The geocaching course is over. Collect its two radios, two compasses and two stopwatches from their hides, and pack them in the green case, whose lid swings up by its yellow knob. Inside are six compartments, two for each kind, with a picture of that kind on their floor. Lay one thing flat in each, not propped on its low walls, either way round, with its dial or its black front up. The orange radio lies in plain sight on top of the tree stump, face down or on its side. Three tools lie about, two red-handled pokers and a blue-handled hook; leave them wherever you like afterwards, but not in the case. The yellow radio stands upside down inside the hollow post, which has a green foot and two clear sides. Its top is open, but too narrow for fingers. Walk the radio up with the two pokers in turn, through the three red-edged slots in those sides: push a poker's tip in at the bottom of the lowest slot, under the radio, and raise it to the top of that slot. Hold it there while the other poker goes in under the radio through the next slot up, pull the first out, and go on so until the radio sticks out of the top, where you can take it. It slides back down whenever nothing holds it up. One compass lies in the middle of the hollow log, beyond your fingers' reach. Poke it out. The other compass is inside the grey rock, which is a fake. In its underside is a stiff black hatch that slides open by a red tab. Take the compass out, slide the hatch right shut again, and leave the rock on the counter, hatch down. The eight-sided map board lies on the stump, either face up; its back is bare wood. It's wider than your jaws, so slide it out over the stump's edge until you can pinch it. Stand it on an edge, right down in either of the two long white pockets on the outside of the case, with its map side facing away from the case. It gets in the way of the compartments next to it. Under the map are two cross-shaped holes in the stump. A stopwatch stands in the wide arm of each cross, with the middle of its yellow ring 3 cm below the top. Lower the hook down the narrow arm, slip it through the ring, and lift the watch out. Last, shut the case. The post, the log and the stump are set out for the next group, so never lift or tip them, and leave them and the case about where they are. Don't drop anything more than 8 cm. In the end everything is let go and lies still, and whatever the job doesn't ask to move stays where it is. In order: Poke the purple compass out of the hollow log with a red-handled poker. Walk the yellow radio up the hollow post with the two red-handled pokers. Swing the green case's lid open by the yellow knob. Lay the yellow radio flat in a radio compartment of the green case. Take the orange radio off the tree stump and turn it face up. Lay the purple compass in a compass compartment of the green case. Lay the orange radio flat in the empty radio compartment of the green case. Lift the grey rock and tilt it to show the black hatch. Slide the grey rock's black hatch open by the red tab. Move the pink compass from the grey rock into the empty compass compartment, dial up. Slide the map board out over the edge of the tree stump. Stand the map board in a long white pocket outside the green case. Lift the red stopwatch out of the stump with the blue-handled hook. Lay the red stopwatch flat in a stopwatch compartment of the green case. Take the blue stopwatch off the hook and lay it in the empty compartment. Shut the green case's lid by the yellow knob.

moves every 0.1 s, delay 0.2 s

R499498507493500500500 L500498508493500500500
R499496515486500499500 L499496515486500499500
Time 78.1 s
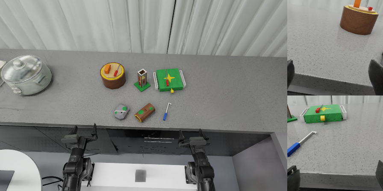C557 R561706331493525596600505506100 L424704336500519598599490502100

R498490527481500499500 L499489527481500499500
R498484537480501499500 L499483537480500499500
R499488528487501499500 L499486528488500499500
R499489530488501499500 L499487530490500499500
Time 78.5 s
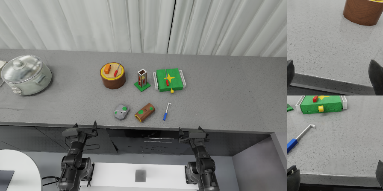C557 R561705335493542590600505505100 L424704341499537593599490505100

R499490534487501499500 L499488534488500499500
R498488537485501499500 L499486538486500498500
R493492538490500499500 L506485537491501499500
R488497538493500499500 L513486536495503499500
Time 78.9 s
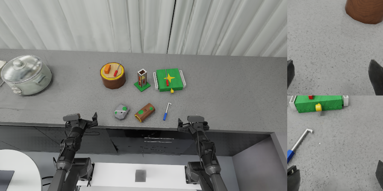C557 R560701346494556583600505504100 L423700352499551586600492506100

R485498539496500499500 L518485536498504500500
R489496530 L514486527500503500500
R489493531501501499479 L515485526500503500484
R487491534501501499478 L517482529501504501484
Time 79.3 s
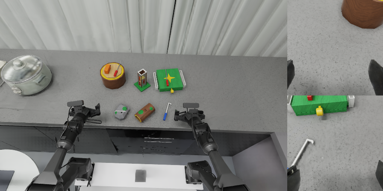C557 R557701359494564576600505503100 L427697363501559581600493504100

R485490539501501499489 L519480532500505501493
R485489540501500499477 L519480533499505501481
R485488540501500498478 L519480532499505502482
R485487539501500498489 L520480531499505501492
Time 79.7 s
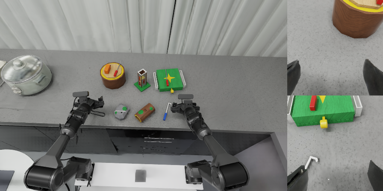C557 R552701371495566575600504503073 L432693374504560580600494499080

R486487539501501498475 L521479530499505501479
R488487537500502498476 L520478530499505502480
R489486537500502497489 L521477529500505501491
R489485536501502497494 L521475529500505501482
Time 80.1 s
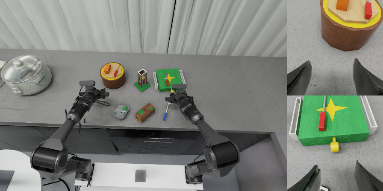C557 R546700385495566575600504504040 L439690386507562578600497494052

R490483536501502497494 L521473528500506501482
R490482534501502498500 L520472527500506501491
R493480528501501498500 L520472524500505500500
R495480520 L518471521501505500500
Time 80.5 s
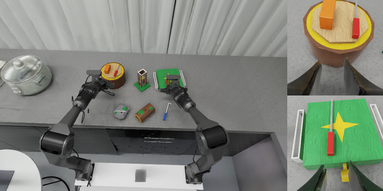C557 R540700400496568573600502503029 L446687399509565575599499488030

R498479513502501498500 L516471516501504499500
R499478509503501498500 L513471511502504499500
R501477505503501498500 L510472504502503499500
R504477500503501498500 L509472501503502499500
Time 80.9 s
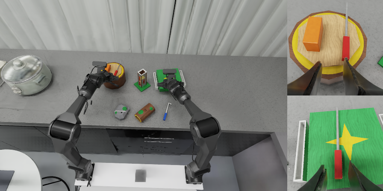C557 R537701408497569572600502502028 L451685409512568573599501483029

R505476497503501498500 L509471499503502499500
R506476495504501499500 L508470498503502499500
R505476495504501499500 L507470497504502499500
R505476495504501499500 L507470497504502498500
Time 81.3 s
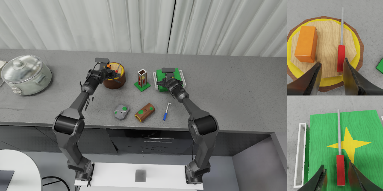C557 R536701410498570571600501502028 L453685413513569571598501481029

R506476495504500499500 L507469497504502498500
R505477496504500499500 L507469496504502498500
R504482497503500499500 L506469494504501498500
R504490499 L505470491504501498500
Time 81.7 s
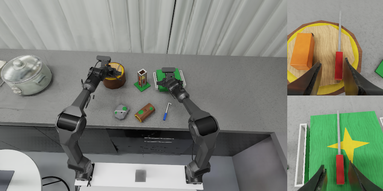C557 R537699409498569572600501502028 L455684416513569571598502480029

R502496500 L504470489504501498500
R502498501 L503470489504501498500
L503469489505501498500
L502470489505500498500
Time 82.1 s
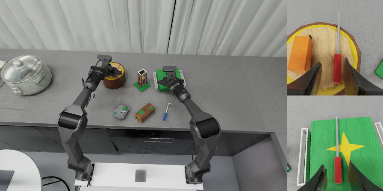C557 R537696409499568573600500502028 L455684416514570570598502479029

L502472490505500498500
L501476492504500498500
L500485495
L500494498
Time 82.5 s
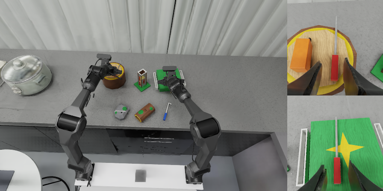C557 R538695409499568573600500502028 L456679415515568572598501479029

hold
hold
hold
R500510500 L501512501
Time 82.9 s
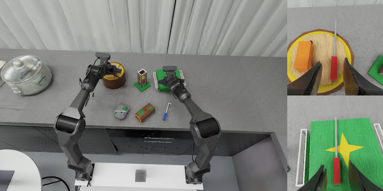C557 R538695409499568574600500502028 L456677414515567573598501479029

R500520501500501501500 L502523501500501500500
R500526503 L502529502
R499529505 L502530504
R499529507 L503525506
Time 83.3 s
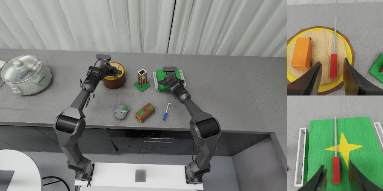C557 R538697409499567574600500502028 L456681414515568572598500479029

R499528507 L503522508
R499526507 L503522510
R498524507 L502524511
R499519505 L501520508
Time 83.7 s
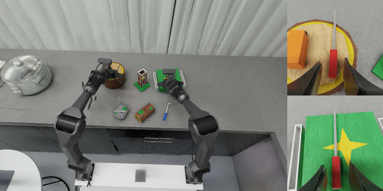C557 R538703411499567575600500501028 L457687415516566573598500478029

R499514502 L501514505
R500510500 L500510503
R500509500 L500508502
R499509499 L500508502
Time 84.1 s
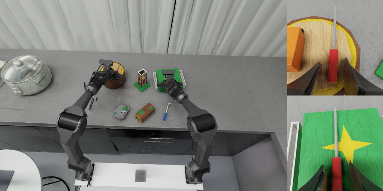C557 R538707413499567575600500501028 L457690416516567573598500478029

R500509499 L500508502
R500508499499500500472 L500507502500501501470
R500505499499500500472 L500505501500501501470
R500503499499500500487 L500502501500501500486
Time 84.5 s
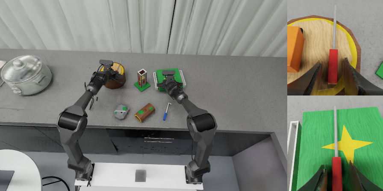C557 R538708413499567574600500501021 L457692417516567573598500478022

R500502499499500500490 L500501500500500500489
R500502499499500500490 L499501500500500500489
R500502499499501500490 L499501500500500500489
R500488492499498500490 L498488488500501500490
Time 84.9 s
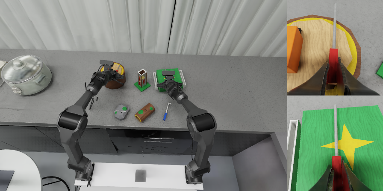C557 R538708413499567574600500501011 L458692417517566573597501477011

R500475485498496500490 L497475475499503500490
R499474478498493499490 L496474463499504500490
R499476475498492500490 L496475456500505500490
R499480474499491500490 L495482454501505500490
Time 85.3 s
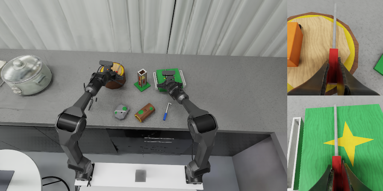C557 R538706410497569572600501504011 L457690413518567572597501475011

R499486482500494500490 L496490468500503500490
R498488484501493501490 L497493469500504500490
R497488483501493501490 L497494465499504500490
R496488480501491501490 L497495458499506500490
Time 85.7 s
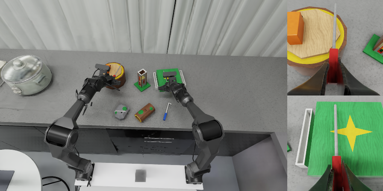C557 R537702403491571570599500513011 L456684400522567571595501470011

R496488486502493502490 L498496470499504500490
R496490487502493502490 L499499469499504500490
R495491486502492502490 L500501465499505500490
R494491484502491502490 L500503458498506500490
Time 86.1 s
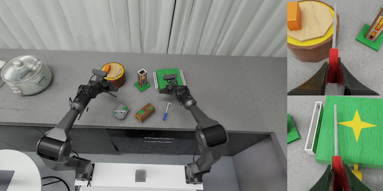C557 R536700397485572568598501521011 L455682389525566570594502465011

R495491490502494502490 L501502470498505500490
R494493491502494503490 L502505470497505499490
R494495489502493503490 L502508466497506499490
R493496486502491503490 L503510459497507500490
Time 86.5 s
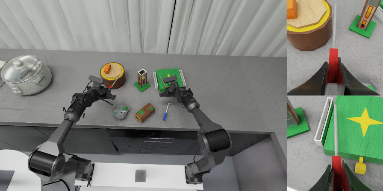C557 R535699392478572566595501530011 L454681377529566570592502460011

R494496491502494503490 L503509470497505500490
R493497493502494503490 L504512471496505499490
R492499492502494503490 L507515467496507499490
R491500490503492503490 L508518460495508500490
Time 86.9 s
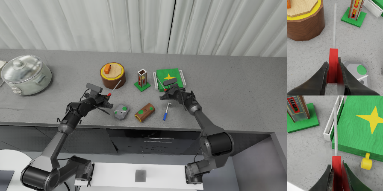C557 R533699388472571565592501539011 L453681365533565569589503455011

R493499493503494503490 L508515471495507500490
R492500496503494504490 L509518472495507499490
R490501496503494504490 L510522469495508500490
R489503495503493504490 L512526463494509500490
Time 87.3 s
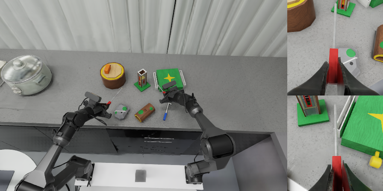C557 R531700384465570563588501547011 L454683354537565566586503449011

R491502496502495504490 L510522473494506500490
R490503497502495504490 L510525475494506500490
R488506498502495504490 L510530474494507500490
R485509497502493504490 L512534470494508501490
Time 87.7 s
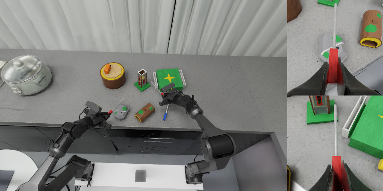C557 R529702383459567562584501554011 L456688343543565563581503441011

R487508498501495503490 L510526480495506501490
R486511499500495503490 L511527482495505501490
R486512500498496504490 L512529484496506501490
R485513499498495504490 L512531483496506501490
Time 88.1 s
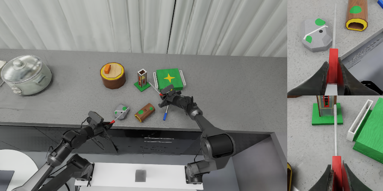C557 R527703383456564563581497559011 L459695333549566558575502434012

R485511498498495504490 L510528486496505502490
R486508497498496504490 L507520492496503502490
R487505496497497504490 L506518496497502502490
R488504496496497505490 L507518497498502502490
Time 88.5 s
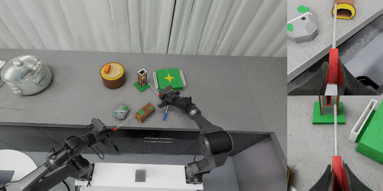C557 R526706384455563563579495561011 L462702327553566553571500429012

R489504495496498505490 L507518498497502503490
R489503496496498505490 L506516499498501503490
R489503496496498505490 L505515500498501504490
R491502496497498505490 L505517500497501504490
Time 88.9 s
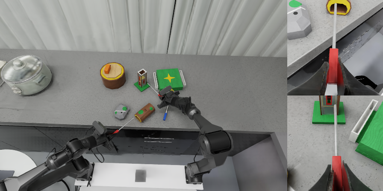C557 R525706384455563564579495561011 L463705325556565552569499427012

R492500496497498504490 L504517500498502504490
R495499497499498502490 L504517499498502505490
R497500499 L504515500497502505490
L503512501497501505490
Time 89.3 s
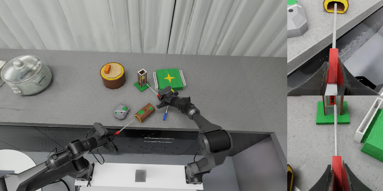C557 R523707383452563562579499562011 L464707324557564552568499427012

L502511502498501506490
L501512502497500506490
L501512502497500505490
L501512502497500506490
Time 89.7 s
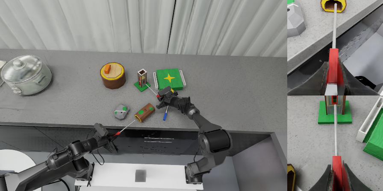C557 R523707383452563561578500562011 L464708323558563551567499426012

L501509502498500505490
L500506501499500503490
L500502500
hold
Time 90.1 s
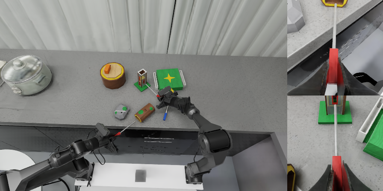C557 R523707383452563561578500562011 L465710324555567550567500426012

hold
hold
hold
R499499501499500500490 L508501508
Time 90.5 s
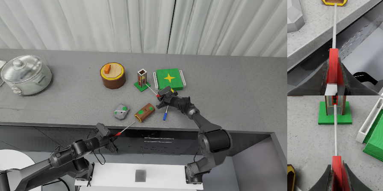C557 R523707383451563561578500562011 L465710324555567550567500426012

R498498503498500499490 L515501516
R497498505 L521499522500500500490
R497499505497500498490 L523495524
R499500503 L523494523
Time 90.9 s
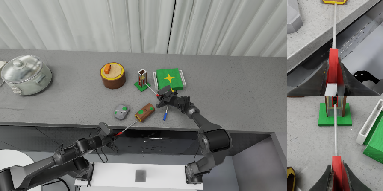C557 R522706384451563560578500563011 L467712326553569549567502426012

L522494522
L521494521500498497490
R502500501 L520493521500498497490
R502500501 L518494520
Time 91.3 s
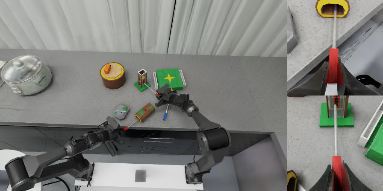C557 R521706385451565558577501564011 L475713333553570548566502425012

L517493519
L517493519
L516492518
L514492517501498498490
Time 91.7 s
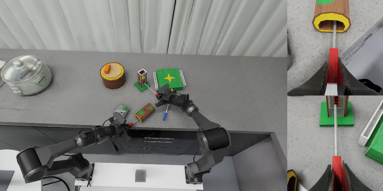C557 R521706384452565558577501563011 L482713339552570548566502425012

L513491516
L512491514501498497490
L511491514
L510490513501499498490
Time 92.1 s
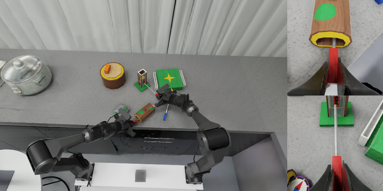C557 R521706384452565558577501563011 L487713344552571548567501425012

L509489513
L505489509
L501489505
L499489502500498497490
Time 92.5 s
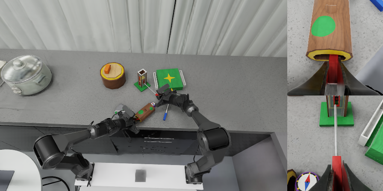C557 R521706384452565558577501563011 L492714348552571547566502425012

L498489501500498497490
L490489493501498497490
L482490485501498497490
L474492477501498497490
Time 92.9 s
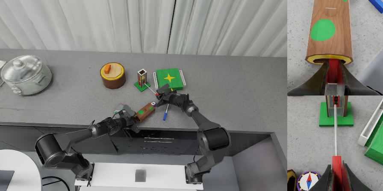C557 R521706385452565558577501563011 L492714348552571547566502425012

L471494474502499497490
L469495471
L468495469
L476495476
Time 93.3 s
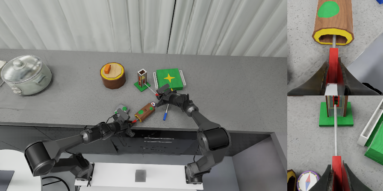C557 R521706385452565558577501563011 L484713342552570548568501426012

L476497476
L473498473
L476500475
L474502474
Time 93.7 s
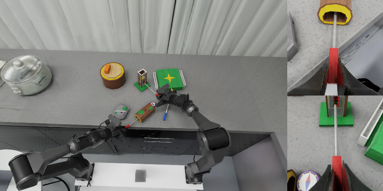C557 R521706385452565558577501563011 L475712334553569549568500427012

L472502472499500501490
L475502475
L483492495500498501490
L491481514502495500490
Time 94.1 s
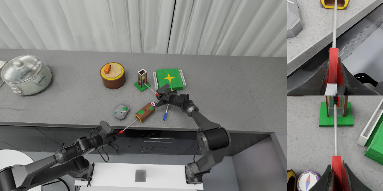C557 R521706385452565558577501563011 L467711326554568549568500426012

L496470525504494500490
L500475520503495499490
L500479522501496500490
L500479527500496501490
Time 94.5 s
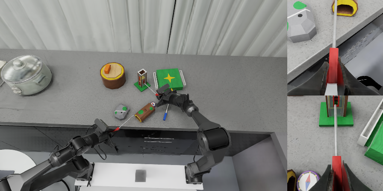C557 R521706385452565558577501563011 L463704329552566555571502430012

L500475533501496502490
L502481524
L502484526
L501486531499499500490
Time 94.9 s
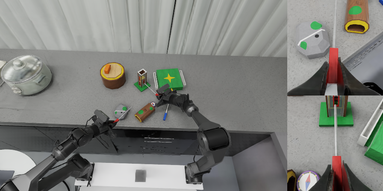C557 R521706385452565558577501563011 L463697338548566558575505434012

L501483538500500501490
L502486527
L503491528500502499490
L503494532499503498490
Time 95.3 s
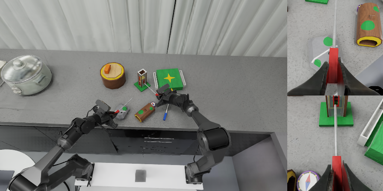C557 R521706385452565558577501563011 L463693349545567559575507435012

L503495539500505498490
L503495526500504497490
L504499525500505496490
L505504528499506495490
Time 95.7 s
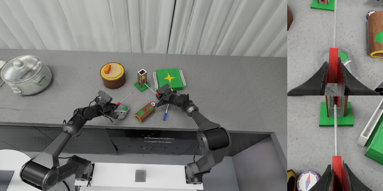C557 R521706385452565558577501563011 L463693361545568557573508432012

L506506534499507495490
L507501523500506495490
L508503520500506493490
L508505518500506492490
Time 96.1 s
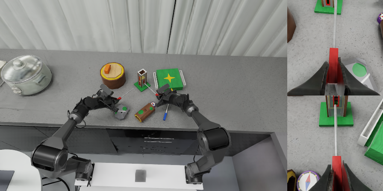C557 R521706385452565558577501563011 L463697372548569554569508429012

L509506519500507492490
L509502516500506492490
L510494508500505492490
L511492503500504492490
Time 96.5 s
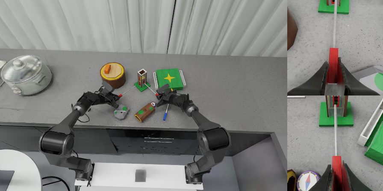C557 R521706385452565558577501563011 L463704381551569552566507426012

L512491501500504491490
L512491500500504491490
L511490500500504491490
L512488499501504492490
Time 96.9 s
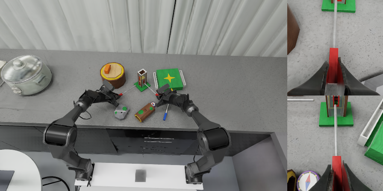C557 R521706385452565558577501563011 L463708385552569551566506425012

L513487498501504491490
L513486498501504491490
L512485498501504491490
L512483496501504491490
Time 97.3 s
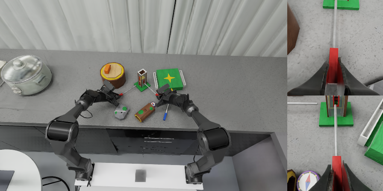C557 R521706385452565558577501563011 L463711388553569550565505424012

L513480494501504491490
L513479492501504491490
L514478491501504491490
L514478491501503491490
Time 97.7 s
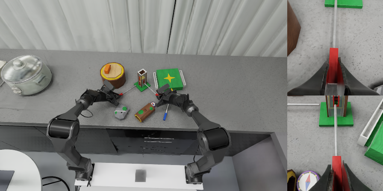C557 R521706385452565558577501563011 L463713389553569550564505424012

L514478491500503491490
L512480492501503493490
L509485493501503495490
L505490496500502497490
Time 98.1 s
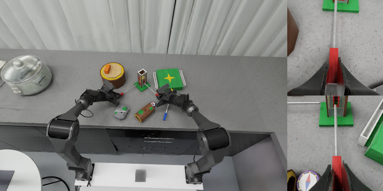C557 R521706385452565558577501563011 L464710388556567549564503423012

L503496498
hold
hold
hold
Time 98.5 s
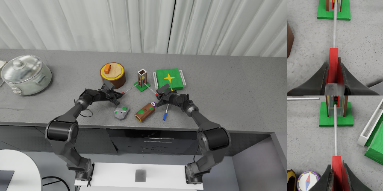C557 R521706385452565558577501563011 L466707387559565548563501422012

L500504500
L501507502
L501507502
L501509502
L500513503
L500514503
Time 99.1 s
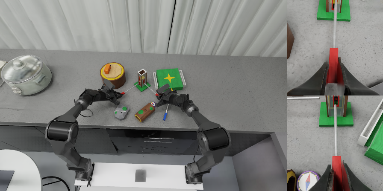C557 R521706385452565558577501563011 L466707387560564548562501422012

L500516503
L500517502
L501517501
L501515500
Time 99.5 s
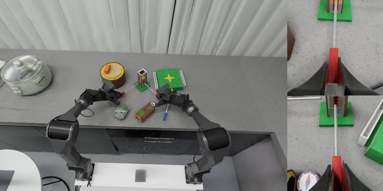C557 R521706385452565558577501563011 L466708388560563549562502422012

L501512499
L501511498
L501511498
L501509498
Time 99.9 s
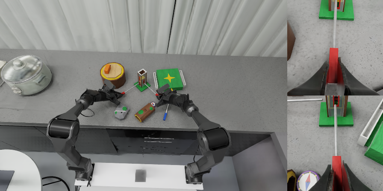C557 R521706385452565558577501563011 L466710389559563549563502422012

L501505499
hold
hold
hold
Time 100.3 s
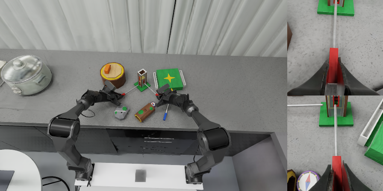C557 R521706385452565558577501563011 L466712388559565548563501422012

hold
L502501501
L503501502
L505501503
L505499505
L505498506
L505496507
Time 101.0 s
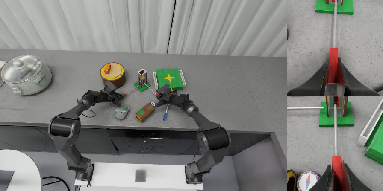C557 R521706385452565558577501563011 L468713388559565547563500422012

L504496506
L502495505
L501497504
L501499504
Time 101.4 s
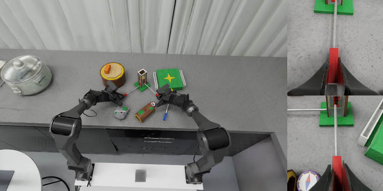C557 R521706385452565558577501563011 L469714389559566547562501422012

L501501504
L501502503
L501502503
L500502502
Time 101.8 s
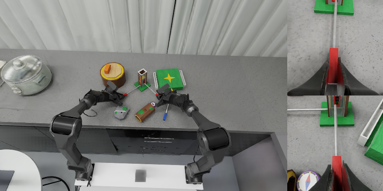C557 R521706385452565558577501563011 L469714390559565548562500422012

hold
hold
hold
L496498498
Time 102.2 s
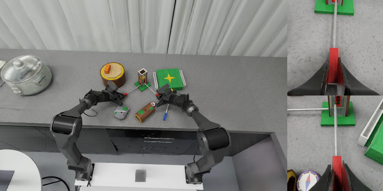C557 R521706385452565558577501563011 L469714390559564548562501422012

L493495495499500501490
L490492493
L488490491498500502490
L494488494
L500489498
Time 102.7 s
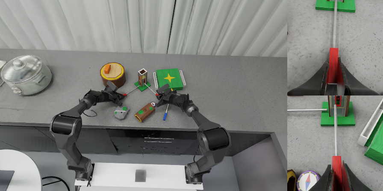C557 R521706385452565558577501563011 L468715389558566548563500423012

L503490502
L503490503
L503491501502502500490
L502493500
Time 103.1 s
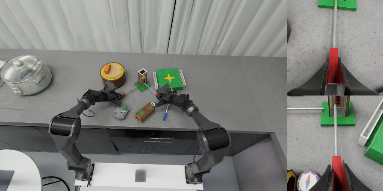C557 R521706385452565558577501563011 L467714389557567547564499423012

L502493500
L502493500
L501493500
L501494500
L501495500
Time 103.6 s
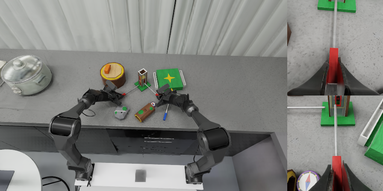C557 R521706385452565558577501563011 L467713389558567547563500423012

L500496500
L500497500
L500498500
hold
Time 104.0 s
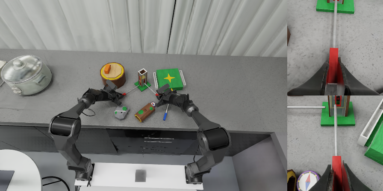C557 R521706385452565558577501563011 L467712389558567546562500422012

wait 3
L501499501
L503498503
L504498504
L505499505
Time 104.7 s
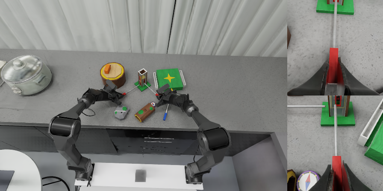C557 R521706385452565558577501563011 L467712389558567547562500422012

L505502505
L504504505
L502506504
L501506504
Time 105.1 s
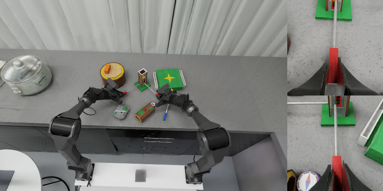C557 R521706385452565558577501563011 L469710390559566547562501422012

L500509503
L500511502
L500513502
L500514502
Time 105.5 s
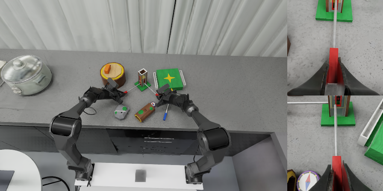C557 R521706385452565558577501563011 L470710391559566547562501422012

L500513502
L499511501
L499510500
L499510500
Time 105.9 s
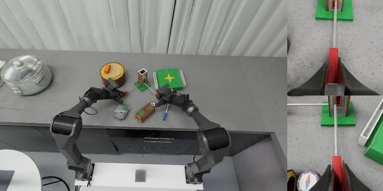C557 R521706385452565558577501563011 L470711391559566547561502421012

L499510500
L499510500
L499508500
L499505500
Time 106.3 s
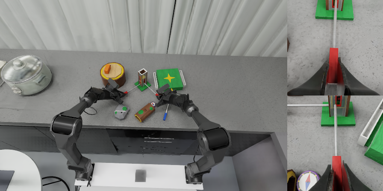C557 R521706385452565558577501563011 L470712391559566547562501421012

hold
hold
hold
R500500501 L502501502
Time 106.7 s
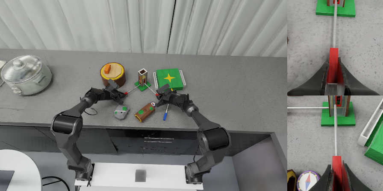C557 R521706385452565558577501563011 L470713391558566547563501422012

R501500502 L504501503
R501500503 L506501504
R502500503 L507502506
R502500504 L505502504
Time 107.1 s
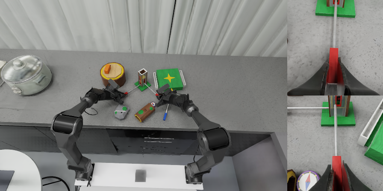C557 R521706385452565558577501563011 L470713392558566547562501422012

R503500505501500501490 L503502503
R502500504 L501495501
R501500503 L500490501
R500501502 L500489501
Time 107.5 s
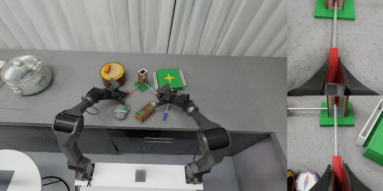C557 R522706385452565559577500563011 L472714392558566547562501422012

R501502502 L500486501
R501502502 L500484501
R500502501 L500482501
L500481501
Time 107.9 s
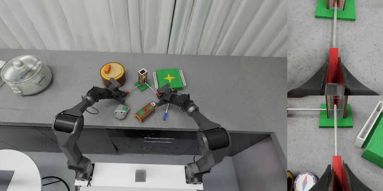C557 R522706386452564560578500563011 L472713393558567546563499423012

L500480500
L500479500503501500490
L499481501503500500490
L499482502504500500490
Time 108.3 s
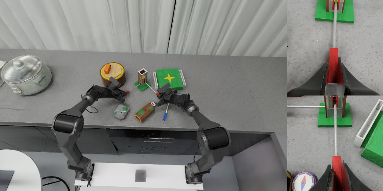C557 R523706386452564559578500563011 L472711392558568545563498422012

L500484502504500500490
L500485502504500500490
L500486502503500500490
L500486503503500500490
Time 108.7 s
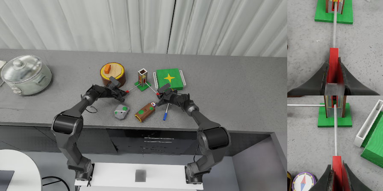C557 R523706386452564560578500563011 L472710392558568545563498422012

L500488502
L500492501
L500497501
hold
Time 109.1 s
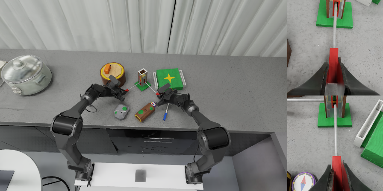C557 R523706386452564560578500563011 L472707393558567547563500422012

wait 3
R498500502
R497500503
R496501504
R495501504
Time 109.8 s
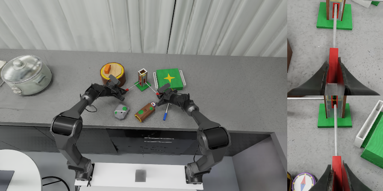C557 R522706386452564560578500563011 L472706393558567547563500422012

R494501504
R495501504
R497501502
R498501501
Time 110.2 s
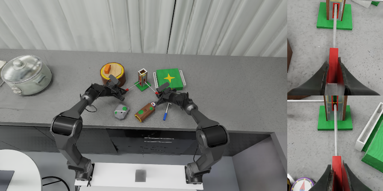C557 R521706388451564559577501563011 L472706393558567547563500422012

R499503500
R499505500
R499506500
R499508500
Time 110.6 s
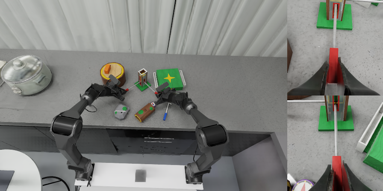C557 R520707388451564559577501563011 L472706393558567547563500422012

R500507499
R500506498
R500504498
R500504498
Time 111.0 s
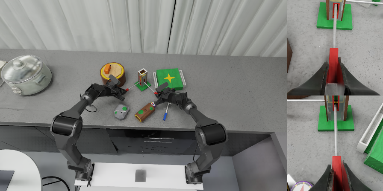C557 R520708389451564559577501564011 L472706393558567547563500422012

R500504498
R501504498
R501503498
R500502498
hold
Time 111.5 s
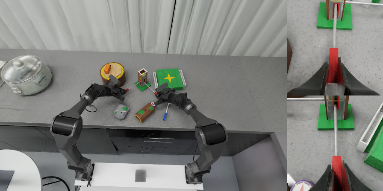C557 R520708388451564559577501563011 L472706393558567547563500422012

hold
hold
hold
hold
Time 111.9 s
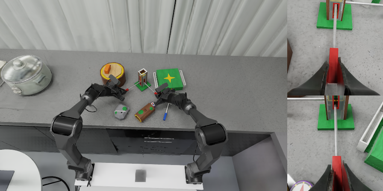C557 R520708388451564559578501563011 L472706393558567547563500422012

R499501502
R497500504
R495500507
R493500510
R495500508
R497500506
R498495504
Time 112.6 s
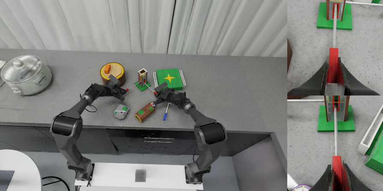C557 R519708390451564559578501563011 L472706393558567547563500422012

R498489504
R499485504 L495503496
R499481504 L491506492
R499478504 L488506487
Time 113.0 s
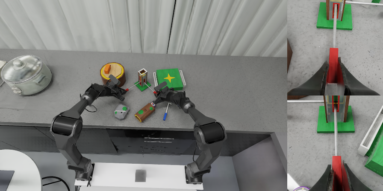C557 R519708390452565559578500563011 L472706393558567547563500422012

R499475504 L486502485501500499490
R499476504503500501490 L489491487
R499477505504500501490 L493485490
R499478505504500501490 L497483492
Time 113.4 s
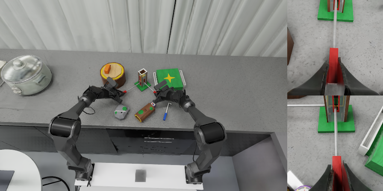C557 R518707390452567557578502563011 L468708390557567548563502422012

R499479505505500501490 L498486492
R499479505505500502490 L498487494
R499479505505500502490 L498488495
R499480505505500502490 L498490496
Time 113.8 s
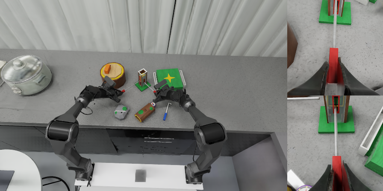C557 R518706390452568556578502563011 L467703389558566548563501422012

R499480505505500502490 L501494499
R499480505505500502490 L504496501
R499481505505500502490 L505498502
R499484505504501501490 L504500501
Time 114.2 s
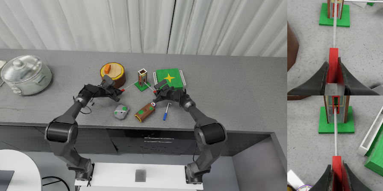C557 R518705390452567556577502563011 L466701389558566548563501422012

R500490504 L503502500
R501496503 L502503499
L502504499
L502504499
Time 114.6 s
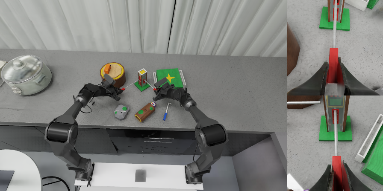C557 R518701391451565558577501564011 L467699389558565548563501422012

L502504499
L501504499
L500503499
hold
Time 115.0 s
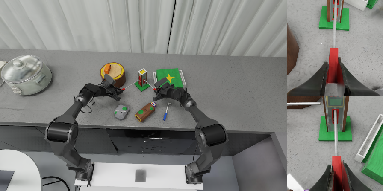C557 R518701391451565558577501563011 L467700389558566548563501422012

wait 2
L502501500
L503501501
L504501502
L504500504
L504499505
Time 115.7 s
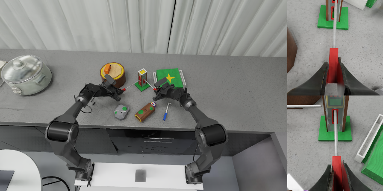C557 R518701391452565559577501563011 L468700389559566547562500422012

L503498506
L502498505
L500497505
L500499504
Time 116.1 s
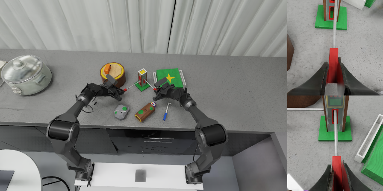C557 R518701391452565559578500563011 L470701389559567546562499421012

L500502504
L500503504
L500505504
L500504503
L500503502
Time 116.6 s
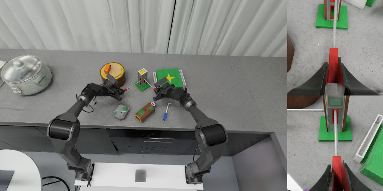C557 R518701391452565559578500563011 L470702390559567546562500421012

hold
hold
hold
L497498499
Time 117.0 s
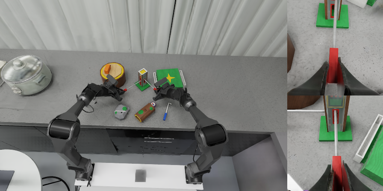C557 R518701391452565559578500563011 L470703390558567546562501421012

L493495496
L490492494
L488488492
L493488496
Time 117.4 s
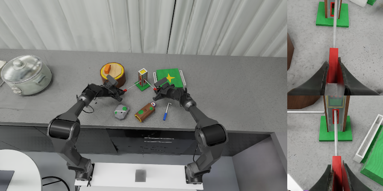C557 R518701391452565559578500563011 L469703390558567546562500422012

L499491498
L502494500
L502494501
L502494500
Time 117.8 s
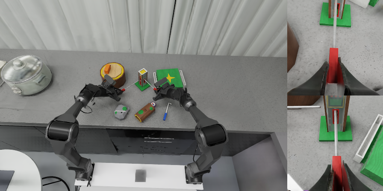C557 R518701391452565559578500563011 L467702390558566548564500423012

L501495500
L500496500
L500496500
L500496500
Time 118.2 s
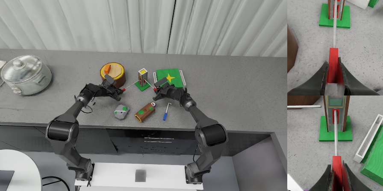C557 R518701391452565559578500563011 L468701390558566548563500423012

L500496500
L500497499
L500498499
hold
hold
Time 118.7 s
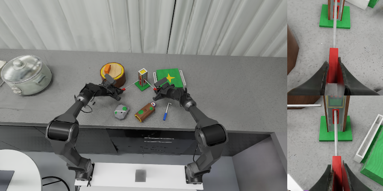C557 R518701391452565559578500563011 L468701390558566547563500422012

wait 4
L501497501
L503497501
L504497502
L505498503
L506500503
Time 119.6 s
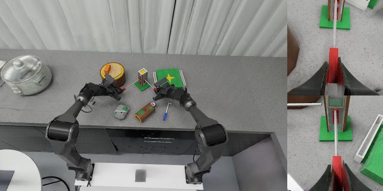C557 R518701391452565559578500563011 L468700390558566548563501422012

L506502504
L504504503
L502505503
L501508503
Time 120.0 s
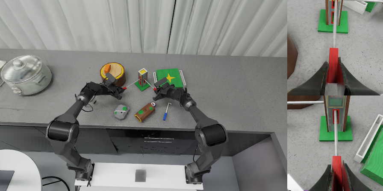C557 R518701391452565559578500563011 L470698390559565548562501422012

L502510502
L501512502
L501514502
L502513502
L502512501
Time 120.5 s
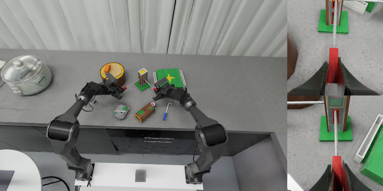C557 R518701391452565559578500563011 L470698391559565548562501422012

L501510501
L501510501
L501510501
L501510501
L501508500
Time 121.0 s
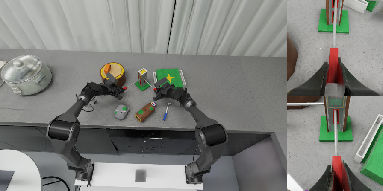C557 R518701391452565559578500563011 L470699391559565548562502422012

L500504500
hold
hold
hold
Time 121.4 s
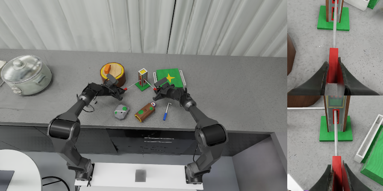C557 R518701391452565559578500563011 L470702391558566547563500422012

L502501502
L504501504
L506501506
L506502507
L504502505
L502501503
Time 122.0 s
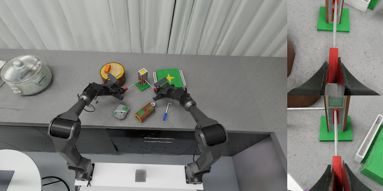C557 R518701391452565559578500563011 L471702392558566548563501422012

L501495501
L501490501
R502502497 L500485501
R505505494 L500481500
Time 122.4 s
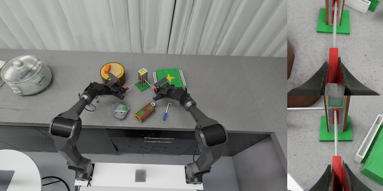C557 R518701391452565559578500563011 L472702393558566548563500422012

R509505490 L499480500
R511505488 L499479499
R511505488 L499478500
R511505488 L499478500
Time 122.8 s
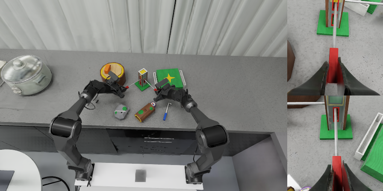C557 R519701389451564559578501563011 L473699393558567546563499422012

R511503488 L499481500503501500490
R509502488 L498484500503500500490
R507502489 L498485500504500500490
R505503489 L498485500504500500490
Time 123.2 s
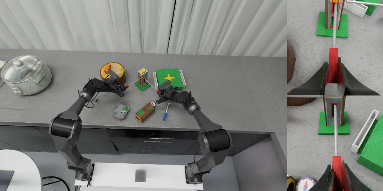C557 R523700386452563561578500562011 L473697393558568545563498422012

R505504489497499500490 L498485500504500500490
R506504489497499500490 L498486500504500500490
R506505489497499499490 L499488500
R504507491497498499490 L499492501
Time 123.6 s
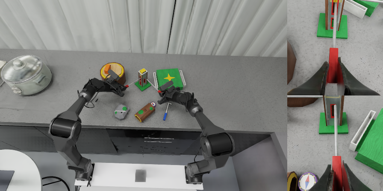C557 R525698384452562561579500562011 L473696393558567546563499422012

R501509493497498499490 L499496501
R501510495497499499490
R500510495497499499490
R500510496497499499490
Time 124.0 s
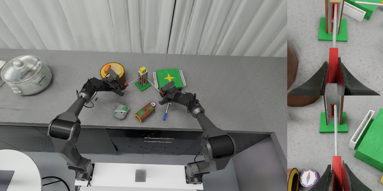C557 R526697383451562561578500562011 L473694393559566547562500422012

R500510496497499499490
R500508496
R500506497
R500504499
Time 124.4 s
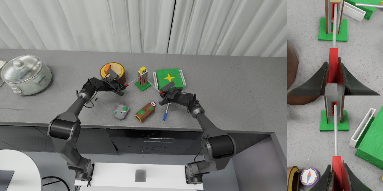C557 R526698382451563560578500562011 L473694393559566547562500422012

R500503500
R500502500
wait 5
R506505487498498498490
R513508474496496496490
R517509465495495495490
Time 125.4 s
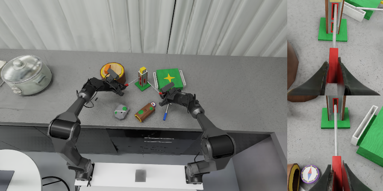C557 R526699381451565559577500563011 L473694393559566547562500422012

R518506461496494495490
R518506460495493495490
R517506461495493494490
R516507462495493494490
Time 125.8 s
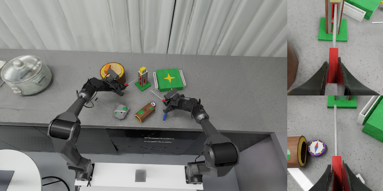C557 R531703370452571552574501567011 L473694393559566547562500422012

R515508465496494495490
R513508470496495496490
R510507475496495497490
R507505482497496498490
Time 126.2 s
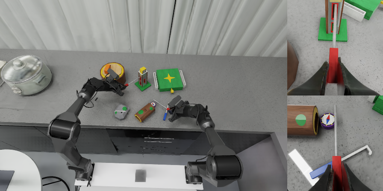C557 R537705358453576545570501572011 L473694393559566547562500422012

R505505485498497498490
R504505487498497498490
R504505488497498499490
R503505489497498499490
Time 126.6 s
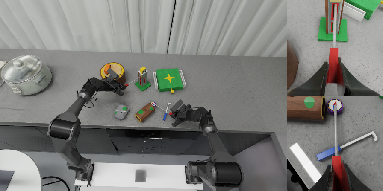C557 R540706352454579542567500574011 L473694393559566547562500422012

R502505490497498499490
R502505490498498499490
R503505490498498500490
R502505492498498500490
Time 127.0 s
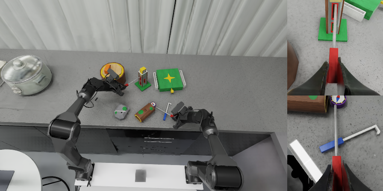C557 R541706349455580540566500575011 L473694393559566547562500422012

R500504495498498500490
R498503497
R498503498
R498503498
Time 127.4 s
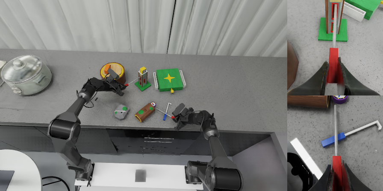C557 R542707347456581539566499576011 L473694393559566547562500422012

R498503498
R498502499
R498502499
R499502500
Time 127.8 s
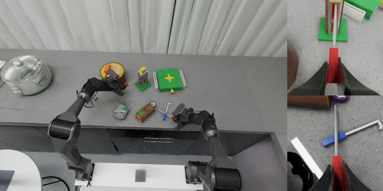C557 R542707347456581539565499576011 L473694393559566547562500422012

R499502500
hold
hold
hold
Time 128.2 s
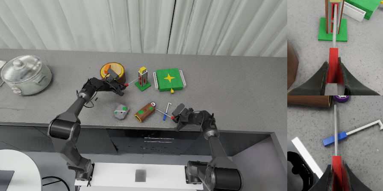C557 R542707347455581538565499576011 L473694393559566547562500422012

hold
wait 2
R497502502
R494505504
R491506506
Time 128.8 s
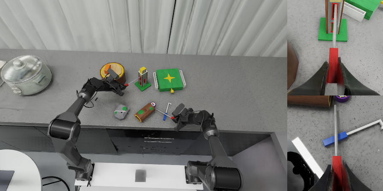C557 R542707347455581538565500576011 L473694393559566547562500422012

R490506508500501501490
R490503511
R489500513
R489498516
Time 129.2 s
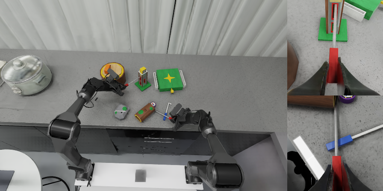C557 R539710348454581536563502578011 L473694393559566547562500422012

R489496518
R490495520
R491495521
R495495522503501499490
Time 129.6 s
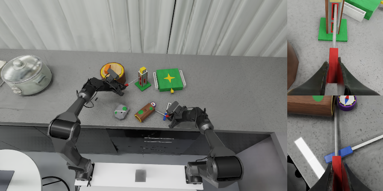C557 R535710352453581535563504577011 L473694393559566547562500422012

R499494522503501499490
R504494522503501499490
R507494523503501499490
R511494523503501499490
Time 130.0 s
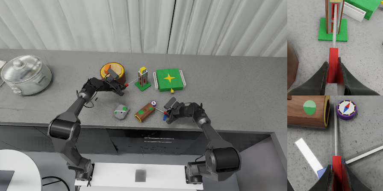C557 R533710358453581534564504577011 L473694393559566547562500422012

R511494521503501499490
R509494514503500499490
R505494508
R503494504
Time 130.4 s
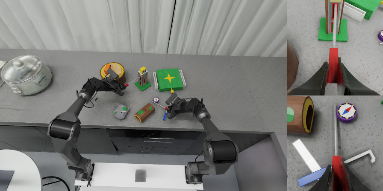C557 R536711364454581536565503576011 L473694393559566547562500422012

R502483501
R500472498
R501474498
R501479499504501499490
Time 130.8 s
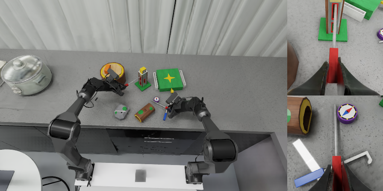C557 R536710365454581535564504577011 L473694393559566547562500422012

R501485500504500499490
R501486501504500499490
R501486501505500499490
R501486501505500499490
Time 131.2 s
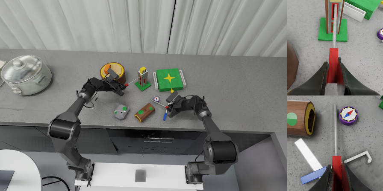C557 R536707364454582534564505576011 L473694393559566547562500422012

R501490501504500500490
R500494501
R500497501
hold
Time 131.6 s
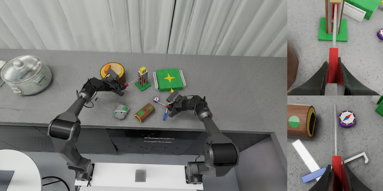C557 R536705364454581536564502577011 L473694393559566547562500422012

hold
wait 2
R512495492501505501490
R523491483502509502490
R531490476503512503490
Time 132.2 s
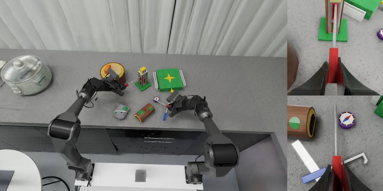C557 R536704364454581537564501576011 L473694393559566547562500422012

R536496479503514504490
R539501484503515505490
R534505490503513505490
R532512499503514505490
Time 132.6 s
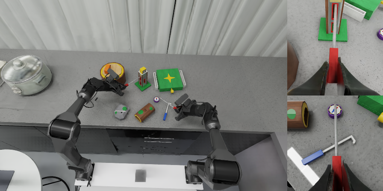C557 R547699358458577548575499567011 L473694393559566547562500422012

R532518507503515505490
R530519511503514505490
R528524518503514505490
R526529523502513505490
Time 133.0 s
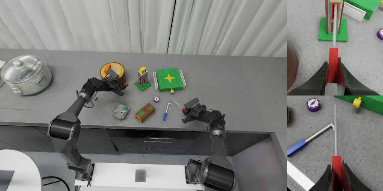C557 R558701357463572559584499554011 L473694393559566547562500422012

R522529521501511505490
R515528517500508504490
R509527513500506504490
R503529507498503503490
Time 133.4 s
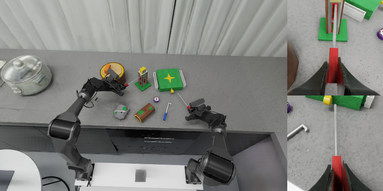C557 R566707364470568567591498542011 L473694393559566547562500422012

R500529502498501503490
R497521499497499503490
R495514498498498503490
R494509497497499503490
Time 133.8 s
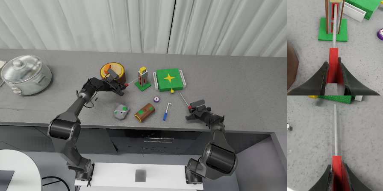C557 R569714366474567570593498537011 L473694393559566547562500422012

R494509497497499503490
R493509496497498503518
R492508496497497503518
R493506496498498503512
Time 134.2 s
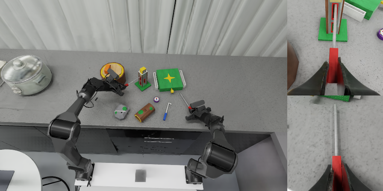C557 R570715367475567570593497536013 L473694393559566547562500422012

R494504497499498503500
R496502498
R497500500
hold
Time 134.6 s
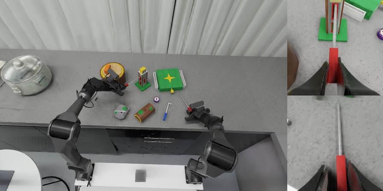C557 R568717366472568568593501537027 L473694393559566547562500422012

R497486504497500500500
R493473509495500500500
R485473519491501498500
R479479526489503496500
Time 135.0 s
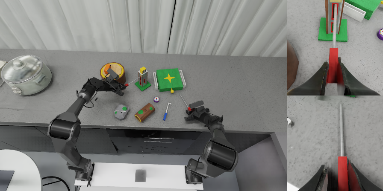C557 R567716366471569566592502538027 L473694393559566547562500422012

R483487526490504495500
R486491531493510494505
R486489535497513493505
R487487537500514493500
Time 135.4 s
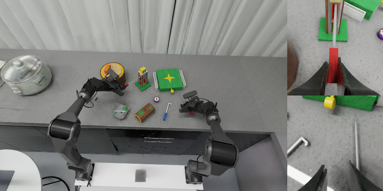C557 R558710373469578555591508540029 L473694393559566547562500422012

R488483539506515493500
R491481539510515494500
R492479538513514496500
R493477536514511497500
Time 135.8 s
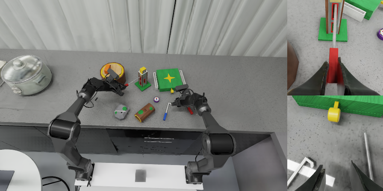C557 R551711380480585548596507529032 L473694393559566547562500422012

R496476531514507497500
R496475529515505498500
R497475527516504498500
R496474527517504499500
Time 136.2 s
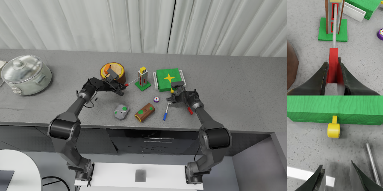C557 R548712385488586549598504517032 L473694393559566547562500422012

R495473527517503499500
R495472527517502499500
R494471527517502500500
R494471527517501500500
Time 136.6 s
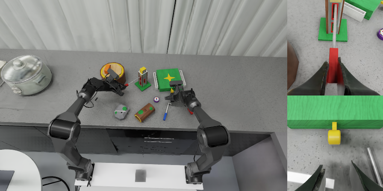C557 R547712387492586551599503512032 L473694393559566547562500422012

R495471524517500500500
R496471522516499500500
R497471520516498500500
R497471520516497499500
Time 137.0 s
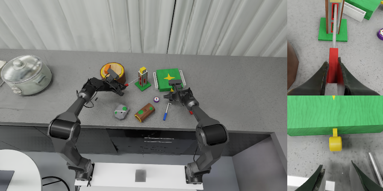C557 R546712389494585553600502507032 L473694393559566547562500422012

R497472520515497499500
R497472519515497499500
R497474517514497500500
R497479513511498501500
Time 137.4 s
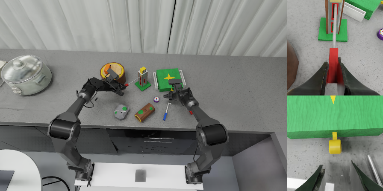C557 R546711391495583555600501508032 L473694393559566547562500422012

R497484509508498501500
R498489505505499501500
R499494503
R500497501
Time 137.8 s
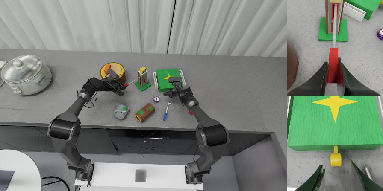C557 R545707394494578562600500509032 L473694393559566547562500422012

hold
hold
hold
hold
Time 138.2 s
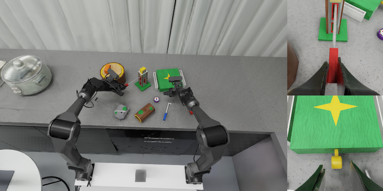C557 R545706394494577563600500510032 L473694393559566547562500422012

R500506503
R499512506
R499517509
R500523509
R500525509
R500525509
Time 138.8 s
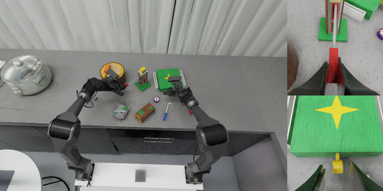C557 R545707396493576565599500511032 L473694393559566547562500422012

R501519506
R502513502
R502509500
R503507500
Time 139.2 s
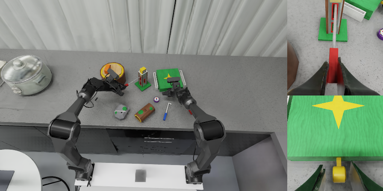C557 R544712399493576564599500511032 L473694393559566547562500422012

R503508499
R503508499
R502507499499501500495
R501505499499501500495
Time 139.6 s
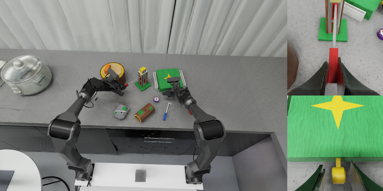C557 R544712399493576564599500511032 L473694393559566547562500422012

R500503499499500500490
R500501499499500500490
R500501499500500500490
R500501499500500500490
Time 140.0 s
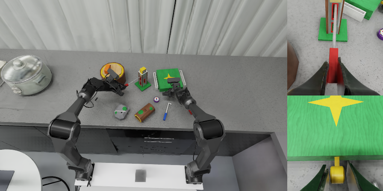C557 R545714399494577564600500510022 L473694393559566547562500422012

R500500500500500500492
R500500500500500500492
R500500500500500500495
R500500500500500500505
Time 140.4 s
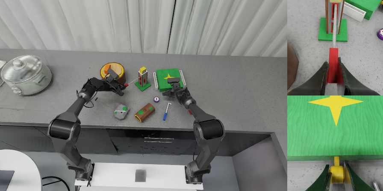C557 R545714399494577564600500510016 L473694393559566547562500422012

R500490501502500500500
R499480502504500500500
R499467506507500501500
R498455509509500501500
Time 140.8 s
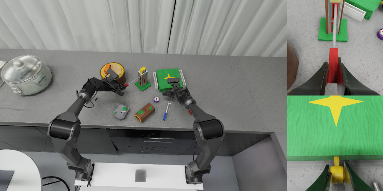C557 R545714399494577564600500510016 L472694393559566547562500422012

R498447514512500501500
R497443518513500502500
R496444523514499502500
R496445526514499502500
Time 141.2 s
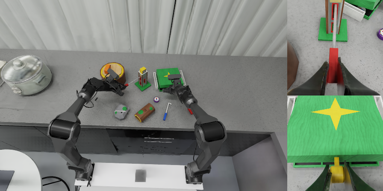C557 R544704401493573569600500509016 L472694393559566547562500422012

R496448529514500502500
R496454530513500502500
R495460533512500502500
R495464535512500502500
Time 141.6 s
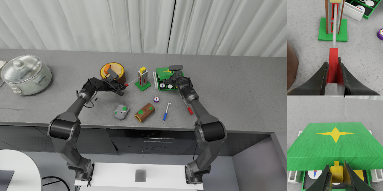C557 R544689410492562578600500510016 L472694393559566547562500422012

R495468537511500502500
R494471538511500502500
R494475540511500502500
R494478541511500502500
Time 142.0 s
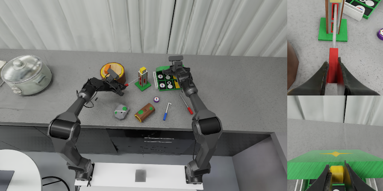C557 R542678422492552585600500510016 L472694393559566547562500422012

R494483541511500502500
R494486541511500502500
R494490537510500502500
R495493533508500501500
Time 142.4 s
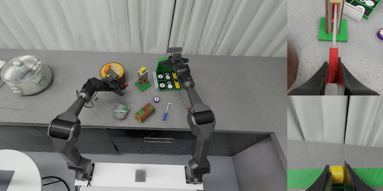C557 R541672436491541591600500510016 L472694393559566547562500422012

R496496527507500501500
R496497522505500501500
R497498518505500501500
R497499516504500501500
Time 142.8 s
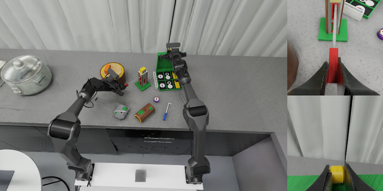C557 R540671448490532594599500510016 L472694393559566547562500422012

R498498509
R499498503
R499498499
R499498497
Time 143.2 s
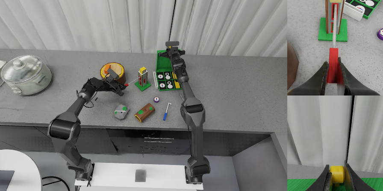C557 R539671453490527596599500510016 L472694393559566547562500422012

R500498497499500500517
R500498497499500500517
R499494497500500500510
R497490497
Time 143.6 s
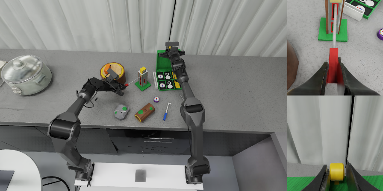C557 R540673453491529595600500510026 L472694393559566547562500422012

R497490497
R497491497
R498491498
R500488485
R502485472
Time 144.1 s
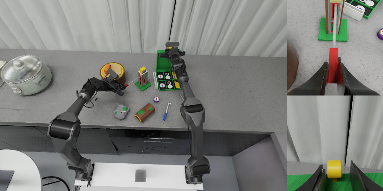C557 R540674453491530595600500509032 L472694393559566547562500422012

R499490469507496501500
R494493472514492501500
R485497474518488501507
R478500474519485502507
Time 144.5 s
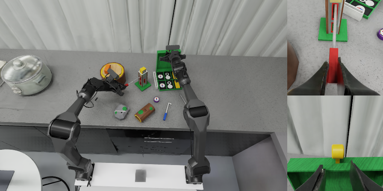C557 R539674445489531594599500511032 L472694393559566547562500422012

R482497480516488502500
R478495478515488503507
R474495475514487505507
R471496473513487505500
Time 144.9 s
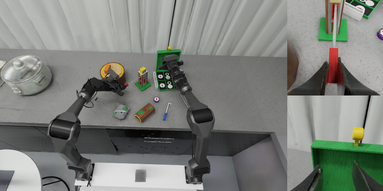C557 R533678436476518595597498525040 L472694393559566547562500422012

R470497472512486505505
R469497470511486506505
R469498469510485507500
R470498468509486508500
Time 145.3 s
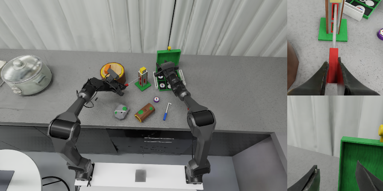C557 R524679427463508592593497538048 L472694393559566547562500422012

R473497471508487508500
R477497475507489507500
R481497479506490507500
R488497486504493506500
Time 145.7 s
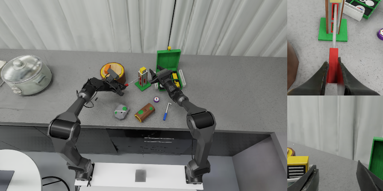C557 R514680417449499586586498551049 L472694393559566547562500422012

R491497489503495505500
R492498491503496505500
R492498492503496505500
R493498493502496505500
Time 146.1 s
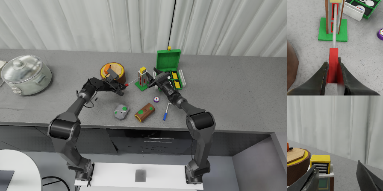C557 R509680412442494581582498558049 L472694393559566547562500422012

R495499494502497505500
R495501494501497505500
R495500494502497505500
R496500495501497504500
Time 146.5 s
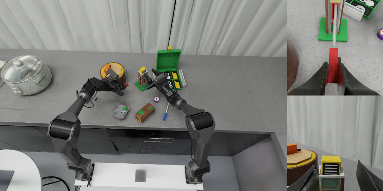C557 R506680409439492579579498561049 L472694393559566547562500422012

R498500498501498504500
R500501500500499503500
R501500501500500504500
R501501501500500504500
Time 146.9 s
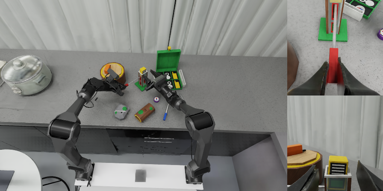C557 R504680408437490577578498563049 L472694393559566547562500422012

R502500501500500504500
R502500502500500504500
R503501502
R503503503
R503504503
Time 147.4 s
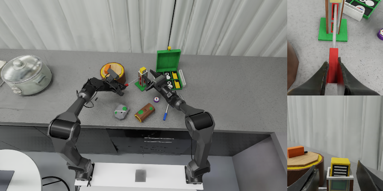C557 R504679407436488576577499564049 L472694393559566547562500422012

R502505503
R502503502
R502501501
hold
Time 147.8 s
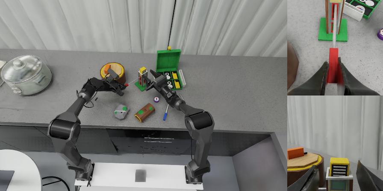C557 R504680408437488577577501564049 L472694393559566547562500422012

hold
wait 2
R495500506 L500500500499500500505
R490499513500500498500
R487499517
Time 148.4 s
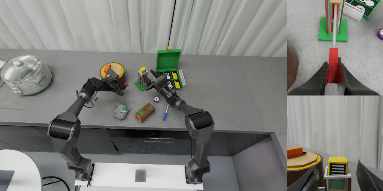C557 R505680408437488577577501563049 L472693393559566547562500422012

R484498517
R483498515
R483498514
R488497508
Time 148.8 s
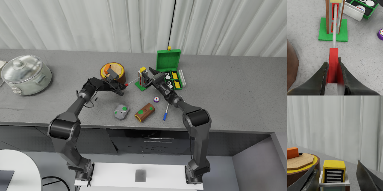C557 R502680414438488577578500563049 L472693393558566547563500422012

R492496503
R495495500
R496494500
R496494500
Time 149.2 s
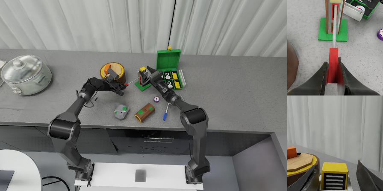C557 R499681416437489577578500563049 L472693393558566547562500422012

R496495499
R497496499501499500495
R498497499501500500495
R499497500500500500490
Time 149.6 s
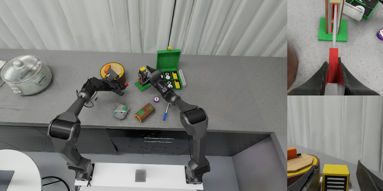C557 R499681417437489577577500563049 L473693393559566547562500422012

R499498500500500500490
R500498500500500500490
R500499499501500500490
R500499499501500500490
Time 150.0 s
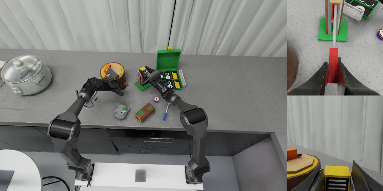C557 R498680417437489577577500563035 L473693393559566547562500422012

R500499499501500500490
R500499499500500500495
R500499499500500500495
R500488499500500500495 L494503495
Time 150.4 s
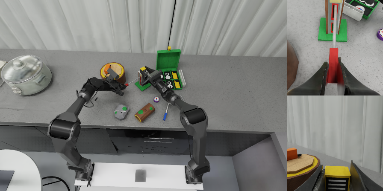C557 R498680417437489577577500563032 L473693393559566547562500422012

R500478499500500500505 L488505491
R501464499 L484506486
R501451498 L484503483
R502448497504499502500 L488501486500499500500
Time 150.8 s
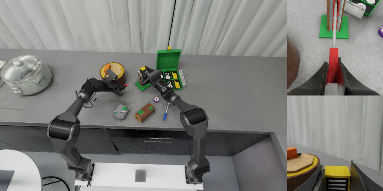C557 R498680417437492578578501563032 L470695392558567547562500422012

R508461494501502500500 L484512487500497500500
R514482494496506497500 L480523487499494500500
R519493495493509494500 L475532488499492501500
R524502495491511493500 L473533490499491501500
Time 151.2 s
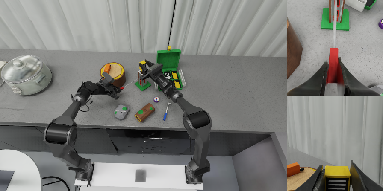C557 R499666416438490578578500563032 L465697388557567548564501423012

R528507494489513492500 L472534490498491501500
R525508495490512493500 L478527491499493500500
R527511496488512491500 L485523492499495500500
R530514496487513490500 L490521492499497500500
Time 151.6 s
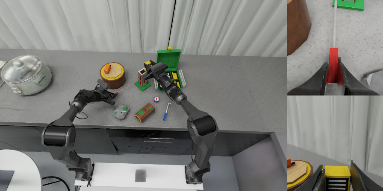C557 R506666413447502585585500553032 L456707385551568552571501430012

R535518496484514489500 L495521493
R537521498483514488500 L499523493
R538524500482514489500 L501518494
R538525502481514489500 L502515494497501499500
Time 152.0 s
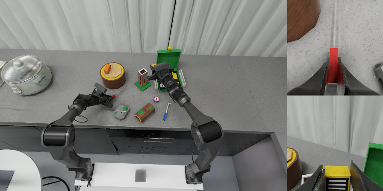C557 R515669411461520590591498540032 L452712385547568556574503433012

R538523504481514490500 L503511494497501498500
R538522505482513489500 L503510493496501498500
R537525508481512490500 L503510493496502498516
R537529510480512490500 L503510493496502498516
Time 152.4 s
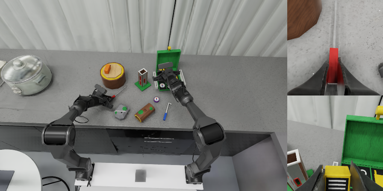C557 R526676411477542588596498526032 L451714385547567557575504434012

R536536513478510490500 L503495493497502499509
R537539513476509491500 L504480494498502499500
R537541515475507492500 L503479497
R536542515475506493500 L502482499
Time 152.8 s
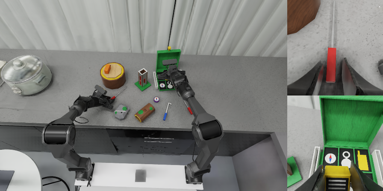C557 R536682413490561579599496515032 L451715384547569555575501434027

R527532509482504494500 L501490500
R525530508483502496500 L501492500
R524528509485501497500 L500492501
R524527509485501497500 L500492501
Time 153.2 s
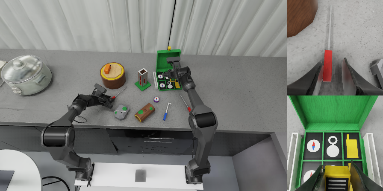C557 R544692417496577564599497510032 L452712383548569553574500433027

R521525505486501497500 L500494501
R519522503488501497500 L500496501
R516518502490500498500
R515516501492500498500
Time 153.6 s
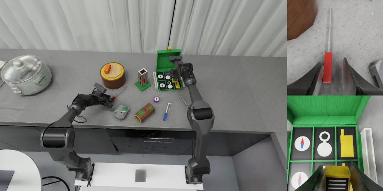C557 R549698421496584554600499510032 L452711383549569554574501433027

R514514500492500498500
R513513499493500498500
R513513499493500498500
R513512498493500498500
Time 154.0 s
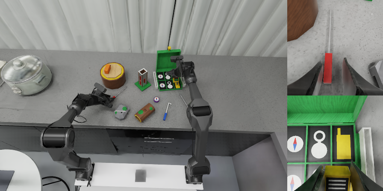C557 R551702424495587550599500510032 L452710384549569554574501433027

R513511497493500498500
R511509495494500497500
R510507494495500497500
R509506494495500497500
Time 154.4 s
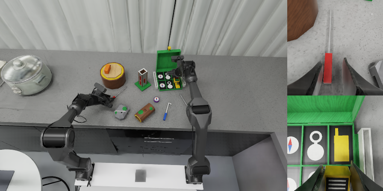C557 R552704425494588547599502511032 L452710384549569554574501433027

R509505494495500497500
R509505493495500497500
R509505493495501497500
R508504495497501498500
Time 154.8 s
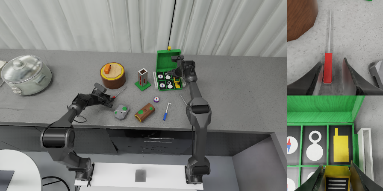C557 R553704425494588546599501511032 L452710384549569554574501433027

R505503497
R504502498
R502501498
R501500499
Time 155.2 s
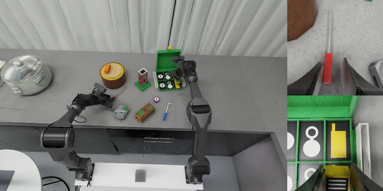C557 R554705424494590544599501510032 L452710384549569554574501433027

hold
hold
hold
hold
hold
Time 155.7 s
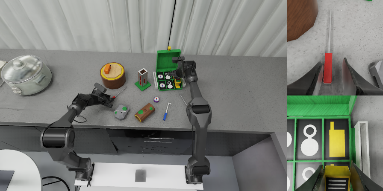C557 R554706424495590543599500510032 L452710384549569554574501433027

hold
R500502499500499500508 L498488508499496500500
R501506498 L495475515499493500500
R501509498499498500500 L494466521498490500500
R501507501 L496474515498492501500
R500506502 L496475516498491501500
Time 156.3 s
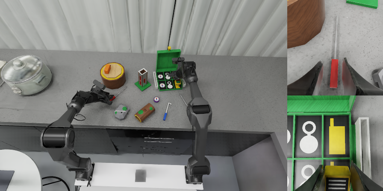C557 R555707422495591542599500511032 L451705387546569556577501437027

R499507502 L495474519498490501500
R499508502 L493468526499488501500
R498505502 L494478521499490501500
R498502502 L493481524498489501509
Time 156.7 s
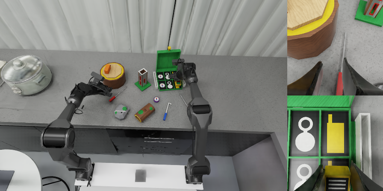C557 R555710422496591541599500511032 L450695393540570558583499444027

R498501502 L492479529499487502509
R498500501 L491473534499485502500
R498500501 L492480527501488502500
R498500501 L492481529501487501500
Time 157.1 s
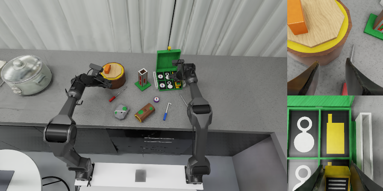C557 R555711422496591541599499511032 L448687400533574559589498454035

L491479535501485502500
L491478536502485502500
R500500501501500500514 L489480538502484502500
R500500501500500500507 L488481539503484503500
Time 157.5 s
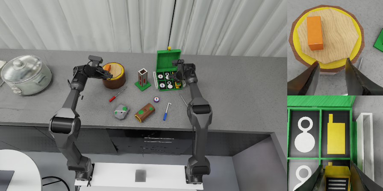C557 R555711422495591542599500512032 L446681408523577560594497467035

R493491496501496501500 L491485529504488503500
R486482491502493501500 L494489517505493503500
R479483479504488502500 L497489510506498502500
R473489470505485502500 L498487509507499502500
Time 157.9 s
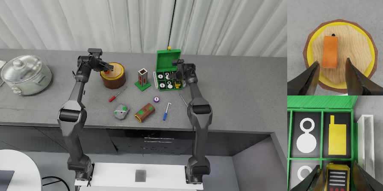C557 R554709422494590543599500514040 L444679417513580559598497482035

R472496472504486502500 L498486509508500503500
R471499472505486502505 L498486509508500502500
R470501470505485503505 L499488508508500502500
R471502470505485503500 L499489506506500502500
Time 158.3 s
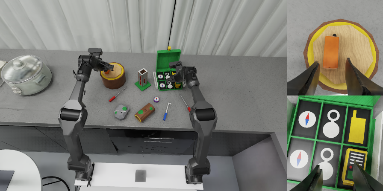C557 R547705413486588546596501528041 L444679418512580559598498483035

R470504470505485503505 L500492503504500501500
R469506469505485503505 L500495500
R470508470504485503500 L500495500
R470509470504485504500 L500497499
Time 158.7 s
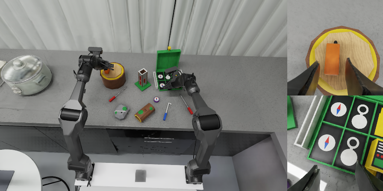C557 R539703403476584548590501544047 L444678420511577563598500483035

R472511472503486503500 L500498499
R475512476502488503500
R478512480501490503500
R484511487500494503500
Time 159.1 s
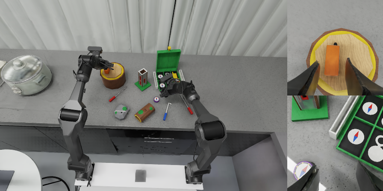C557 R531704392466580549581500558049 L444677420511576564598500483035

R486511489499495502500
R487512490498496502500
R487512490498496502500
R488513491498496502500
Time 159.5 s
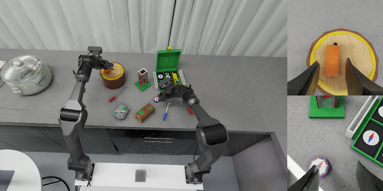C557 R527704388461578549577498564049 L444677420511576564598500483035

R489513492497496502500
R489513492497497502500
R489513491497497502500
R489513492497497502500
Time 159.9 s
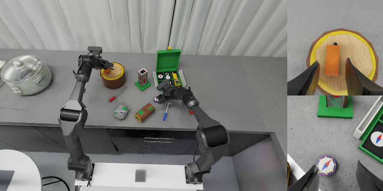C557 R525705385458577549574497568049 L444677420511576564598500483035

R491512494496498502500
R493512496496499502500
R494511497495500501500
R494511498495500501500
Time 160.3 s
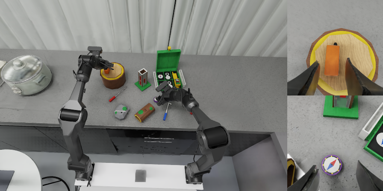C557 R523705384456576549572497569049 L444677420511576564598500483035

R494511498495500501500
R494511498495500501500
R495511499496500501500
R497510499496500501500
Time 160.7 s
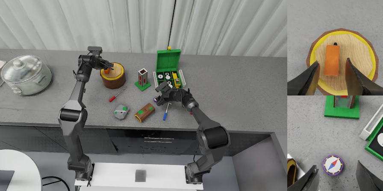C557 R523705383456576549572497570049 L444677420511576564598500483035

R498507499
R498503499
hold
hold
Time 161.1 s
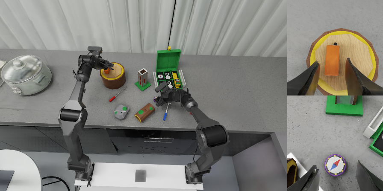C557 R522707383456577546572499569049 L444677420511576564598500483035

hold
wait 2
R499506502 L500509502
R497512503 L500516505
R496517505 L501521507
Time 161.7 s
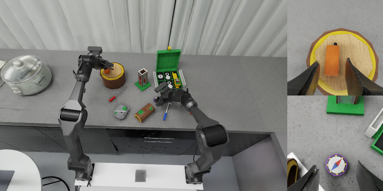C557 R522708383455577546572500569049 L444677420511576563599500483035

R497520505 L501522509
R498521505 L501523510
R498521505 L501523510
R499514503 L501516508
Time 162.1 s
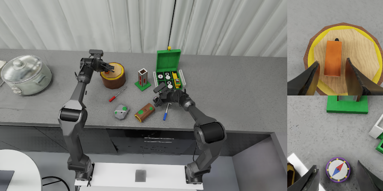C557 R520712384455577545572502569049 L443684421511577563599500483035

R501508501 L501510507
R502504499 L502506505
R502503498 L502505504
R502503498 L502504504
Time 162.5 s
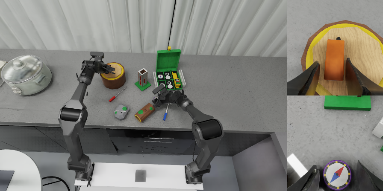C557 R519716386455577546572502569049 L443687422510577563599500484035

R502503498 L501504504
R502501498501499499494 L501504503500501500494
R501500499501499499494 L501502502500501500494
R501499500500499500488 L501501501500500500488
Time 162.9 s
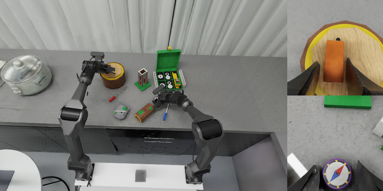C557 R519717386455577546572501569047 L444688423511577564599500483034

R500498500500500500488 L501499500500500500488
R500498500500500500488 L501499500501500499488
R500498500500500500488 L500499500501500499488
R500498500500500500494 L500499500500500500494
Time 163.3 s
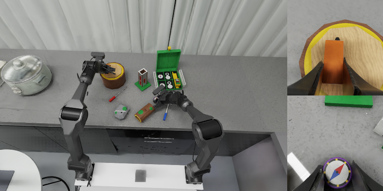C557 R519717385455577545572500570036 L444689423511577563598501482024

R500499500500500500494 L500499499500500500494
R501482504501499500494 L502486495501502503494
R501465508501499501504 L504473491503503506504
R503461518502498502500 L510472484506507512500
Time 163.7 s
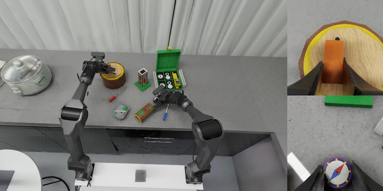C557 R519717385455577545572500570035 L444689423511576564598501482024

R506466526502498503500 L513474479510510517500
R507475532502497503500 L514481478512512519500
R507484534502496503500 L514487480513513519500
R507489535502495502500 L514490483514513519500
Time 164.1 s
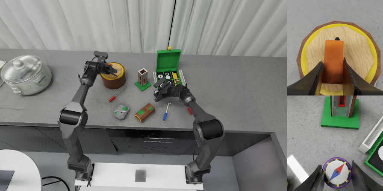C557 R520705392452575546570500572035 L448683418508574567596512475024

R506489536502495503500 L514490485514514519500
R505489537503496504500 L515490487515515518500
R505490537503496505500 L515491488515515518500
R504492536503496505500 L516492488515516518500
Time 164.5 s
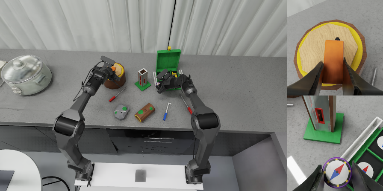C557 R523702404449573545566500575035 L454682410507567574587533463024

R504492535503495505500 L517492489514517517500
R503493532503496506500 L518493489514518516500
R503493530503496506500 L519494490514518516500
R502493528503496506500 L520495490514519516500
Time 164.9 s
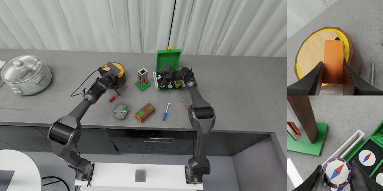C557 R526703416445571544562500578035 L459681405511557581573551454024

R502493526504496505500 L521496491514519516500
R501493522504497505500 L522497491514520515500
R500492520503497506500 L523498491513520514500
R500491517503498506500 L523499491514519514500
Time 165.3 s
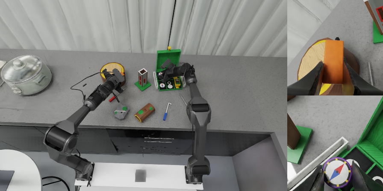C557 R528706426442569543559500581035 L465681401520548585554567449024

R500490515503498506500 L523498492514519514500
R499486509503499505500 L525500492514519513500
R498483503502500505500 L527502491514520513500
R497481500502500505500 L528504491514519513500
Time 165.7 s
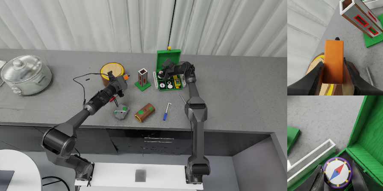C557 R529709432439568542556499583035 L471681397532540586533580450024

R498480500503500504500 L528504491514519512500
R498480500503500504500 L528505493515518511500
R498480500503501504500 L529507494514518509500
R498482500503501504500 L530510495513519510500
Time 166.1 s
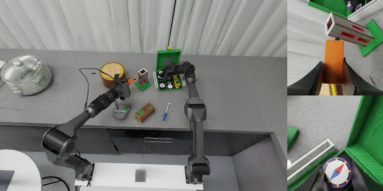C557 R529710433439567541556500583035 L479682394546532583511590459024

R498484500502500503500 L531513496512519509500
R499489501 L531515496511520508500
R500494501 L531515496511521508500
L530516497510521507500
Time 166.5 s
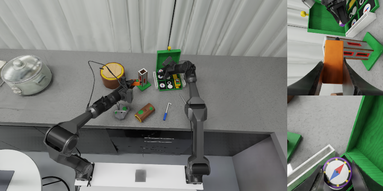C557 R528705433437565543556500583035 L488683391559525576494596473024

R500502499 L529515499510521506500
R500503500 L520508502507514503500
R500502500 L517506502506512501500
R500502500 L515505503505511501500
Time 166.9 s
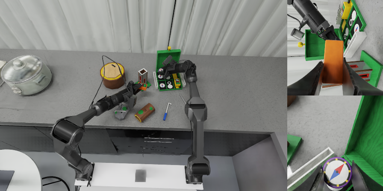C557 R528704433436564543556500583035 L497688389575523563480597488024

R500503500 L515506504505511501500
R500503500 L511505505503508500500
R500503500 L509505505502506499500
R500502500 L507504506502505499500
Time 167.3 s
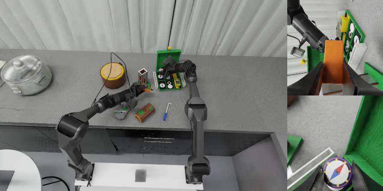C557 R528704433436564543556500583035 L503690388582522553476597498024

R500502500 L507504507502505499500
L506503507502505498500
L506503507501504498500
L505502507501503498500
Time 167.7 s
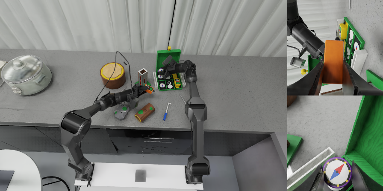C557 R528704433436564543556500583035 L506692387586521546475597503024

L503501507
L500499507
L499498507499498497500
L498498507498498497500
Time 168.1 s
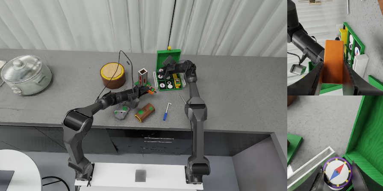C557 R528705433436564542556500583035 L508693387589520542474596507024

L498498507498498497500
L498498508498498497500
L499499506498498498500
L499499504499498498500
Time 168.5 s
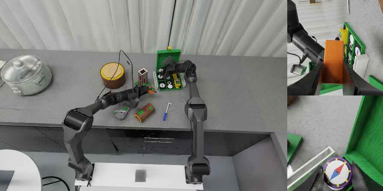C557 R528705433436564542556500583035 L508693388589520541475596507024

L499498503
L499499502
hold
hold
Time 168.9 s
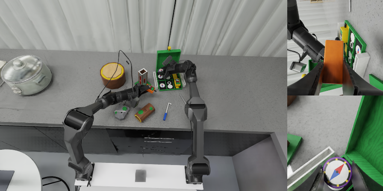C557 R528705433436564543556500583035 L508693389588519543476597506024

hold
hold
R500509500499501498500
R501518500498501495500
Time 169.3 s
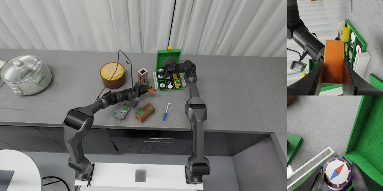C557 R528705433436564543556500583035 L508693389588519543476597506024

R501521500498500495500
R499518500499499494500
R499518500500499496500
R499518499500499497500
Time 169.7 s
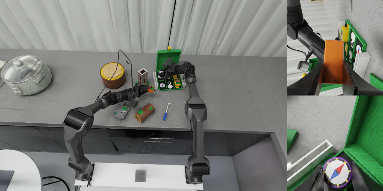C557 R529710433439567542557501582035 L508693389588519543476597506024

R499513499
R497502499
R497498498
R497498498
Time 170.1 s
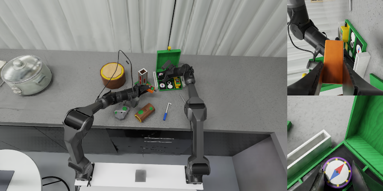C557 R529715433440569541558501582035 L508693389588519543476597506024

R497498497500498499514
R497498497500499499508
R497498498
R498498498
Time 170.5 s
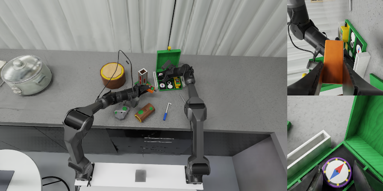C557 R529716433440569541557501582042 L508693389588519543476597506024

R500497499
R501497499
R501497499
R499479494501499501500
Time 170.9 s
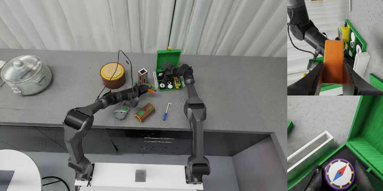C557 R528716433440569541557501582043 L508693389588519543476597506024

R497462488501498503500
R494454472501497504500
R492455460499496503500
R491465457499496503500
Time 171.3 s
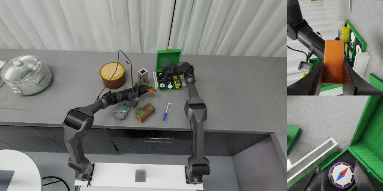C557 R528708430439568541555499583043 L508693389588519543476597506024

R490474460499496502500
R490482464498496502500
R490487465498497502500
R490491463498496503500
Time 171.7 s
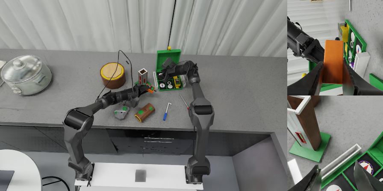C557 R525694416436567538551501586043 L508693389588519543476597506024

R489493463498496503500
R489497465498496503500
R490502468497497502500
R491505473497497502500
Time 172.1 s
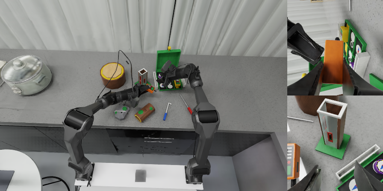C557 R522688403434567534547501588043 L508693389588519543476597506024

R492508478497498502500
R494509486497499502500
R494511490496499502500
R495513492496499502500
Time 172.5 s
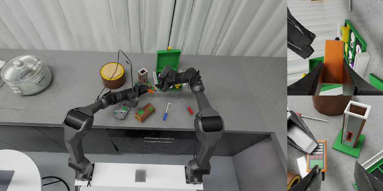C557 R520685393432566532544501590043 L508693389588519543476597506024

R495514492496499502500
R495514493496499502500
R495513495496499502500
R495513495496499501500
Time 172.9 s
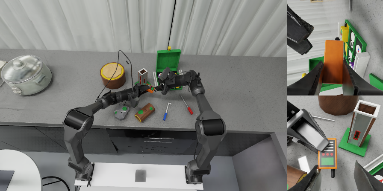C557 R519685389432566531543501590043 L508693389588519543476597506024

R495514495496499501500
R496514496495500501500
R497514499495500501500
R497514502495500502500
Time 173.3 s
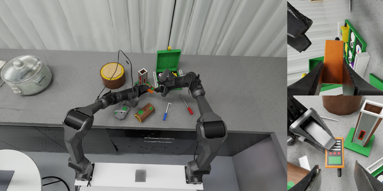C557 R518685386431566531542501591043 L508693389588519543476597506024

R497514503496500502500
R497514503495500502500
R498514503495500501500
R498513503496500501500
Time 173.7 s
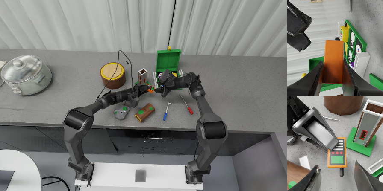C557 R518685385431565531542501591043 L508693389588519543476597506024

R499511502497500501500
R499507501
R500504501
hold
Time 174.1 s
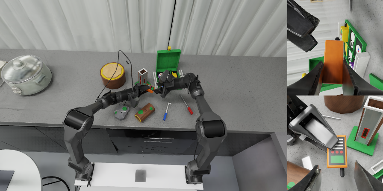C557 R517688386430565529542505591043 L508693389588519543476597506024

hold
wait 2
R496504502
R493507503
R490510504
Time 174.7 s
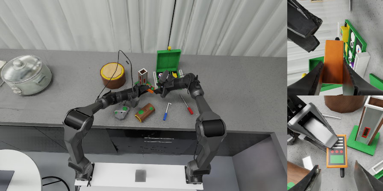C557 R517688386430565529542505591043 L508693389588519543476597506024

R489510503
R490508502
R491506502
R492505501
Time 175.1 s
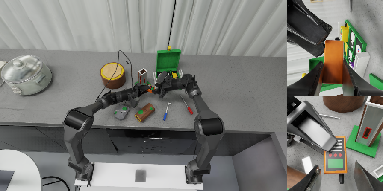C557 R514692388430566529542505591043 L508693389588519543476597506024

R492505501
R492505501
R494504501
R496502500
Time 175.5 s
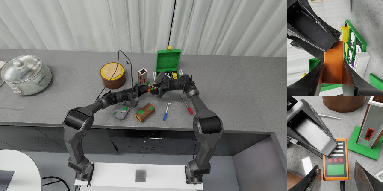C557 R512694388430566529542505591043 L508693389588519543476597506024

R498499499
R498498498
R498498498
R499498498
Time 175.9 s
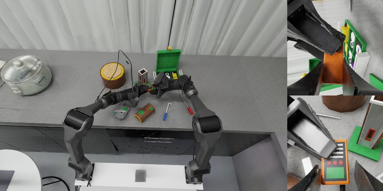C557 R511695389430566529542505591043 L508693389588519543476597506024

R499498499
R500498499500500499494
R500499499500500499494
R500499500500500499488
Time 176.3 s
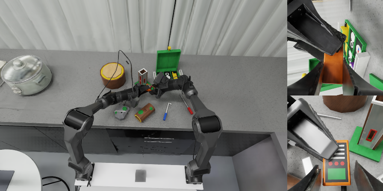C557 R511695389430566528542505591042 L508693389588519543476597506024

R501498500500500500488
R501498500500500500488
R501498500500500500488
R501498501500500500494
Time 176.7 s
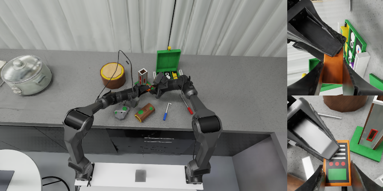C557 R511695389430566528542505591032 L508693389588519543476597506024

R501498501500500500494
R501498501500500500494
R501499501500500500504
hold
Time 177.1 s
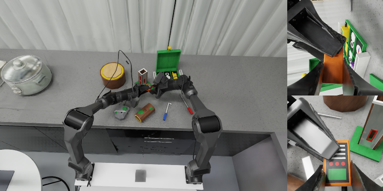C557 R511695389431566528542505591032 L508693389588519543477597506024

hold
L500500500500500501514
L500500500500500501514
L500500500500500500508
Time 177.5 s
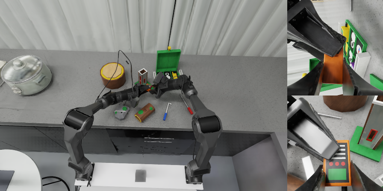C557 R511695389431566528542505591032 L508693389588518543477597506026

R499502499
R499502499
R499502499
R499501499 L491499495
L482497491
R509503511499507499500 L478493487497498498500
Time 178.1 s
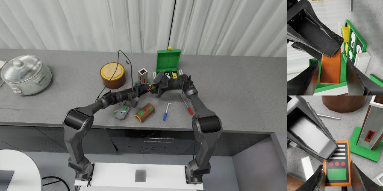C557 R511694389431566529542504591032 L507693389588519543477597506037

R519505523498515498500 L479490486495497495500
R519505523498514498500 L487492489495497495500
R524505529499517497500 L491490489492496492500
R527504532499519496500 L490488489488493489500
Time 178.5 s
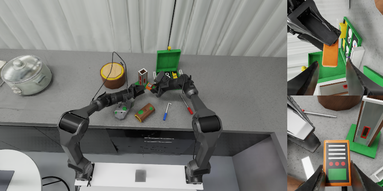C557 R514695391433567531548507588032 L500692387587519545477597502037

R523503527499516497500 L492489492490493490500
R525503530499518497500 L491491493489492489500
R528503533499519496500 L489493493487491488500
R524501529500517496500 L492495493489493490500
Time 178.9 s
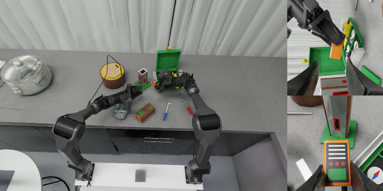C557 R520697399441570539562508578032 L497689384585517549486599491037

R527500531501518496500 L492496493488492490508
R530500534501520495500 L492497491487491489508
R526498530502517496500 L494498492489493490500
R529497532503518496500 L493499492489493489507
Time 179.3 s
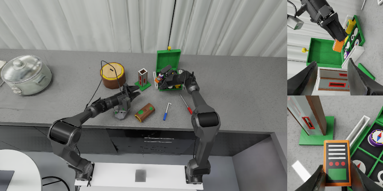C557 R527700406451574545574509566032 L494687382582515556497597478042

R531497536503519495500 L492499491487492488506
R527494531504517496500 L495500492489494491500
R530494533504518495500 L494501492489494490507
R532493536504520494500 L493502491487493489507
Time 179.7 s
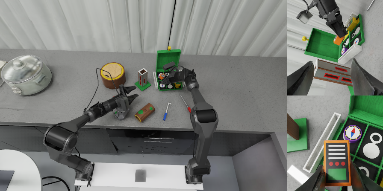C557 R534702414462578550585509551032 L490686379577514562511593465050

R528491531505516495500 L495503492490494491500
R530491531504517495500 L494504492489494490508
R533490534504519494500 L493505490488493489508
R528488529505516494500 L496504492490495491500
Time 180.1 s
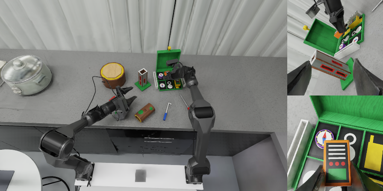C557 R541705422473581553593508535032 L487686377573515567523587456058

R529488528505516494500 L495505491489494490507
R531486530505516493500 L494507490487493489507
R525483524506512494500 L492510488485491487511
R520481515507508494500 L491512488484491487508
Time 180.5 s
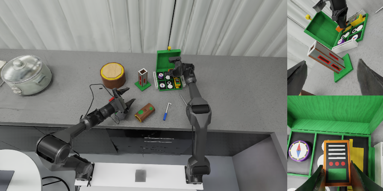C557 R548707430485584553598506519032 L484686375568516572537577448069

R514479510508504495500 L490513489484491486512
R510477509509502495500 L491514489485491486509
R510477509510501495500 L492516489485491487510
R510477509510501495500 L492517488485491487507
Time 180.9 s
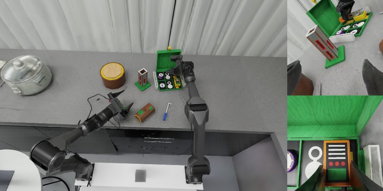C557 R551709433490585551599505511032 L479689371560521577555560442084

R508479508509501496500 L491518489485491487506
R505482505506501498500 L491519489485491488500
R503489503504500499500 L492521489486491488500
R501494502 L492522489486491488500
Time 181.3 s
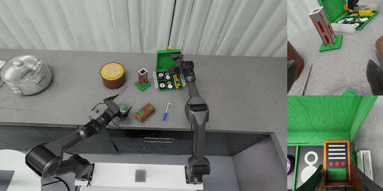C557 R553705434493583556599501511032 L474694367552527581571539441094

R501497501 L493523490487492489500
L494521492489494491500
L496518493491496494500
L500512496495498497500
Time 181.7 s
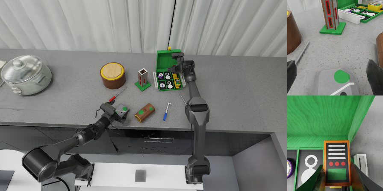C557 R553703435494581558599500510032 L469700364546534582583516447095

L501511497497499499500
L502511497498500500500
L502512497498501500500
L502511497498501500500
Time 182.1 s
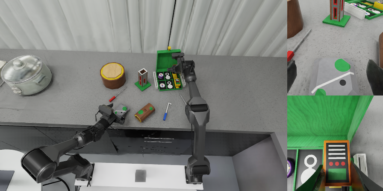C557 R553703435494581558599500510032 L467704362543538582587505451095

L502510498498501500500
L501510498499500500500
L502508499
L503506500
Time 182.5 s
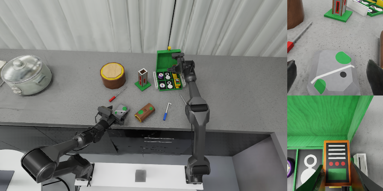C557 R553703435494581558599500510032 L466707361542541581589500454095

L505504501502503503500
L505503501502504503500
L505503501502504504500
L505503501503504504500
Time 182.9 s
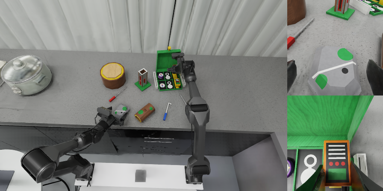C557 R553703435494581558599500510032 L466708360541541581590497456095

L504503502502503504500
L503504502501502503500
L502503501
hold
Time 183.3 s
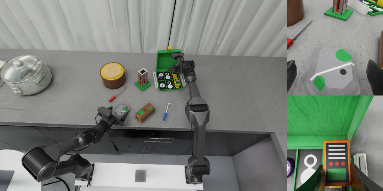C557 R553703435494581558599500510032 L466708360542541581589499454095

hold
hold
hold
R500509501499500500490 L503506505
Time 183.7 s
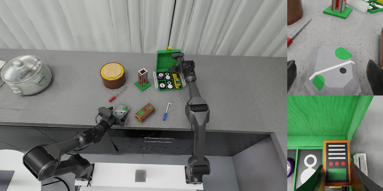C557 R553703435494581558599500510032 L467708360543541580588500453095

R500518501 L505512510
R500523502 L507516513501500499500
R500524502 L507516515
R500518502 L505508511
R500516501 L502501507
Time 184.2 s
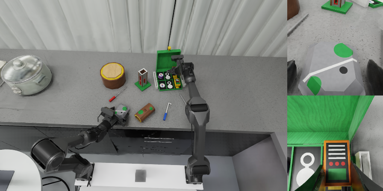C557 R554709435494582557599500510032 L469714363543542580588502452095

R500509501 L500496504
R500504501 L499495503
L499495502
L499495502
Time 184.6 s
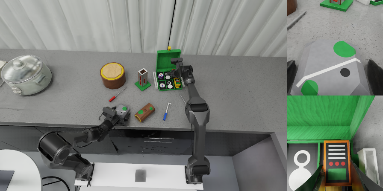C557 R554714435494582557599499510032 L470716364543542580588502452095

R499500500500500500514 L500496501501499499460
R499500500500500500508 L500497501501500499460
L500497501501500499460
L499497500501500499460
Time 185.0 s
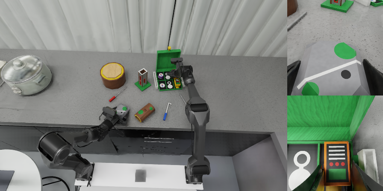C557 R554714435494582558599499510038 L470716365543542580588501452076

L500498500501500500460
L500498500501500500460
L500498500
R499487499 L500478500500500498490
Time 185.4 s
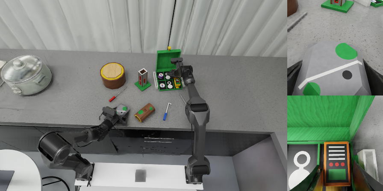C557 R554714435494582558599499510039 L469716365543542580588501452072

R499473499 L500459500500499497490
R499476499 L502462500497498491490
R500489498 L504475500493497485490
R500502498 L504488500490496480490
R500506498 L506492500490497478490
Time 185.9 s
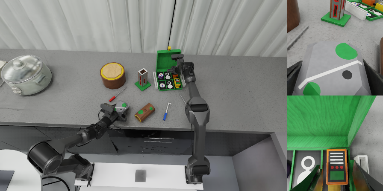C557 R554706436494580559599499511039 L470705365544539581588495454072

R500505499 L507491500491497478490
R500505499 L508489501491497477490
R500505499 L507487501492497477490
R500505500 L507486502492496476490
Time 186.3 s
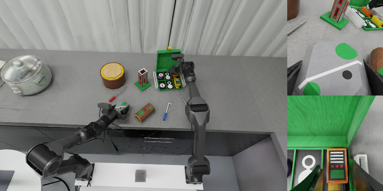C557 R554705436494581559599499511039 L471704365549539578587469461072

R490501489496501505500 L507487502493497478490
R480497477493501511500 L506487502494497479490
R476494473493501513500 L505489502495497483490
R470488469493501515500 L505491502495497484490
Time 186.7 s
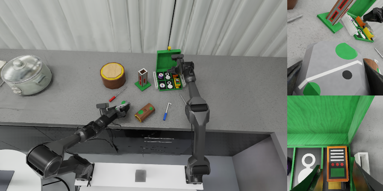C557 R553707434493582556599501510039 L473701365554535577578446470072

R468486467493501515500 L505492502494497483490
R471488469493501514500 L504493502494497484490
R470490468492501515500 L504494502494497484490
R469491466492501516500 L504495502493497484490
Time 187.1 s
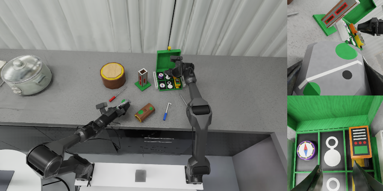C557 R545704425482584551598517507039 L474698365557530577568431476072

R470492468492501515500 L504496502493497485490
R469492468491501516495 L504498502493497484490
R468492466491501516495 L504497502492497483490
R470493467491500515500 L503497502493497484490
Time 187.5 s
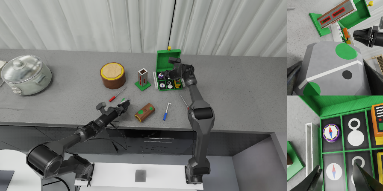C557 R536700416470584546595532504038 L475696365559525577557419483072

R468493466490500516500 L503498501492497484490
R467493465490500517500 L503498501492496483490
R469495467490500516500 L503499501492496484490
R467495466489500517494 L504499501492496483490
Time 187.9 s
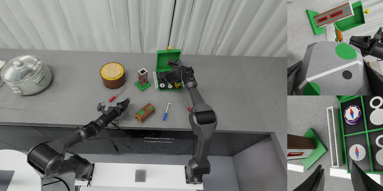C557 R527696407458581541589546500035 L476694365561521577543410490072

R466494465489501517494 L504498502492496482490
R468494467490501516500 L503498501492497484490
R468494467490501517500 L503497501492497483490
R467493466489501518500 L504497501492497483490
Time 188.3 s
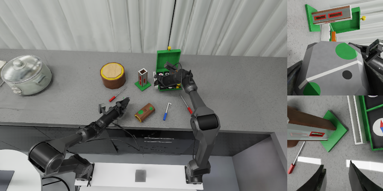C557 R519693397447577535581559494030 L477693365561517578527404499072

R469495469489501517500 L504498501493497484490
R467494468489500517500 L503498502493496483490
R466494466489500518500 L503497501492496483490
R468495468489500517500 L503497501492497484490
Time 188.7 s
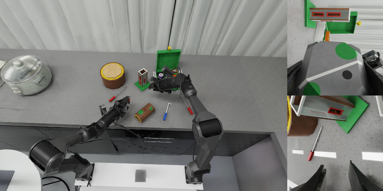C557 R510689388436570531571570488029 L479691365561512578511401507072

R469495468488501517500 L503497501493497484490
R471495470488501516500 L503497502493497484490
R472496472489500515500 L503497501494497485490
R477498478490499513500 L502498501495498488490
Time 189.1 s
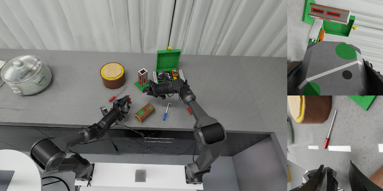C557 R501686379426562528559579482029 L480690365560509580494401515072

R480500481491499511500 L502498501495498490490
R483501483492499510500 L502499501496498490490
R484502484492499509500 L503499501496498491490
R486502485493498508500 L502498501497498491490
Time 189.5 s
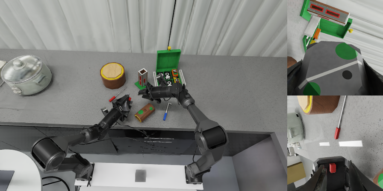C557 R496683373421555527550584477029 L480689365559506581482404520072

R487502487493498507500 L502499501497498492490
R487503487493497506500 L502499501497499493490
R488503488494497506500 L502499501497499494490
R490504489494497505500 L504497501496499490490
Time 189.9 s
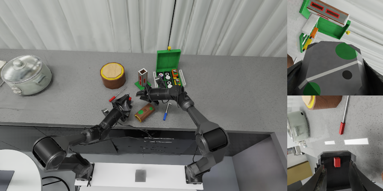C557 R493682370418551526545586474029 L480688366557504582474406523072

R492505491494498504500 L505496501494498485490
R493505493495497504500 L504496501495498487490
R493506493494497504500 L503496501498498492490
R493506493494497503500 L502496502500499496490
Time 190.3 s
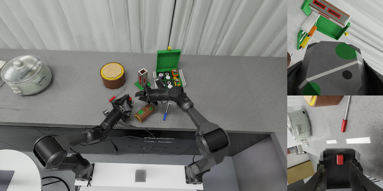C557 R492682369417550526544586474029 L481688365556503583465411528072

R493506493494497503500 L503497502
R494506494495497502500 L503497501
R495507495496498501500 L503497501
R497506497497498501500 L503497501
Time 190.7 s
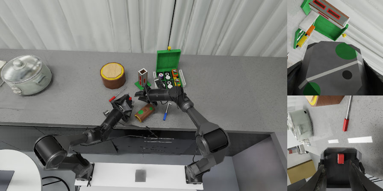C557 R491681369416548526542587473029 L481688366555502584461413528072

R498504499 L502499501
hold
hold
hold
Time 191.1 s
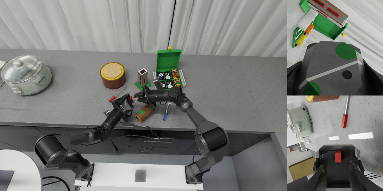C557 R490683368415548523541586471029 L482687366555501584460413528072

hold
R496502501
R491505503
R486508504
R484508506
R484506507
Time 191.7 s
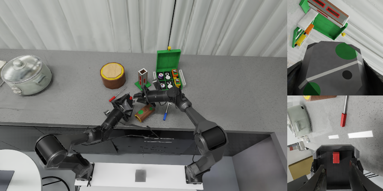C557 R489685368415548521541586470029 L482687366555501583460413528072

R484504507
R490501505
R494498504
R498495503
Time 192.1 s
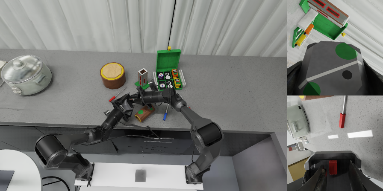C557 R484689369415549521542586469029 L482687366555501583460413528072

R499495503
R499494502
R499495502
R499495502502500500491
R500497501501499500491
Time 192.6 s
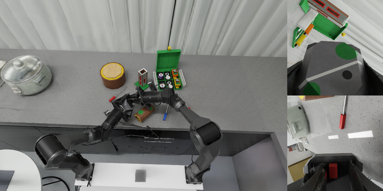C557 R483689369415548521541586470029 L482687366555501583460413528072

R500498500501499500484
R501500499500500499486
R501501499500500499489
R500500499500500500492
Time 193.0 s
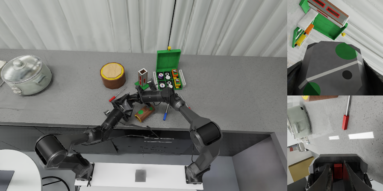C557 R482688370415548522541586471012 L482687366555501584459413528072

R500500499500500500495
R500500499500500500495
R502502506
R503503513
R504504519
R506505523
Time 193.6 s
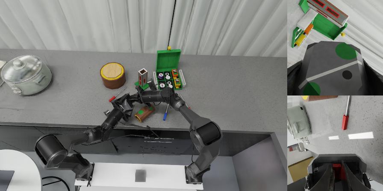C557 R482688370415548522541586471010 L482687366555501584459413528072

R506505524
R506504524
R507504524
R507504524
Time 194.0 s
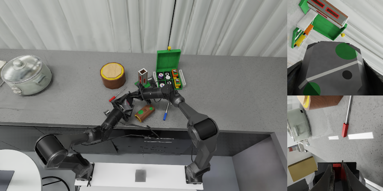C557 R484689376415548522541586471010 L481687366554501584459413528072

R505503517
R504501510
R503499505
R503499504
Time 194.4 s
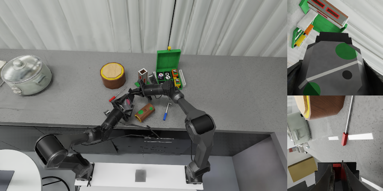C557 R485691382415548521541586471010 L481687366554501584459413528072

R504499504501500500515
R504499504501501500515
R503499504501501500510
hold
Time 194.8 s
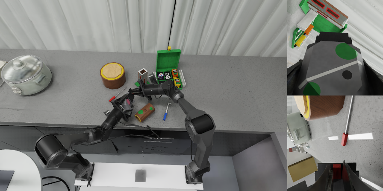C557 R485691383415548522542586471018 L481687366555501584459413528072

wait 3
R507495496
R515490492
R513489480499500500507
R506488469499499500507
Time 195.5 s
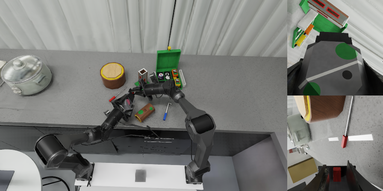C557 R487690383415548523541586471023 L482687366555501584459413528072

R498490463499498500510
R494493465499499500508
R494495471
R496498481
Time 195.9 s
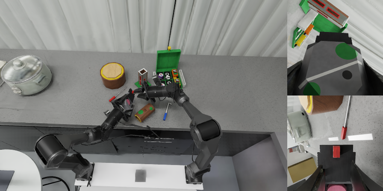C557 R489687375415548522542586472035 L482687366555501584459413528072

R498499486498501500507
R498500487498501500507
R497500486
R497501487
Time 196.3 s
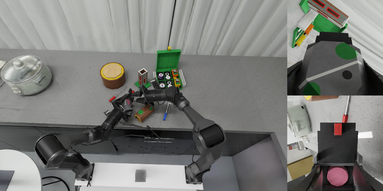C557 R487685369415548521542586472042 L482687366555501584459413528072

R498501488
R498501489
R498501489
R498502491
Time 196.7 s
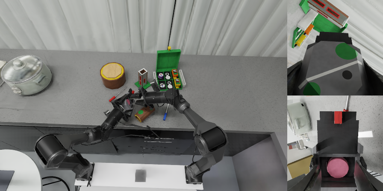C557 R486684365415548521542587472044 L482687366555501584459413528072

R499503494
R499504496
R500504497
R500504498
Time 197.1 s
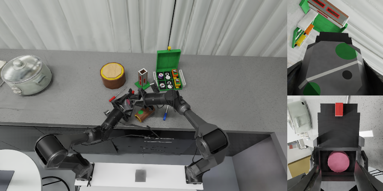C557 R486683363415548521541587472044 L482687366555501584459413528072

R500504498
R500504498
R500503498
R499502499
hold
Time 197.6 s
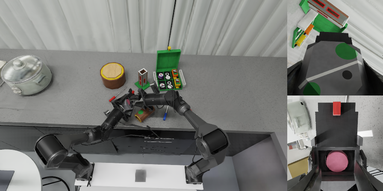C557 R486684363415548521542586471044 L482687366555501584459413528072

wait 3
R495503500499498500500
R489505500498496501500
R485507500497495501500
R483508502498495501500
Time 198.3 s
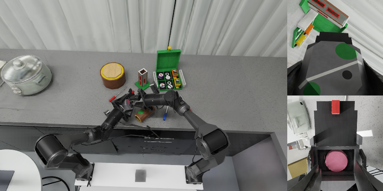C557 R485684362415548521542586471044 L482687366555501584459413528072

R482507501498496502500
R482506500499497502500
R487503501
R492500502
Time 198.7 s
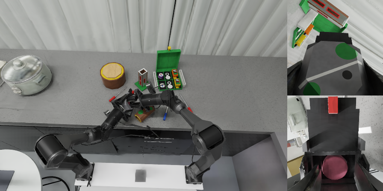C557 R481687363414549517543585470044 L482687366555501584459413528072

R495500502
R497499501
R498499502
R497499502
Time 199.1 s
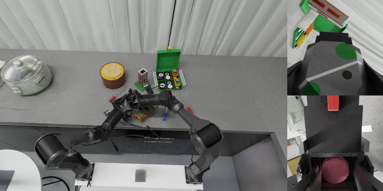C557 R479688363414549516543585470044 L482688366555502584460413528072

R498499502500500501492
R499498501500500500492
R499499500500500500485
R500499500500500500485
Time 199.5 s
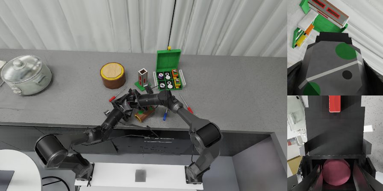C557 R478688363414548516542586470039 L482688366555502584460413528072

R500501499500500500485
R500501499500500500492
R500500499500500500492
R509496499500500500492
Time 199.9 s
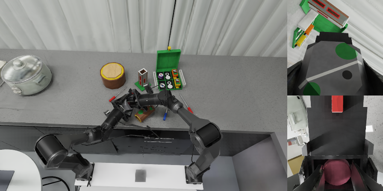C557 R478688363414548516542586471035 L482688366555502584459413528072

R518492499
R525489498
R529486498
R521490497
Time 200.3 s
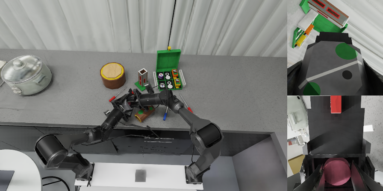C557 R480687363413547516542586470035 L482688366555502584459413528072

R512495497
R508501511
R509505525
R510506532
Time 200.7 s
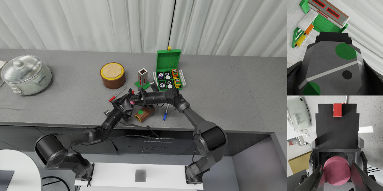C557 R486684364413547517541586471035 L482687366555502584459413528072

R510509536
R509509538
R509507534
R509506530
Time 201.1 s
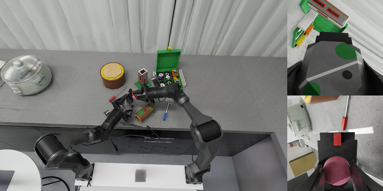C557 R488686375414547517541586470035 L482687366555502584459413528072

R508504526
R507502522
R506500518
R505498514
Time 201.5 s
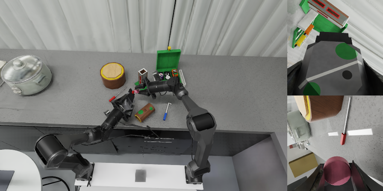C557 R491690386414548517542586470035 L482687366555502584459413528072

R505497509501499500490
R504496504
R503495501
R500495499
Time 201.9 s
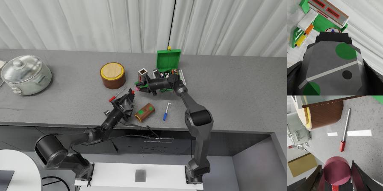C557 R492691391414548516542586470035 L482687366555502584459413528072

R497496499
R495497499
R493497499
R492497500
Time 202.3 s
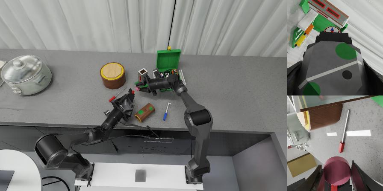C557 R491692391414549516543585471035 L482687366555502584459413528072

R494496500
R497494500
R499493500
R500492500
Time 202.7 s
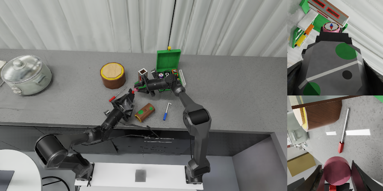C557 R489693391414549515544585471035 L482687366555502584459413528072

R500492500
R500492500
R500492500
R500493500
R500493500
R500494500
R500495499
R500497499
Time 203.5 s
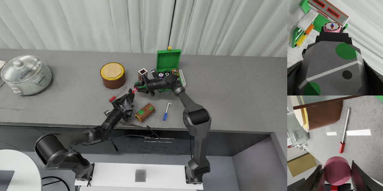C557 R489693391414549515543585470035 L482687366555502584459413528072

hold
hold
hold
hold
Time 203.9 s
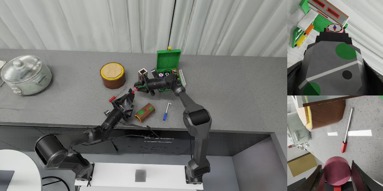C557 R489692391414548516542586471035 L482687366555502584459413528072

R499501495
R497501490499500501490
R496500484
R495499481
R496499480
R495499478
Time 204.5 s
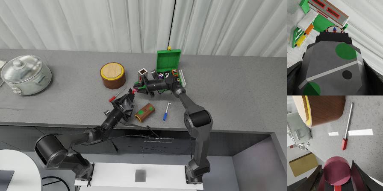C557 R488691388413547517541586470035 L482687366555501584459413528072

R494498476
R494498475499497499490 L498500501
R494499477499497499490
R494500479499497500490
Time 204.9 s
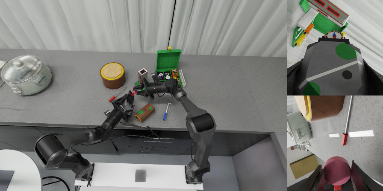C557 R488690383414547519541586470035 L482687366555501583459413528072

R495501481
R495501483
R496502487
R497503491
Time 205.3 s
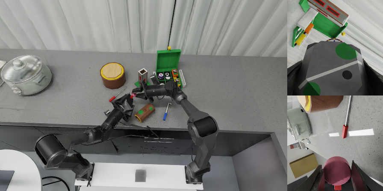C557 R487688378414547518541586470035 L482687366555501583459413528072

R497504494
R497504495
R500505499
R503505505
R510501503
R515497500
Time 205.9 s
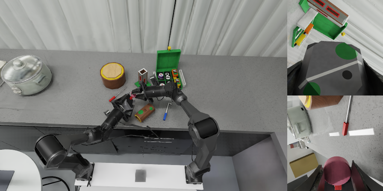C557 R486687376413547518541586470035 L482687366555501583459413528072

R514496492
R511495486
R508497484
R505500485
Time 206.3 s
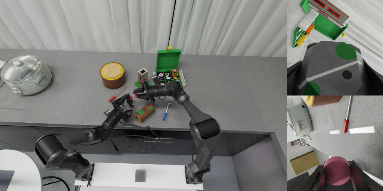C557 R489685375413546516540587471035 L482688366555502583460413529072

R503503487
R501504489
R501505492498500498490
R501505493498501498490
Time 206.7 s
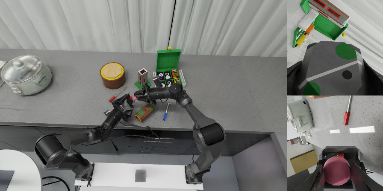C557 R490682369412546516540587472035 L482688366555502583460413529072

R501506494498501498490
R501506495498501498490
R502507498499501498490
R502508501499502498490
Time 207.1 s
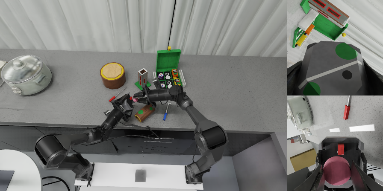C557 R489681365412546515540587472035 L482687366555502584460413529072

R502508503499502497490
R502508504499501498490
R502508504
R502508504
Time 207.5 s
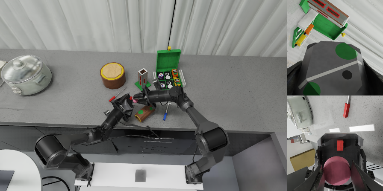C557 R489681364412546515541587472035 L482687366555502584459413528072

R502508504
R502507504
R501507504
R501505503
R501503502
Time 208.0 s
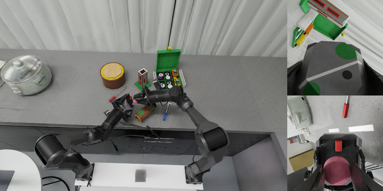C557 R490682364413546515541587471035 L482687366555502584459413528072

hold
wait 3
R507506511499507499490
R514511522498514499490
R520515530497520499490 L499503500503501508490
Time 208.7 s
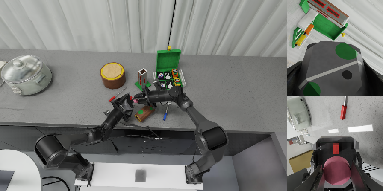C557 R490683365413547516541586470035 L482687366555501584459413528072

R522515533496522500490 L497507500506503515490
R522513533496522501490 L497509499508504521490
R521512533496522502490 L497512497508505523490
R521513533496522501490 L497515496507505524490
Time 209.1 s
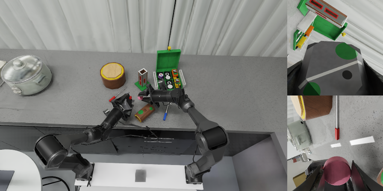C557 R497689374419550531537584461035 L481687367556502583466409524072

R522514533496522501490 L496516496507504524490
R521513530497521501490 L495516497508504525490
R520511527497519500490 L495516497508504525490
R513505518499512500490 L495516497508504525490
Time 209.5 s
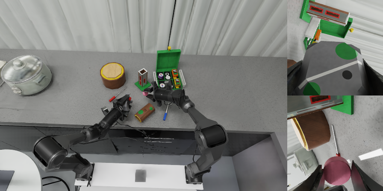C557 R504694384429551548525582449035 L480690366559507580490402516072

R507500509500506500490 L495515497508504524490
R502496503 L494516497507504524490
R500496501 L494516498507503524490
R500496501 L493516498507503524490
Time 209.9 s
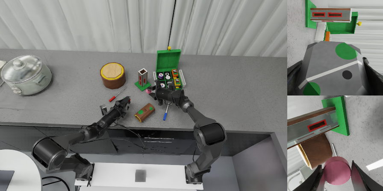C557 R508697390436553556518581445035 L479693366561513578515401504072

R500496500 L493516498508503524490
R500496500 L492515498508503524490
R500496500 L493515498508503524490
R500496500 L492516499507503524490
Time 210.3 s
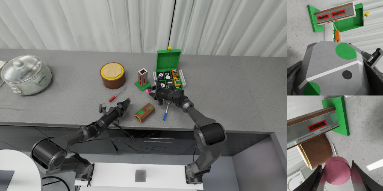C557 R508697390436553556518581444035 L477696366561519577539408492072

R500496500 L492516499507503524490
R499496500 L492516499508503524490
R499496500 L492515499508503524490
R499496500 L492515499508503524490
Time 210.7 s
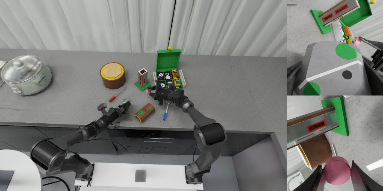C557 R508698390436553556518581444035 L476700365560526576559422481072

R499497500 L491515499507502524490
R499498500 L491515499507502524490
L491515500507502524490
L492515499507502523490
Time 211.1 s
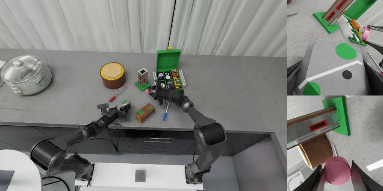C557 R508697390436553556518581445035 L474703365556532576575442469072

L492515498507502523490
L492516498507502523490
L492518497507502524490
L492519497506503524490
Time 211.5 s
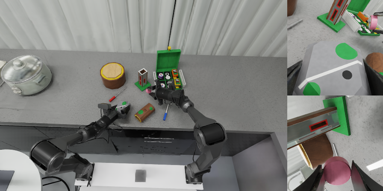C557 R508697390436552556518581445035 L472705366551535578585466460072

L492520497505503524490
L494523497503502520490
L495525496501501516490
L496528496499501510490
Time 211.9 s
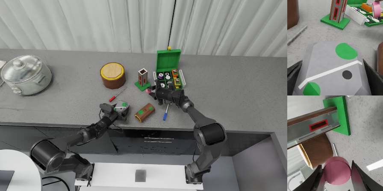C557 R508697390436552556518581445035 L470707366546537581588491454072

L497529497498500505490
L499523497497500502490
L500515497498500502490
L500510496
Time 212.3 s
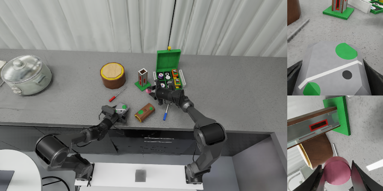C557 R508697390436552556519581445035 L469713366543539581589500454072

L500510496498501502490
L499510496497501502522
L499511496497501503522
L499509497497500502518
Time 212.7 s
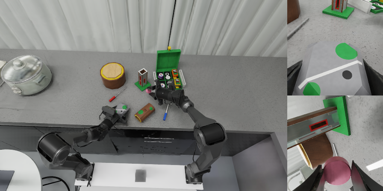C557 R508697390436552556519581445035 L470713366543539582589500454074

L498509497497500502500
L499507497
L499505498
L499504498
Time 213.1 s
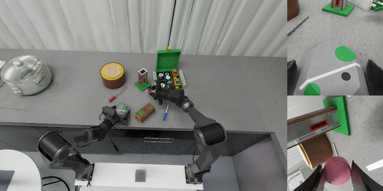C557 R508697390436552556519581445035 L469714365543540581588500453093

L499491499
L499477499
L505466503500501498500
L510460508500501495500
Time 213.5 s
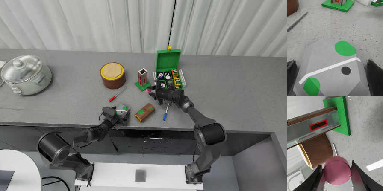C557 R508697390436552556519581445035 L469715364542543580588501453093

L520465514498501489485
L528471518497502485485
L530477519497503485492
L532481520496504485470
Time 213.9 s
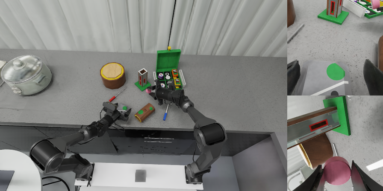C557 R508697390436552556519581445035 L474706367546542578587495452082

L534481521495504484471
L532481520495503484485
L530480519496503484477
L528479518497503485478
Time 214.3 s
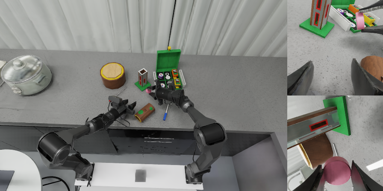C557 R508697390436552556519581445035 L485702372556539573583478449050

L526477517498502486490
L522477515499502488500
L513479510500501491500
L511480508501501491500
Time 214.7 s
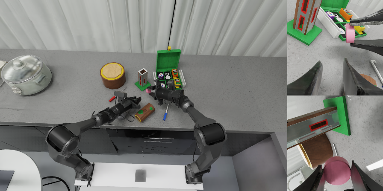C557 R508697390436552556519581445035 L494700378562537569578464449028

L510480507501501492500
L510479508501500492500
L509478508502500492500
L509479507502500492500
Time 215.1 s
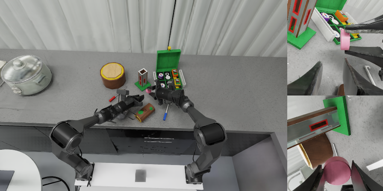C557 R508697390436552556519581445035 L498699380565536567575458449028

L509479506502501493500
L509478505502501493500
L508478504502501493500
L505479503503500494500
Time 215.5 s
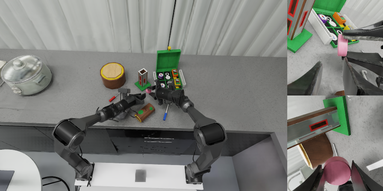C557 R508697390436552556519581445035 L500698382567534566574454450028

L503480502503500495500
L502480501503500496500
L502480501503500496500
L501480501503500496500
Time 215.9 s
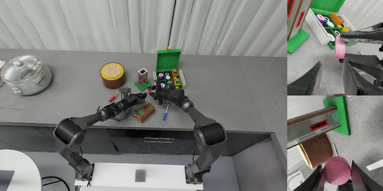C557 R508697390436552556519581445035 L502698382568534566572453450028

L501483501503499497500
L500486500503499497500
L500489500502500498500
L499493500
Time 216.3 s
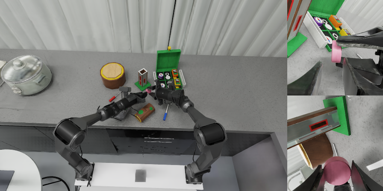C557 R508697390436552556519581445035 L502696383568532566571452449028

L499497500
hold
hold
hold
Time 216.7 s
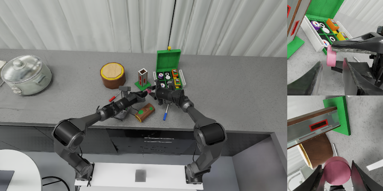C557 R508697390436552556519581445035 L502693382569530566571451449028

L502503505
L506505509500499500500
L509506511
L508510511
L508511509
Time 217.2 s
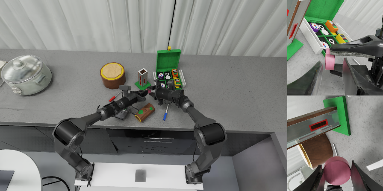C557 R508697390436552556519581445035 L503692384569528567570451448028

L508510507
L509508507
L509507506
L509507506
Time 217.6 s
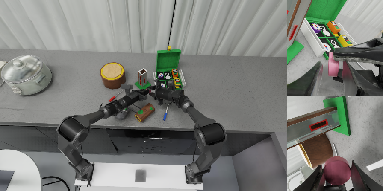C557 R508697390436552556519581445035 L505694387568529567571452449028

L506507504
L504506502
L503505501
L503505501
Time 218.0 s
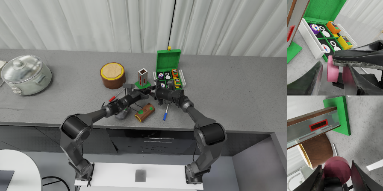C557 R508697390436552556519581445035 L507695388568529567571452449028

L503505500
L502504500
L501502500
L500501500500499500494
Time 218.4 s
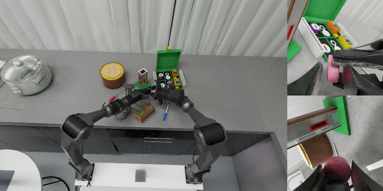C557 R508697390436552556519581445035 L508696389568529567571451449028

L500501500500499500494
L500501500500500500488
L499501500500500500488
L499501500500500500490
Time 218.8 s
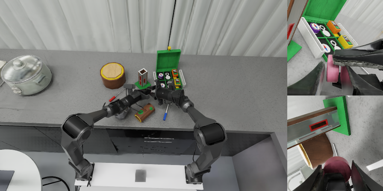C557 R508697390436552556519581445035 L508696389568529568571451449020

L500501499500500500492
L500500500500500500495
L500501500500500500495
L500501500500500500504
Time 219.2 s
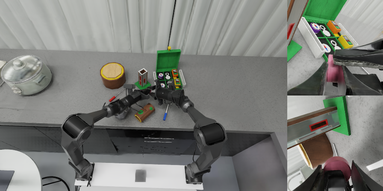C557 R508697390436552556519581445035 L508696389568529568571451449014

L500501500
hold
L500500500
R500500499500500500514
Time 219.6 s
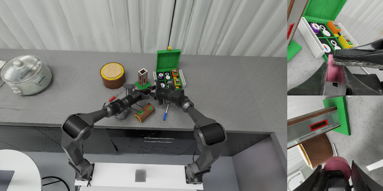C557 R508697390436552556519581445035 L508696389568529568571451449014

R500500500500500500514
R500500500500500500509
hold
hold
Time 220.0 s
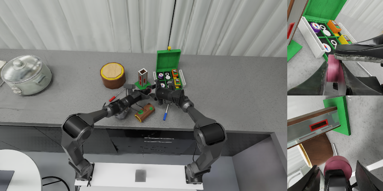C557 R508697390436552556518581445047 L508696389568529568571451450014

hold
R507495494
R514489488
R519490487502497498500 L500496499506502503500
R520495487504494495500 L501493498513505507500
R517501490508489491500 L502490498518507510500
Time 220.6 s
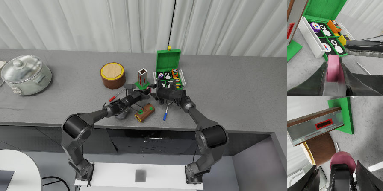C557 R510693388436551558518583447047 L508696389568529568571452449014

R515503493511486489500 L502489498520508511500
R514504494513484488500 L502489498521508511500
R513505495513484488500 L502490498522508511500
R511504495513483488500 L501491499522508511500
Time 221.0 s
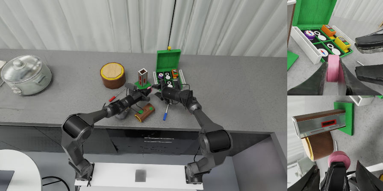C557 R516690386434550556530586459047 L509694388571523567570468436014

R510503495513483489500 L501493499521508512500
R509502496513483489500 L501494499521507512500
R508502497513483489500 L502496499520507512500
R508503497513483489500 L502496499521507511500
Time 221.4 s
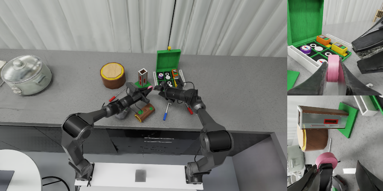C557 R520690385431551552548585480047 L510690387575515564565493425014

R507504497513484489500 L501496499520507511500
R507506498512484489500 L501495499521507511500
R506506498511484489500 L501495499520507511500
R505506498511484490500 L502495500521507511500
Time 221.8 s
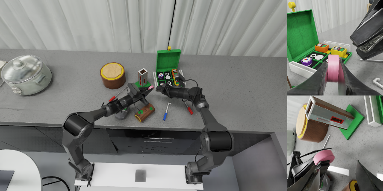C557 R522687384429551549561579506047 L511689386580510559557518420014

R505507498511484490500 L502494501521507511500
R504507498511484490500 L502493502521507510500
R504507498511484490500 L502493502520507510500
R504506498511484490500 L501494502520507510500
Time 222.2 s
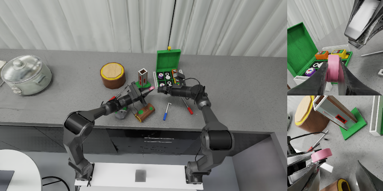C557 R524686383429554545569566530047 L512688385585507553545543422014

R503506499510484490500 L501495502520506510500
R503506499510484490500 L501495502520506510500
R502507499510484491500 L501496503520506510500
R501507498510484491500 L500496504520505509500
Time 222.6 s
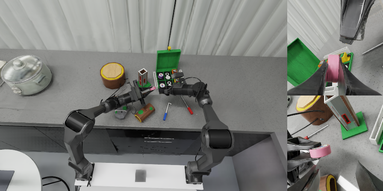C557 R525685383429557541569549553047 L513687384589505545531565431014

R501507499510485491500 L499497504520505509500
R500506499510485491500 L499497505520505509500
R499507499511485491500 L500498505519505510500
R498507499511485491500 L500498505519504510500
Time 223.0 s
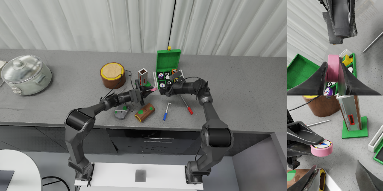C557 R526685382429560537563530572047 L514686383593505536517582446014

R497507499510484490500 L500499506519504509500
R496506498510484490500 L499499507519503509500
R495507498510484490500 L499500508518503509500
R494507498510485491500 L499500508518503509500
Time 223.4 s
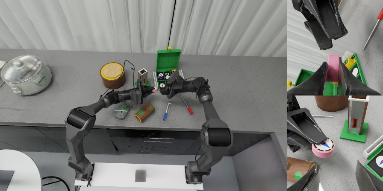C557 R526684382431563536552508585047 L516686382596507527502594466014

R494507499510485491500 L499500508518503509500
R493507500510485491500 L499501509519503509500
R493507500510485490500 L499501510519502509500
R492508500510485490500 L499501510519502509500
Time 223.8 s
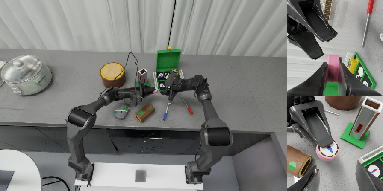C557 R525683381434567534535487593047 L517686381597512519490599490014

R492508500510485490500 L499501511518501508500
R491508500509486491500 L499501511518501508500
R491508501509488492500 L499502512518501508500
R493509502504493495500 L499502513517500508500
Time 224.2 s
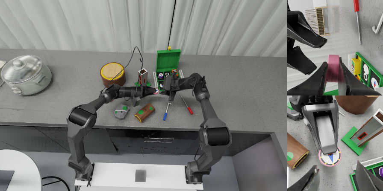C557 R523682380437570533514469594047 L517687380598519512480597515014

R496509503500497498500 L499502513516499507500
R498508504 L498500514510497504500
R499509504497501501500 L498499516505494501500
R499510503496502501500 L498497517501492499500
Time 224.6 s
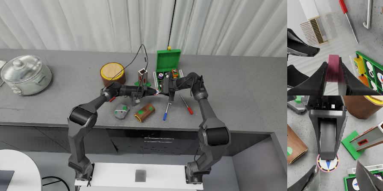C557 R522682380438572532502460592047 L518689379596525507474589537014

R499510503496502501500 L498497517499492498500
R499508502497501501500 L498496517499492498500
R499506502 L497496516499492498500
R499503501 L498496514499492498500
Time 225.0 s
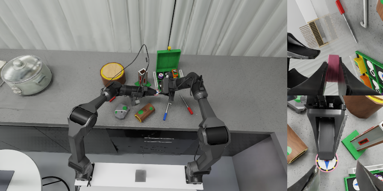C557 R522683380438572531502462592047 L518689379596527507473587540014

L498497511498493498500
L499498507499496498500
L499499503
hold
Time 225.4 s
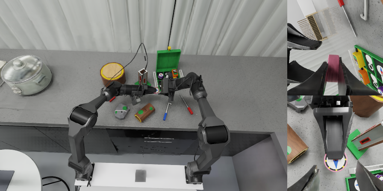C557 R522684381438573531502463593047 L518689382596525512472588538014

hold
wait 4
R496505503
R493508505501500499500
R492509506
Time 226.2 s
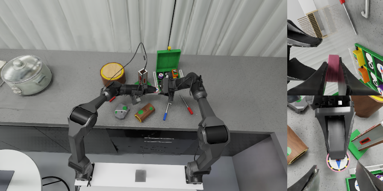C557 R521684381438572531503463593047 L517688383596525513472588538014

R493509505
R494508504
R495507504
R495506503
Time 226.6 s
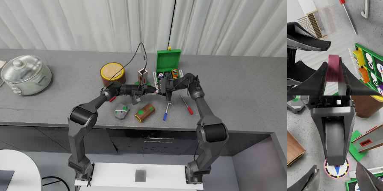C557 R519687383438572531503463593047 L517689383596525513472588538014

R495506503
R495505502
R497503502
hold
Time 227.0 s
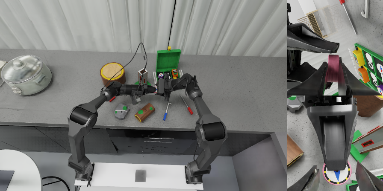C557 R517689384439573531503463593047 L517689383596525513472588538014

hold
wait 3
R500498500501500500494
R500499500501500500494
R500499500501500500488
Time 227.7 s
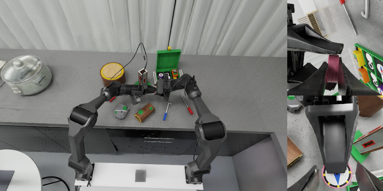C557 R517690384439573531503463593046 L517689383596525513472588538014

R500499499500500500488
R500499499500500500488
R500499499500500500488
R500499499500500500494
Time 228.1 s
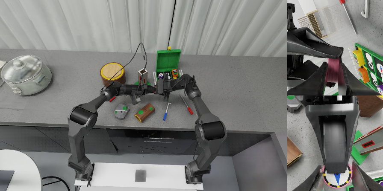C557 R517690384439573531503462593035 L517689383596525513472588538014

R500499499500500500494
R500499499500500500494
R500499499500500500504
hold
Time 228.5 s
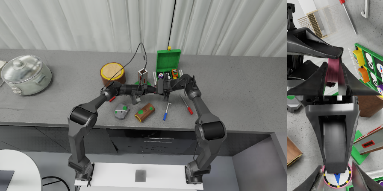C557 R517690384439573531503462593035 L517689383596525513472588538014

hold
L500500500500500500514
L500500500499500500514
L500500500500500500508
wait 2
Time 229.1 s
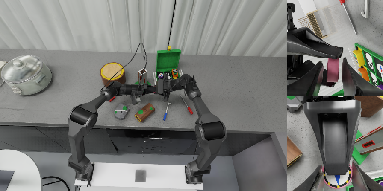C557 R517690384439573531503462593035 L517689383596525513472588538026

hold
L490498498
L480496497
R505506511496506500500 L475493499499495499500
R510512521492511500500 L474488501500491497500
R514517531489516500500 L478488506499485495500
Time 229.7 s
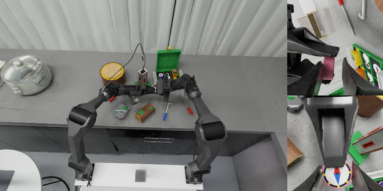C557 R516690384439573531503463593035 L514689382596525513472589536027

R518522535488518499500 L481488511498480493500
R519523536487519499500 L482488515497477492500
R519522536487519500500 L483488515497477492500
R519520535488519500500 L484488514497478492500
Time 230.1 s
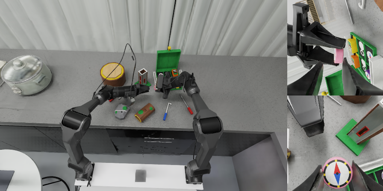C557 R520695392443576532518474595035 L506687385594521528471592528027

R518520532488518500500 L485489512497479493500
R514513522492513499500 L490491507498486495500
R513511520493511499500 L492491506499488496505
R513509519494510499500 L493491504499490497505
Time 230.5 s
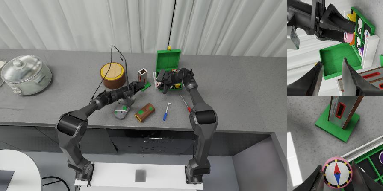C557 R524702402449580532537487592035 L500685390584516552473595514027

R513508519494510499500 L494491503499491497500
R513506516495509499500 L496491501500493498500
R512504513496508499500 L498491500500495498500
R511502511498506499500 L499491499501496498500
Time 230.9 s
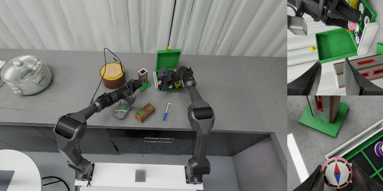C557 R526706407452582530546494588035 L497684394576516563475597506031

R510502511498506498500 L499491499501497498500
R510501511498505498500 L500490499501497499500
R510501510498505498500 L501490499501497499500
R510501510499505499500 L501490499502497499500
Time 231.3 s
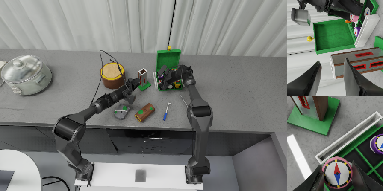C557 R528708410454584529552499586035 L494684395570517570477597500031

R509499508500504499500 L503489497503499499500
R508497506501503499500 L505489496504502500500
R508496504 L507489495505504501500
R507495504 L508489494505505501500
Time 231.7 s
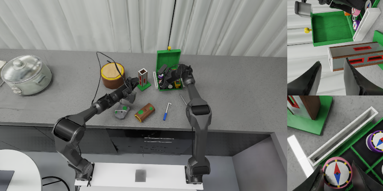C557 R529709412455585528555501583035 L492684397565518574479598495031

R507495504 L508489494505505501500
R507495503 L508489494505505501500
R506496503 L507490495505504501500
R504497502 L506492496504503500500
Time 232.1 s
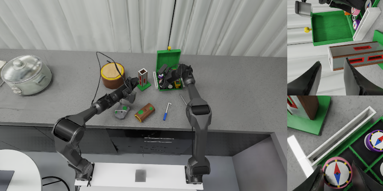C557 R529709413455585529556501583035 L492684397565518574478598495031

R502497501 L504494498503502500500
R500498500 L502496499
L501497500
L500498500
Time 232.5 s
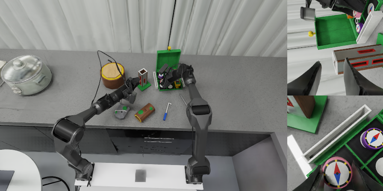C557 R531709413456585530556500583035 L494682395567516573478598499031

hold
hold
hold
hold
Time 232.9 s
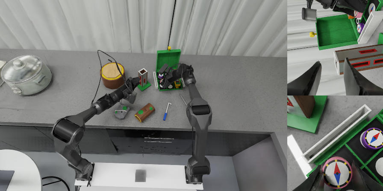C557 R531709413456585530556500583035 L494682395567515573478597500031

hold
R500503499502493503500 L493499506495494497500
R500508499503486506500 L486498511491487494500
R500513499504484507500 L480498515487482492505
R500519498502486506500 L477500517485480491505
R498523498500491504500 L477502517484482491506
R497524497498494503500 L477502516484484491500
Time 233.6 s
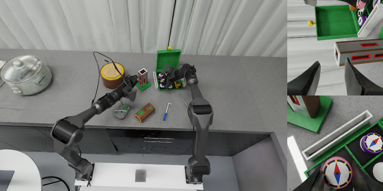C557 R532709414449581529547497588035 L490680398558518579484598489034

R497518498498497503500 L478502515483485490507
R497513499498499502500 L477503515483484489506
R498509499 L475504516483484488509
R498508499 L475506517483484488506
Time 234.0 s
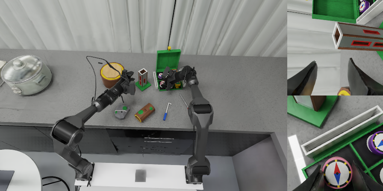C557 R531713413446580526541497591035 L484680403546527585497596471043

R498508499498500502514 L476508517483484488509
R498508498498499502508 L477511516483484489507
R496493496499502506500 L477513516483484489509
R495476494500505509500 L477513516484484491507
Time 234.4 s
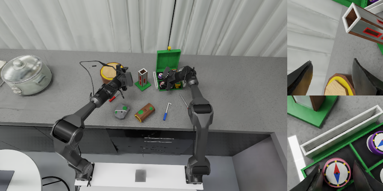C557 R531714413446580526541498591042 L478678408535536586518588456054

R496474496501505507500 L482512512489489495500
R493473493499511505500 L482511511488490493507
R490478489496517503500 L480511513487489491506
R486481485494522504500 L477511515485488488510
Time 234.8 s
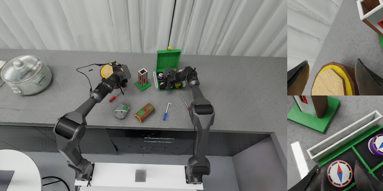C557 R530710412442576528545501589043 L473679412526546585535578448064

R485482485495523503500 L475512515484489487507
R483483485496523504500 L476513514483491486510
R483484487497523505500 L476513513483493485508
R484485489498524506500 L477513512483495484509
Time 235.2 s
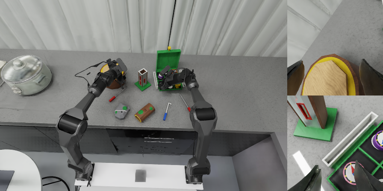C557 R526705407447576536564509576043 L467680417524554581553562442076

R484485490499524507500 L478512512484497483506
R483485491500523509500 L479512511485499482505
R483485493501522510500 L481512510485500481500
R483486494502522511500 L482512510486502479500
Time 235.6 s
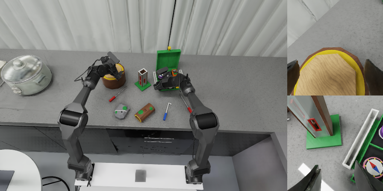C557 R520701402452575546581517556043 L460682423530562573567540438087

R482486495503521512500 L484512508487504478500
R481485497504520514500 L485510507489506477500
R481485499505519515500 L487508506491508476500
R480485500505517516495 L490507504492509477500
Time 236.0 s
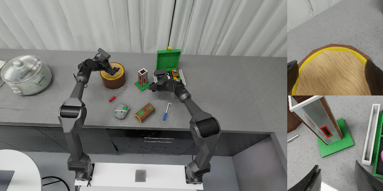C557 R513698398455570555589530535043 L453685428543563565574516435089

R480484501506516517495 L492505502494509477500
R479484502506515518500 L499502496495508484500
R478484503507514519500 L505498492497507490500
R477483503507512520500 L508495490498506494500
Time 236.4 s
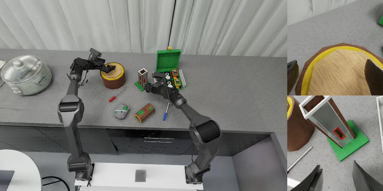C557 R506696395454562563586548516039 L447688433558556560574495433089

R476483504508511520500 L511494489498506495500
R475483505507510521500 L510495489498506495500
R476484506506510522500 L510495489498506495500
R475488507506509522500 L508496490498505496500
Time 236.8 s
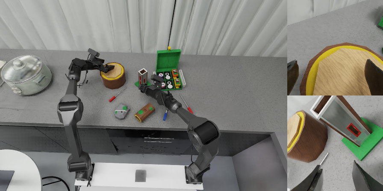C557 R498694394451551571575566504039 L446688434560554559573493432089

R473491506506508522500 L506497493498504497500
R471491506507506521495 L503498495
R471489506507505522495 L501498497
R471488507507504523500
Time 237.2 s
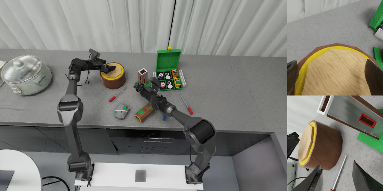C557 R490693394450540576556583493038 L449688431565553555569489429089

R471487506507502523500
R477485505509500515500
R478482504510499514500
R477480504510498514500
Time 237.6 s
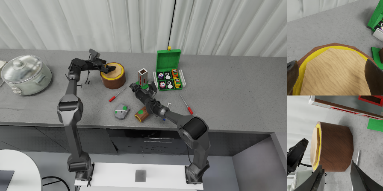C557 R484696396448530580533593486034 L449688431565553554569488429089

R477479504510497514500
R480479503511497511500
R482479502511497509500
R482478502512497508500
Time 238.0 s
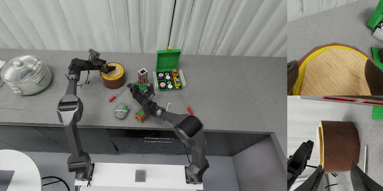C557 R480697397447524581519597484034 L448688431565553554569488429089

R481478502512496509500
R481478501512496509500
R481478501511496509500
R484477499512496506500
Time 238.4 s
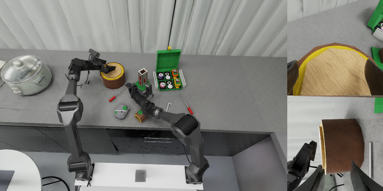C557 R477698398446519582510598483034 L449688431565553554569488429089

R486476498512496504500
R488476498512496502500
R489476498512496501500
R489476498512496501500
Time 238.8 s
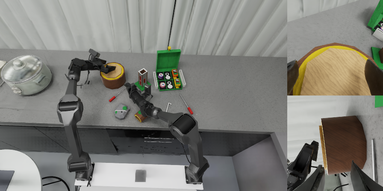C557 R476698399445517582504598483034 L449688431565553554569488429089

R489476498512496501500
R491480498511497501500
R494486498508498501500
R497492499505499500500
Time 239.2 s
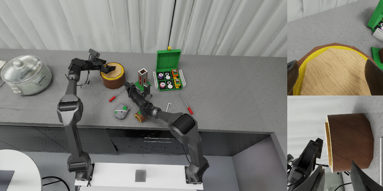C557 R474695399443512582504599488034 L449687431565553554569488429089

R499496500
hold
hold
hold
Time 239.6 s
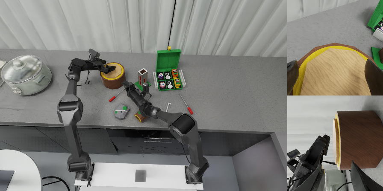C557 R473692398442508581504600493034 L449687431565553554569488429089

hold
L500507501
L500513501
L499519501501499501500
L499522502
L499516503
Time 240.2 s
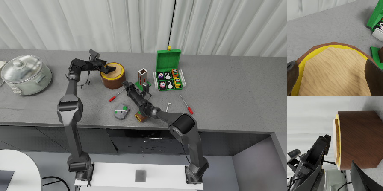C557 R472692398442507581504600494034 L449689430566552554569487428089

L499509502
L500504501
L501504501
L505504496
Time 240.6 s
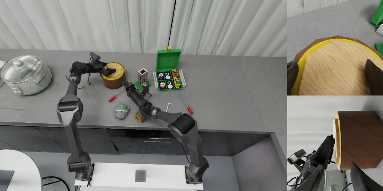C557 R472692398442507581504600494034 L448693431565552555569489429089

L510504492
L513504489
L516504487
L517505487
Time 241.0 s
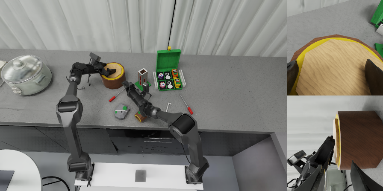C557 R472692398442507581504600494034 L449693429564552556570489430089

L518505487
L518505486
L518506486
L517506486
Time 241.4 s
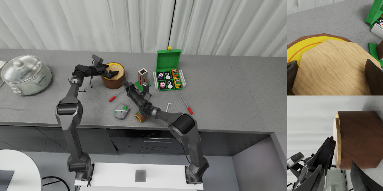C557 R472692398442507581504600494034 L453693425564552557571489430089

L517506486
L513507490
L509507495
L505507498
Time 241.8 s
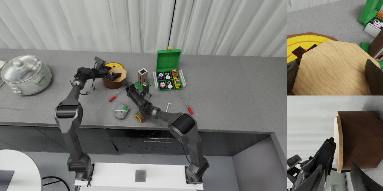C557 R472692398442507581504600494034 L458692421564551557571490430089

L504508498
L500495500
L498482503
L498484503
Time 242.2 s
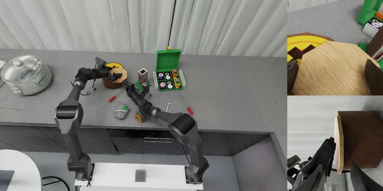C557 R472692398442507581504600494034 L458692420564551557571490430089

L498495501497502501500
L497506500497501501500
L497509501497501501500
L497510502
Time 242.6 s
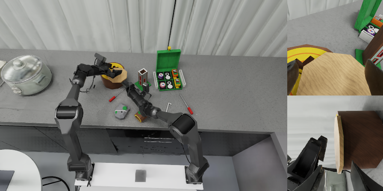C557 R472692398442507581504600494034 L459685421565550557570489429089

L497510502
L497509501
L498506501
L499502500
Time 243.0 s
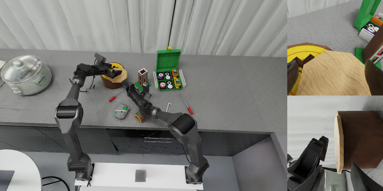C557 R472692398442507581504600494034 L459686421565551555569489429089

hold
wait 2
R495501507 L491495499498497504500
R490501513 L483491497497495508500
R488502517 L476487495495493510500
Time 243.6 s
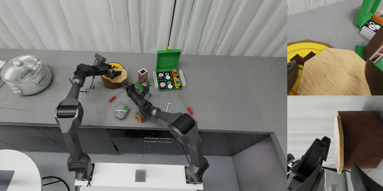C557 R472692399442507581504600494034 L458687421565553555569488429089

R488505518 L474483493495493511500
R489505517 L473479493496492511500
R490504516 L473479493497492512500
R490502515 L472480494497492512500
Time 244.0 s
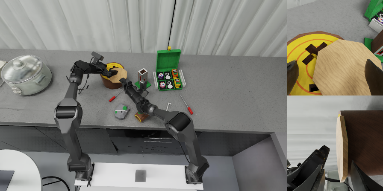C557 R468692404442506581503600495034 L451685420556563554574491434089

R491501514 L471480495497492512500
R494500509 L479485497499494508500
R498499504 L488491500500495505500
R501498501 L494496502501497503500
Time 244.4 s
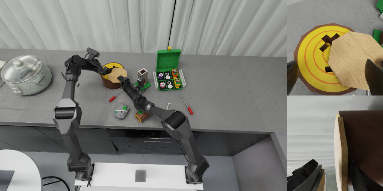C557 R464693409442507581504600494034 L443680418544572554579497439089

R501498500 L496496504503498502500
R501498500 L496497504503498502500
R501498500 L497497505503498502500
R501497500500500500466 L497497504503498501500
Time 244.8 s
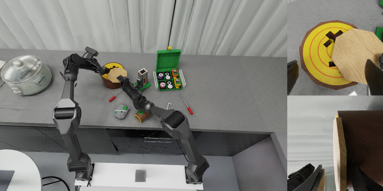C557 R464694410442507581504600494034 L441679417541574553580498440089

R501497500500500501466 L498497503503499501500
R501496500500500501482 L499498502
R501500500499499500494
R501501500499499500494
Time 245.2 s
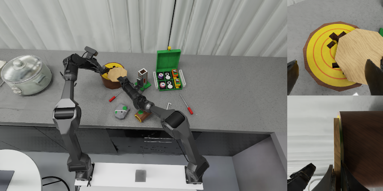C557 R464693410442507581504600494007 L441679418540573555581500442089

R500500499500500500494
R503492495
R507484491
R512473488501500499494
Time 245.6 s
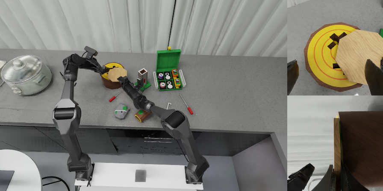C557 R464693410442508581504600494007 L440678418540573556581501442089

R516462487502500498494
R515461489503501498494
R523465496505502494494
R530471502507503489494
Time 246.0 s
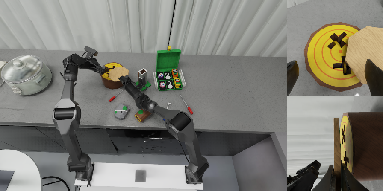C557 R468686406442509581506600493007 L440678418540573556581501441089

R531477505507504488494
R534479506508504486494
R535481506508504484494
R531485505507503486494
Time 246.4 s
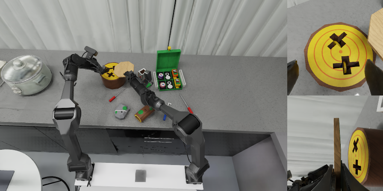C557 R477676406445510583517599499007 L440678418540573556581501441089

R532486506506503485494
R535487507506503483494
R529491505506503485494
R531492506506503484494
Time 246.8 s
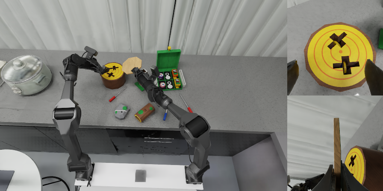C557 R489670408450513586533594505007 L440678418540573556581501441089

R534494507505503482494
R528497506503503485494
R531497507504503484494
R534499507503503482494
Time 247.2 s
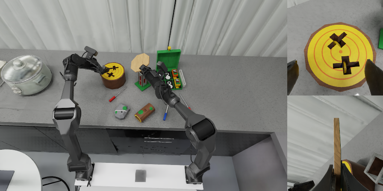C557 R500667410455517588550586509007 L440678418540573556581501441089

R528501507502502486494
R530503507502502484494
R533504508502502482494
R527505507501501485494
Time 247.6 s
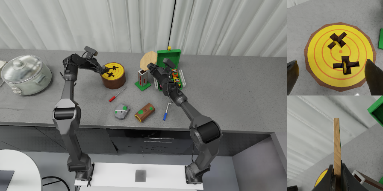C557 R511665411461521590565576510007 L440678418540573556581501441089

R529507508500502484494
R533508508500502482494
R528507508500501485494
R530508508500501485494
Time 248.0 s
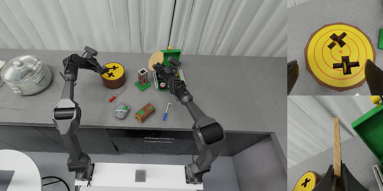C557 R521666413467528590578562509007 L440678418540573556581501441089

R533509509499501484494
R528508509499501487494
R529510509498501487494
R531513509497500485494
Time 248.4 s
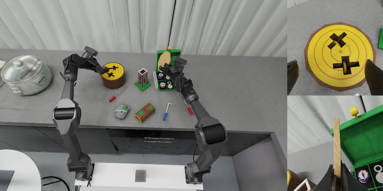C557 R533669414474535590589545508007 L440678418540573556581501441089

R527513509496500487494
R529517510495500487494
R531522511494500487494
R529525511494499487494
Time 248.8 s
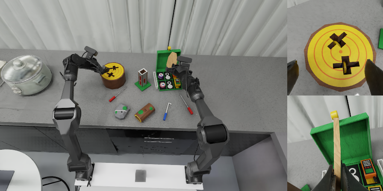C557 R544671415481540589595529507007 L440678418540573556581501441089

R529528511493499488494
R526527511492498489494
R523526510492499491494
R518524509493499493494
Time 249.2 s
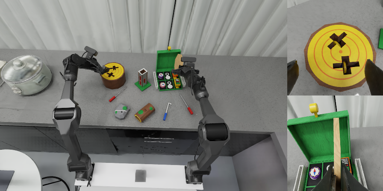C557 R555676417487548587599513507007 L440678418540573556581501441089

R514522508494499495494
R511520507495499497494
R509519506495499498494
R506517506495499499494
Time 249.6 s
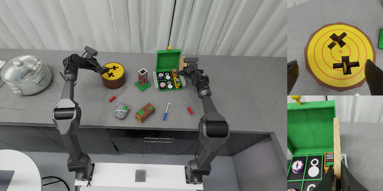C557 R561681418491553584600504508007 L440678418540573556581501441089

R504516506495499500494
R504516506496500501494
R504516505496500501494
R504516505496500501494
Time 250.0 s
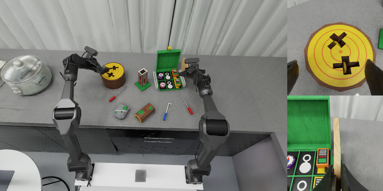C557 R565683418493556582600499510007 L440678418540573556581501441089

R501514505496500502494
R499512504497500503494
R498510504497500503494
R497509504498500503494
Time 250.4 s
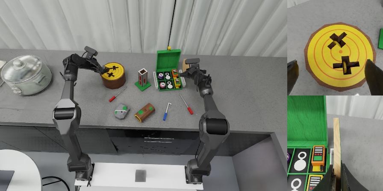C557 R566685419494558581599496510007 L440678418540573556581501441089

R497509504498501504494
R497509504498501504494
R498508503498501503494
R498504502
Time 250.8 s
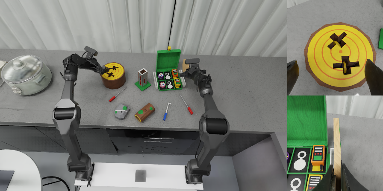C557 R566686419493558581599497511007 L440678418540573556581501441089

R498501501
hold
hold
hold
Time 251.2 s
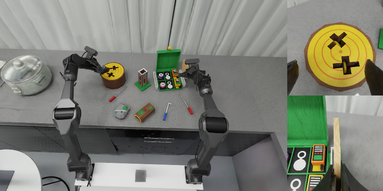C557 R566687420493559580599499510007 L440678418540573556581501441089

hold
R498504500 L512498492502507503500
R498506500 L524496485504514505500
R499509500501500500494 L533495480506520508500
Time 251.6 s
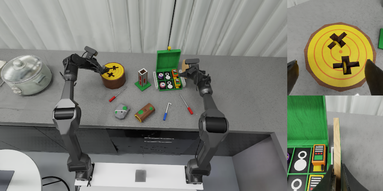C557 R566687420493559580600499510007 L441678418540573556581501441089

R500512501 L537495478508522508500
R500509501 L538497477507522507500
R500506500 L538498477507522507500
R501503500 L538500478507522507494
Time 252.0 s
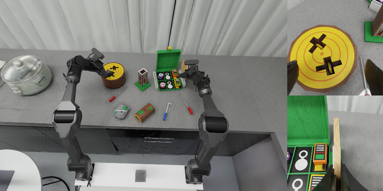C557 R565689420492559581600500510007 L450677411545573552566512426089

R501502500 L538502478507522507494
R501504500 L538504478507522507491
R501506500 L538505478506522507494
R501508500 L538507478506522507492
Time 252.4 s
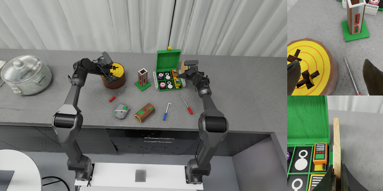C557 R565690420492559581600500510007 L462676403550573546544524414082

R501509500 L538508478506522507494
R501510500 L537511477506522508491
R501510500 L537512478506522508494
R501507500 L536513478506522509492
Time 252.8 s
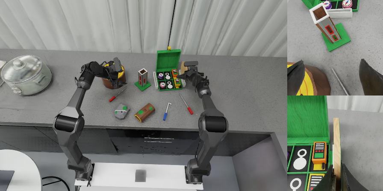C557 R565692420492558581600500510007 L475677395555574539519535408072

R501505500 L535515478506522509494
R500503499 L535517478506522509491
R501503499 L534518478506521509493
R501503499 L535519478506521509490
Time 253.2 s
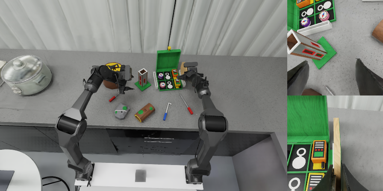C557 R565693420492558581600500510007 L487680387558575531492543410061

R501502499 L535521479506521509493
L523518487503515507500
L522522487503514507493
L526527486503516509493
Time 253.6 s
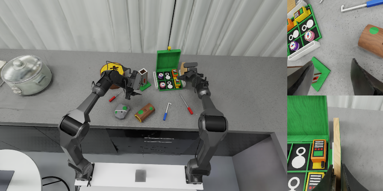C557 R565694420492558581600500510007 L498682379559577524468550420050

L521524489502513507500
L523526487502514508500
L526526486503516508500
L521523489502513507500
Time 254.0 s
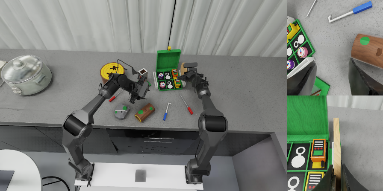C557 R565694420492558581600500510007 L505686373558579520452552429043

L524524488503514508494
L526525487504516508494
L521521490504513507500
L523523488504514508500
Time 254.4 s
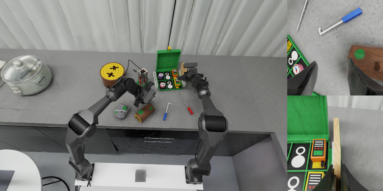C557 R565694420492558581600500510007 L513692368555582514439552440039

L526525486505516508500
L521522489504513507500
L520523488503513507500
L519522490504512507500
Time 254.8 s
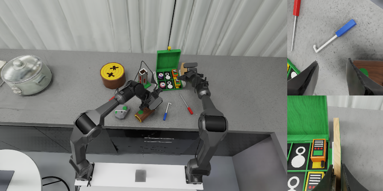C557 R565694420492558581600500510007 L521697363552585510427551455038

L518521490504512507500
L514519492503510506500
L511516495502508505500
L508515496502507505500
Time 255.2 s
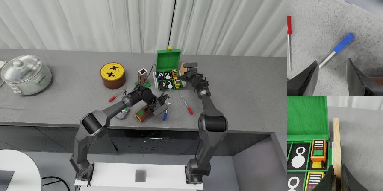C557 R565694420492558581600500510007 L528702358549587507419549468038

L507514496502506505500
L505513496501505505500
L504512497501505505500
L504512497501505504500
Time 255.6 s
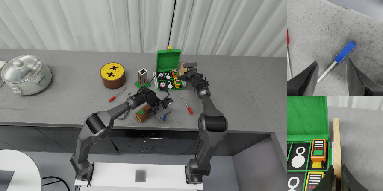C557 R565694420492558581600500510007 L531705357548588506416548475038

L503512496501505505500
L503512496500504505500
L501510498500503504500
L498508499500502504500
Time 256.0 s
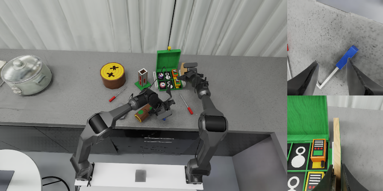C557 R565694420492558581600500510007 L533707355547588506414547479038

L496507500499501504500
L496507499499501503500
L496507499499501503500
L496507499499501503500
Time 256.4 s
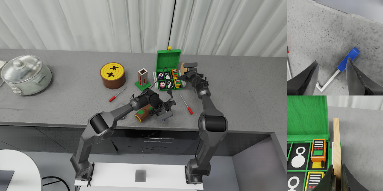C557 R565694420492558581600500510007 L534708355547588506414547481038

L496506499499500503500
L497505500
L498504500
hold
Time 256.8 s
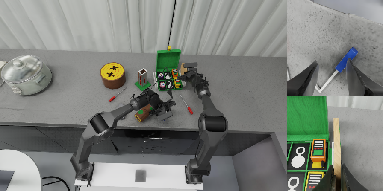C557 R565694420492558581600500510007 L533709355545589505413545481038

hold
hold
R500505500 L500505500499500503500
R500511500 L500511500499500505500
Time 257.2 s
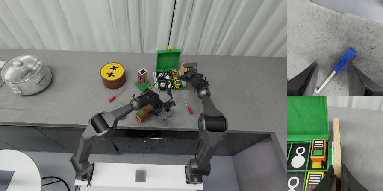C557 R566694420492558581600500510007 L533710355544590505412544481038

R501514500 L500515500498500507500
R502514501501500499494 L500516499498499507500
R501511501 L500513499499500505487
R501508501 L500510499500500502487
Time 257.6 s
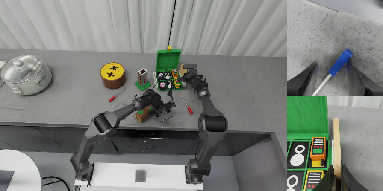C557 R566696419492558581600499510007 L533713355539592503410539480038

R500507501 L500504499500500501494
R500507501
R500506501499500499518
R500506501499500499518
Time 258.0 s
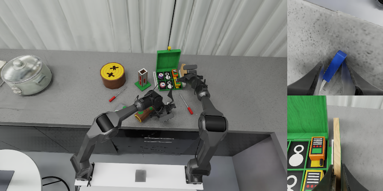C557 R566697419493557582600499510007 L533716355536593503409536479025

R500506501498500499512
R499506499
R498504499
R497501499
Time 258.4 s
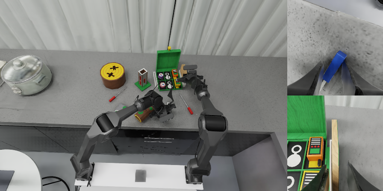C557 R567698420494557582600498509023 L533717355536593503409535479025

R497501499
R499494491 L500500500500500499474
R500487482 L500500500500500499474
R501483476 L502485502501500494488
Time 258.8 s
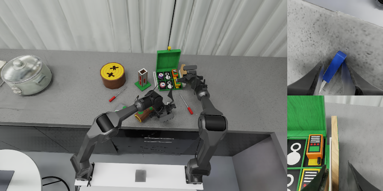C557 R566699419494558581600498509023 L533716355536593503409536479019

R503480475 L503471503502499489488
R505483479 L504463505502498487488
R505490487 L510455511502494482490
R504495493 L514453516502491478490
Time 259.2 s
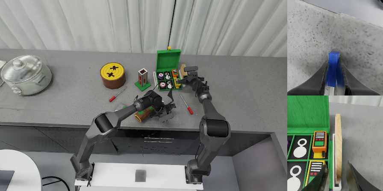C557 R566694413493558581599498510023 L533714355540592504410540479012

R503498497 L512464513501493483490
R503499497 L513463515501491482490
R503498498 L513459518500489479490
R503498498 L515451523500487475490
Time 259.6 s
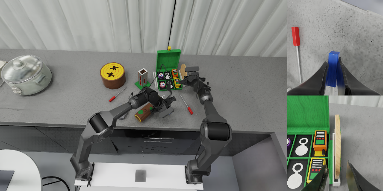C557 R566693411493558581599498510023 L536704359554584508420554474012

R502498498 L515447525500486473490
R501499499 L511447528500485474490
L509446530500484474490
L506446531499483474490
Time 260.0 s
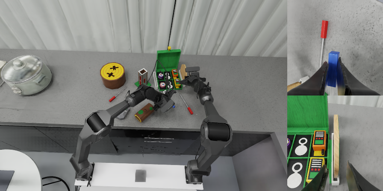C557 R567692411493558581600498510023 L541694364568572514436568464012

L503444533500483473490
L500443534500482473490
L497442536500482473490
L492444537499481474490
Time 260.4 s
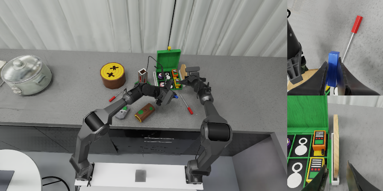C557 R567692411493558581600498510023 L544684373579556524459578454012

L488445538499481474490
L484445539499480474490
L481445539499480474490
L477448539499480475490
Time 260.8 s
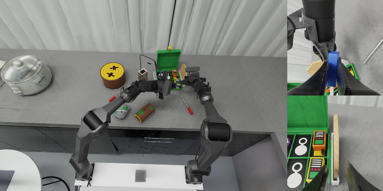C557 R567692411493558581600498509023 L543675384584540538486582445012

L473451539499479476490
L469454538498479477490
L466458538498479478490
L473465526499485484490
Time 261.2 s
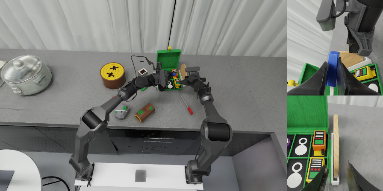C557 R567692411493558581600498509023 L538666396581525553514580441012

R501494504507502497500 L471467525499485484490
R502487508514505493500 L467468527499483483490
R501487508513504493500 L473471521500486486490
R497481510516504493506 L469471522500485485490
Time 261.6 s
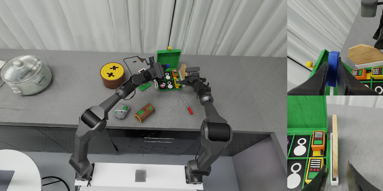C557 R567692411495556583600497508023 L531661405574516566536573442012

R494476512518504492506 L464471524500484483490
R495480510515503493500 L471473518501488486490
R490477510516501493507 L466477519500486487490
R486475511518500494507 L462479521500485486490
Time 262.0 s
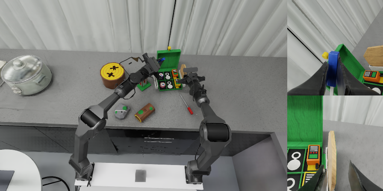C557 R566688414503542591599488502029 L524657413564509576555564446012

R486479510516500495500 L467480517501487488490
R478479509516496497505 L465481516501487487490
R470480509516492498505 L462481516502487487490
R471483508514491499500 L467481513503489490490
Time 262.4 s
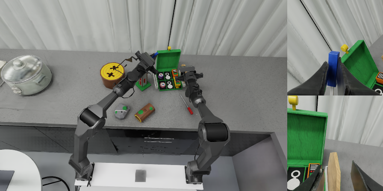C557 R563680417505526596598483499036 L515656419553506585570552452012

R466483505514489500500 L464478513504487489490
R461483503514486501500 L459477513504485488490
R464484502513487501500 L461477512504486489490
R460485500512485502507 L458479511504485488490
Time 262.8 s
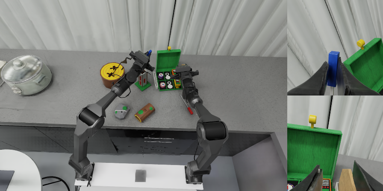C557 R554675419496514599598482506040 L507657424543504590581542459012

R457486498511484502507 L454479511504484488490
R461488498510485502500 L458479508504485490490
R458488495509483503500 L456481507503484490490
R455487493509481504500 L452483506503483489490
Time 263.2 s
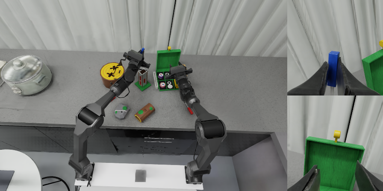C557 R543673419481504598597483519046 L497658429530503595591530470012

R460487493508483504500 L457483504503485492490
R458489491507482504505 L455486504503485492490
R457490488506481505505 L453488503502484492490
R461491489505483505500 L459487501503486494490
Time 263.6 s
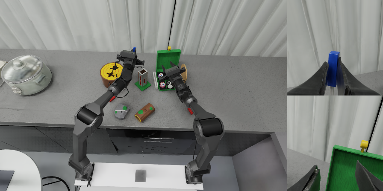C557 R531671417464499593592483535048 L486660433515504599597518485012

R461493487504482505500 L458491500502485494490
R460495485503481505500 L456493499501484494490
R464496486502483505500 L461492498502486495490
R462498483501482505500 L461495497501487497490
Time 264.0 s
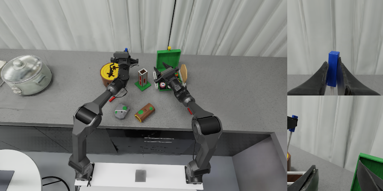C557 R519671414448495585585485551051 L474664434499508600600507501012

R460500480499480505500 L462497497501487497490
R468499484499483504500 L470493497502490499490
R468501481498482504500 L481486498503494501490
R467503479497481504500 L490481498504498503490
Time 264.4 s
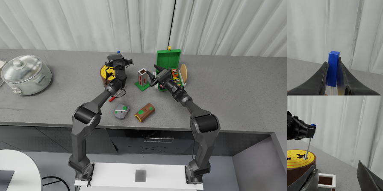C557 R508672409433495574574488567051 L462669434484514598599500516012

R472502483497485504500 L495479499505500505490
R474504483496486503500 L496478499505501506490
R477504484496487503500 L496478499505501506490
R479504485495487503500 L496478499505501506490
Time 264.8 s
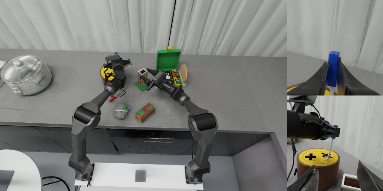C557 R499675403420497560560491579051 L460671434480516597598497520012

R483502488496490503500 L497481500505501505490
R486501491496492503500 L499486500504501504490
R487501493496493503500 L500492501502501503490
R489500494497494504500 L501496501
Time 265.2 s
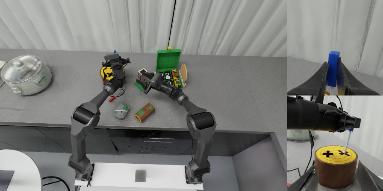C557 R493677398413500549549494587051 L459667434480512597598500520012

R490500495497495504500
R491499496497496504500
R491499496497496503500
R491499496497496503500
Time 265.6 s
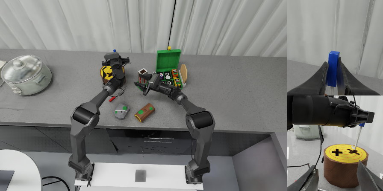C557 R490679395409502542542496590051 L459665434480510597598501520012

R493498498497497503500
R495497500498499504500
R497496502498500504500
R497496502498501504500
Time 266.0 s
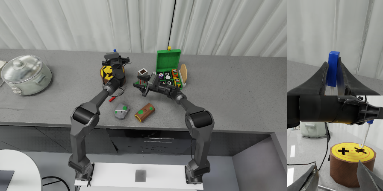C557 R488680393408503538538497592051 L459665434481510598598501519012

R497496503498501504500
R498496503499501504500
R499496503499501504500
R500496503499501503500
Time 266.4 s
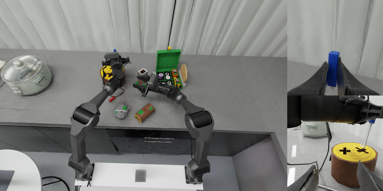C557 R488680393407503537537498593051 L459665434481510598598501519012

R499496502
R499498501
hold
hold
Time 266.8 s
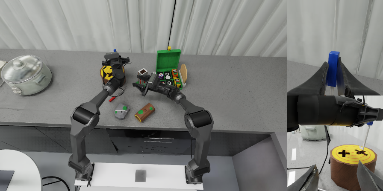C557 R487679394408501538538500592051 L459665434481510598598501519012

hold
R512501497500502500500
R524501494500504500500
R532500493500506500500 L500501500503495500490
R532496493502506500500 L499502499506492501490
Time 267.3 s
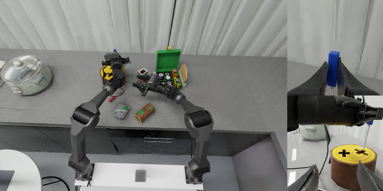C557 R489680393408501539539502592051 L459665434481510598598501519012

R526495493503505500500 L498502499507490502490
R521497493502503500500 L500503499507491502490
R518498494502503499500 L500502499506493502490
R516499495 L499500498506493502490
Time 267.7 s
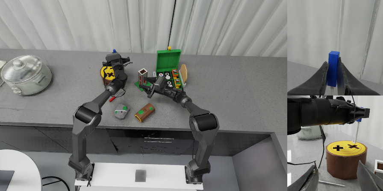C557 R497680391410501544544502590051 L458665434474505596596501526012

R514499495 L499499498505494502490
R512499495502501500500 L499499498505494502490
R511500495501501499500 L499499498505495502490
R510501495 L499499498505495502490
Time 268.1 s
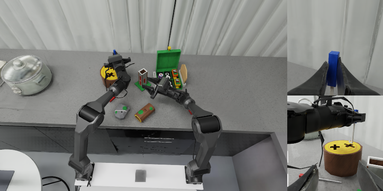C557 R502679390412501547547502588051 L458666434468500595595501532012

R508500497 L500499498507492502490
R505501497 L500499497510488503490
R503502496 L500499497509490503490
R502502496 L499499496506493503490
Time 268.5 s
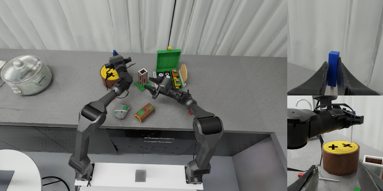C557 R504679390412500548548502588051 L458666434463496593593500537012

R502502496 L499497497504497502490
R502502497 L499495497503498502490
R501501498 L500495497503498502490
L500496497502498502490
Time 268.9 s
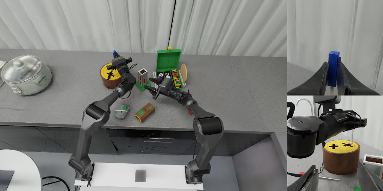C557 R505679389412501548548502588051 L458667434457491590590500543012

L500497497
hold
hold
hold
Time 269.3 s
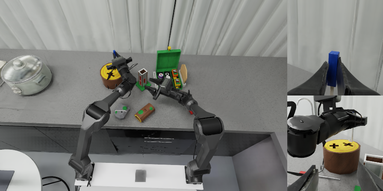C557 R505679389412501547547501588051 L458666434456489589590500544012

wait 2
L501507501
L501514501
L501513501
L500510500
L500505500
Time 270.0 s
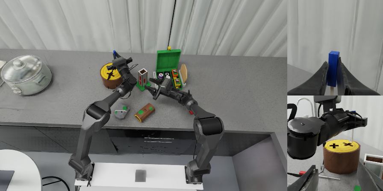C557 R505679389412501547547501588051 L458667434456488589590500544012

L499502500
L499508500
L500514500
L500520500
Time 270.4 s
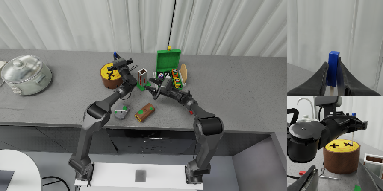C557 R505679389412501547547501588051 L458669434456489589590500544012

L500522501
L500522500
L499521500
L498514499
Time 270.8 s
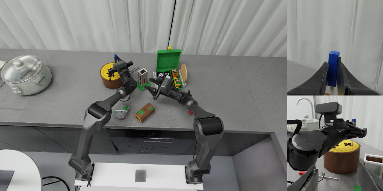C557 R505679389412501547547501588051 L459674434456489589590500544012

L498507499
L498502499
L497500498
L494500498
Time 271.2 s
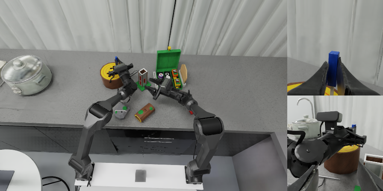C557 R505679389412501547547501588051 L459679434457489590590501543012

L491501497
L489500497
L487497496
L485494496
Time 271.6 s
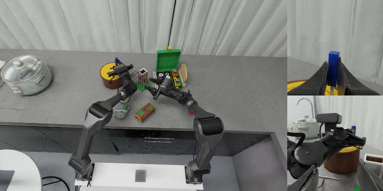C557 R505679389412501547547501588051 L459680434457489590590501543012

L484494496
L487495497
L488495498
L488495499
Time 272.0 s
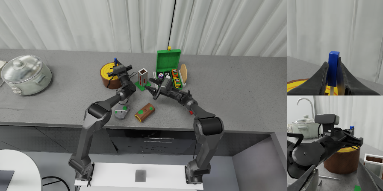C557 R505679389412501547547501588051 L457681433458489590591501542012

L489495499
L489490499
L490485499
L491478498
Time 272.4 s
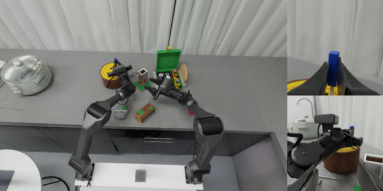C557 R505679389412501547547501588051 L457680433459489590591500542012

L492472498
L497467498
L501466499
L502465500
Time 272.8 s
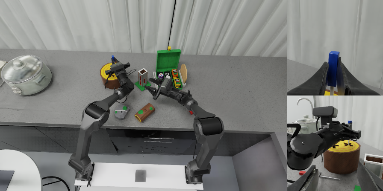C557 R505679389412501547547501588051 L454674433456488589590502544012

L502466500
L503467499499503498490
L504468499499504498490
R491489504 L504474497499505498490
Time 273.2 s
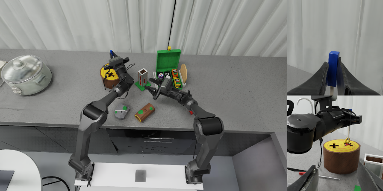C557 R505679389412501547547501588051 L454664433455488588589501545012

R483477507 L505479497500507499490
R478470509500499500500 L506484497500508499490
R473469510 L507490496499510499490
R469470511500498500500 L508493494499511500490
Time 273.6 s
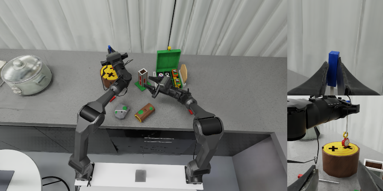C557 R502675390412501547547500588051 L453655431457488589590500544012

R470475512 L509494494499512500490
R467484516498499500500 L509495492500513500490
R464490519497500500500 L508496491500514500490
R466493519497500500500 L508498491500514500490
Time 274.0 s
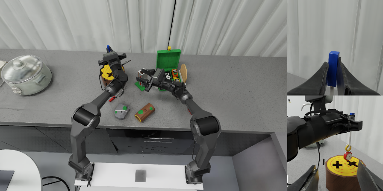C557 R492664393410499544544498590051 L452652428464489593593501536012

R464500519 L508499491499514500490
R463505520498501499500 L508499490499515500490
R465507519498501499500 L507500490499513499490
R467513519 L506500490499513499490
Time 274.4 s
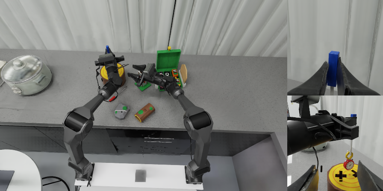C557 R480663398409499541541499591051 L452650424476488596597501524012

R468517518499501500500 L505501489499513499490
R471517516 L505502490499512498490
R475517515500501500500 L504502491499511498490
R479513514 L504502492499510498490
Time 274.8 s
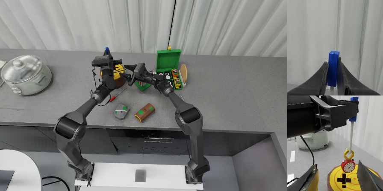C557 R469670403408501538538500592051 L452648419490488599599502510012

R483509512502502501500 L502502493499509497490
R485505510502503501500 L502502495499507497490
R490498507502503502500 L501503498499504496490
R493496506502503502500 L500503498499504496490
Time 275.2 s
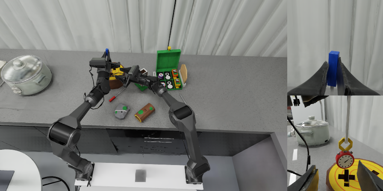C557 R462679406407502537537501593051 L453648415502489599600504498012

R494494505502503501500 L499503498499504496490
R495494505502502501500 L499502498499504496490
R495493504502502501500 L499501499500504495490
R495493504502502501500 L498501499500503495490
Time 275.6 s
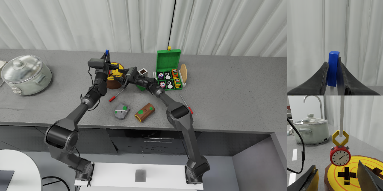C557 R459683408407502537537502593051 L453648413509490599600504492012

R495493503502502501500 L498501499500503495490
R495492503502502501500 L498500499500503495490
R496489502502502502500 L498500501501501494490
R498486502503503502500 L498500503501500494490
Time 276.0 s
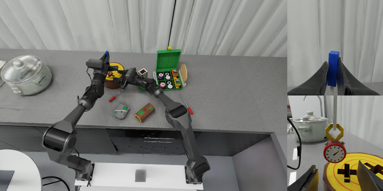C557 R458686408407503536536502593051 L453648411514491599599505486012

R499484502503503502500 L498500505501499494490
R499484501503502501500 L497499505501498493490
R500485501502502501500 L497499505501498493490
R500485501502502501500 L497499505501498493490
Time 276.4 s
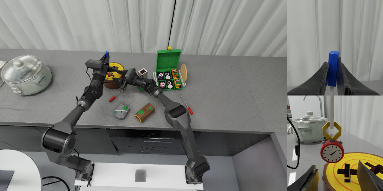C557 R457686409407502537537502593051 L453648410516491598599506484012

R500487501 L497499505501498494490
R500488500 L498499505501499496490
R500489499 L499500504
R500492499 L500500503
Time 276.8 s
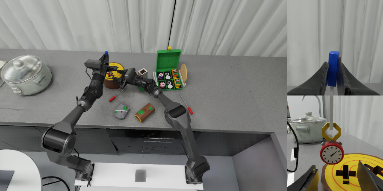C557 R457685409407502538538501593051 L452647411514490598599502486012

R500495499
hold
hold
hold
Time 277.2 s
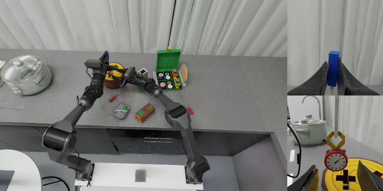C557 R457683409408500538538500592051 L452648412514489598599500486012

hold
R494501503498499497500
R489501505496498493500
R490504504496498494500
R490512505496499494500
R490516507497500495500
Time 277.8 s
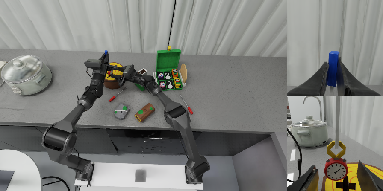C557 R455679410407502537537499593051 L452647412514489598599500486012

R491516508496501495500
R494514508497502496500
R495512509498503497500
R495511509498503498500
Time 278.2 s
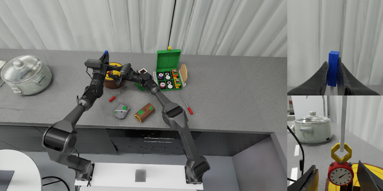C557 R452680410406506533533500594051 L452647412514489598599500486012

R493511510498503499500
R494510510498504499500
R497510510499504499500
R500509510499504498500
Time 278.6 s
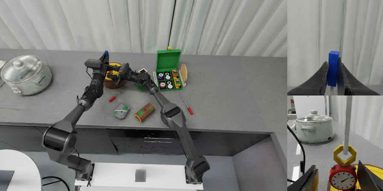C557 R449681410406507532532500595051 L452647412514489598599500486012

R502508510499504499500
R502508510499504499500
R502509510499504499500
R502509510499504499500
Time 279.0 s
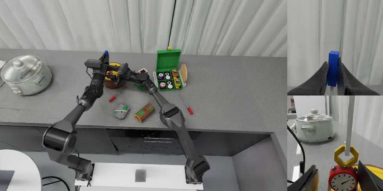C557 R448681410406508532532500595051 L452647412514489598599500486012

R502507508499504499492
R502504506499503499492
R502502503500502500485
R501501501500501500485
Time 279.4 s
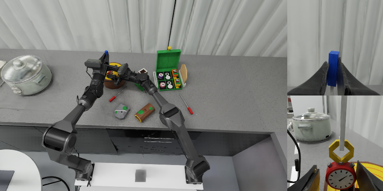C557 R448683412406508534534500594046 L452647412514489598599500486012

R501501500500500500485
R501498500500500500485
R500498500500500500492
R500497500500500500492
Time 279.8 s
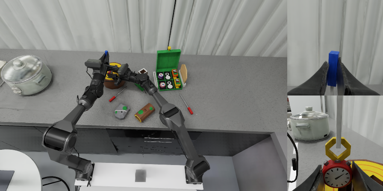C557 R449684412407509535535501593035 L453648412514490598599500486012

R501498500500500500492
R501498500
hold
hold
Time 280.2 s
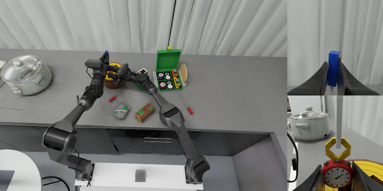C557 R449684412407509535536501593035 L453648412514490598599500486012

hold
R500498500
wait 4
L500502499
L500505499
L500507499
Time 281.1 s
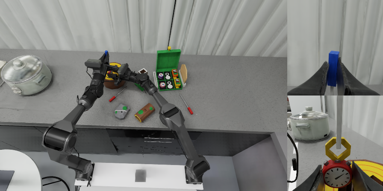C557 R449684412407509535536501593035 L453648412514489598599500486012

L500510499
L500510499
L500509500
L500508500
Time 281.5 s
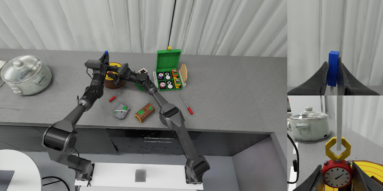C557 R449683412407509535536501593035 L452648411514488598599500486012

L500507500
L504507499
L507507498
L507506498
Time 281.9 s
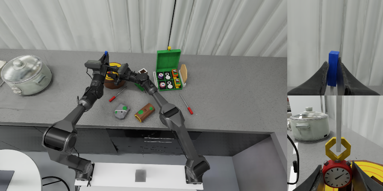C557 R449683412407509535536501593035 L452648411514488598599500486012

L507505498
L507505497
L507505497
L507505497
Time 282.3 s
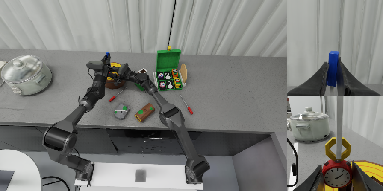C557 R449683412407509535536501593035 L455649411514488598599501486012

L508504497
L508504497
L505504498
L503504499
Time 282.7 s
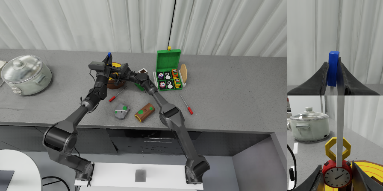C557 R449683412407509535536501593035 L457649410514488598599501486012

L501504499
L502504499
L502504499
L502504499
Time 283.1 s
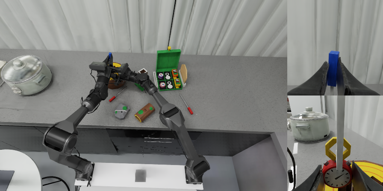C557 R449683412407509535536501593035 L458649409514488598599501486012

L501503500
hold
hold
hold
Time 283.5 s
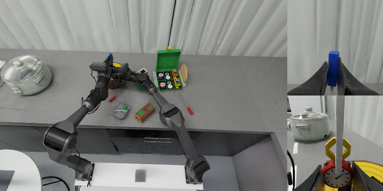C557 R449683412407509535536501593035 L458650409514489598599500486012

L500490500
L500479499
L500468499
L500462498500500500490
L500473498
L500485499
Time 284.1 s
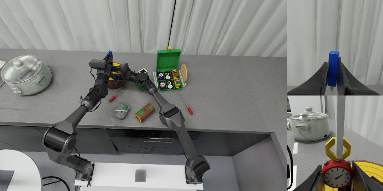C557 R449683412407509535536501593035 L458644410513489599599501486012

R510497496 L502495499
R520494492 L503497500
R530489490500504499490 L503497500
R535482489501508500490 L503497499
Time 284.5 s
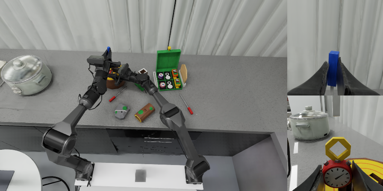C557 R450685412407511536536503593035 L457640409512489599599500488012

R538480488500514499490 L502498499
R540483488498518498490
R527489492498513499490 L500498500
R527493490499512498490 L498509502
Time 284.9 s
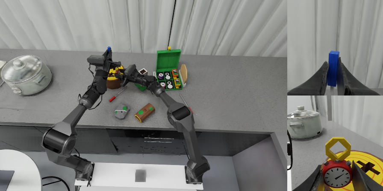C557 R462680409413513547548504588035 L458640409514490599599500486012

R530495486499512496490 L496521505502499501490
R524498486499510496490 L495523505
R524494487500510496490 L494528508502500502490
R527491487500511495490 L493533511
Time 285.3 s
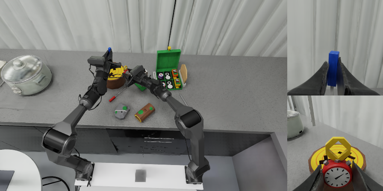C557 R475677407424518563564505576035 L458641409514489598599500485012

R521494488500508495490 L494531510501501502490
R521488493501509495490 L494532509501502501490
R521484496502510495490 L494531509501504501490
R519485498502509495490 L494528508502504500490
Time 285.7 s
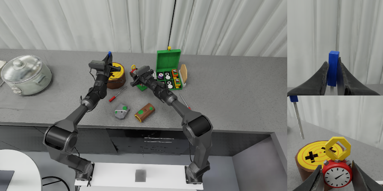C557 R486673405437522575577504564035 L457650411516488598599502484012

R522487501501510494490 L495528508501505499490
R525490503500512493490 L495528507501506498490
R517495503500508494490 L496522506501504498490
R519500506499509493490 L496520505501504498490
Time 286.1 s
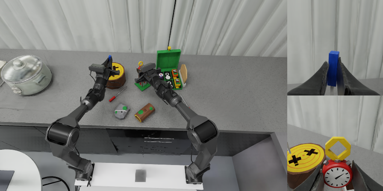C557 R497666405452525584587501549035 L455658413521488597598503480012

R522504509498511492490 L495520505500505498490
R526514511495512489490 L495515503500504497490
R527522512493512488490 L496510501500502497490
R516518510496506490490 L497505500
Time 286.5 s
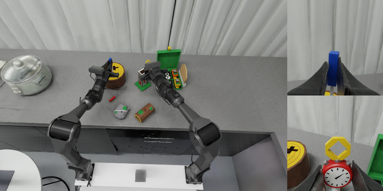C557 R507667406469533589594500533035 L454664415526489596597503474012

R513523511494504489490 L497503500
R512530513492503488490 L497503501
R509530514493502488490 L497503501
R512534516491502488490 L497503500
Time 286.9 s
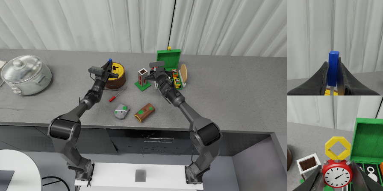C557 R516672407483544588598499519035 L454665415527489596596502473012

R515536519490503488490 L498503500
R512529518492501489490 L498501500
R514529523491501490490 L498500501
R516528529490501491490
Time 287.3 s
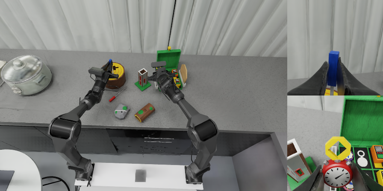C557 R522681409493559581599495512035 L454666415527488595596501473012

R515525528492501492490
R518527529490500493490
R521528531489499495490
R521524530491498495490
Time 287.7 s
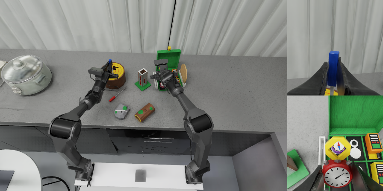C557 R528689414499571571600494507035 L454666415527488596596501473012

R522526529491497496490
R520525529493496497490
R519524527494495498490
R518521524495495498490
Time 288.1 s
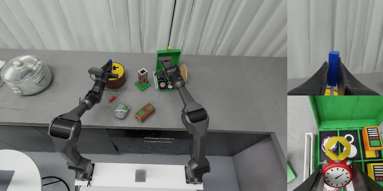C557 R534696420498581558600498507035 L454666415527488596596500473012

R513514519499496496490
R511512517501497496490
R509511517502497497490
R509512518501497497490
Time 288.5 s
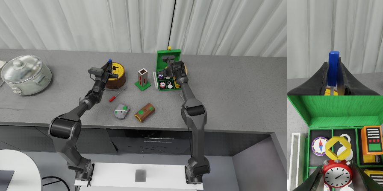C557 R538701424493586551600502510035 L454666415527488596596500473012

R510512517501497497490
R510511515502497497490
R509510515502498497490
R509509515502498497490
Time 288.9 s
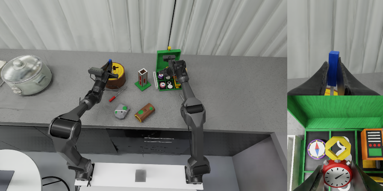C557 R539704426491587548599504512035 L454666415527488596596500473012

R509509514502498497490
R508507512503498496490
R507505511504499496490
R506504510504499496490
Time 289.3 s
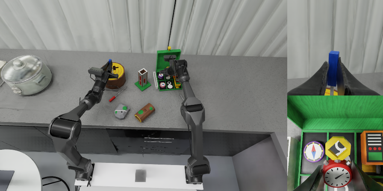C557 R540706428488588546599506513035 L454666415527488596596500473012

R506503510504499496490
R506503510504499496490
R507503510504500495490
R506503509504500496490
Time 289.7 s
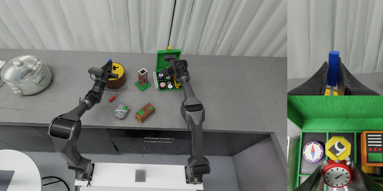C557 R540706428488588546599506514035 L454666415527488596596500473012

R504501507504500497490
R502499504503500498490
hold
hold
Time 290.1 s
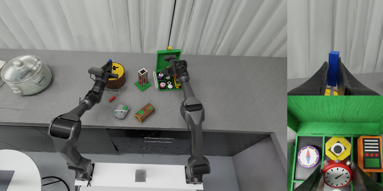C557 R542707430490587548599503514035 L454666415527488596596500473012

hold
R499498499
R499497499
R499497500
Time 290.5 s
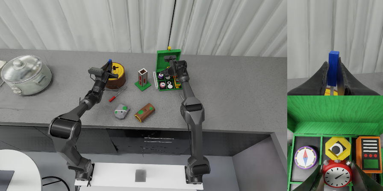C557 R542708431491587548599502514035 L454666415527488596596500473012

R499497500
R499497500
R499498500
hold
hold
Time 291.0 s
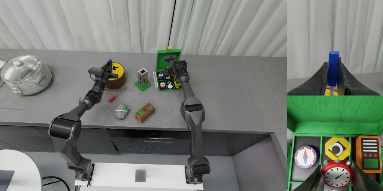C557 R542708431491587549599502514035 L454666415527488596596500473012

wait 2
R499507500498500501490
R499513501497500501490
R499517501496500501490
R499522500494500500490
R499523499494500500490
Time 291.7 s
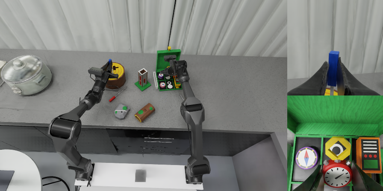C557 R542708431491587549599502514035 L454666415527488596596500473012

R500521498493500500490
R499516498495500500490
R499512497496500500490
R499509497497500500490
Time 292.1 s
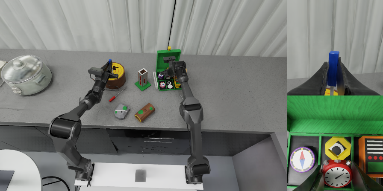C557 R542712431491588546599502514035 L454666415527488596596500473012

R499509497497500501490
R499509497497500501514
R499509497497500501509
R500507498
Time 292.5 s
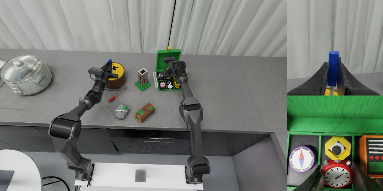C557 R542713431492589545599502514037 L454666415527488596596500473012

R500505499
R500505499
R501504499
R497484495503500500500
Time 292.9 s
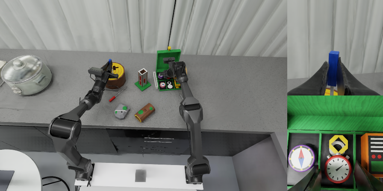C557 R542714431491589544599503514044 L454666415527488596596500473012

R492465490507500501500
R483460482511500499500
R476460477513500498500
R473470474516498496500
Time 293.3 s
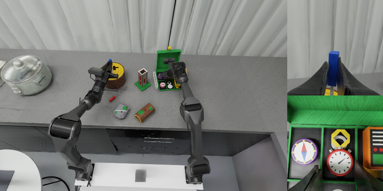C557 R541711428491589544599503514044 L454666415527488596596500473012

R473478474518497495500
R471480475521494496500
R472479477523492498500
R480482487518494499500
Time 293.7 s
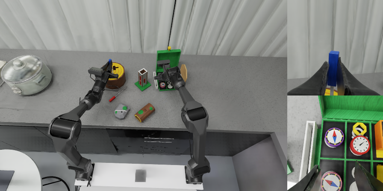C557 R531703418493582556599497517044 L454666415527488596596500473012

R479482489518492501500
R476482488519489502500
R470482485520486504500
R466481484520483506500
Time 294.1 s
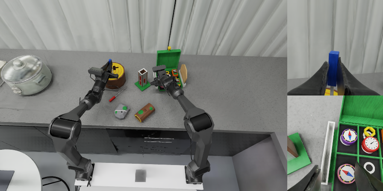C557 R524699411489571569597493523044 L454666415527488596596500473012

R465480485519482508505
R465480486519482509505
R464480487519482509500
R462481486518482510500
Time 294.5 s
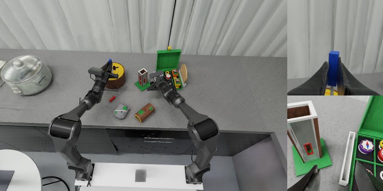C557 R516695404474557578593494536047 L454666415527488596596500473012

R461481487517481511500
R461480487517481512500
R460480487515480513500
R460481487514480514500
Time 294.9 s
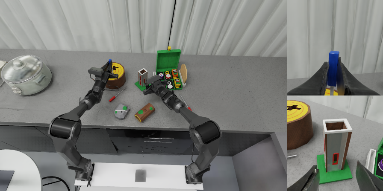C557 R506691400455540580586494551048 L454666415527488596596500473012

R461484488511479515500
R463490489509479514500
R473495493505484510500
R478494496505486509500
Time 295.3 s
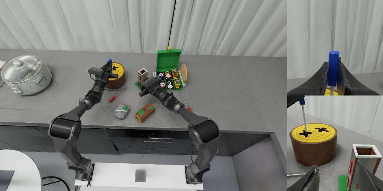C557 R495684396436521574575496567048 L454666415527488596596500473012

R480492498504488509500
R481491498504488510500
R484492499503490509500
R487493500502491508500
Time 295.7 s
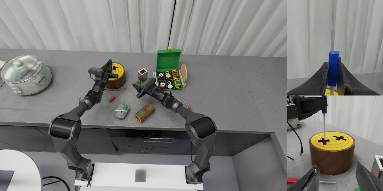C557 R488683394424513564564497577048 L454666415527488596596500473012

R488494501502492508500
R489494501502492508500
R489494501502492508500
R489494501501492507500
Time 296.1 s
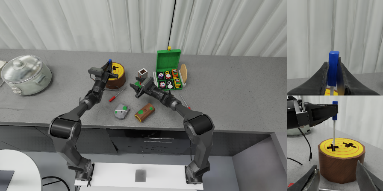C557 R484682394418507557557498582048 L454666415527488596596500473012

R492495501501495506500
R496496502500497505500
R498497503500498505500
R498497503499499505500
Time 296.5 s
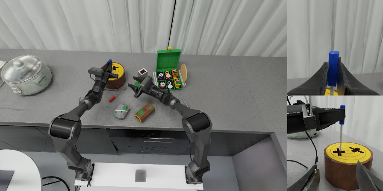C557 R482681393415504552552498585048 L454666415527488596596500473012

R498497503499499505500
R499497503499499504500
R499497503499499504500
R500497502499500503500
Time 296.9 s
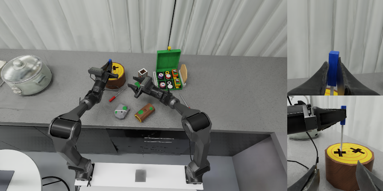C557 R481681393414503551551498586048 L454666415527488596596500473012

R500498501
hold
hold
hold
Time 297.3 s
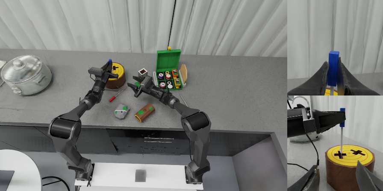C557 R481681394414501551551500586048 L454666415527488596596500473012

hold
L500506500501502500490
L499512499501504501490
L500511499501504501490
L502509498500503501490
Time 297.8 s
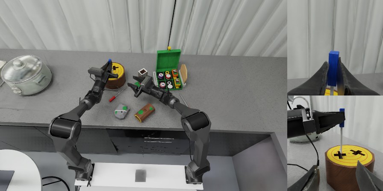C557 R481681394414501551551500586048 L453666416527487596596500473012

L502506498
L502504498
L502511498
L501518498
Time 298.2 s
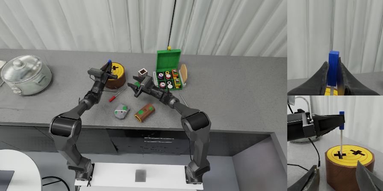C557 R481681394414501551551500586048 L453668416529486595596501471012

L501522499
L501522500
L501521500
L500520499
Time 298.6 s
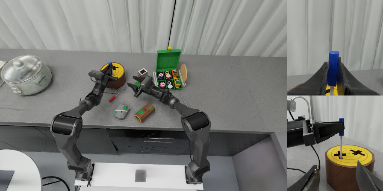C557 R481681394414501551551500586048 L454673415530487595595500470012

L500513499
L499507499
L499502499
L499501498
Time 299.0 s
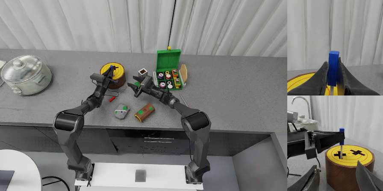C557 R481681394414501551551500586048 L454678415530487594595501469012

L496501500
L493501501
L492501503
L492500503
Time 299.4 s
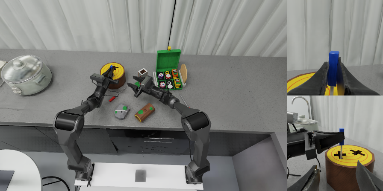C557 R481681394414501551551500586048 L453679415530487594595501470012

L493500504
L494498504
L496497503
L499497501
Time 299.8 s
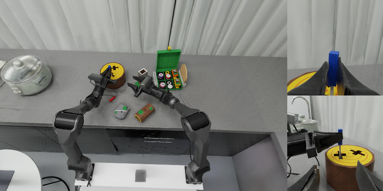C557 R481681394414501551551500586048 L450680417529488595596501471012

L501497500
L501497500
L501492500
L502486500
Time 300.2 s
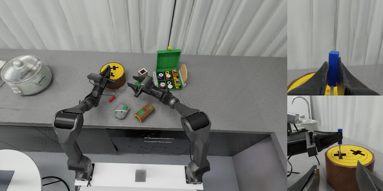C557 R481681394414501551551500586048 L449680417529487595596501471012

L502478499
L502471498
L501464497
L501461497
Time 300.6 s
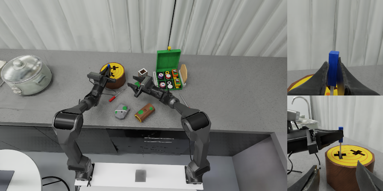C557 R481681394414501551551500586048 L450677417529488595596500470012

L501460497
L501460497
L500460497
L500460497
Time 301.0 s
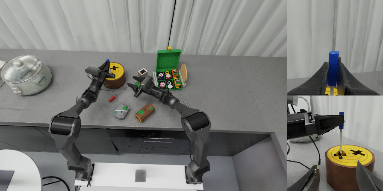C557 R481681394414501551551500586048 L450667418530488595595501470012

R489491506 L501465493
R478483512500498500500 L502469490
R476482514 L502476490
R472491516500497499500 L505478486500498500490
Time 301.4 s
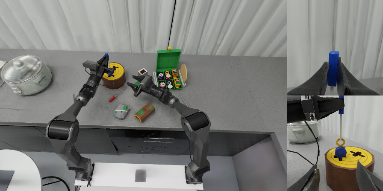C557 R480678395414500551551501586048 L450656417530487595595501470012

R467499519500497498500 L508479482500497500490
R471502519 L508482483
R475508517 L504489488
R479510515500500498500 L502497494
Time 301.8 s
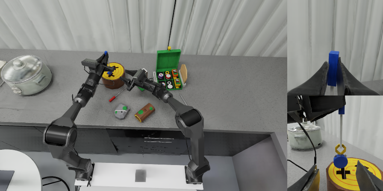C557 R469675401412499547547501588048 L451649413528487595596501472012

R482510514 L501501497
R486508512500500499500 L502501497
R491504509 L502500497
R494501507 L502500497
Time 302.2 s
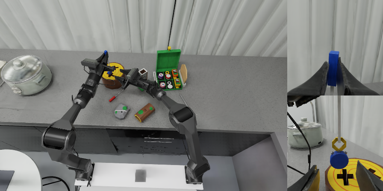C557 R462679405411500545545501589048 L452648412527486595596501473012

R495501506 L501499498
R495500505
R496500505502501499500
R496500506
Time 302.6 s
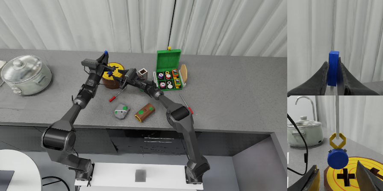C557 R459682407410500545545502590048 L452648411527487595596501473012

R497499506
R498497504
R499495503
R501493502
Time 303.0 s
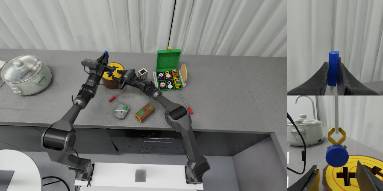C557 R457684408410500544544502590048 L452648411527487596596501473012

R502492502
R502492502
R502492502
R502492502
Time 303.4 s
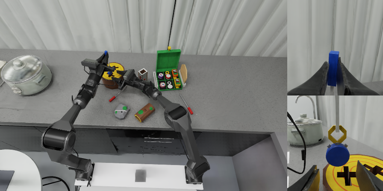C557 R456685408410501544544502590048 L452648411527487596596501473012

R501492501
R501493500
R501494499
R501496499
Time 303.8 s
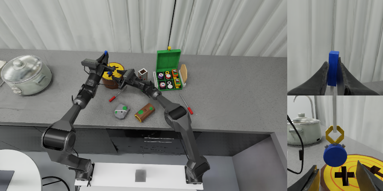C557 R457685409411501545545501589048 L452648411527487596596501473012

R500497499
hold
hold
hold
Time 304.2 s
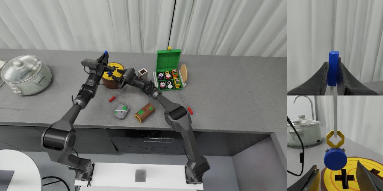C557 R457683409411500545545500589048 L452648411527487596596501473012

R494501503498498498500
R489501505497498496500
R490503505496498496500
R489510506495499496500
R489513507495500497500
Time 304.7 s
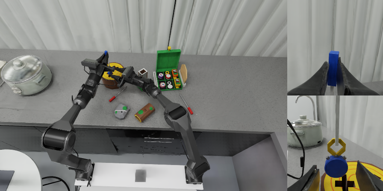C557 R455680409410501544544499590048 L452648411527487596596501473012

R490513508496501497500
R493511508496501498500
R494510508497502499500
R494509509497503499500
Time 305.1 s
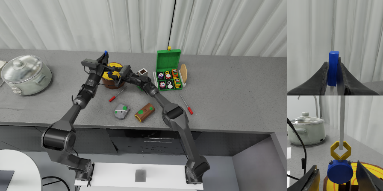C557 R451681410409505541541499591048 L452648411527487596596501473012

R494509510497503499500
R494508510497503499500
R497508509497503499500
R499508509498504500500
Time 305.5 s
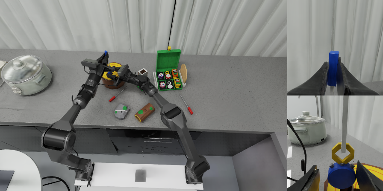C557 R449681411409506540540499592048 L452648411527487596596501473012

R501507508498504500500
R502507509498504500500
R502506509498504500500
R502506509498504500500
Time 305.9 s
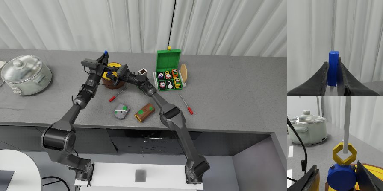C557 R448682411408506539540500592048 L452648411527487596596501473012

R502505507498503500492
R501503505499502500492
R501500502499501501485
R501499501499500501485
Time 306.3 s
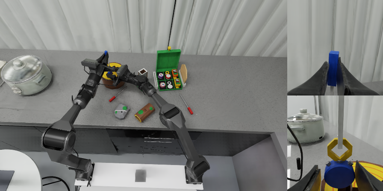C557 R448683412409507542542500591043 L452648411527487596596501473012

R501499500500500500485
R500500500500500500492
R500500500500500500492
R500500500500500500492
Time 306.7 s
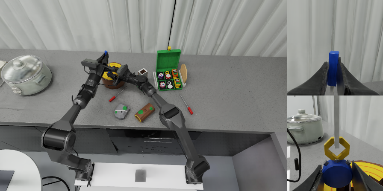C557 R448683413410507543543501590035 L452648411527487596596501473012

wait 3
L500503500
L500505500
L500507501
L500508501
L500507501
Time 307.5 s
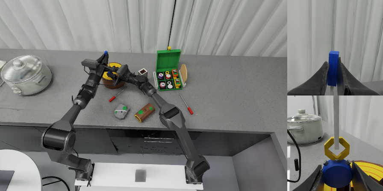C557 R448683413410507543543501590035 L452648411527487596596501473012

L500506501
L500505501
L500504502
L504504500
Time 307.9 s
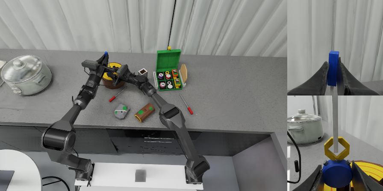C557 R448683413410507543543501590035 L452649411527487595596501473012

L508503498
L507504499
L507503498
L507502498
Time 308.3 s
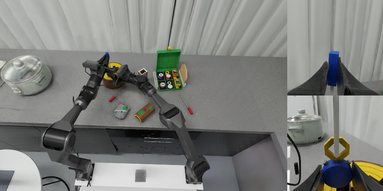C557 R448683413410507543543501590035 L453649410527487595596501473012

L507501497
L507501497
L508501496
L508500496
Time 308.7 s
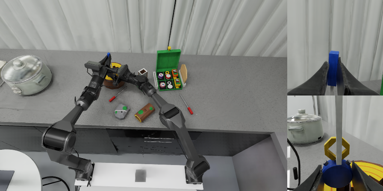C557 R448683413410507543543501590035 L456650410527487595596501473012

L505499497
L502498497
L501498497
L501498498
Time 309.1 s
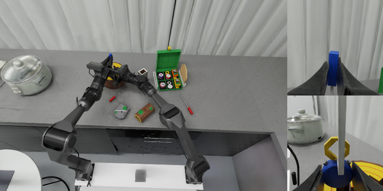C557 R448683413410507543543501590035 L458650409527487596596501473012

L501499498
L501499498
hold
hold
hold
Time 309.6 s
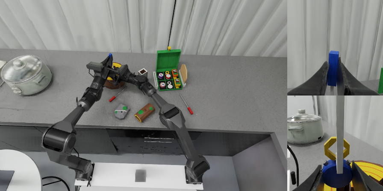C557 R448683413410507543543501590035 L458650409527487595596501473012

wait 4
L500489500
L500477500
L500467499
L500461498
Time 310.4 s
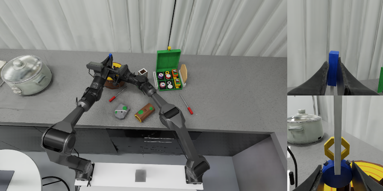C557 R448683413410507543543501590035 L458649409527488596596501473012

L499472499
L499485500
R511496495 L499494501
R521493491501500499490 L499497501
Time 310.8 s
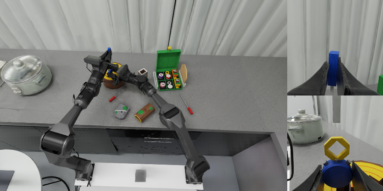C557 R448683413410507543543501590035 L458640408527488596596501473012

R528490488506501497490 L499496501
R530485486511501495490 L499495501
R528485484517501492490 L493508494497497505490
R526489483520501490490 L487521487492495512490
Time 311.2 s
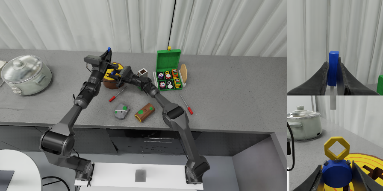C557 R454684411411510545545500589035 L458639408527488596596501473012

R525492482522501489490 L482533482489495517490
R526495483522501488490 L480539481486495519490
R526496484522501488490 L479542481486495519490
R526497484522502488490 L480542480486496521490
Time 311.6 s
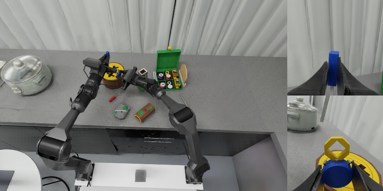C557 R463681406414512549546476586035 L455644404525498597596511476012

R525498485522502488490 L480543480486496521490
R524500485522502487490 L480543481485497520490
R516500489515500491490 L486532488489498514490
R516501489514500492490 L486533488488499514490
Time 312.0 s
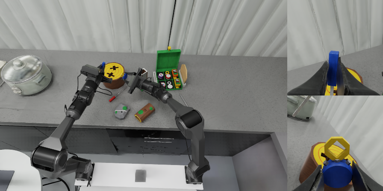C557 R472680401418513555543449575035 L448655396520516597593529477012

R518502487516500491490 L484537485487499516490
R513503489513499493490 L487532488489500513490
R514503489515499492490 L486535487487500512490
R516503487516499492490 L484539485486500513490
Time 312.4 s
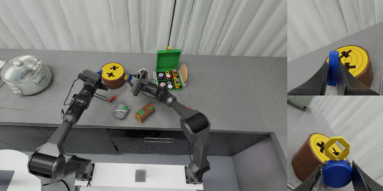C557 R479680398421514560537433564035 L443663391514529595587542474011

R512503489514499494490 L487533488488500510490
R513502488515499493490 L487536487486500511490
R515502486517498492490 L485540484484501513490
R510502488514497494490 L487534488486501510490
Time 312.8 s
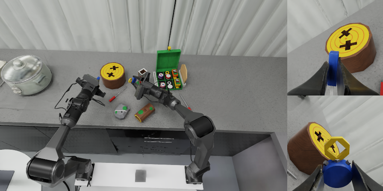C557 R485681396425514565531421552035 L438671386510540591580551469011

R511502487516498494490 L486538486485502512490
R513502485517498493490 L484541483483502512490
R509502488515498494490 L488536486485501509490
R511502488516498493490 L487539484483502509490
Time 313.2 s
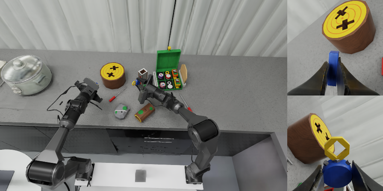C557 R491681392428512568522411540035 L434678381506551586572557461011

R514503486518498492490 L485542482481502510490
R510503489515497495490 L487537485484502508490
R511503488516497494490 L487540482481503507490
R513503487518498493490 L485543480479503508490
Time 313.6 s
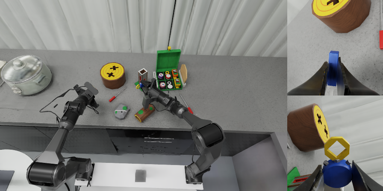C557 R497682389430510571512404525035 L429686376501562578564560452011

R509503489515498495490 L489538483482503506490
R511503488517498493490 L488543481479503505490
R514504487518498492490 L486547478476504505490
R509503489515498495490 L490543482478503503490
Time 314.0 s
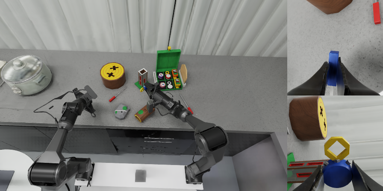C557 R503682386432507573501401511035 L424692372497571570557559442011

R509504489515498495490 L491544481478503502490
R509504489515498495490 L491543480478502501490
R510504489516498494490 L491543479477502500490
R509504489516498494490 L493542480478502499490
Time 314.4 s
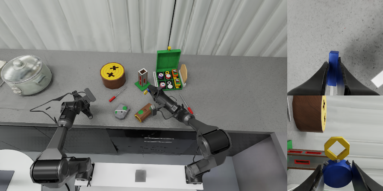C557 R508683383434503575491400497035 L420699368494580559550554432011

R508504490514497495490 L496539482481502498490
R507504491513497496490 L498535484483501498490
R504504492511497498490 L500532485485501498490
R498503493508496499490 L502531485487500497490
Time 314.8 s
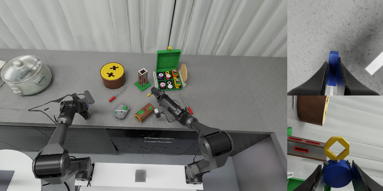C557 R514684381436499577481403484035 L417705365493586550547547425011

R495502494505495501490 L502531486488500497490
R495502496503496502490 L502532488489499497490
R495502496503496503490 L503531490490499497490
R495502496503495502490 L503529490490499497490
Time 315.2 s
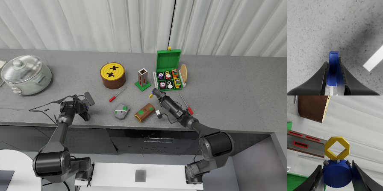C557 R515684380436497577478405478035 L416708364493588547546544423011

R494502496502495502490 L503526489490499497490
R495503496502496502490 L503523489490499497490
R495504497501497502490 L503522489490499497490
R497503498 L503522489490499497490
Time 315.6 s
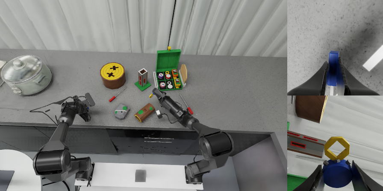C557 R515684379435495576479405476035 L416710364493588546546544423011

R498501499 L503522489490499497490
L503518490492499497490
L502511492494499498517
L501506495496500499517
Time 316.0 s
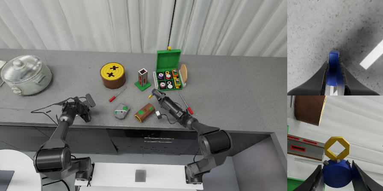C557 R514685379434494575481405476035 L416713363494590542547540421011

L501503497498500499512
L501501498
hold
hold
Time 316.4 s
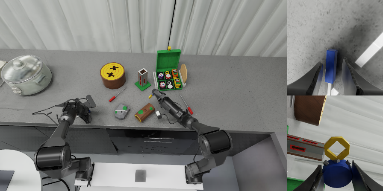C557 R514685379434494575481405476035 L417715361495592539548536420027

hold
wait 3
L507485501503500499500
L514470502507501498500
L527468504513502496500
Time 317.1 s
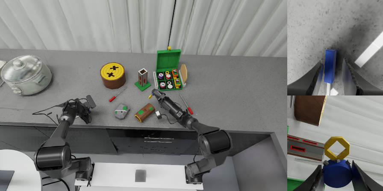C557 R514685379434494574481405475035 L417716361495592538548536420027

L538472507517503495500
L534481507515502495500
L534484508516502493500
L536484509518503492500
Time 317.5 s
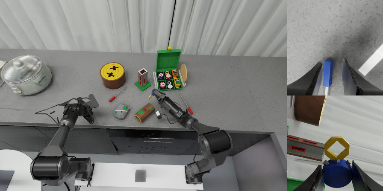C557 R514685379434494574481405475035 L425708361500588547547542422027

L532484510516503493500
L535482510516502491500
L538481511516503489500
L534481510515503490500
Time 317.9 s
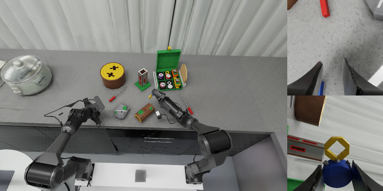C557 R514685379434494574481405475035 L437706361509581558549547427027

L535480511515503488500
L539478511515503486500
L536479510514503487500
L538477510514504486500
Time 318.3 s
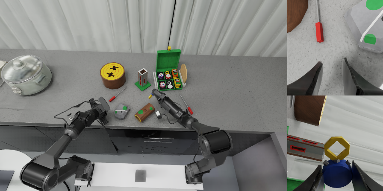C557 R514685379434494574481405475035 L448704362520573565553548430027

L541476511514504484500
L537477510512504485500
L540478510511503484496
L543479510510503482500
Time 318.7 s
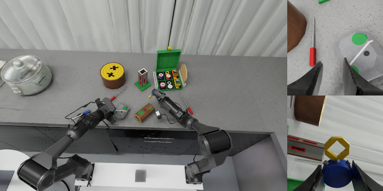C557 R514685379434494574481405475035 L459700362532563571557546432027

L540479510509503483500
L541477509509503482500
L544475509508504481500
L539474509508503482500
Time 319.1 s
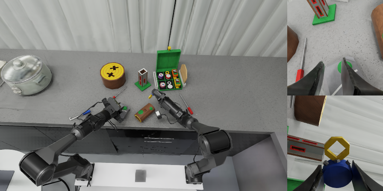C557 R514685379434494574481405475035 L471698363543555572562540432024

L541470510508503480500
L545467510509504478500
L541468509509504481500
L540467507509504481500
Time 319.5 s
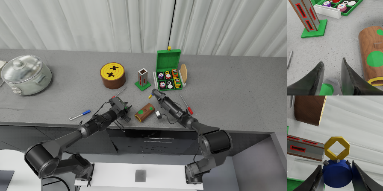C557 R514685379434494574481405475035 L482697364552547571567528431024

L537467506509504482500
L535466506508503481500
L529466506508503483500
L525467505508503484500
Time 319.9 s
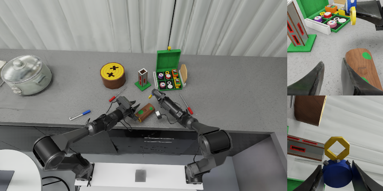C557 R514685379434494574481405475035 L493695365560539569568520430024

L522468504508503486500
L521468502508503487500
L519468502509503488500
L518468502509503488500
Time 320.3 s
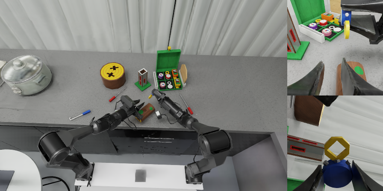C557 R514685379434494574481405475035 L499694366564534569570511429024

L517468502509503489500
L517467501509503489500
L516467501509503490500
L513468500509503491500
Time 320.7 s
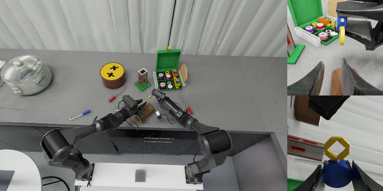C557 R514685379434494574481405475035 L502693366566531568570507429024

L510469500509502491500
L509469500509502492500
L508469500509502492500
L508470500509502493500
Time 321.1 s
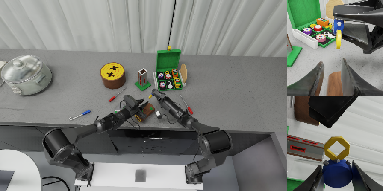C557 R514685379434494574481405475035 L503692366567530568570506429024

L506474500508502494500
L504481499506501496500
L502487499504501497500
L500492499
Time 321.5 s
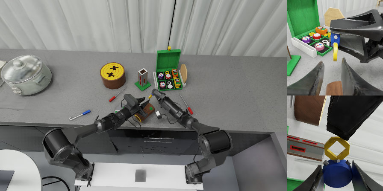C557 R514685379434494574481405475035 L505688367569523568569506428024

L499495500
L499498500
hold
hold
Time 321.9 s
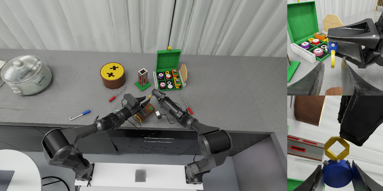C557 R514685379434494574481405475035 L506685366570520568569507428024

hold
L503502505499499500500
L506503509
L508504510499498500500
L508508510
L507509509
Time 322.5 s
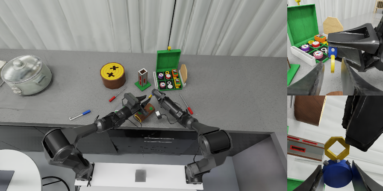C557 R514685379434494574481405475035 L507684367570519569569507428024

L508508508
L508508508
L508507508
L506507506
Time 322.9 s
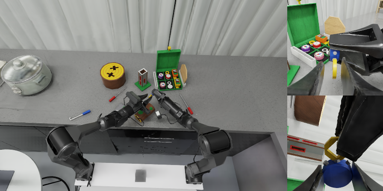C557 R514685379434494574481405475035 L509685370569519570570506429024

L504506504
L503505502
L502504501
L502504501
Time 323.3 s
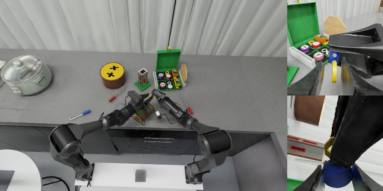C557 R514685379434494574481405475035 L510686372569519570570506429024

L502505501
L501504501
L501503500499500500494
L501501500499500500494
L500500500500500500488
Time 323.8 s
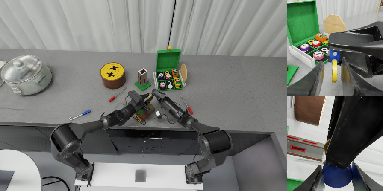C557 R514685379434494574481405475035 L511687372569520570570506429022

L500500500500500500489
L500501499500500500492
L500501500500500500495
L499501500500500500495
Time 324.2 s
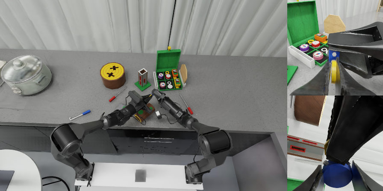C557 R514685379434494574481405475035 L511686372569520569570506429006

hold
hold
L499501500500500501504
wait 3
R500500500500500500520
R500500500500500500520
R500500500500500500512
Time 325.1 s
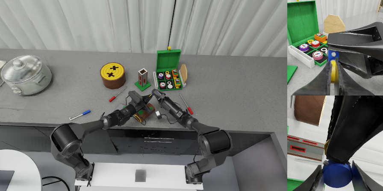C557 R514685379434494574481405475038 L511686372569520569570506429005

hold
hold
hold
hold
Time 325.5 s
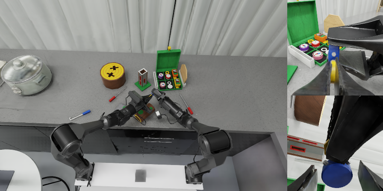C557 R514685379434494574481405475053 L511687372569520569570506429005

R505501494
R511501489
R516500484 L498495500507502503500
R518496482 L497492500514505506500
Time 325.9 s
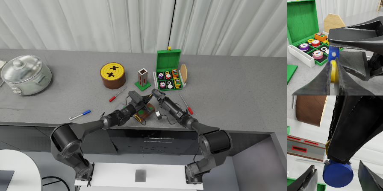C557 R514686378434495575481405477053 L511687372569521569570506429005

R517489481500505501500 L496488499519507507500
R517483480498511502500 L497484498522509507500
R518482481495515504500 L498483498522509507500
R519485483492516505500 L499483497522509507500
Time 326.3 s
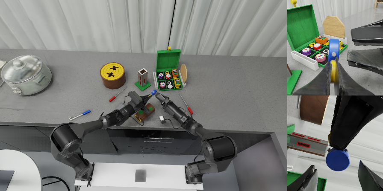C557 R519685372435495576480405477053 L510686372571517568565520427005

R519489486490515506500 L499484497522509507500
R518491487488514507500 L499485497522509507500
R515493489487511509500 L500486498522508507500
R513495490486509509500 L501489498521508507500
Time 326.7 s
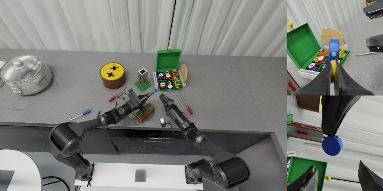C557 R524679365449497586482402486053 L509683372578508563554544428005

R511496492486507509500 L502492499521508508500
R509496493486506509500 L502494500520508508500
R507494495486504510500 L503493501520508507500
R506494496486503510500 L503491501520508506500
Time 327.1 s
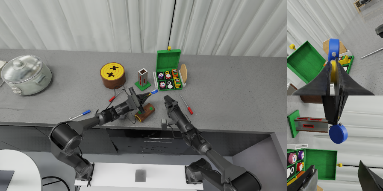C557 R529677361459506591493400503053 L509680371584501555541566436005

R504495497486503510500 L504491501520507506500
R505497498486503510500 L504492502520507506500
R505498500486503510500 L504493503519507506500
R504498500486503509500 L504493504519506506500
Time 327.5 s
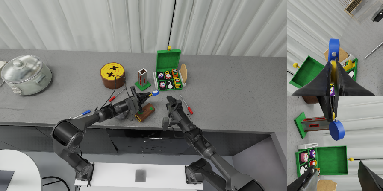C557 R531676359462516591506402519053 L510679370589498545527583451005

R504499501485503510500 L505494504519506506500
R504499502485503510500 L505495505519506506500
R503501502484504510500 L505496505518506506500
R503501503484504509500 L506497505518505506500
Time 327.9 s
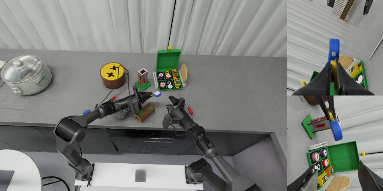C557 R532676358462525589517407534053 L512678369594497534514594470005

R503503504484504509500 L506497506518505506500
R503505505483505508500 L507497507518505505500
R502508506482504508500 L507498507518505505500
R501509506481505508500 L508498507517504505500
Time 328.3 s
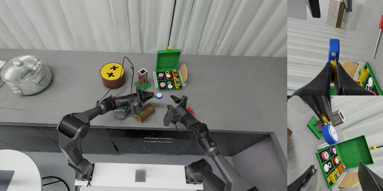C557 R533675357463534586529416546053 L515679368598499522502600493005

R501510506481504508500 L508498508517504505500
R501511507481504509500 L509498508517503505500
R501512507481503509500 L510499509517503505500
R499512507481502509500 L511499509517503505500
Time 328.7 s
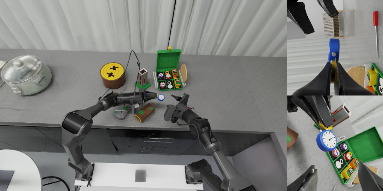C557 R534676358463545581540429558053 L518680368599504511494598517005

R498511506483501509500 L511499510516502505500
R498511505485500508500 L511499509514502504500
R497510504486500507500 L510498508511500502500
R497510504488499506500 L510497509508499501500
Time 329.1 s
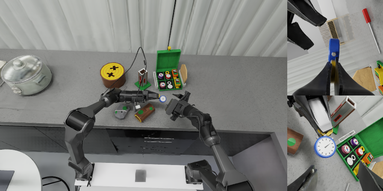C557 R535678360460553575550444566053 L521682368599511503489591540005

R496510503488499506500 L510496509507498500500
R496510503489499506500 L511496510506498500500
R496509501490499505500 L509496510505497500500
R496507500492498504500 L507494511502495498500
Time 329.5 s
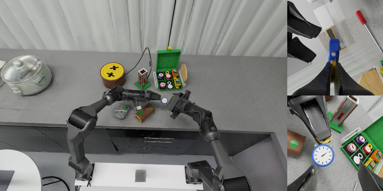C557 R535679362458557570554453570053 L523684367599516498488584553005

R496506499493498502500 L504492512499494497500
R496506498494498502500 L503491512498493496500
R496506498495498502500 L503491512497492496500
R496506498495498501500 L503491512497492496500
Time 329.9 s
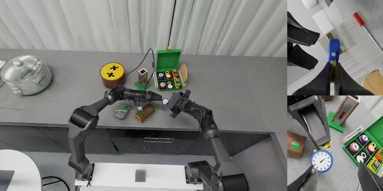C557 R535680363456558569555457571053 L525685367598518495488581558005

R497504498496498501500 L502491511497493496500
R498502499 L501492508497495497500
L501494504498497498500
L501496501
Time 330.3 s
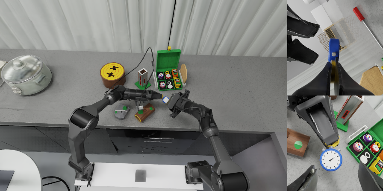C557 R534681362455560566554460574053 L525684369599516500487582556005

L500497500
L500498499
L500498499
hold
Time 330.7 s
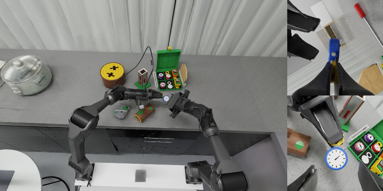C557 R534681362454561565555461574053 L526683370599515502486583555005

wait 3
R498504503
R495507507
R494509509
R494508509501500501500
R494507507
R494508506
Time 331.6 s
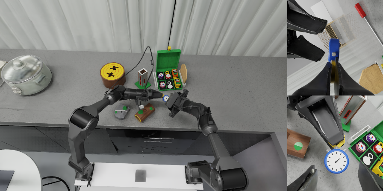C557 R532683364454561565554462575053 L526683370599515502486583555005

R495508505
R495508505
R495508504
R496506502
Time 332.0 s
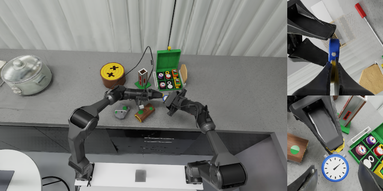C557 R531685367453560565555462574054 L526683370599515502486583555005

R498504500
R499502499
R499502498
R499502498
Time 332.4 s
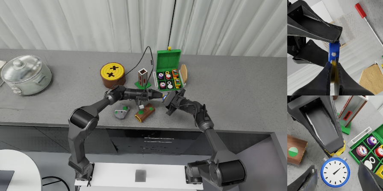C557 R530686368453560565555462574054 L526683370599515502486583555005

R499502498
R500501498
R500501499500500500494
R500500499500500500494
R500499499500500500488
R500499499500500500488
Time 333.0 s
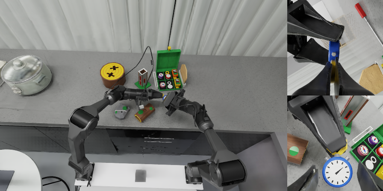C557 R530687368454560565555462575050 L526683370599515502486583555005

R501499499501500500488
R500499499501500500488
R500499499500500500488
R500499499500500500494
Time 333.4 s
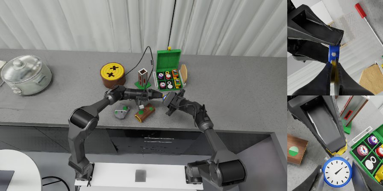C557 R530687368454560565555462574036 L526683370599515502486583555005

R500499499500500500494
R500499499500500500494
R500499499500500500504
hold
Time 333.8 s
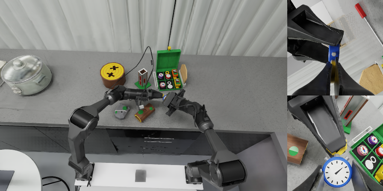C557 R530687368454560565555462574035 L526683370599515502486583555005

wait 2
L499501501500500500514
L499501501500500500514
L499501501500500500509
hold
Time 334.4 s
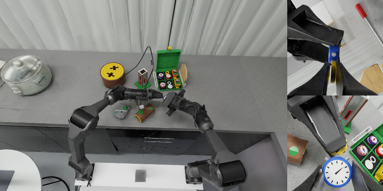C557 R530687368454560565555461574035 L526683370599515501487583555013

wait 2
L491499500
L482498499
R503505512496506501500 L472497503500499500500
R507510524491513502500 L467497505500497501500
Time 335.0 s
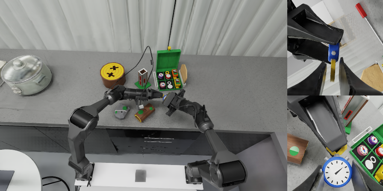C557 R530687367454560565555462574035 L525682370599515502487583555018

R509512531490516502500 L465496512500495501500
R510511533490517502500 L465496517499493501500
R509508529493515501500 L468497518498493501500
R509507530493515501500 L468497519498492501500
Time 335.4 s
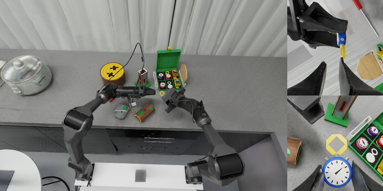C557 R532690373460566564564470571035 L514679374599514506485582555018

R509508531493516501500 L467497521498492501500
R508506527494514501500 L471498518498493501500
R509508529493515501500 L474498517498493501500
R510508532492517501500 L475496517498494500500
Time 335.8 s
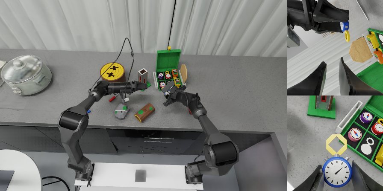C557 R534694381470572562576479561035 L503677381598514516480582554018

R511509536491519501500 L484497511499496500500
R512509537490519501500 L492499506
R512509537490519501500 L497502502
R513507536491519501500 L500502501
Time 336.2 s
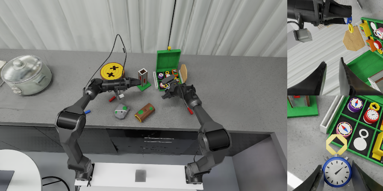C557 R537699391480580556587489547035 L496675387597514521476582552018

R512502525495514500500 L500502501
R513500522496512499500 L500502500
R513498521497511499500 L500502500
R513497521497511499500
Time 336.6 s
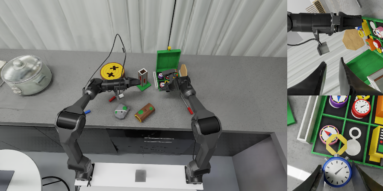C557 R539704400487587548595497531035 L496675387597515522476582552018

R512495517498509499500
R512493514499507499500
R511492513500506498500
R511491512501505498500
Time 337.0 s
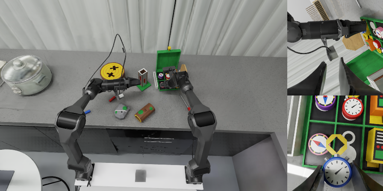C557 R540707406491590542598500520035 L496675387597515522476582551018

R511490511501505498500
R511490510501505498500
R512490510501505498500
R511489508502503497500
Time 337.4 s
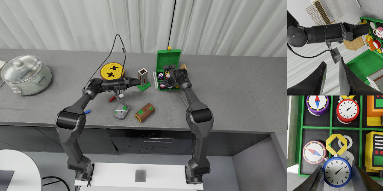C557 R541709409493592539599502514035 L496675387597515522476582551018

R511487506503502497500
R510486504504501497500
R510485503504500497500
R509485503504500497500
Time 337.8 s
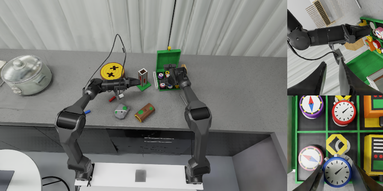C557 R541710411494593537599503510035 L496675387597515522476582551018

R509485503504500497500
R508486502504500498500
R505489501503500499500
R502491500
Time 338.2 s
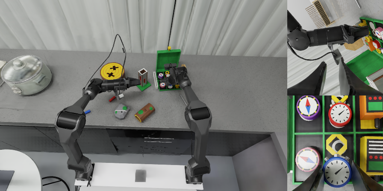C557 R543709411496593538600501510035 L496675387596515522476582551018

R501494500
R500497500
hold
hold
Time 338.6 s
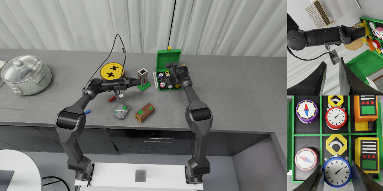C557 R544707411496592540600500509035 L496675387596515522476582551018

hold
R500509500
R500516499
R500520499500499500500
R500520500
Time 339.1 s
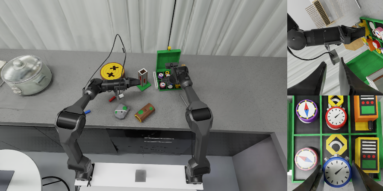C557 R544707411496592540600500509035 L496675387596515522476582551018

R500516501
R499514502
R499510502
R499507501
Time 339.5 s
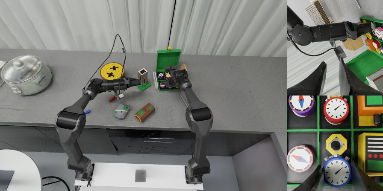C557 R544713411496592540600500510035 L496675387596515522476582551018

R499506500
R499506500
R499505500500500500514
R499504500500500500508
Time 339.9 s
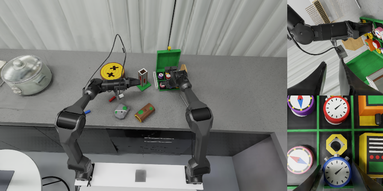C557 R544714411496592540599500510035 L496675387596515522476582551018

R499504500
R499503500
R500502500
R500502500
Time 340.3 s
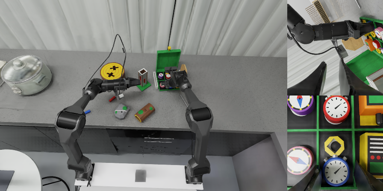C557 R544714411496591540599500510043 L496675387596515522476582551018

hold
R495484495
R490465490
R487455497506500501500
R487450506513500502500
R491453518519500503500
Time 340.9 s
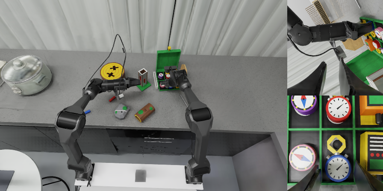C557 R543710410496592540599500510043 L496675387596515522476582551018

R496455528522500503500
R498453534525500504500
R499451535526500504500
R500449536527501504494
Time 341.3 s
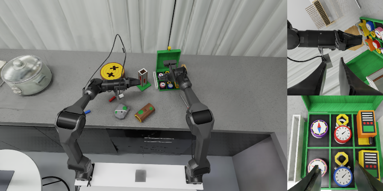C557 R540699415494583555599499511043 L496675387596515522476582551018

R501446536528501504494
R501445537528501505494
R501446537528500505500
R501448537528500505500
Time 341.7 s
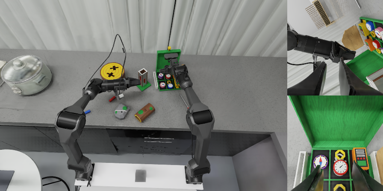C557 R539687426493566574599499511037 L496675387596515522476582551018

R501449536528500504500
R501450533527501504500
R501451530526500504500
R501460520519500504500
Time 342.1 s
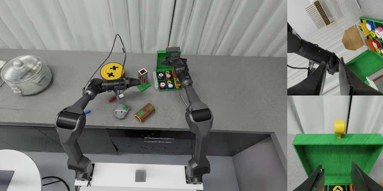C557 R540675438491545589599499510035 L496675387596515522476582551018

R501469510513500503500
R500476504509500502500
R500477502508499502500
R499477501507499502500
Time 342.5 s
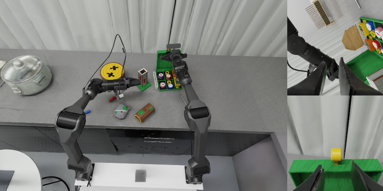C557 R540670444491533594600499509035 L496675387596515522476582551018

R499478501507499502500
R500481501506499501500
R501488500504500501500
R501492500
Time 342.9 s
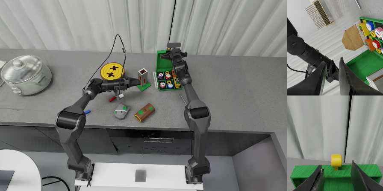C557 R540667444491530595600500510035 L496675387596515522476582551018

R500495499
R500497499
R500498499
R500498499
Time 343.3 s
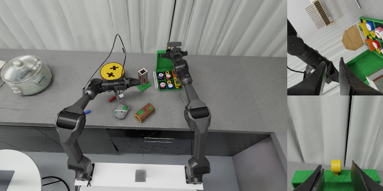C557 R540665445490527596600500510035 L496675387596515522476582551018

hold
hold
hold
R499502503
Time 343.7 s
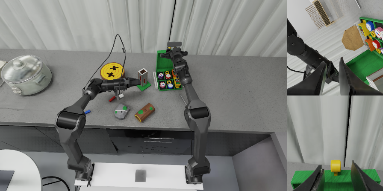C557 R540665445491527596600500510035 L496675387596515522476582551018

R498506508
R498509512
R497516515
R497521516
R498522515
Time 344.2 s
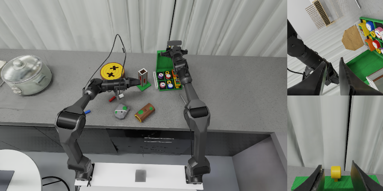C557 R540663446491525596600500510035 L496675387596515522476582551018

R498521514
R498519514
R499515510
R500512506
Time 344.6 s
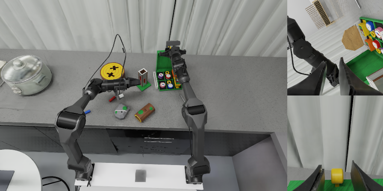C557 R539667451491525596600500510035 L496675387596515522476582551018

R500509502
R500508501
R501508501
R501508501
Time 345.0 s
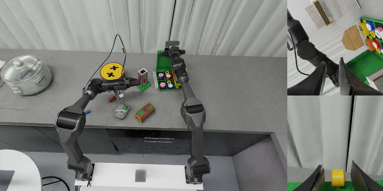C557 R539669453491525596600500510035 L496675387596515522476582551018

R501507501498499500495
R501507501498500499495
R501506501499500499490
R500503501500500500490
R500500500500500500490
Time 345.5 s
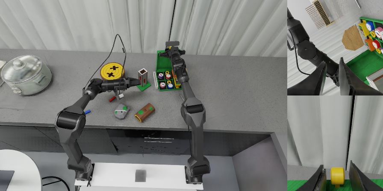C557 R539671453490527596599500510028 L496675387596515522476582551018

R500499500500500500490
R500499500501500500491
R499499500501500500492
R500499500500500500495
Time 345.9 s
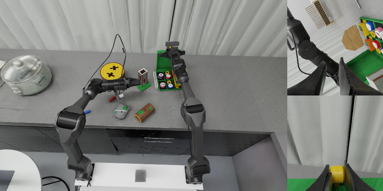C557 R539671453490527596599500510016 L496675387596515522476582551018

R500499500500500500495
R501499490498500500505
R502500480495500500500
R504502469493500499500
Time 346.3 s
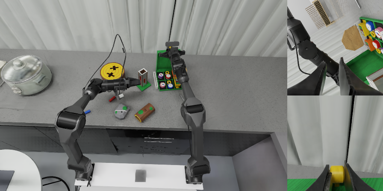C557 R539671453490527596599500510016 L496675387596515522476582551018

R505504463491500499500
R505508460490500499500
R506511460489500499500
R506515459489500498500
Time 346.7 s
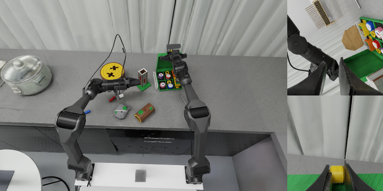C557 R540671443490534594599500510016 L496675387596515522476582551018

R506518459488500498500
R505522461488500499500
R505525462488500499500
R505528464489500499500
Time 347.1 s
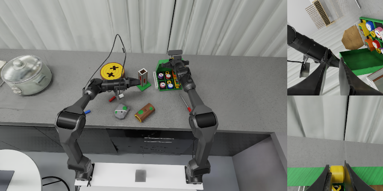C557 R542675429491545589599500510016 L496675387596515522476582551018

R505531466489500498500
R504534469489500498500
R504536471488500498500
R503539473488500498500
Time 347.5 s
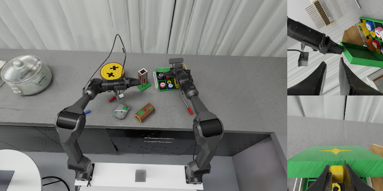C557 R543683416491555583599500511016 L496675387596515522476582551018

R503542475488500498500
R503545478487500498500
R503546480488500498500
R502544485489500498500
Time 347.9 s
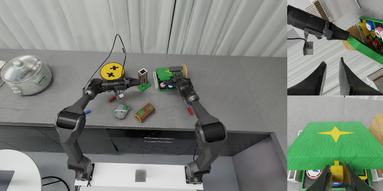C557 R544693407492564576599500511016 L496675387596515522476582551018

R501542488489500499500
R501538491490500499500
R501538492490500498500
R501539493490501498500
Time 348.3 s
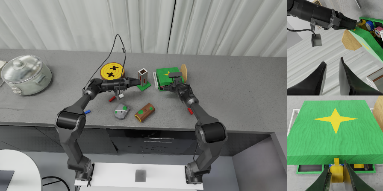C557 R545702403492569572599500511016 L496675387596515522476582551018

R500539494490501499500
R500532496491501499500
R500526497493500499500
R500521498494500499500
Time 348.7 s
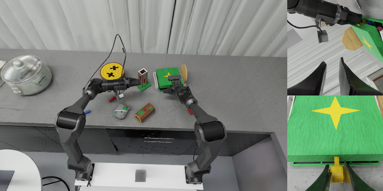C557 R545708401493573568599500510016 L496675387596515522476582551018

R500520498494500499500
R500520498494500499519
R500520498494500499519
R500515498496500499510
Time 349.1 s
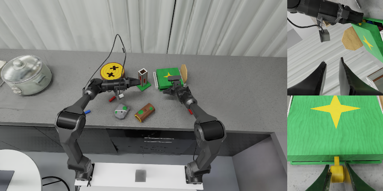C557 R545710401493574567599500510020 L496675387596515522476582551018

R501509498
R501505498
R500503498
R502493490
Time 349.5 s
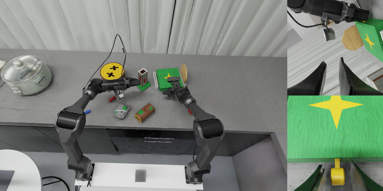C557 R545713401493576565599500510034 L496675387596515522476582551018

R503483482
R503474477
R502468475
R501477482
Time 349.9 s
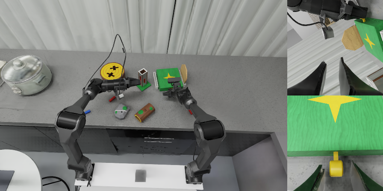C557 R546712397494577563600499510034 L496675387596515522476582551018

R499488490
R498496495
R498498497
R498497498
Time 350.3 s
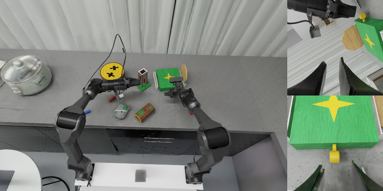C557 R546705393494577564600500510034 L496675387596515522476582551018

R498497498
R498497498
R499498499
hold
hold
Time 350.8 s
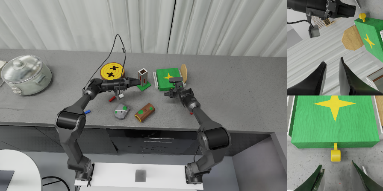C557 R546705392494577564599500510034 L496675387596515522476582551018

hold
hold
hold
hold
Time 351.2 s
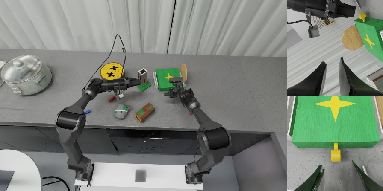C557 R546704392494577564599500510034 L496675387596515522476582551018

hold
hold
hold
hold
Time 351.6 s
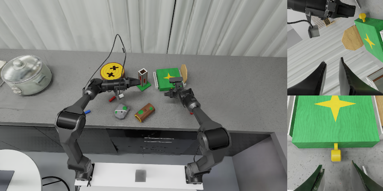C557 R546704392494577564599500510034 L496675387596515522476582551018

hold
hold
hold
hold
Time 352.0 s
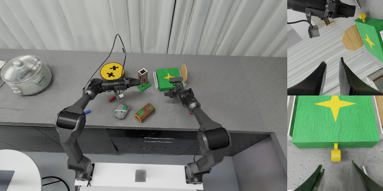C557 R546704392494577564599500510034 L496675387596515522476582551018

done
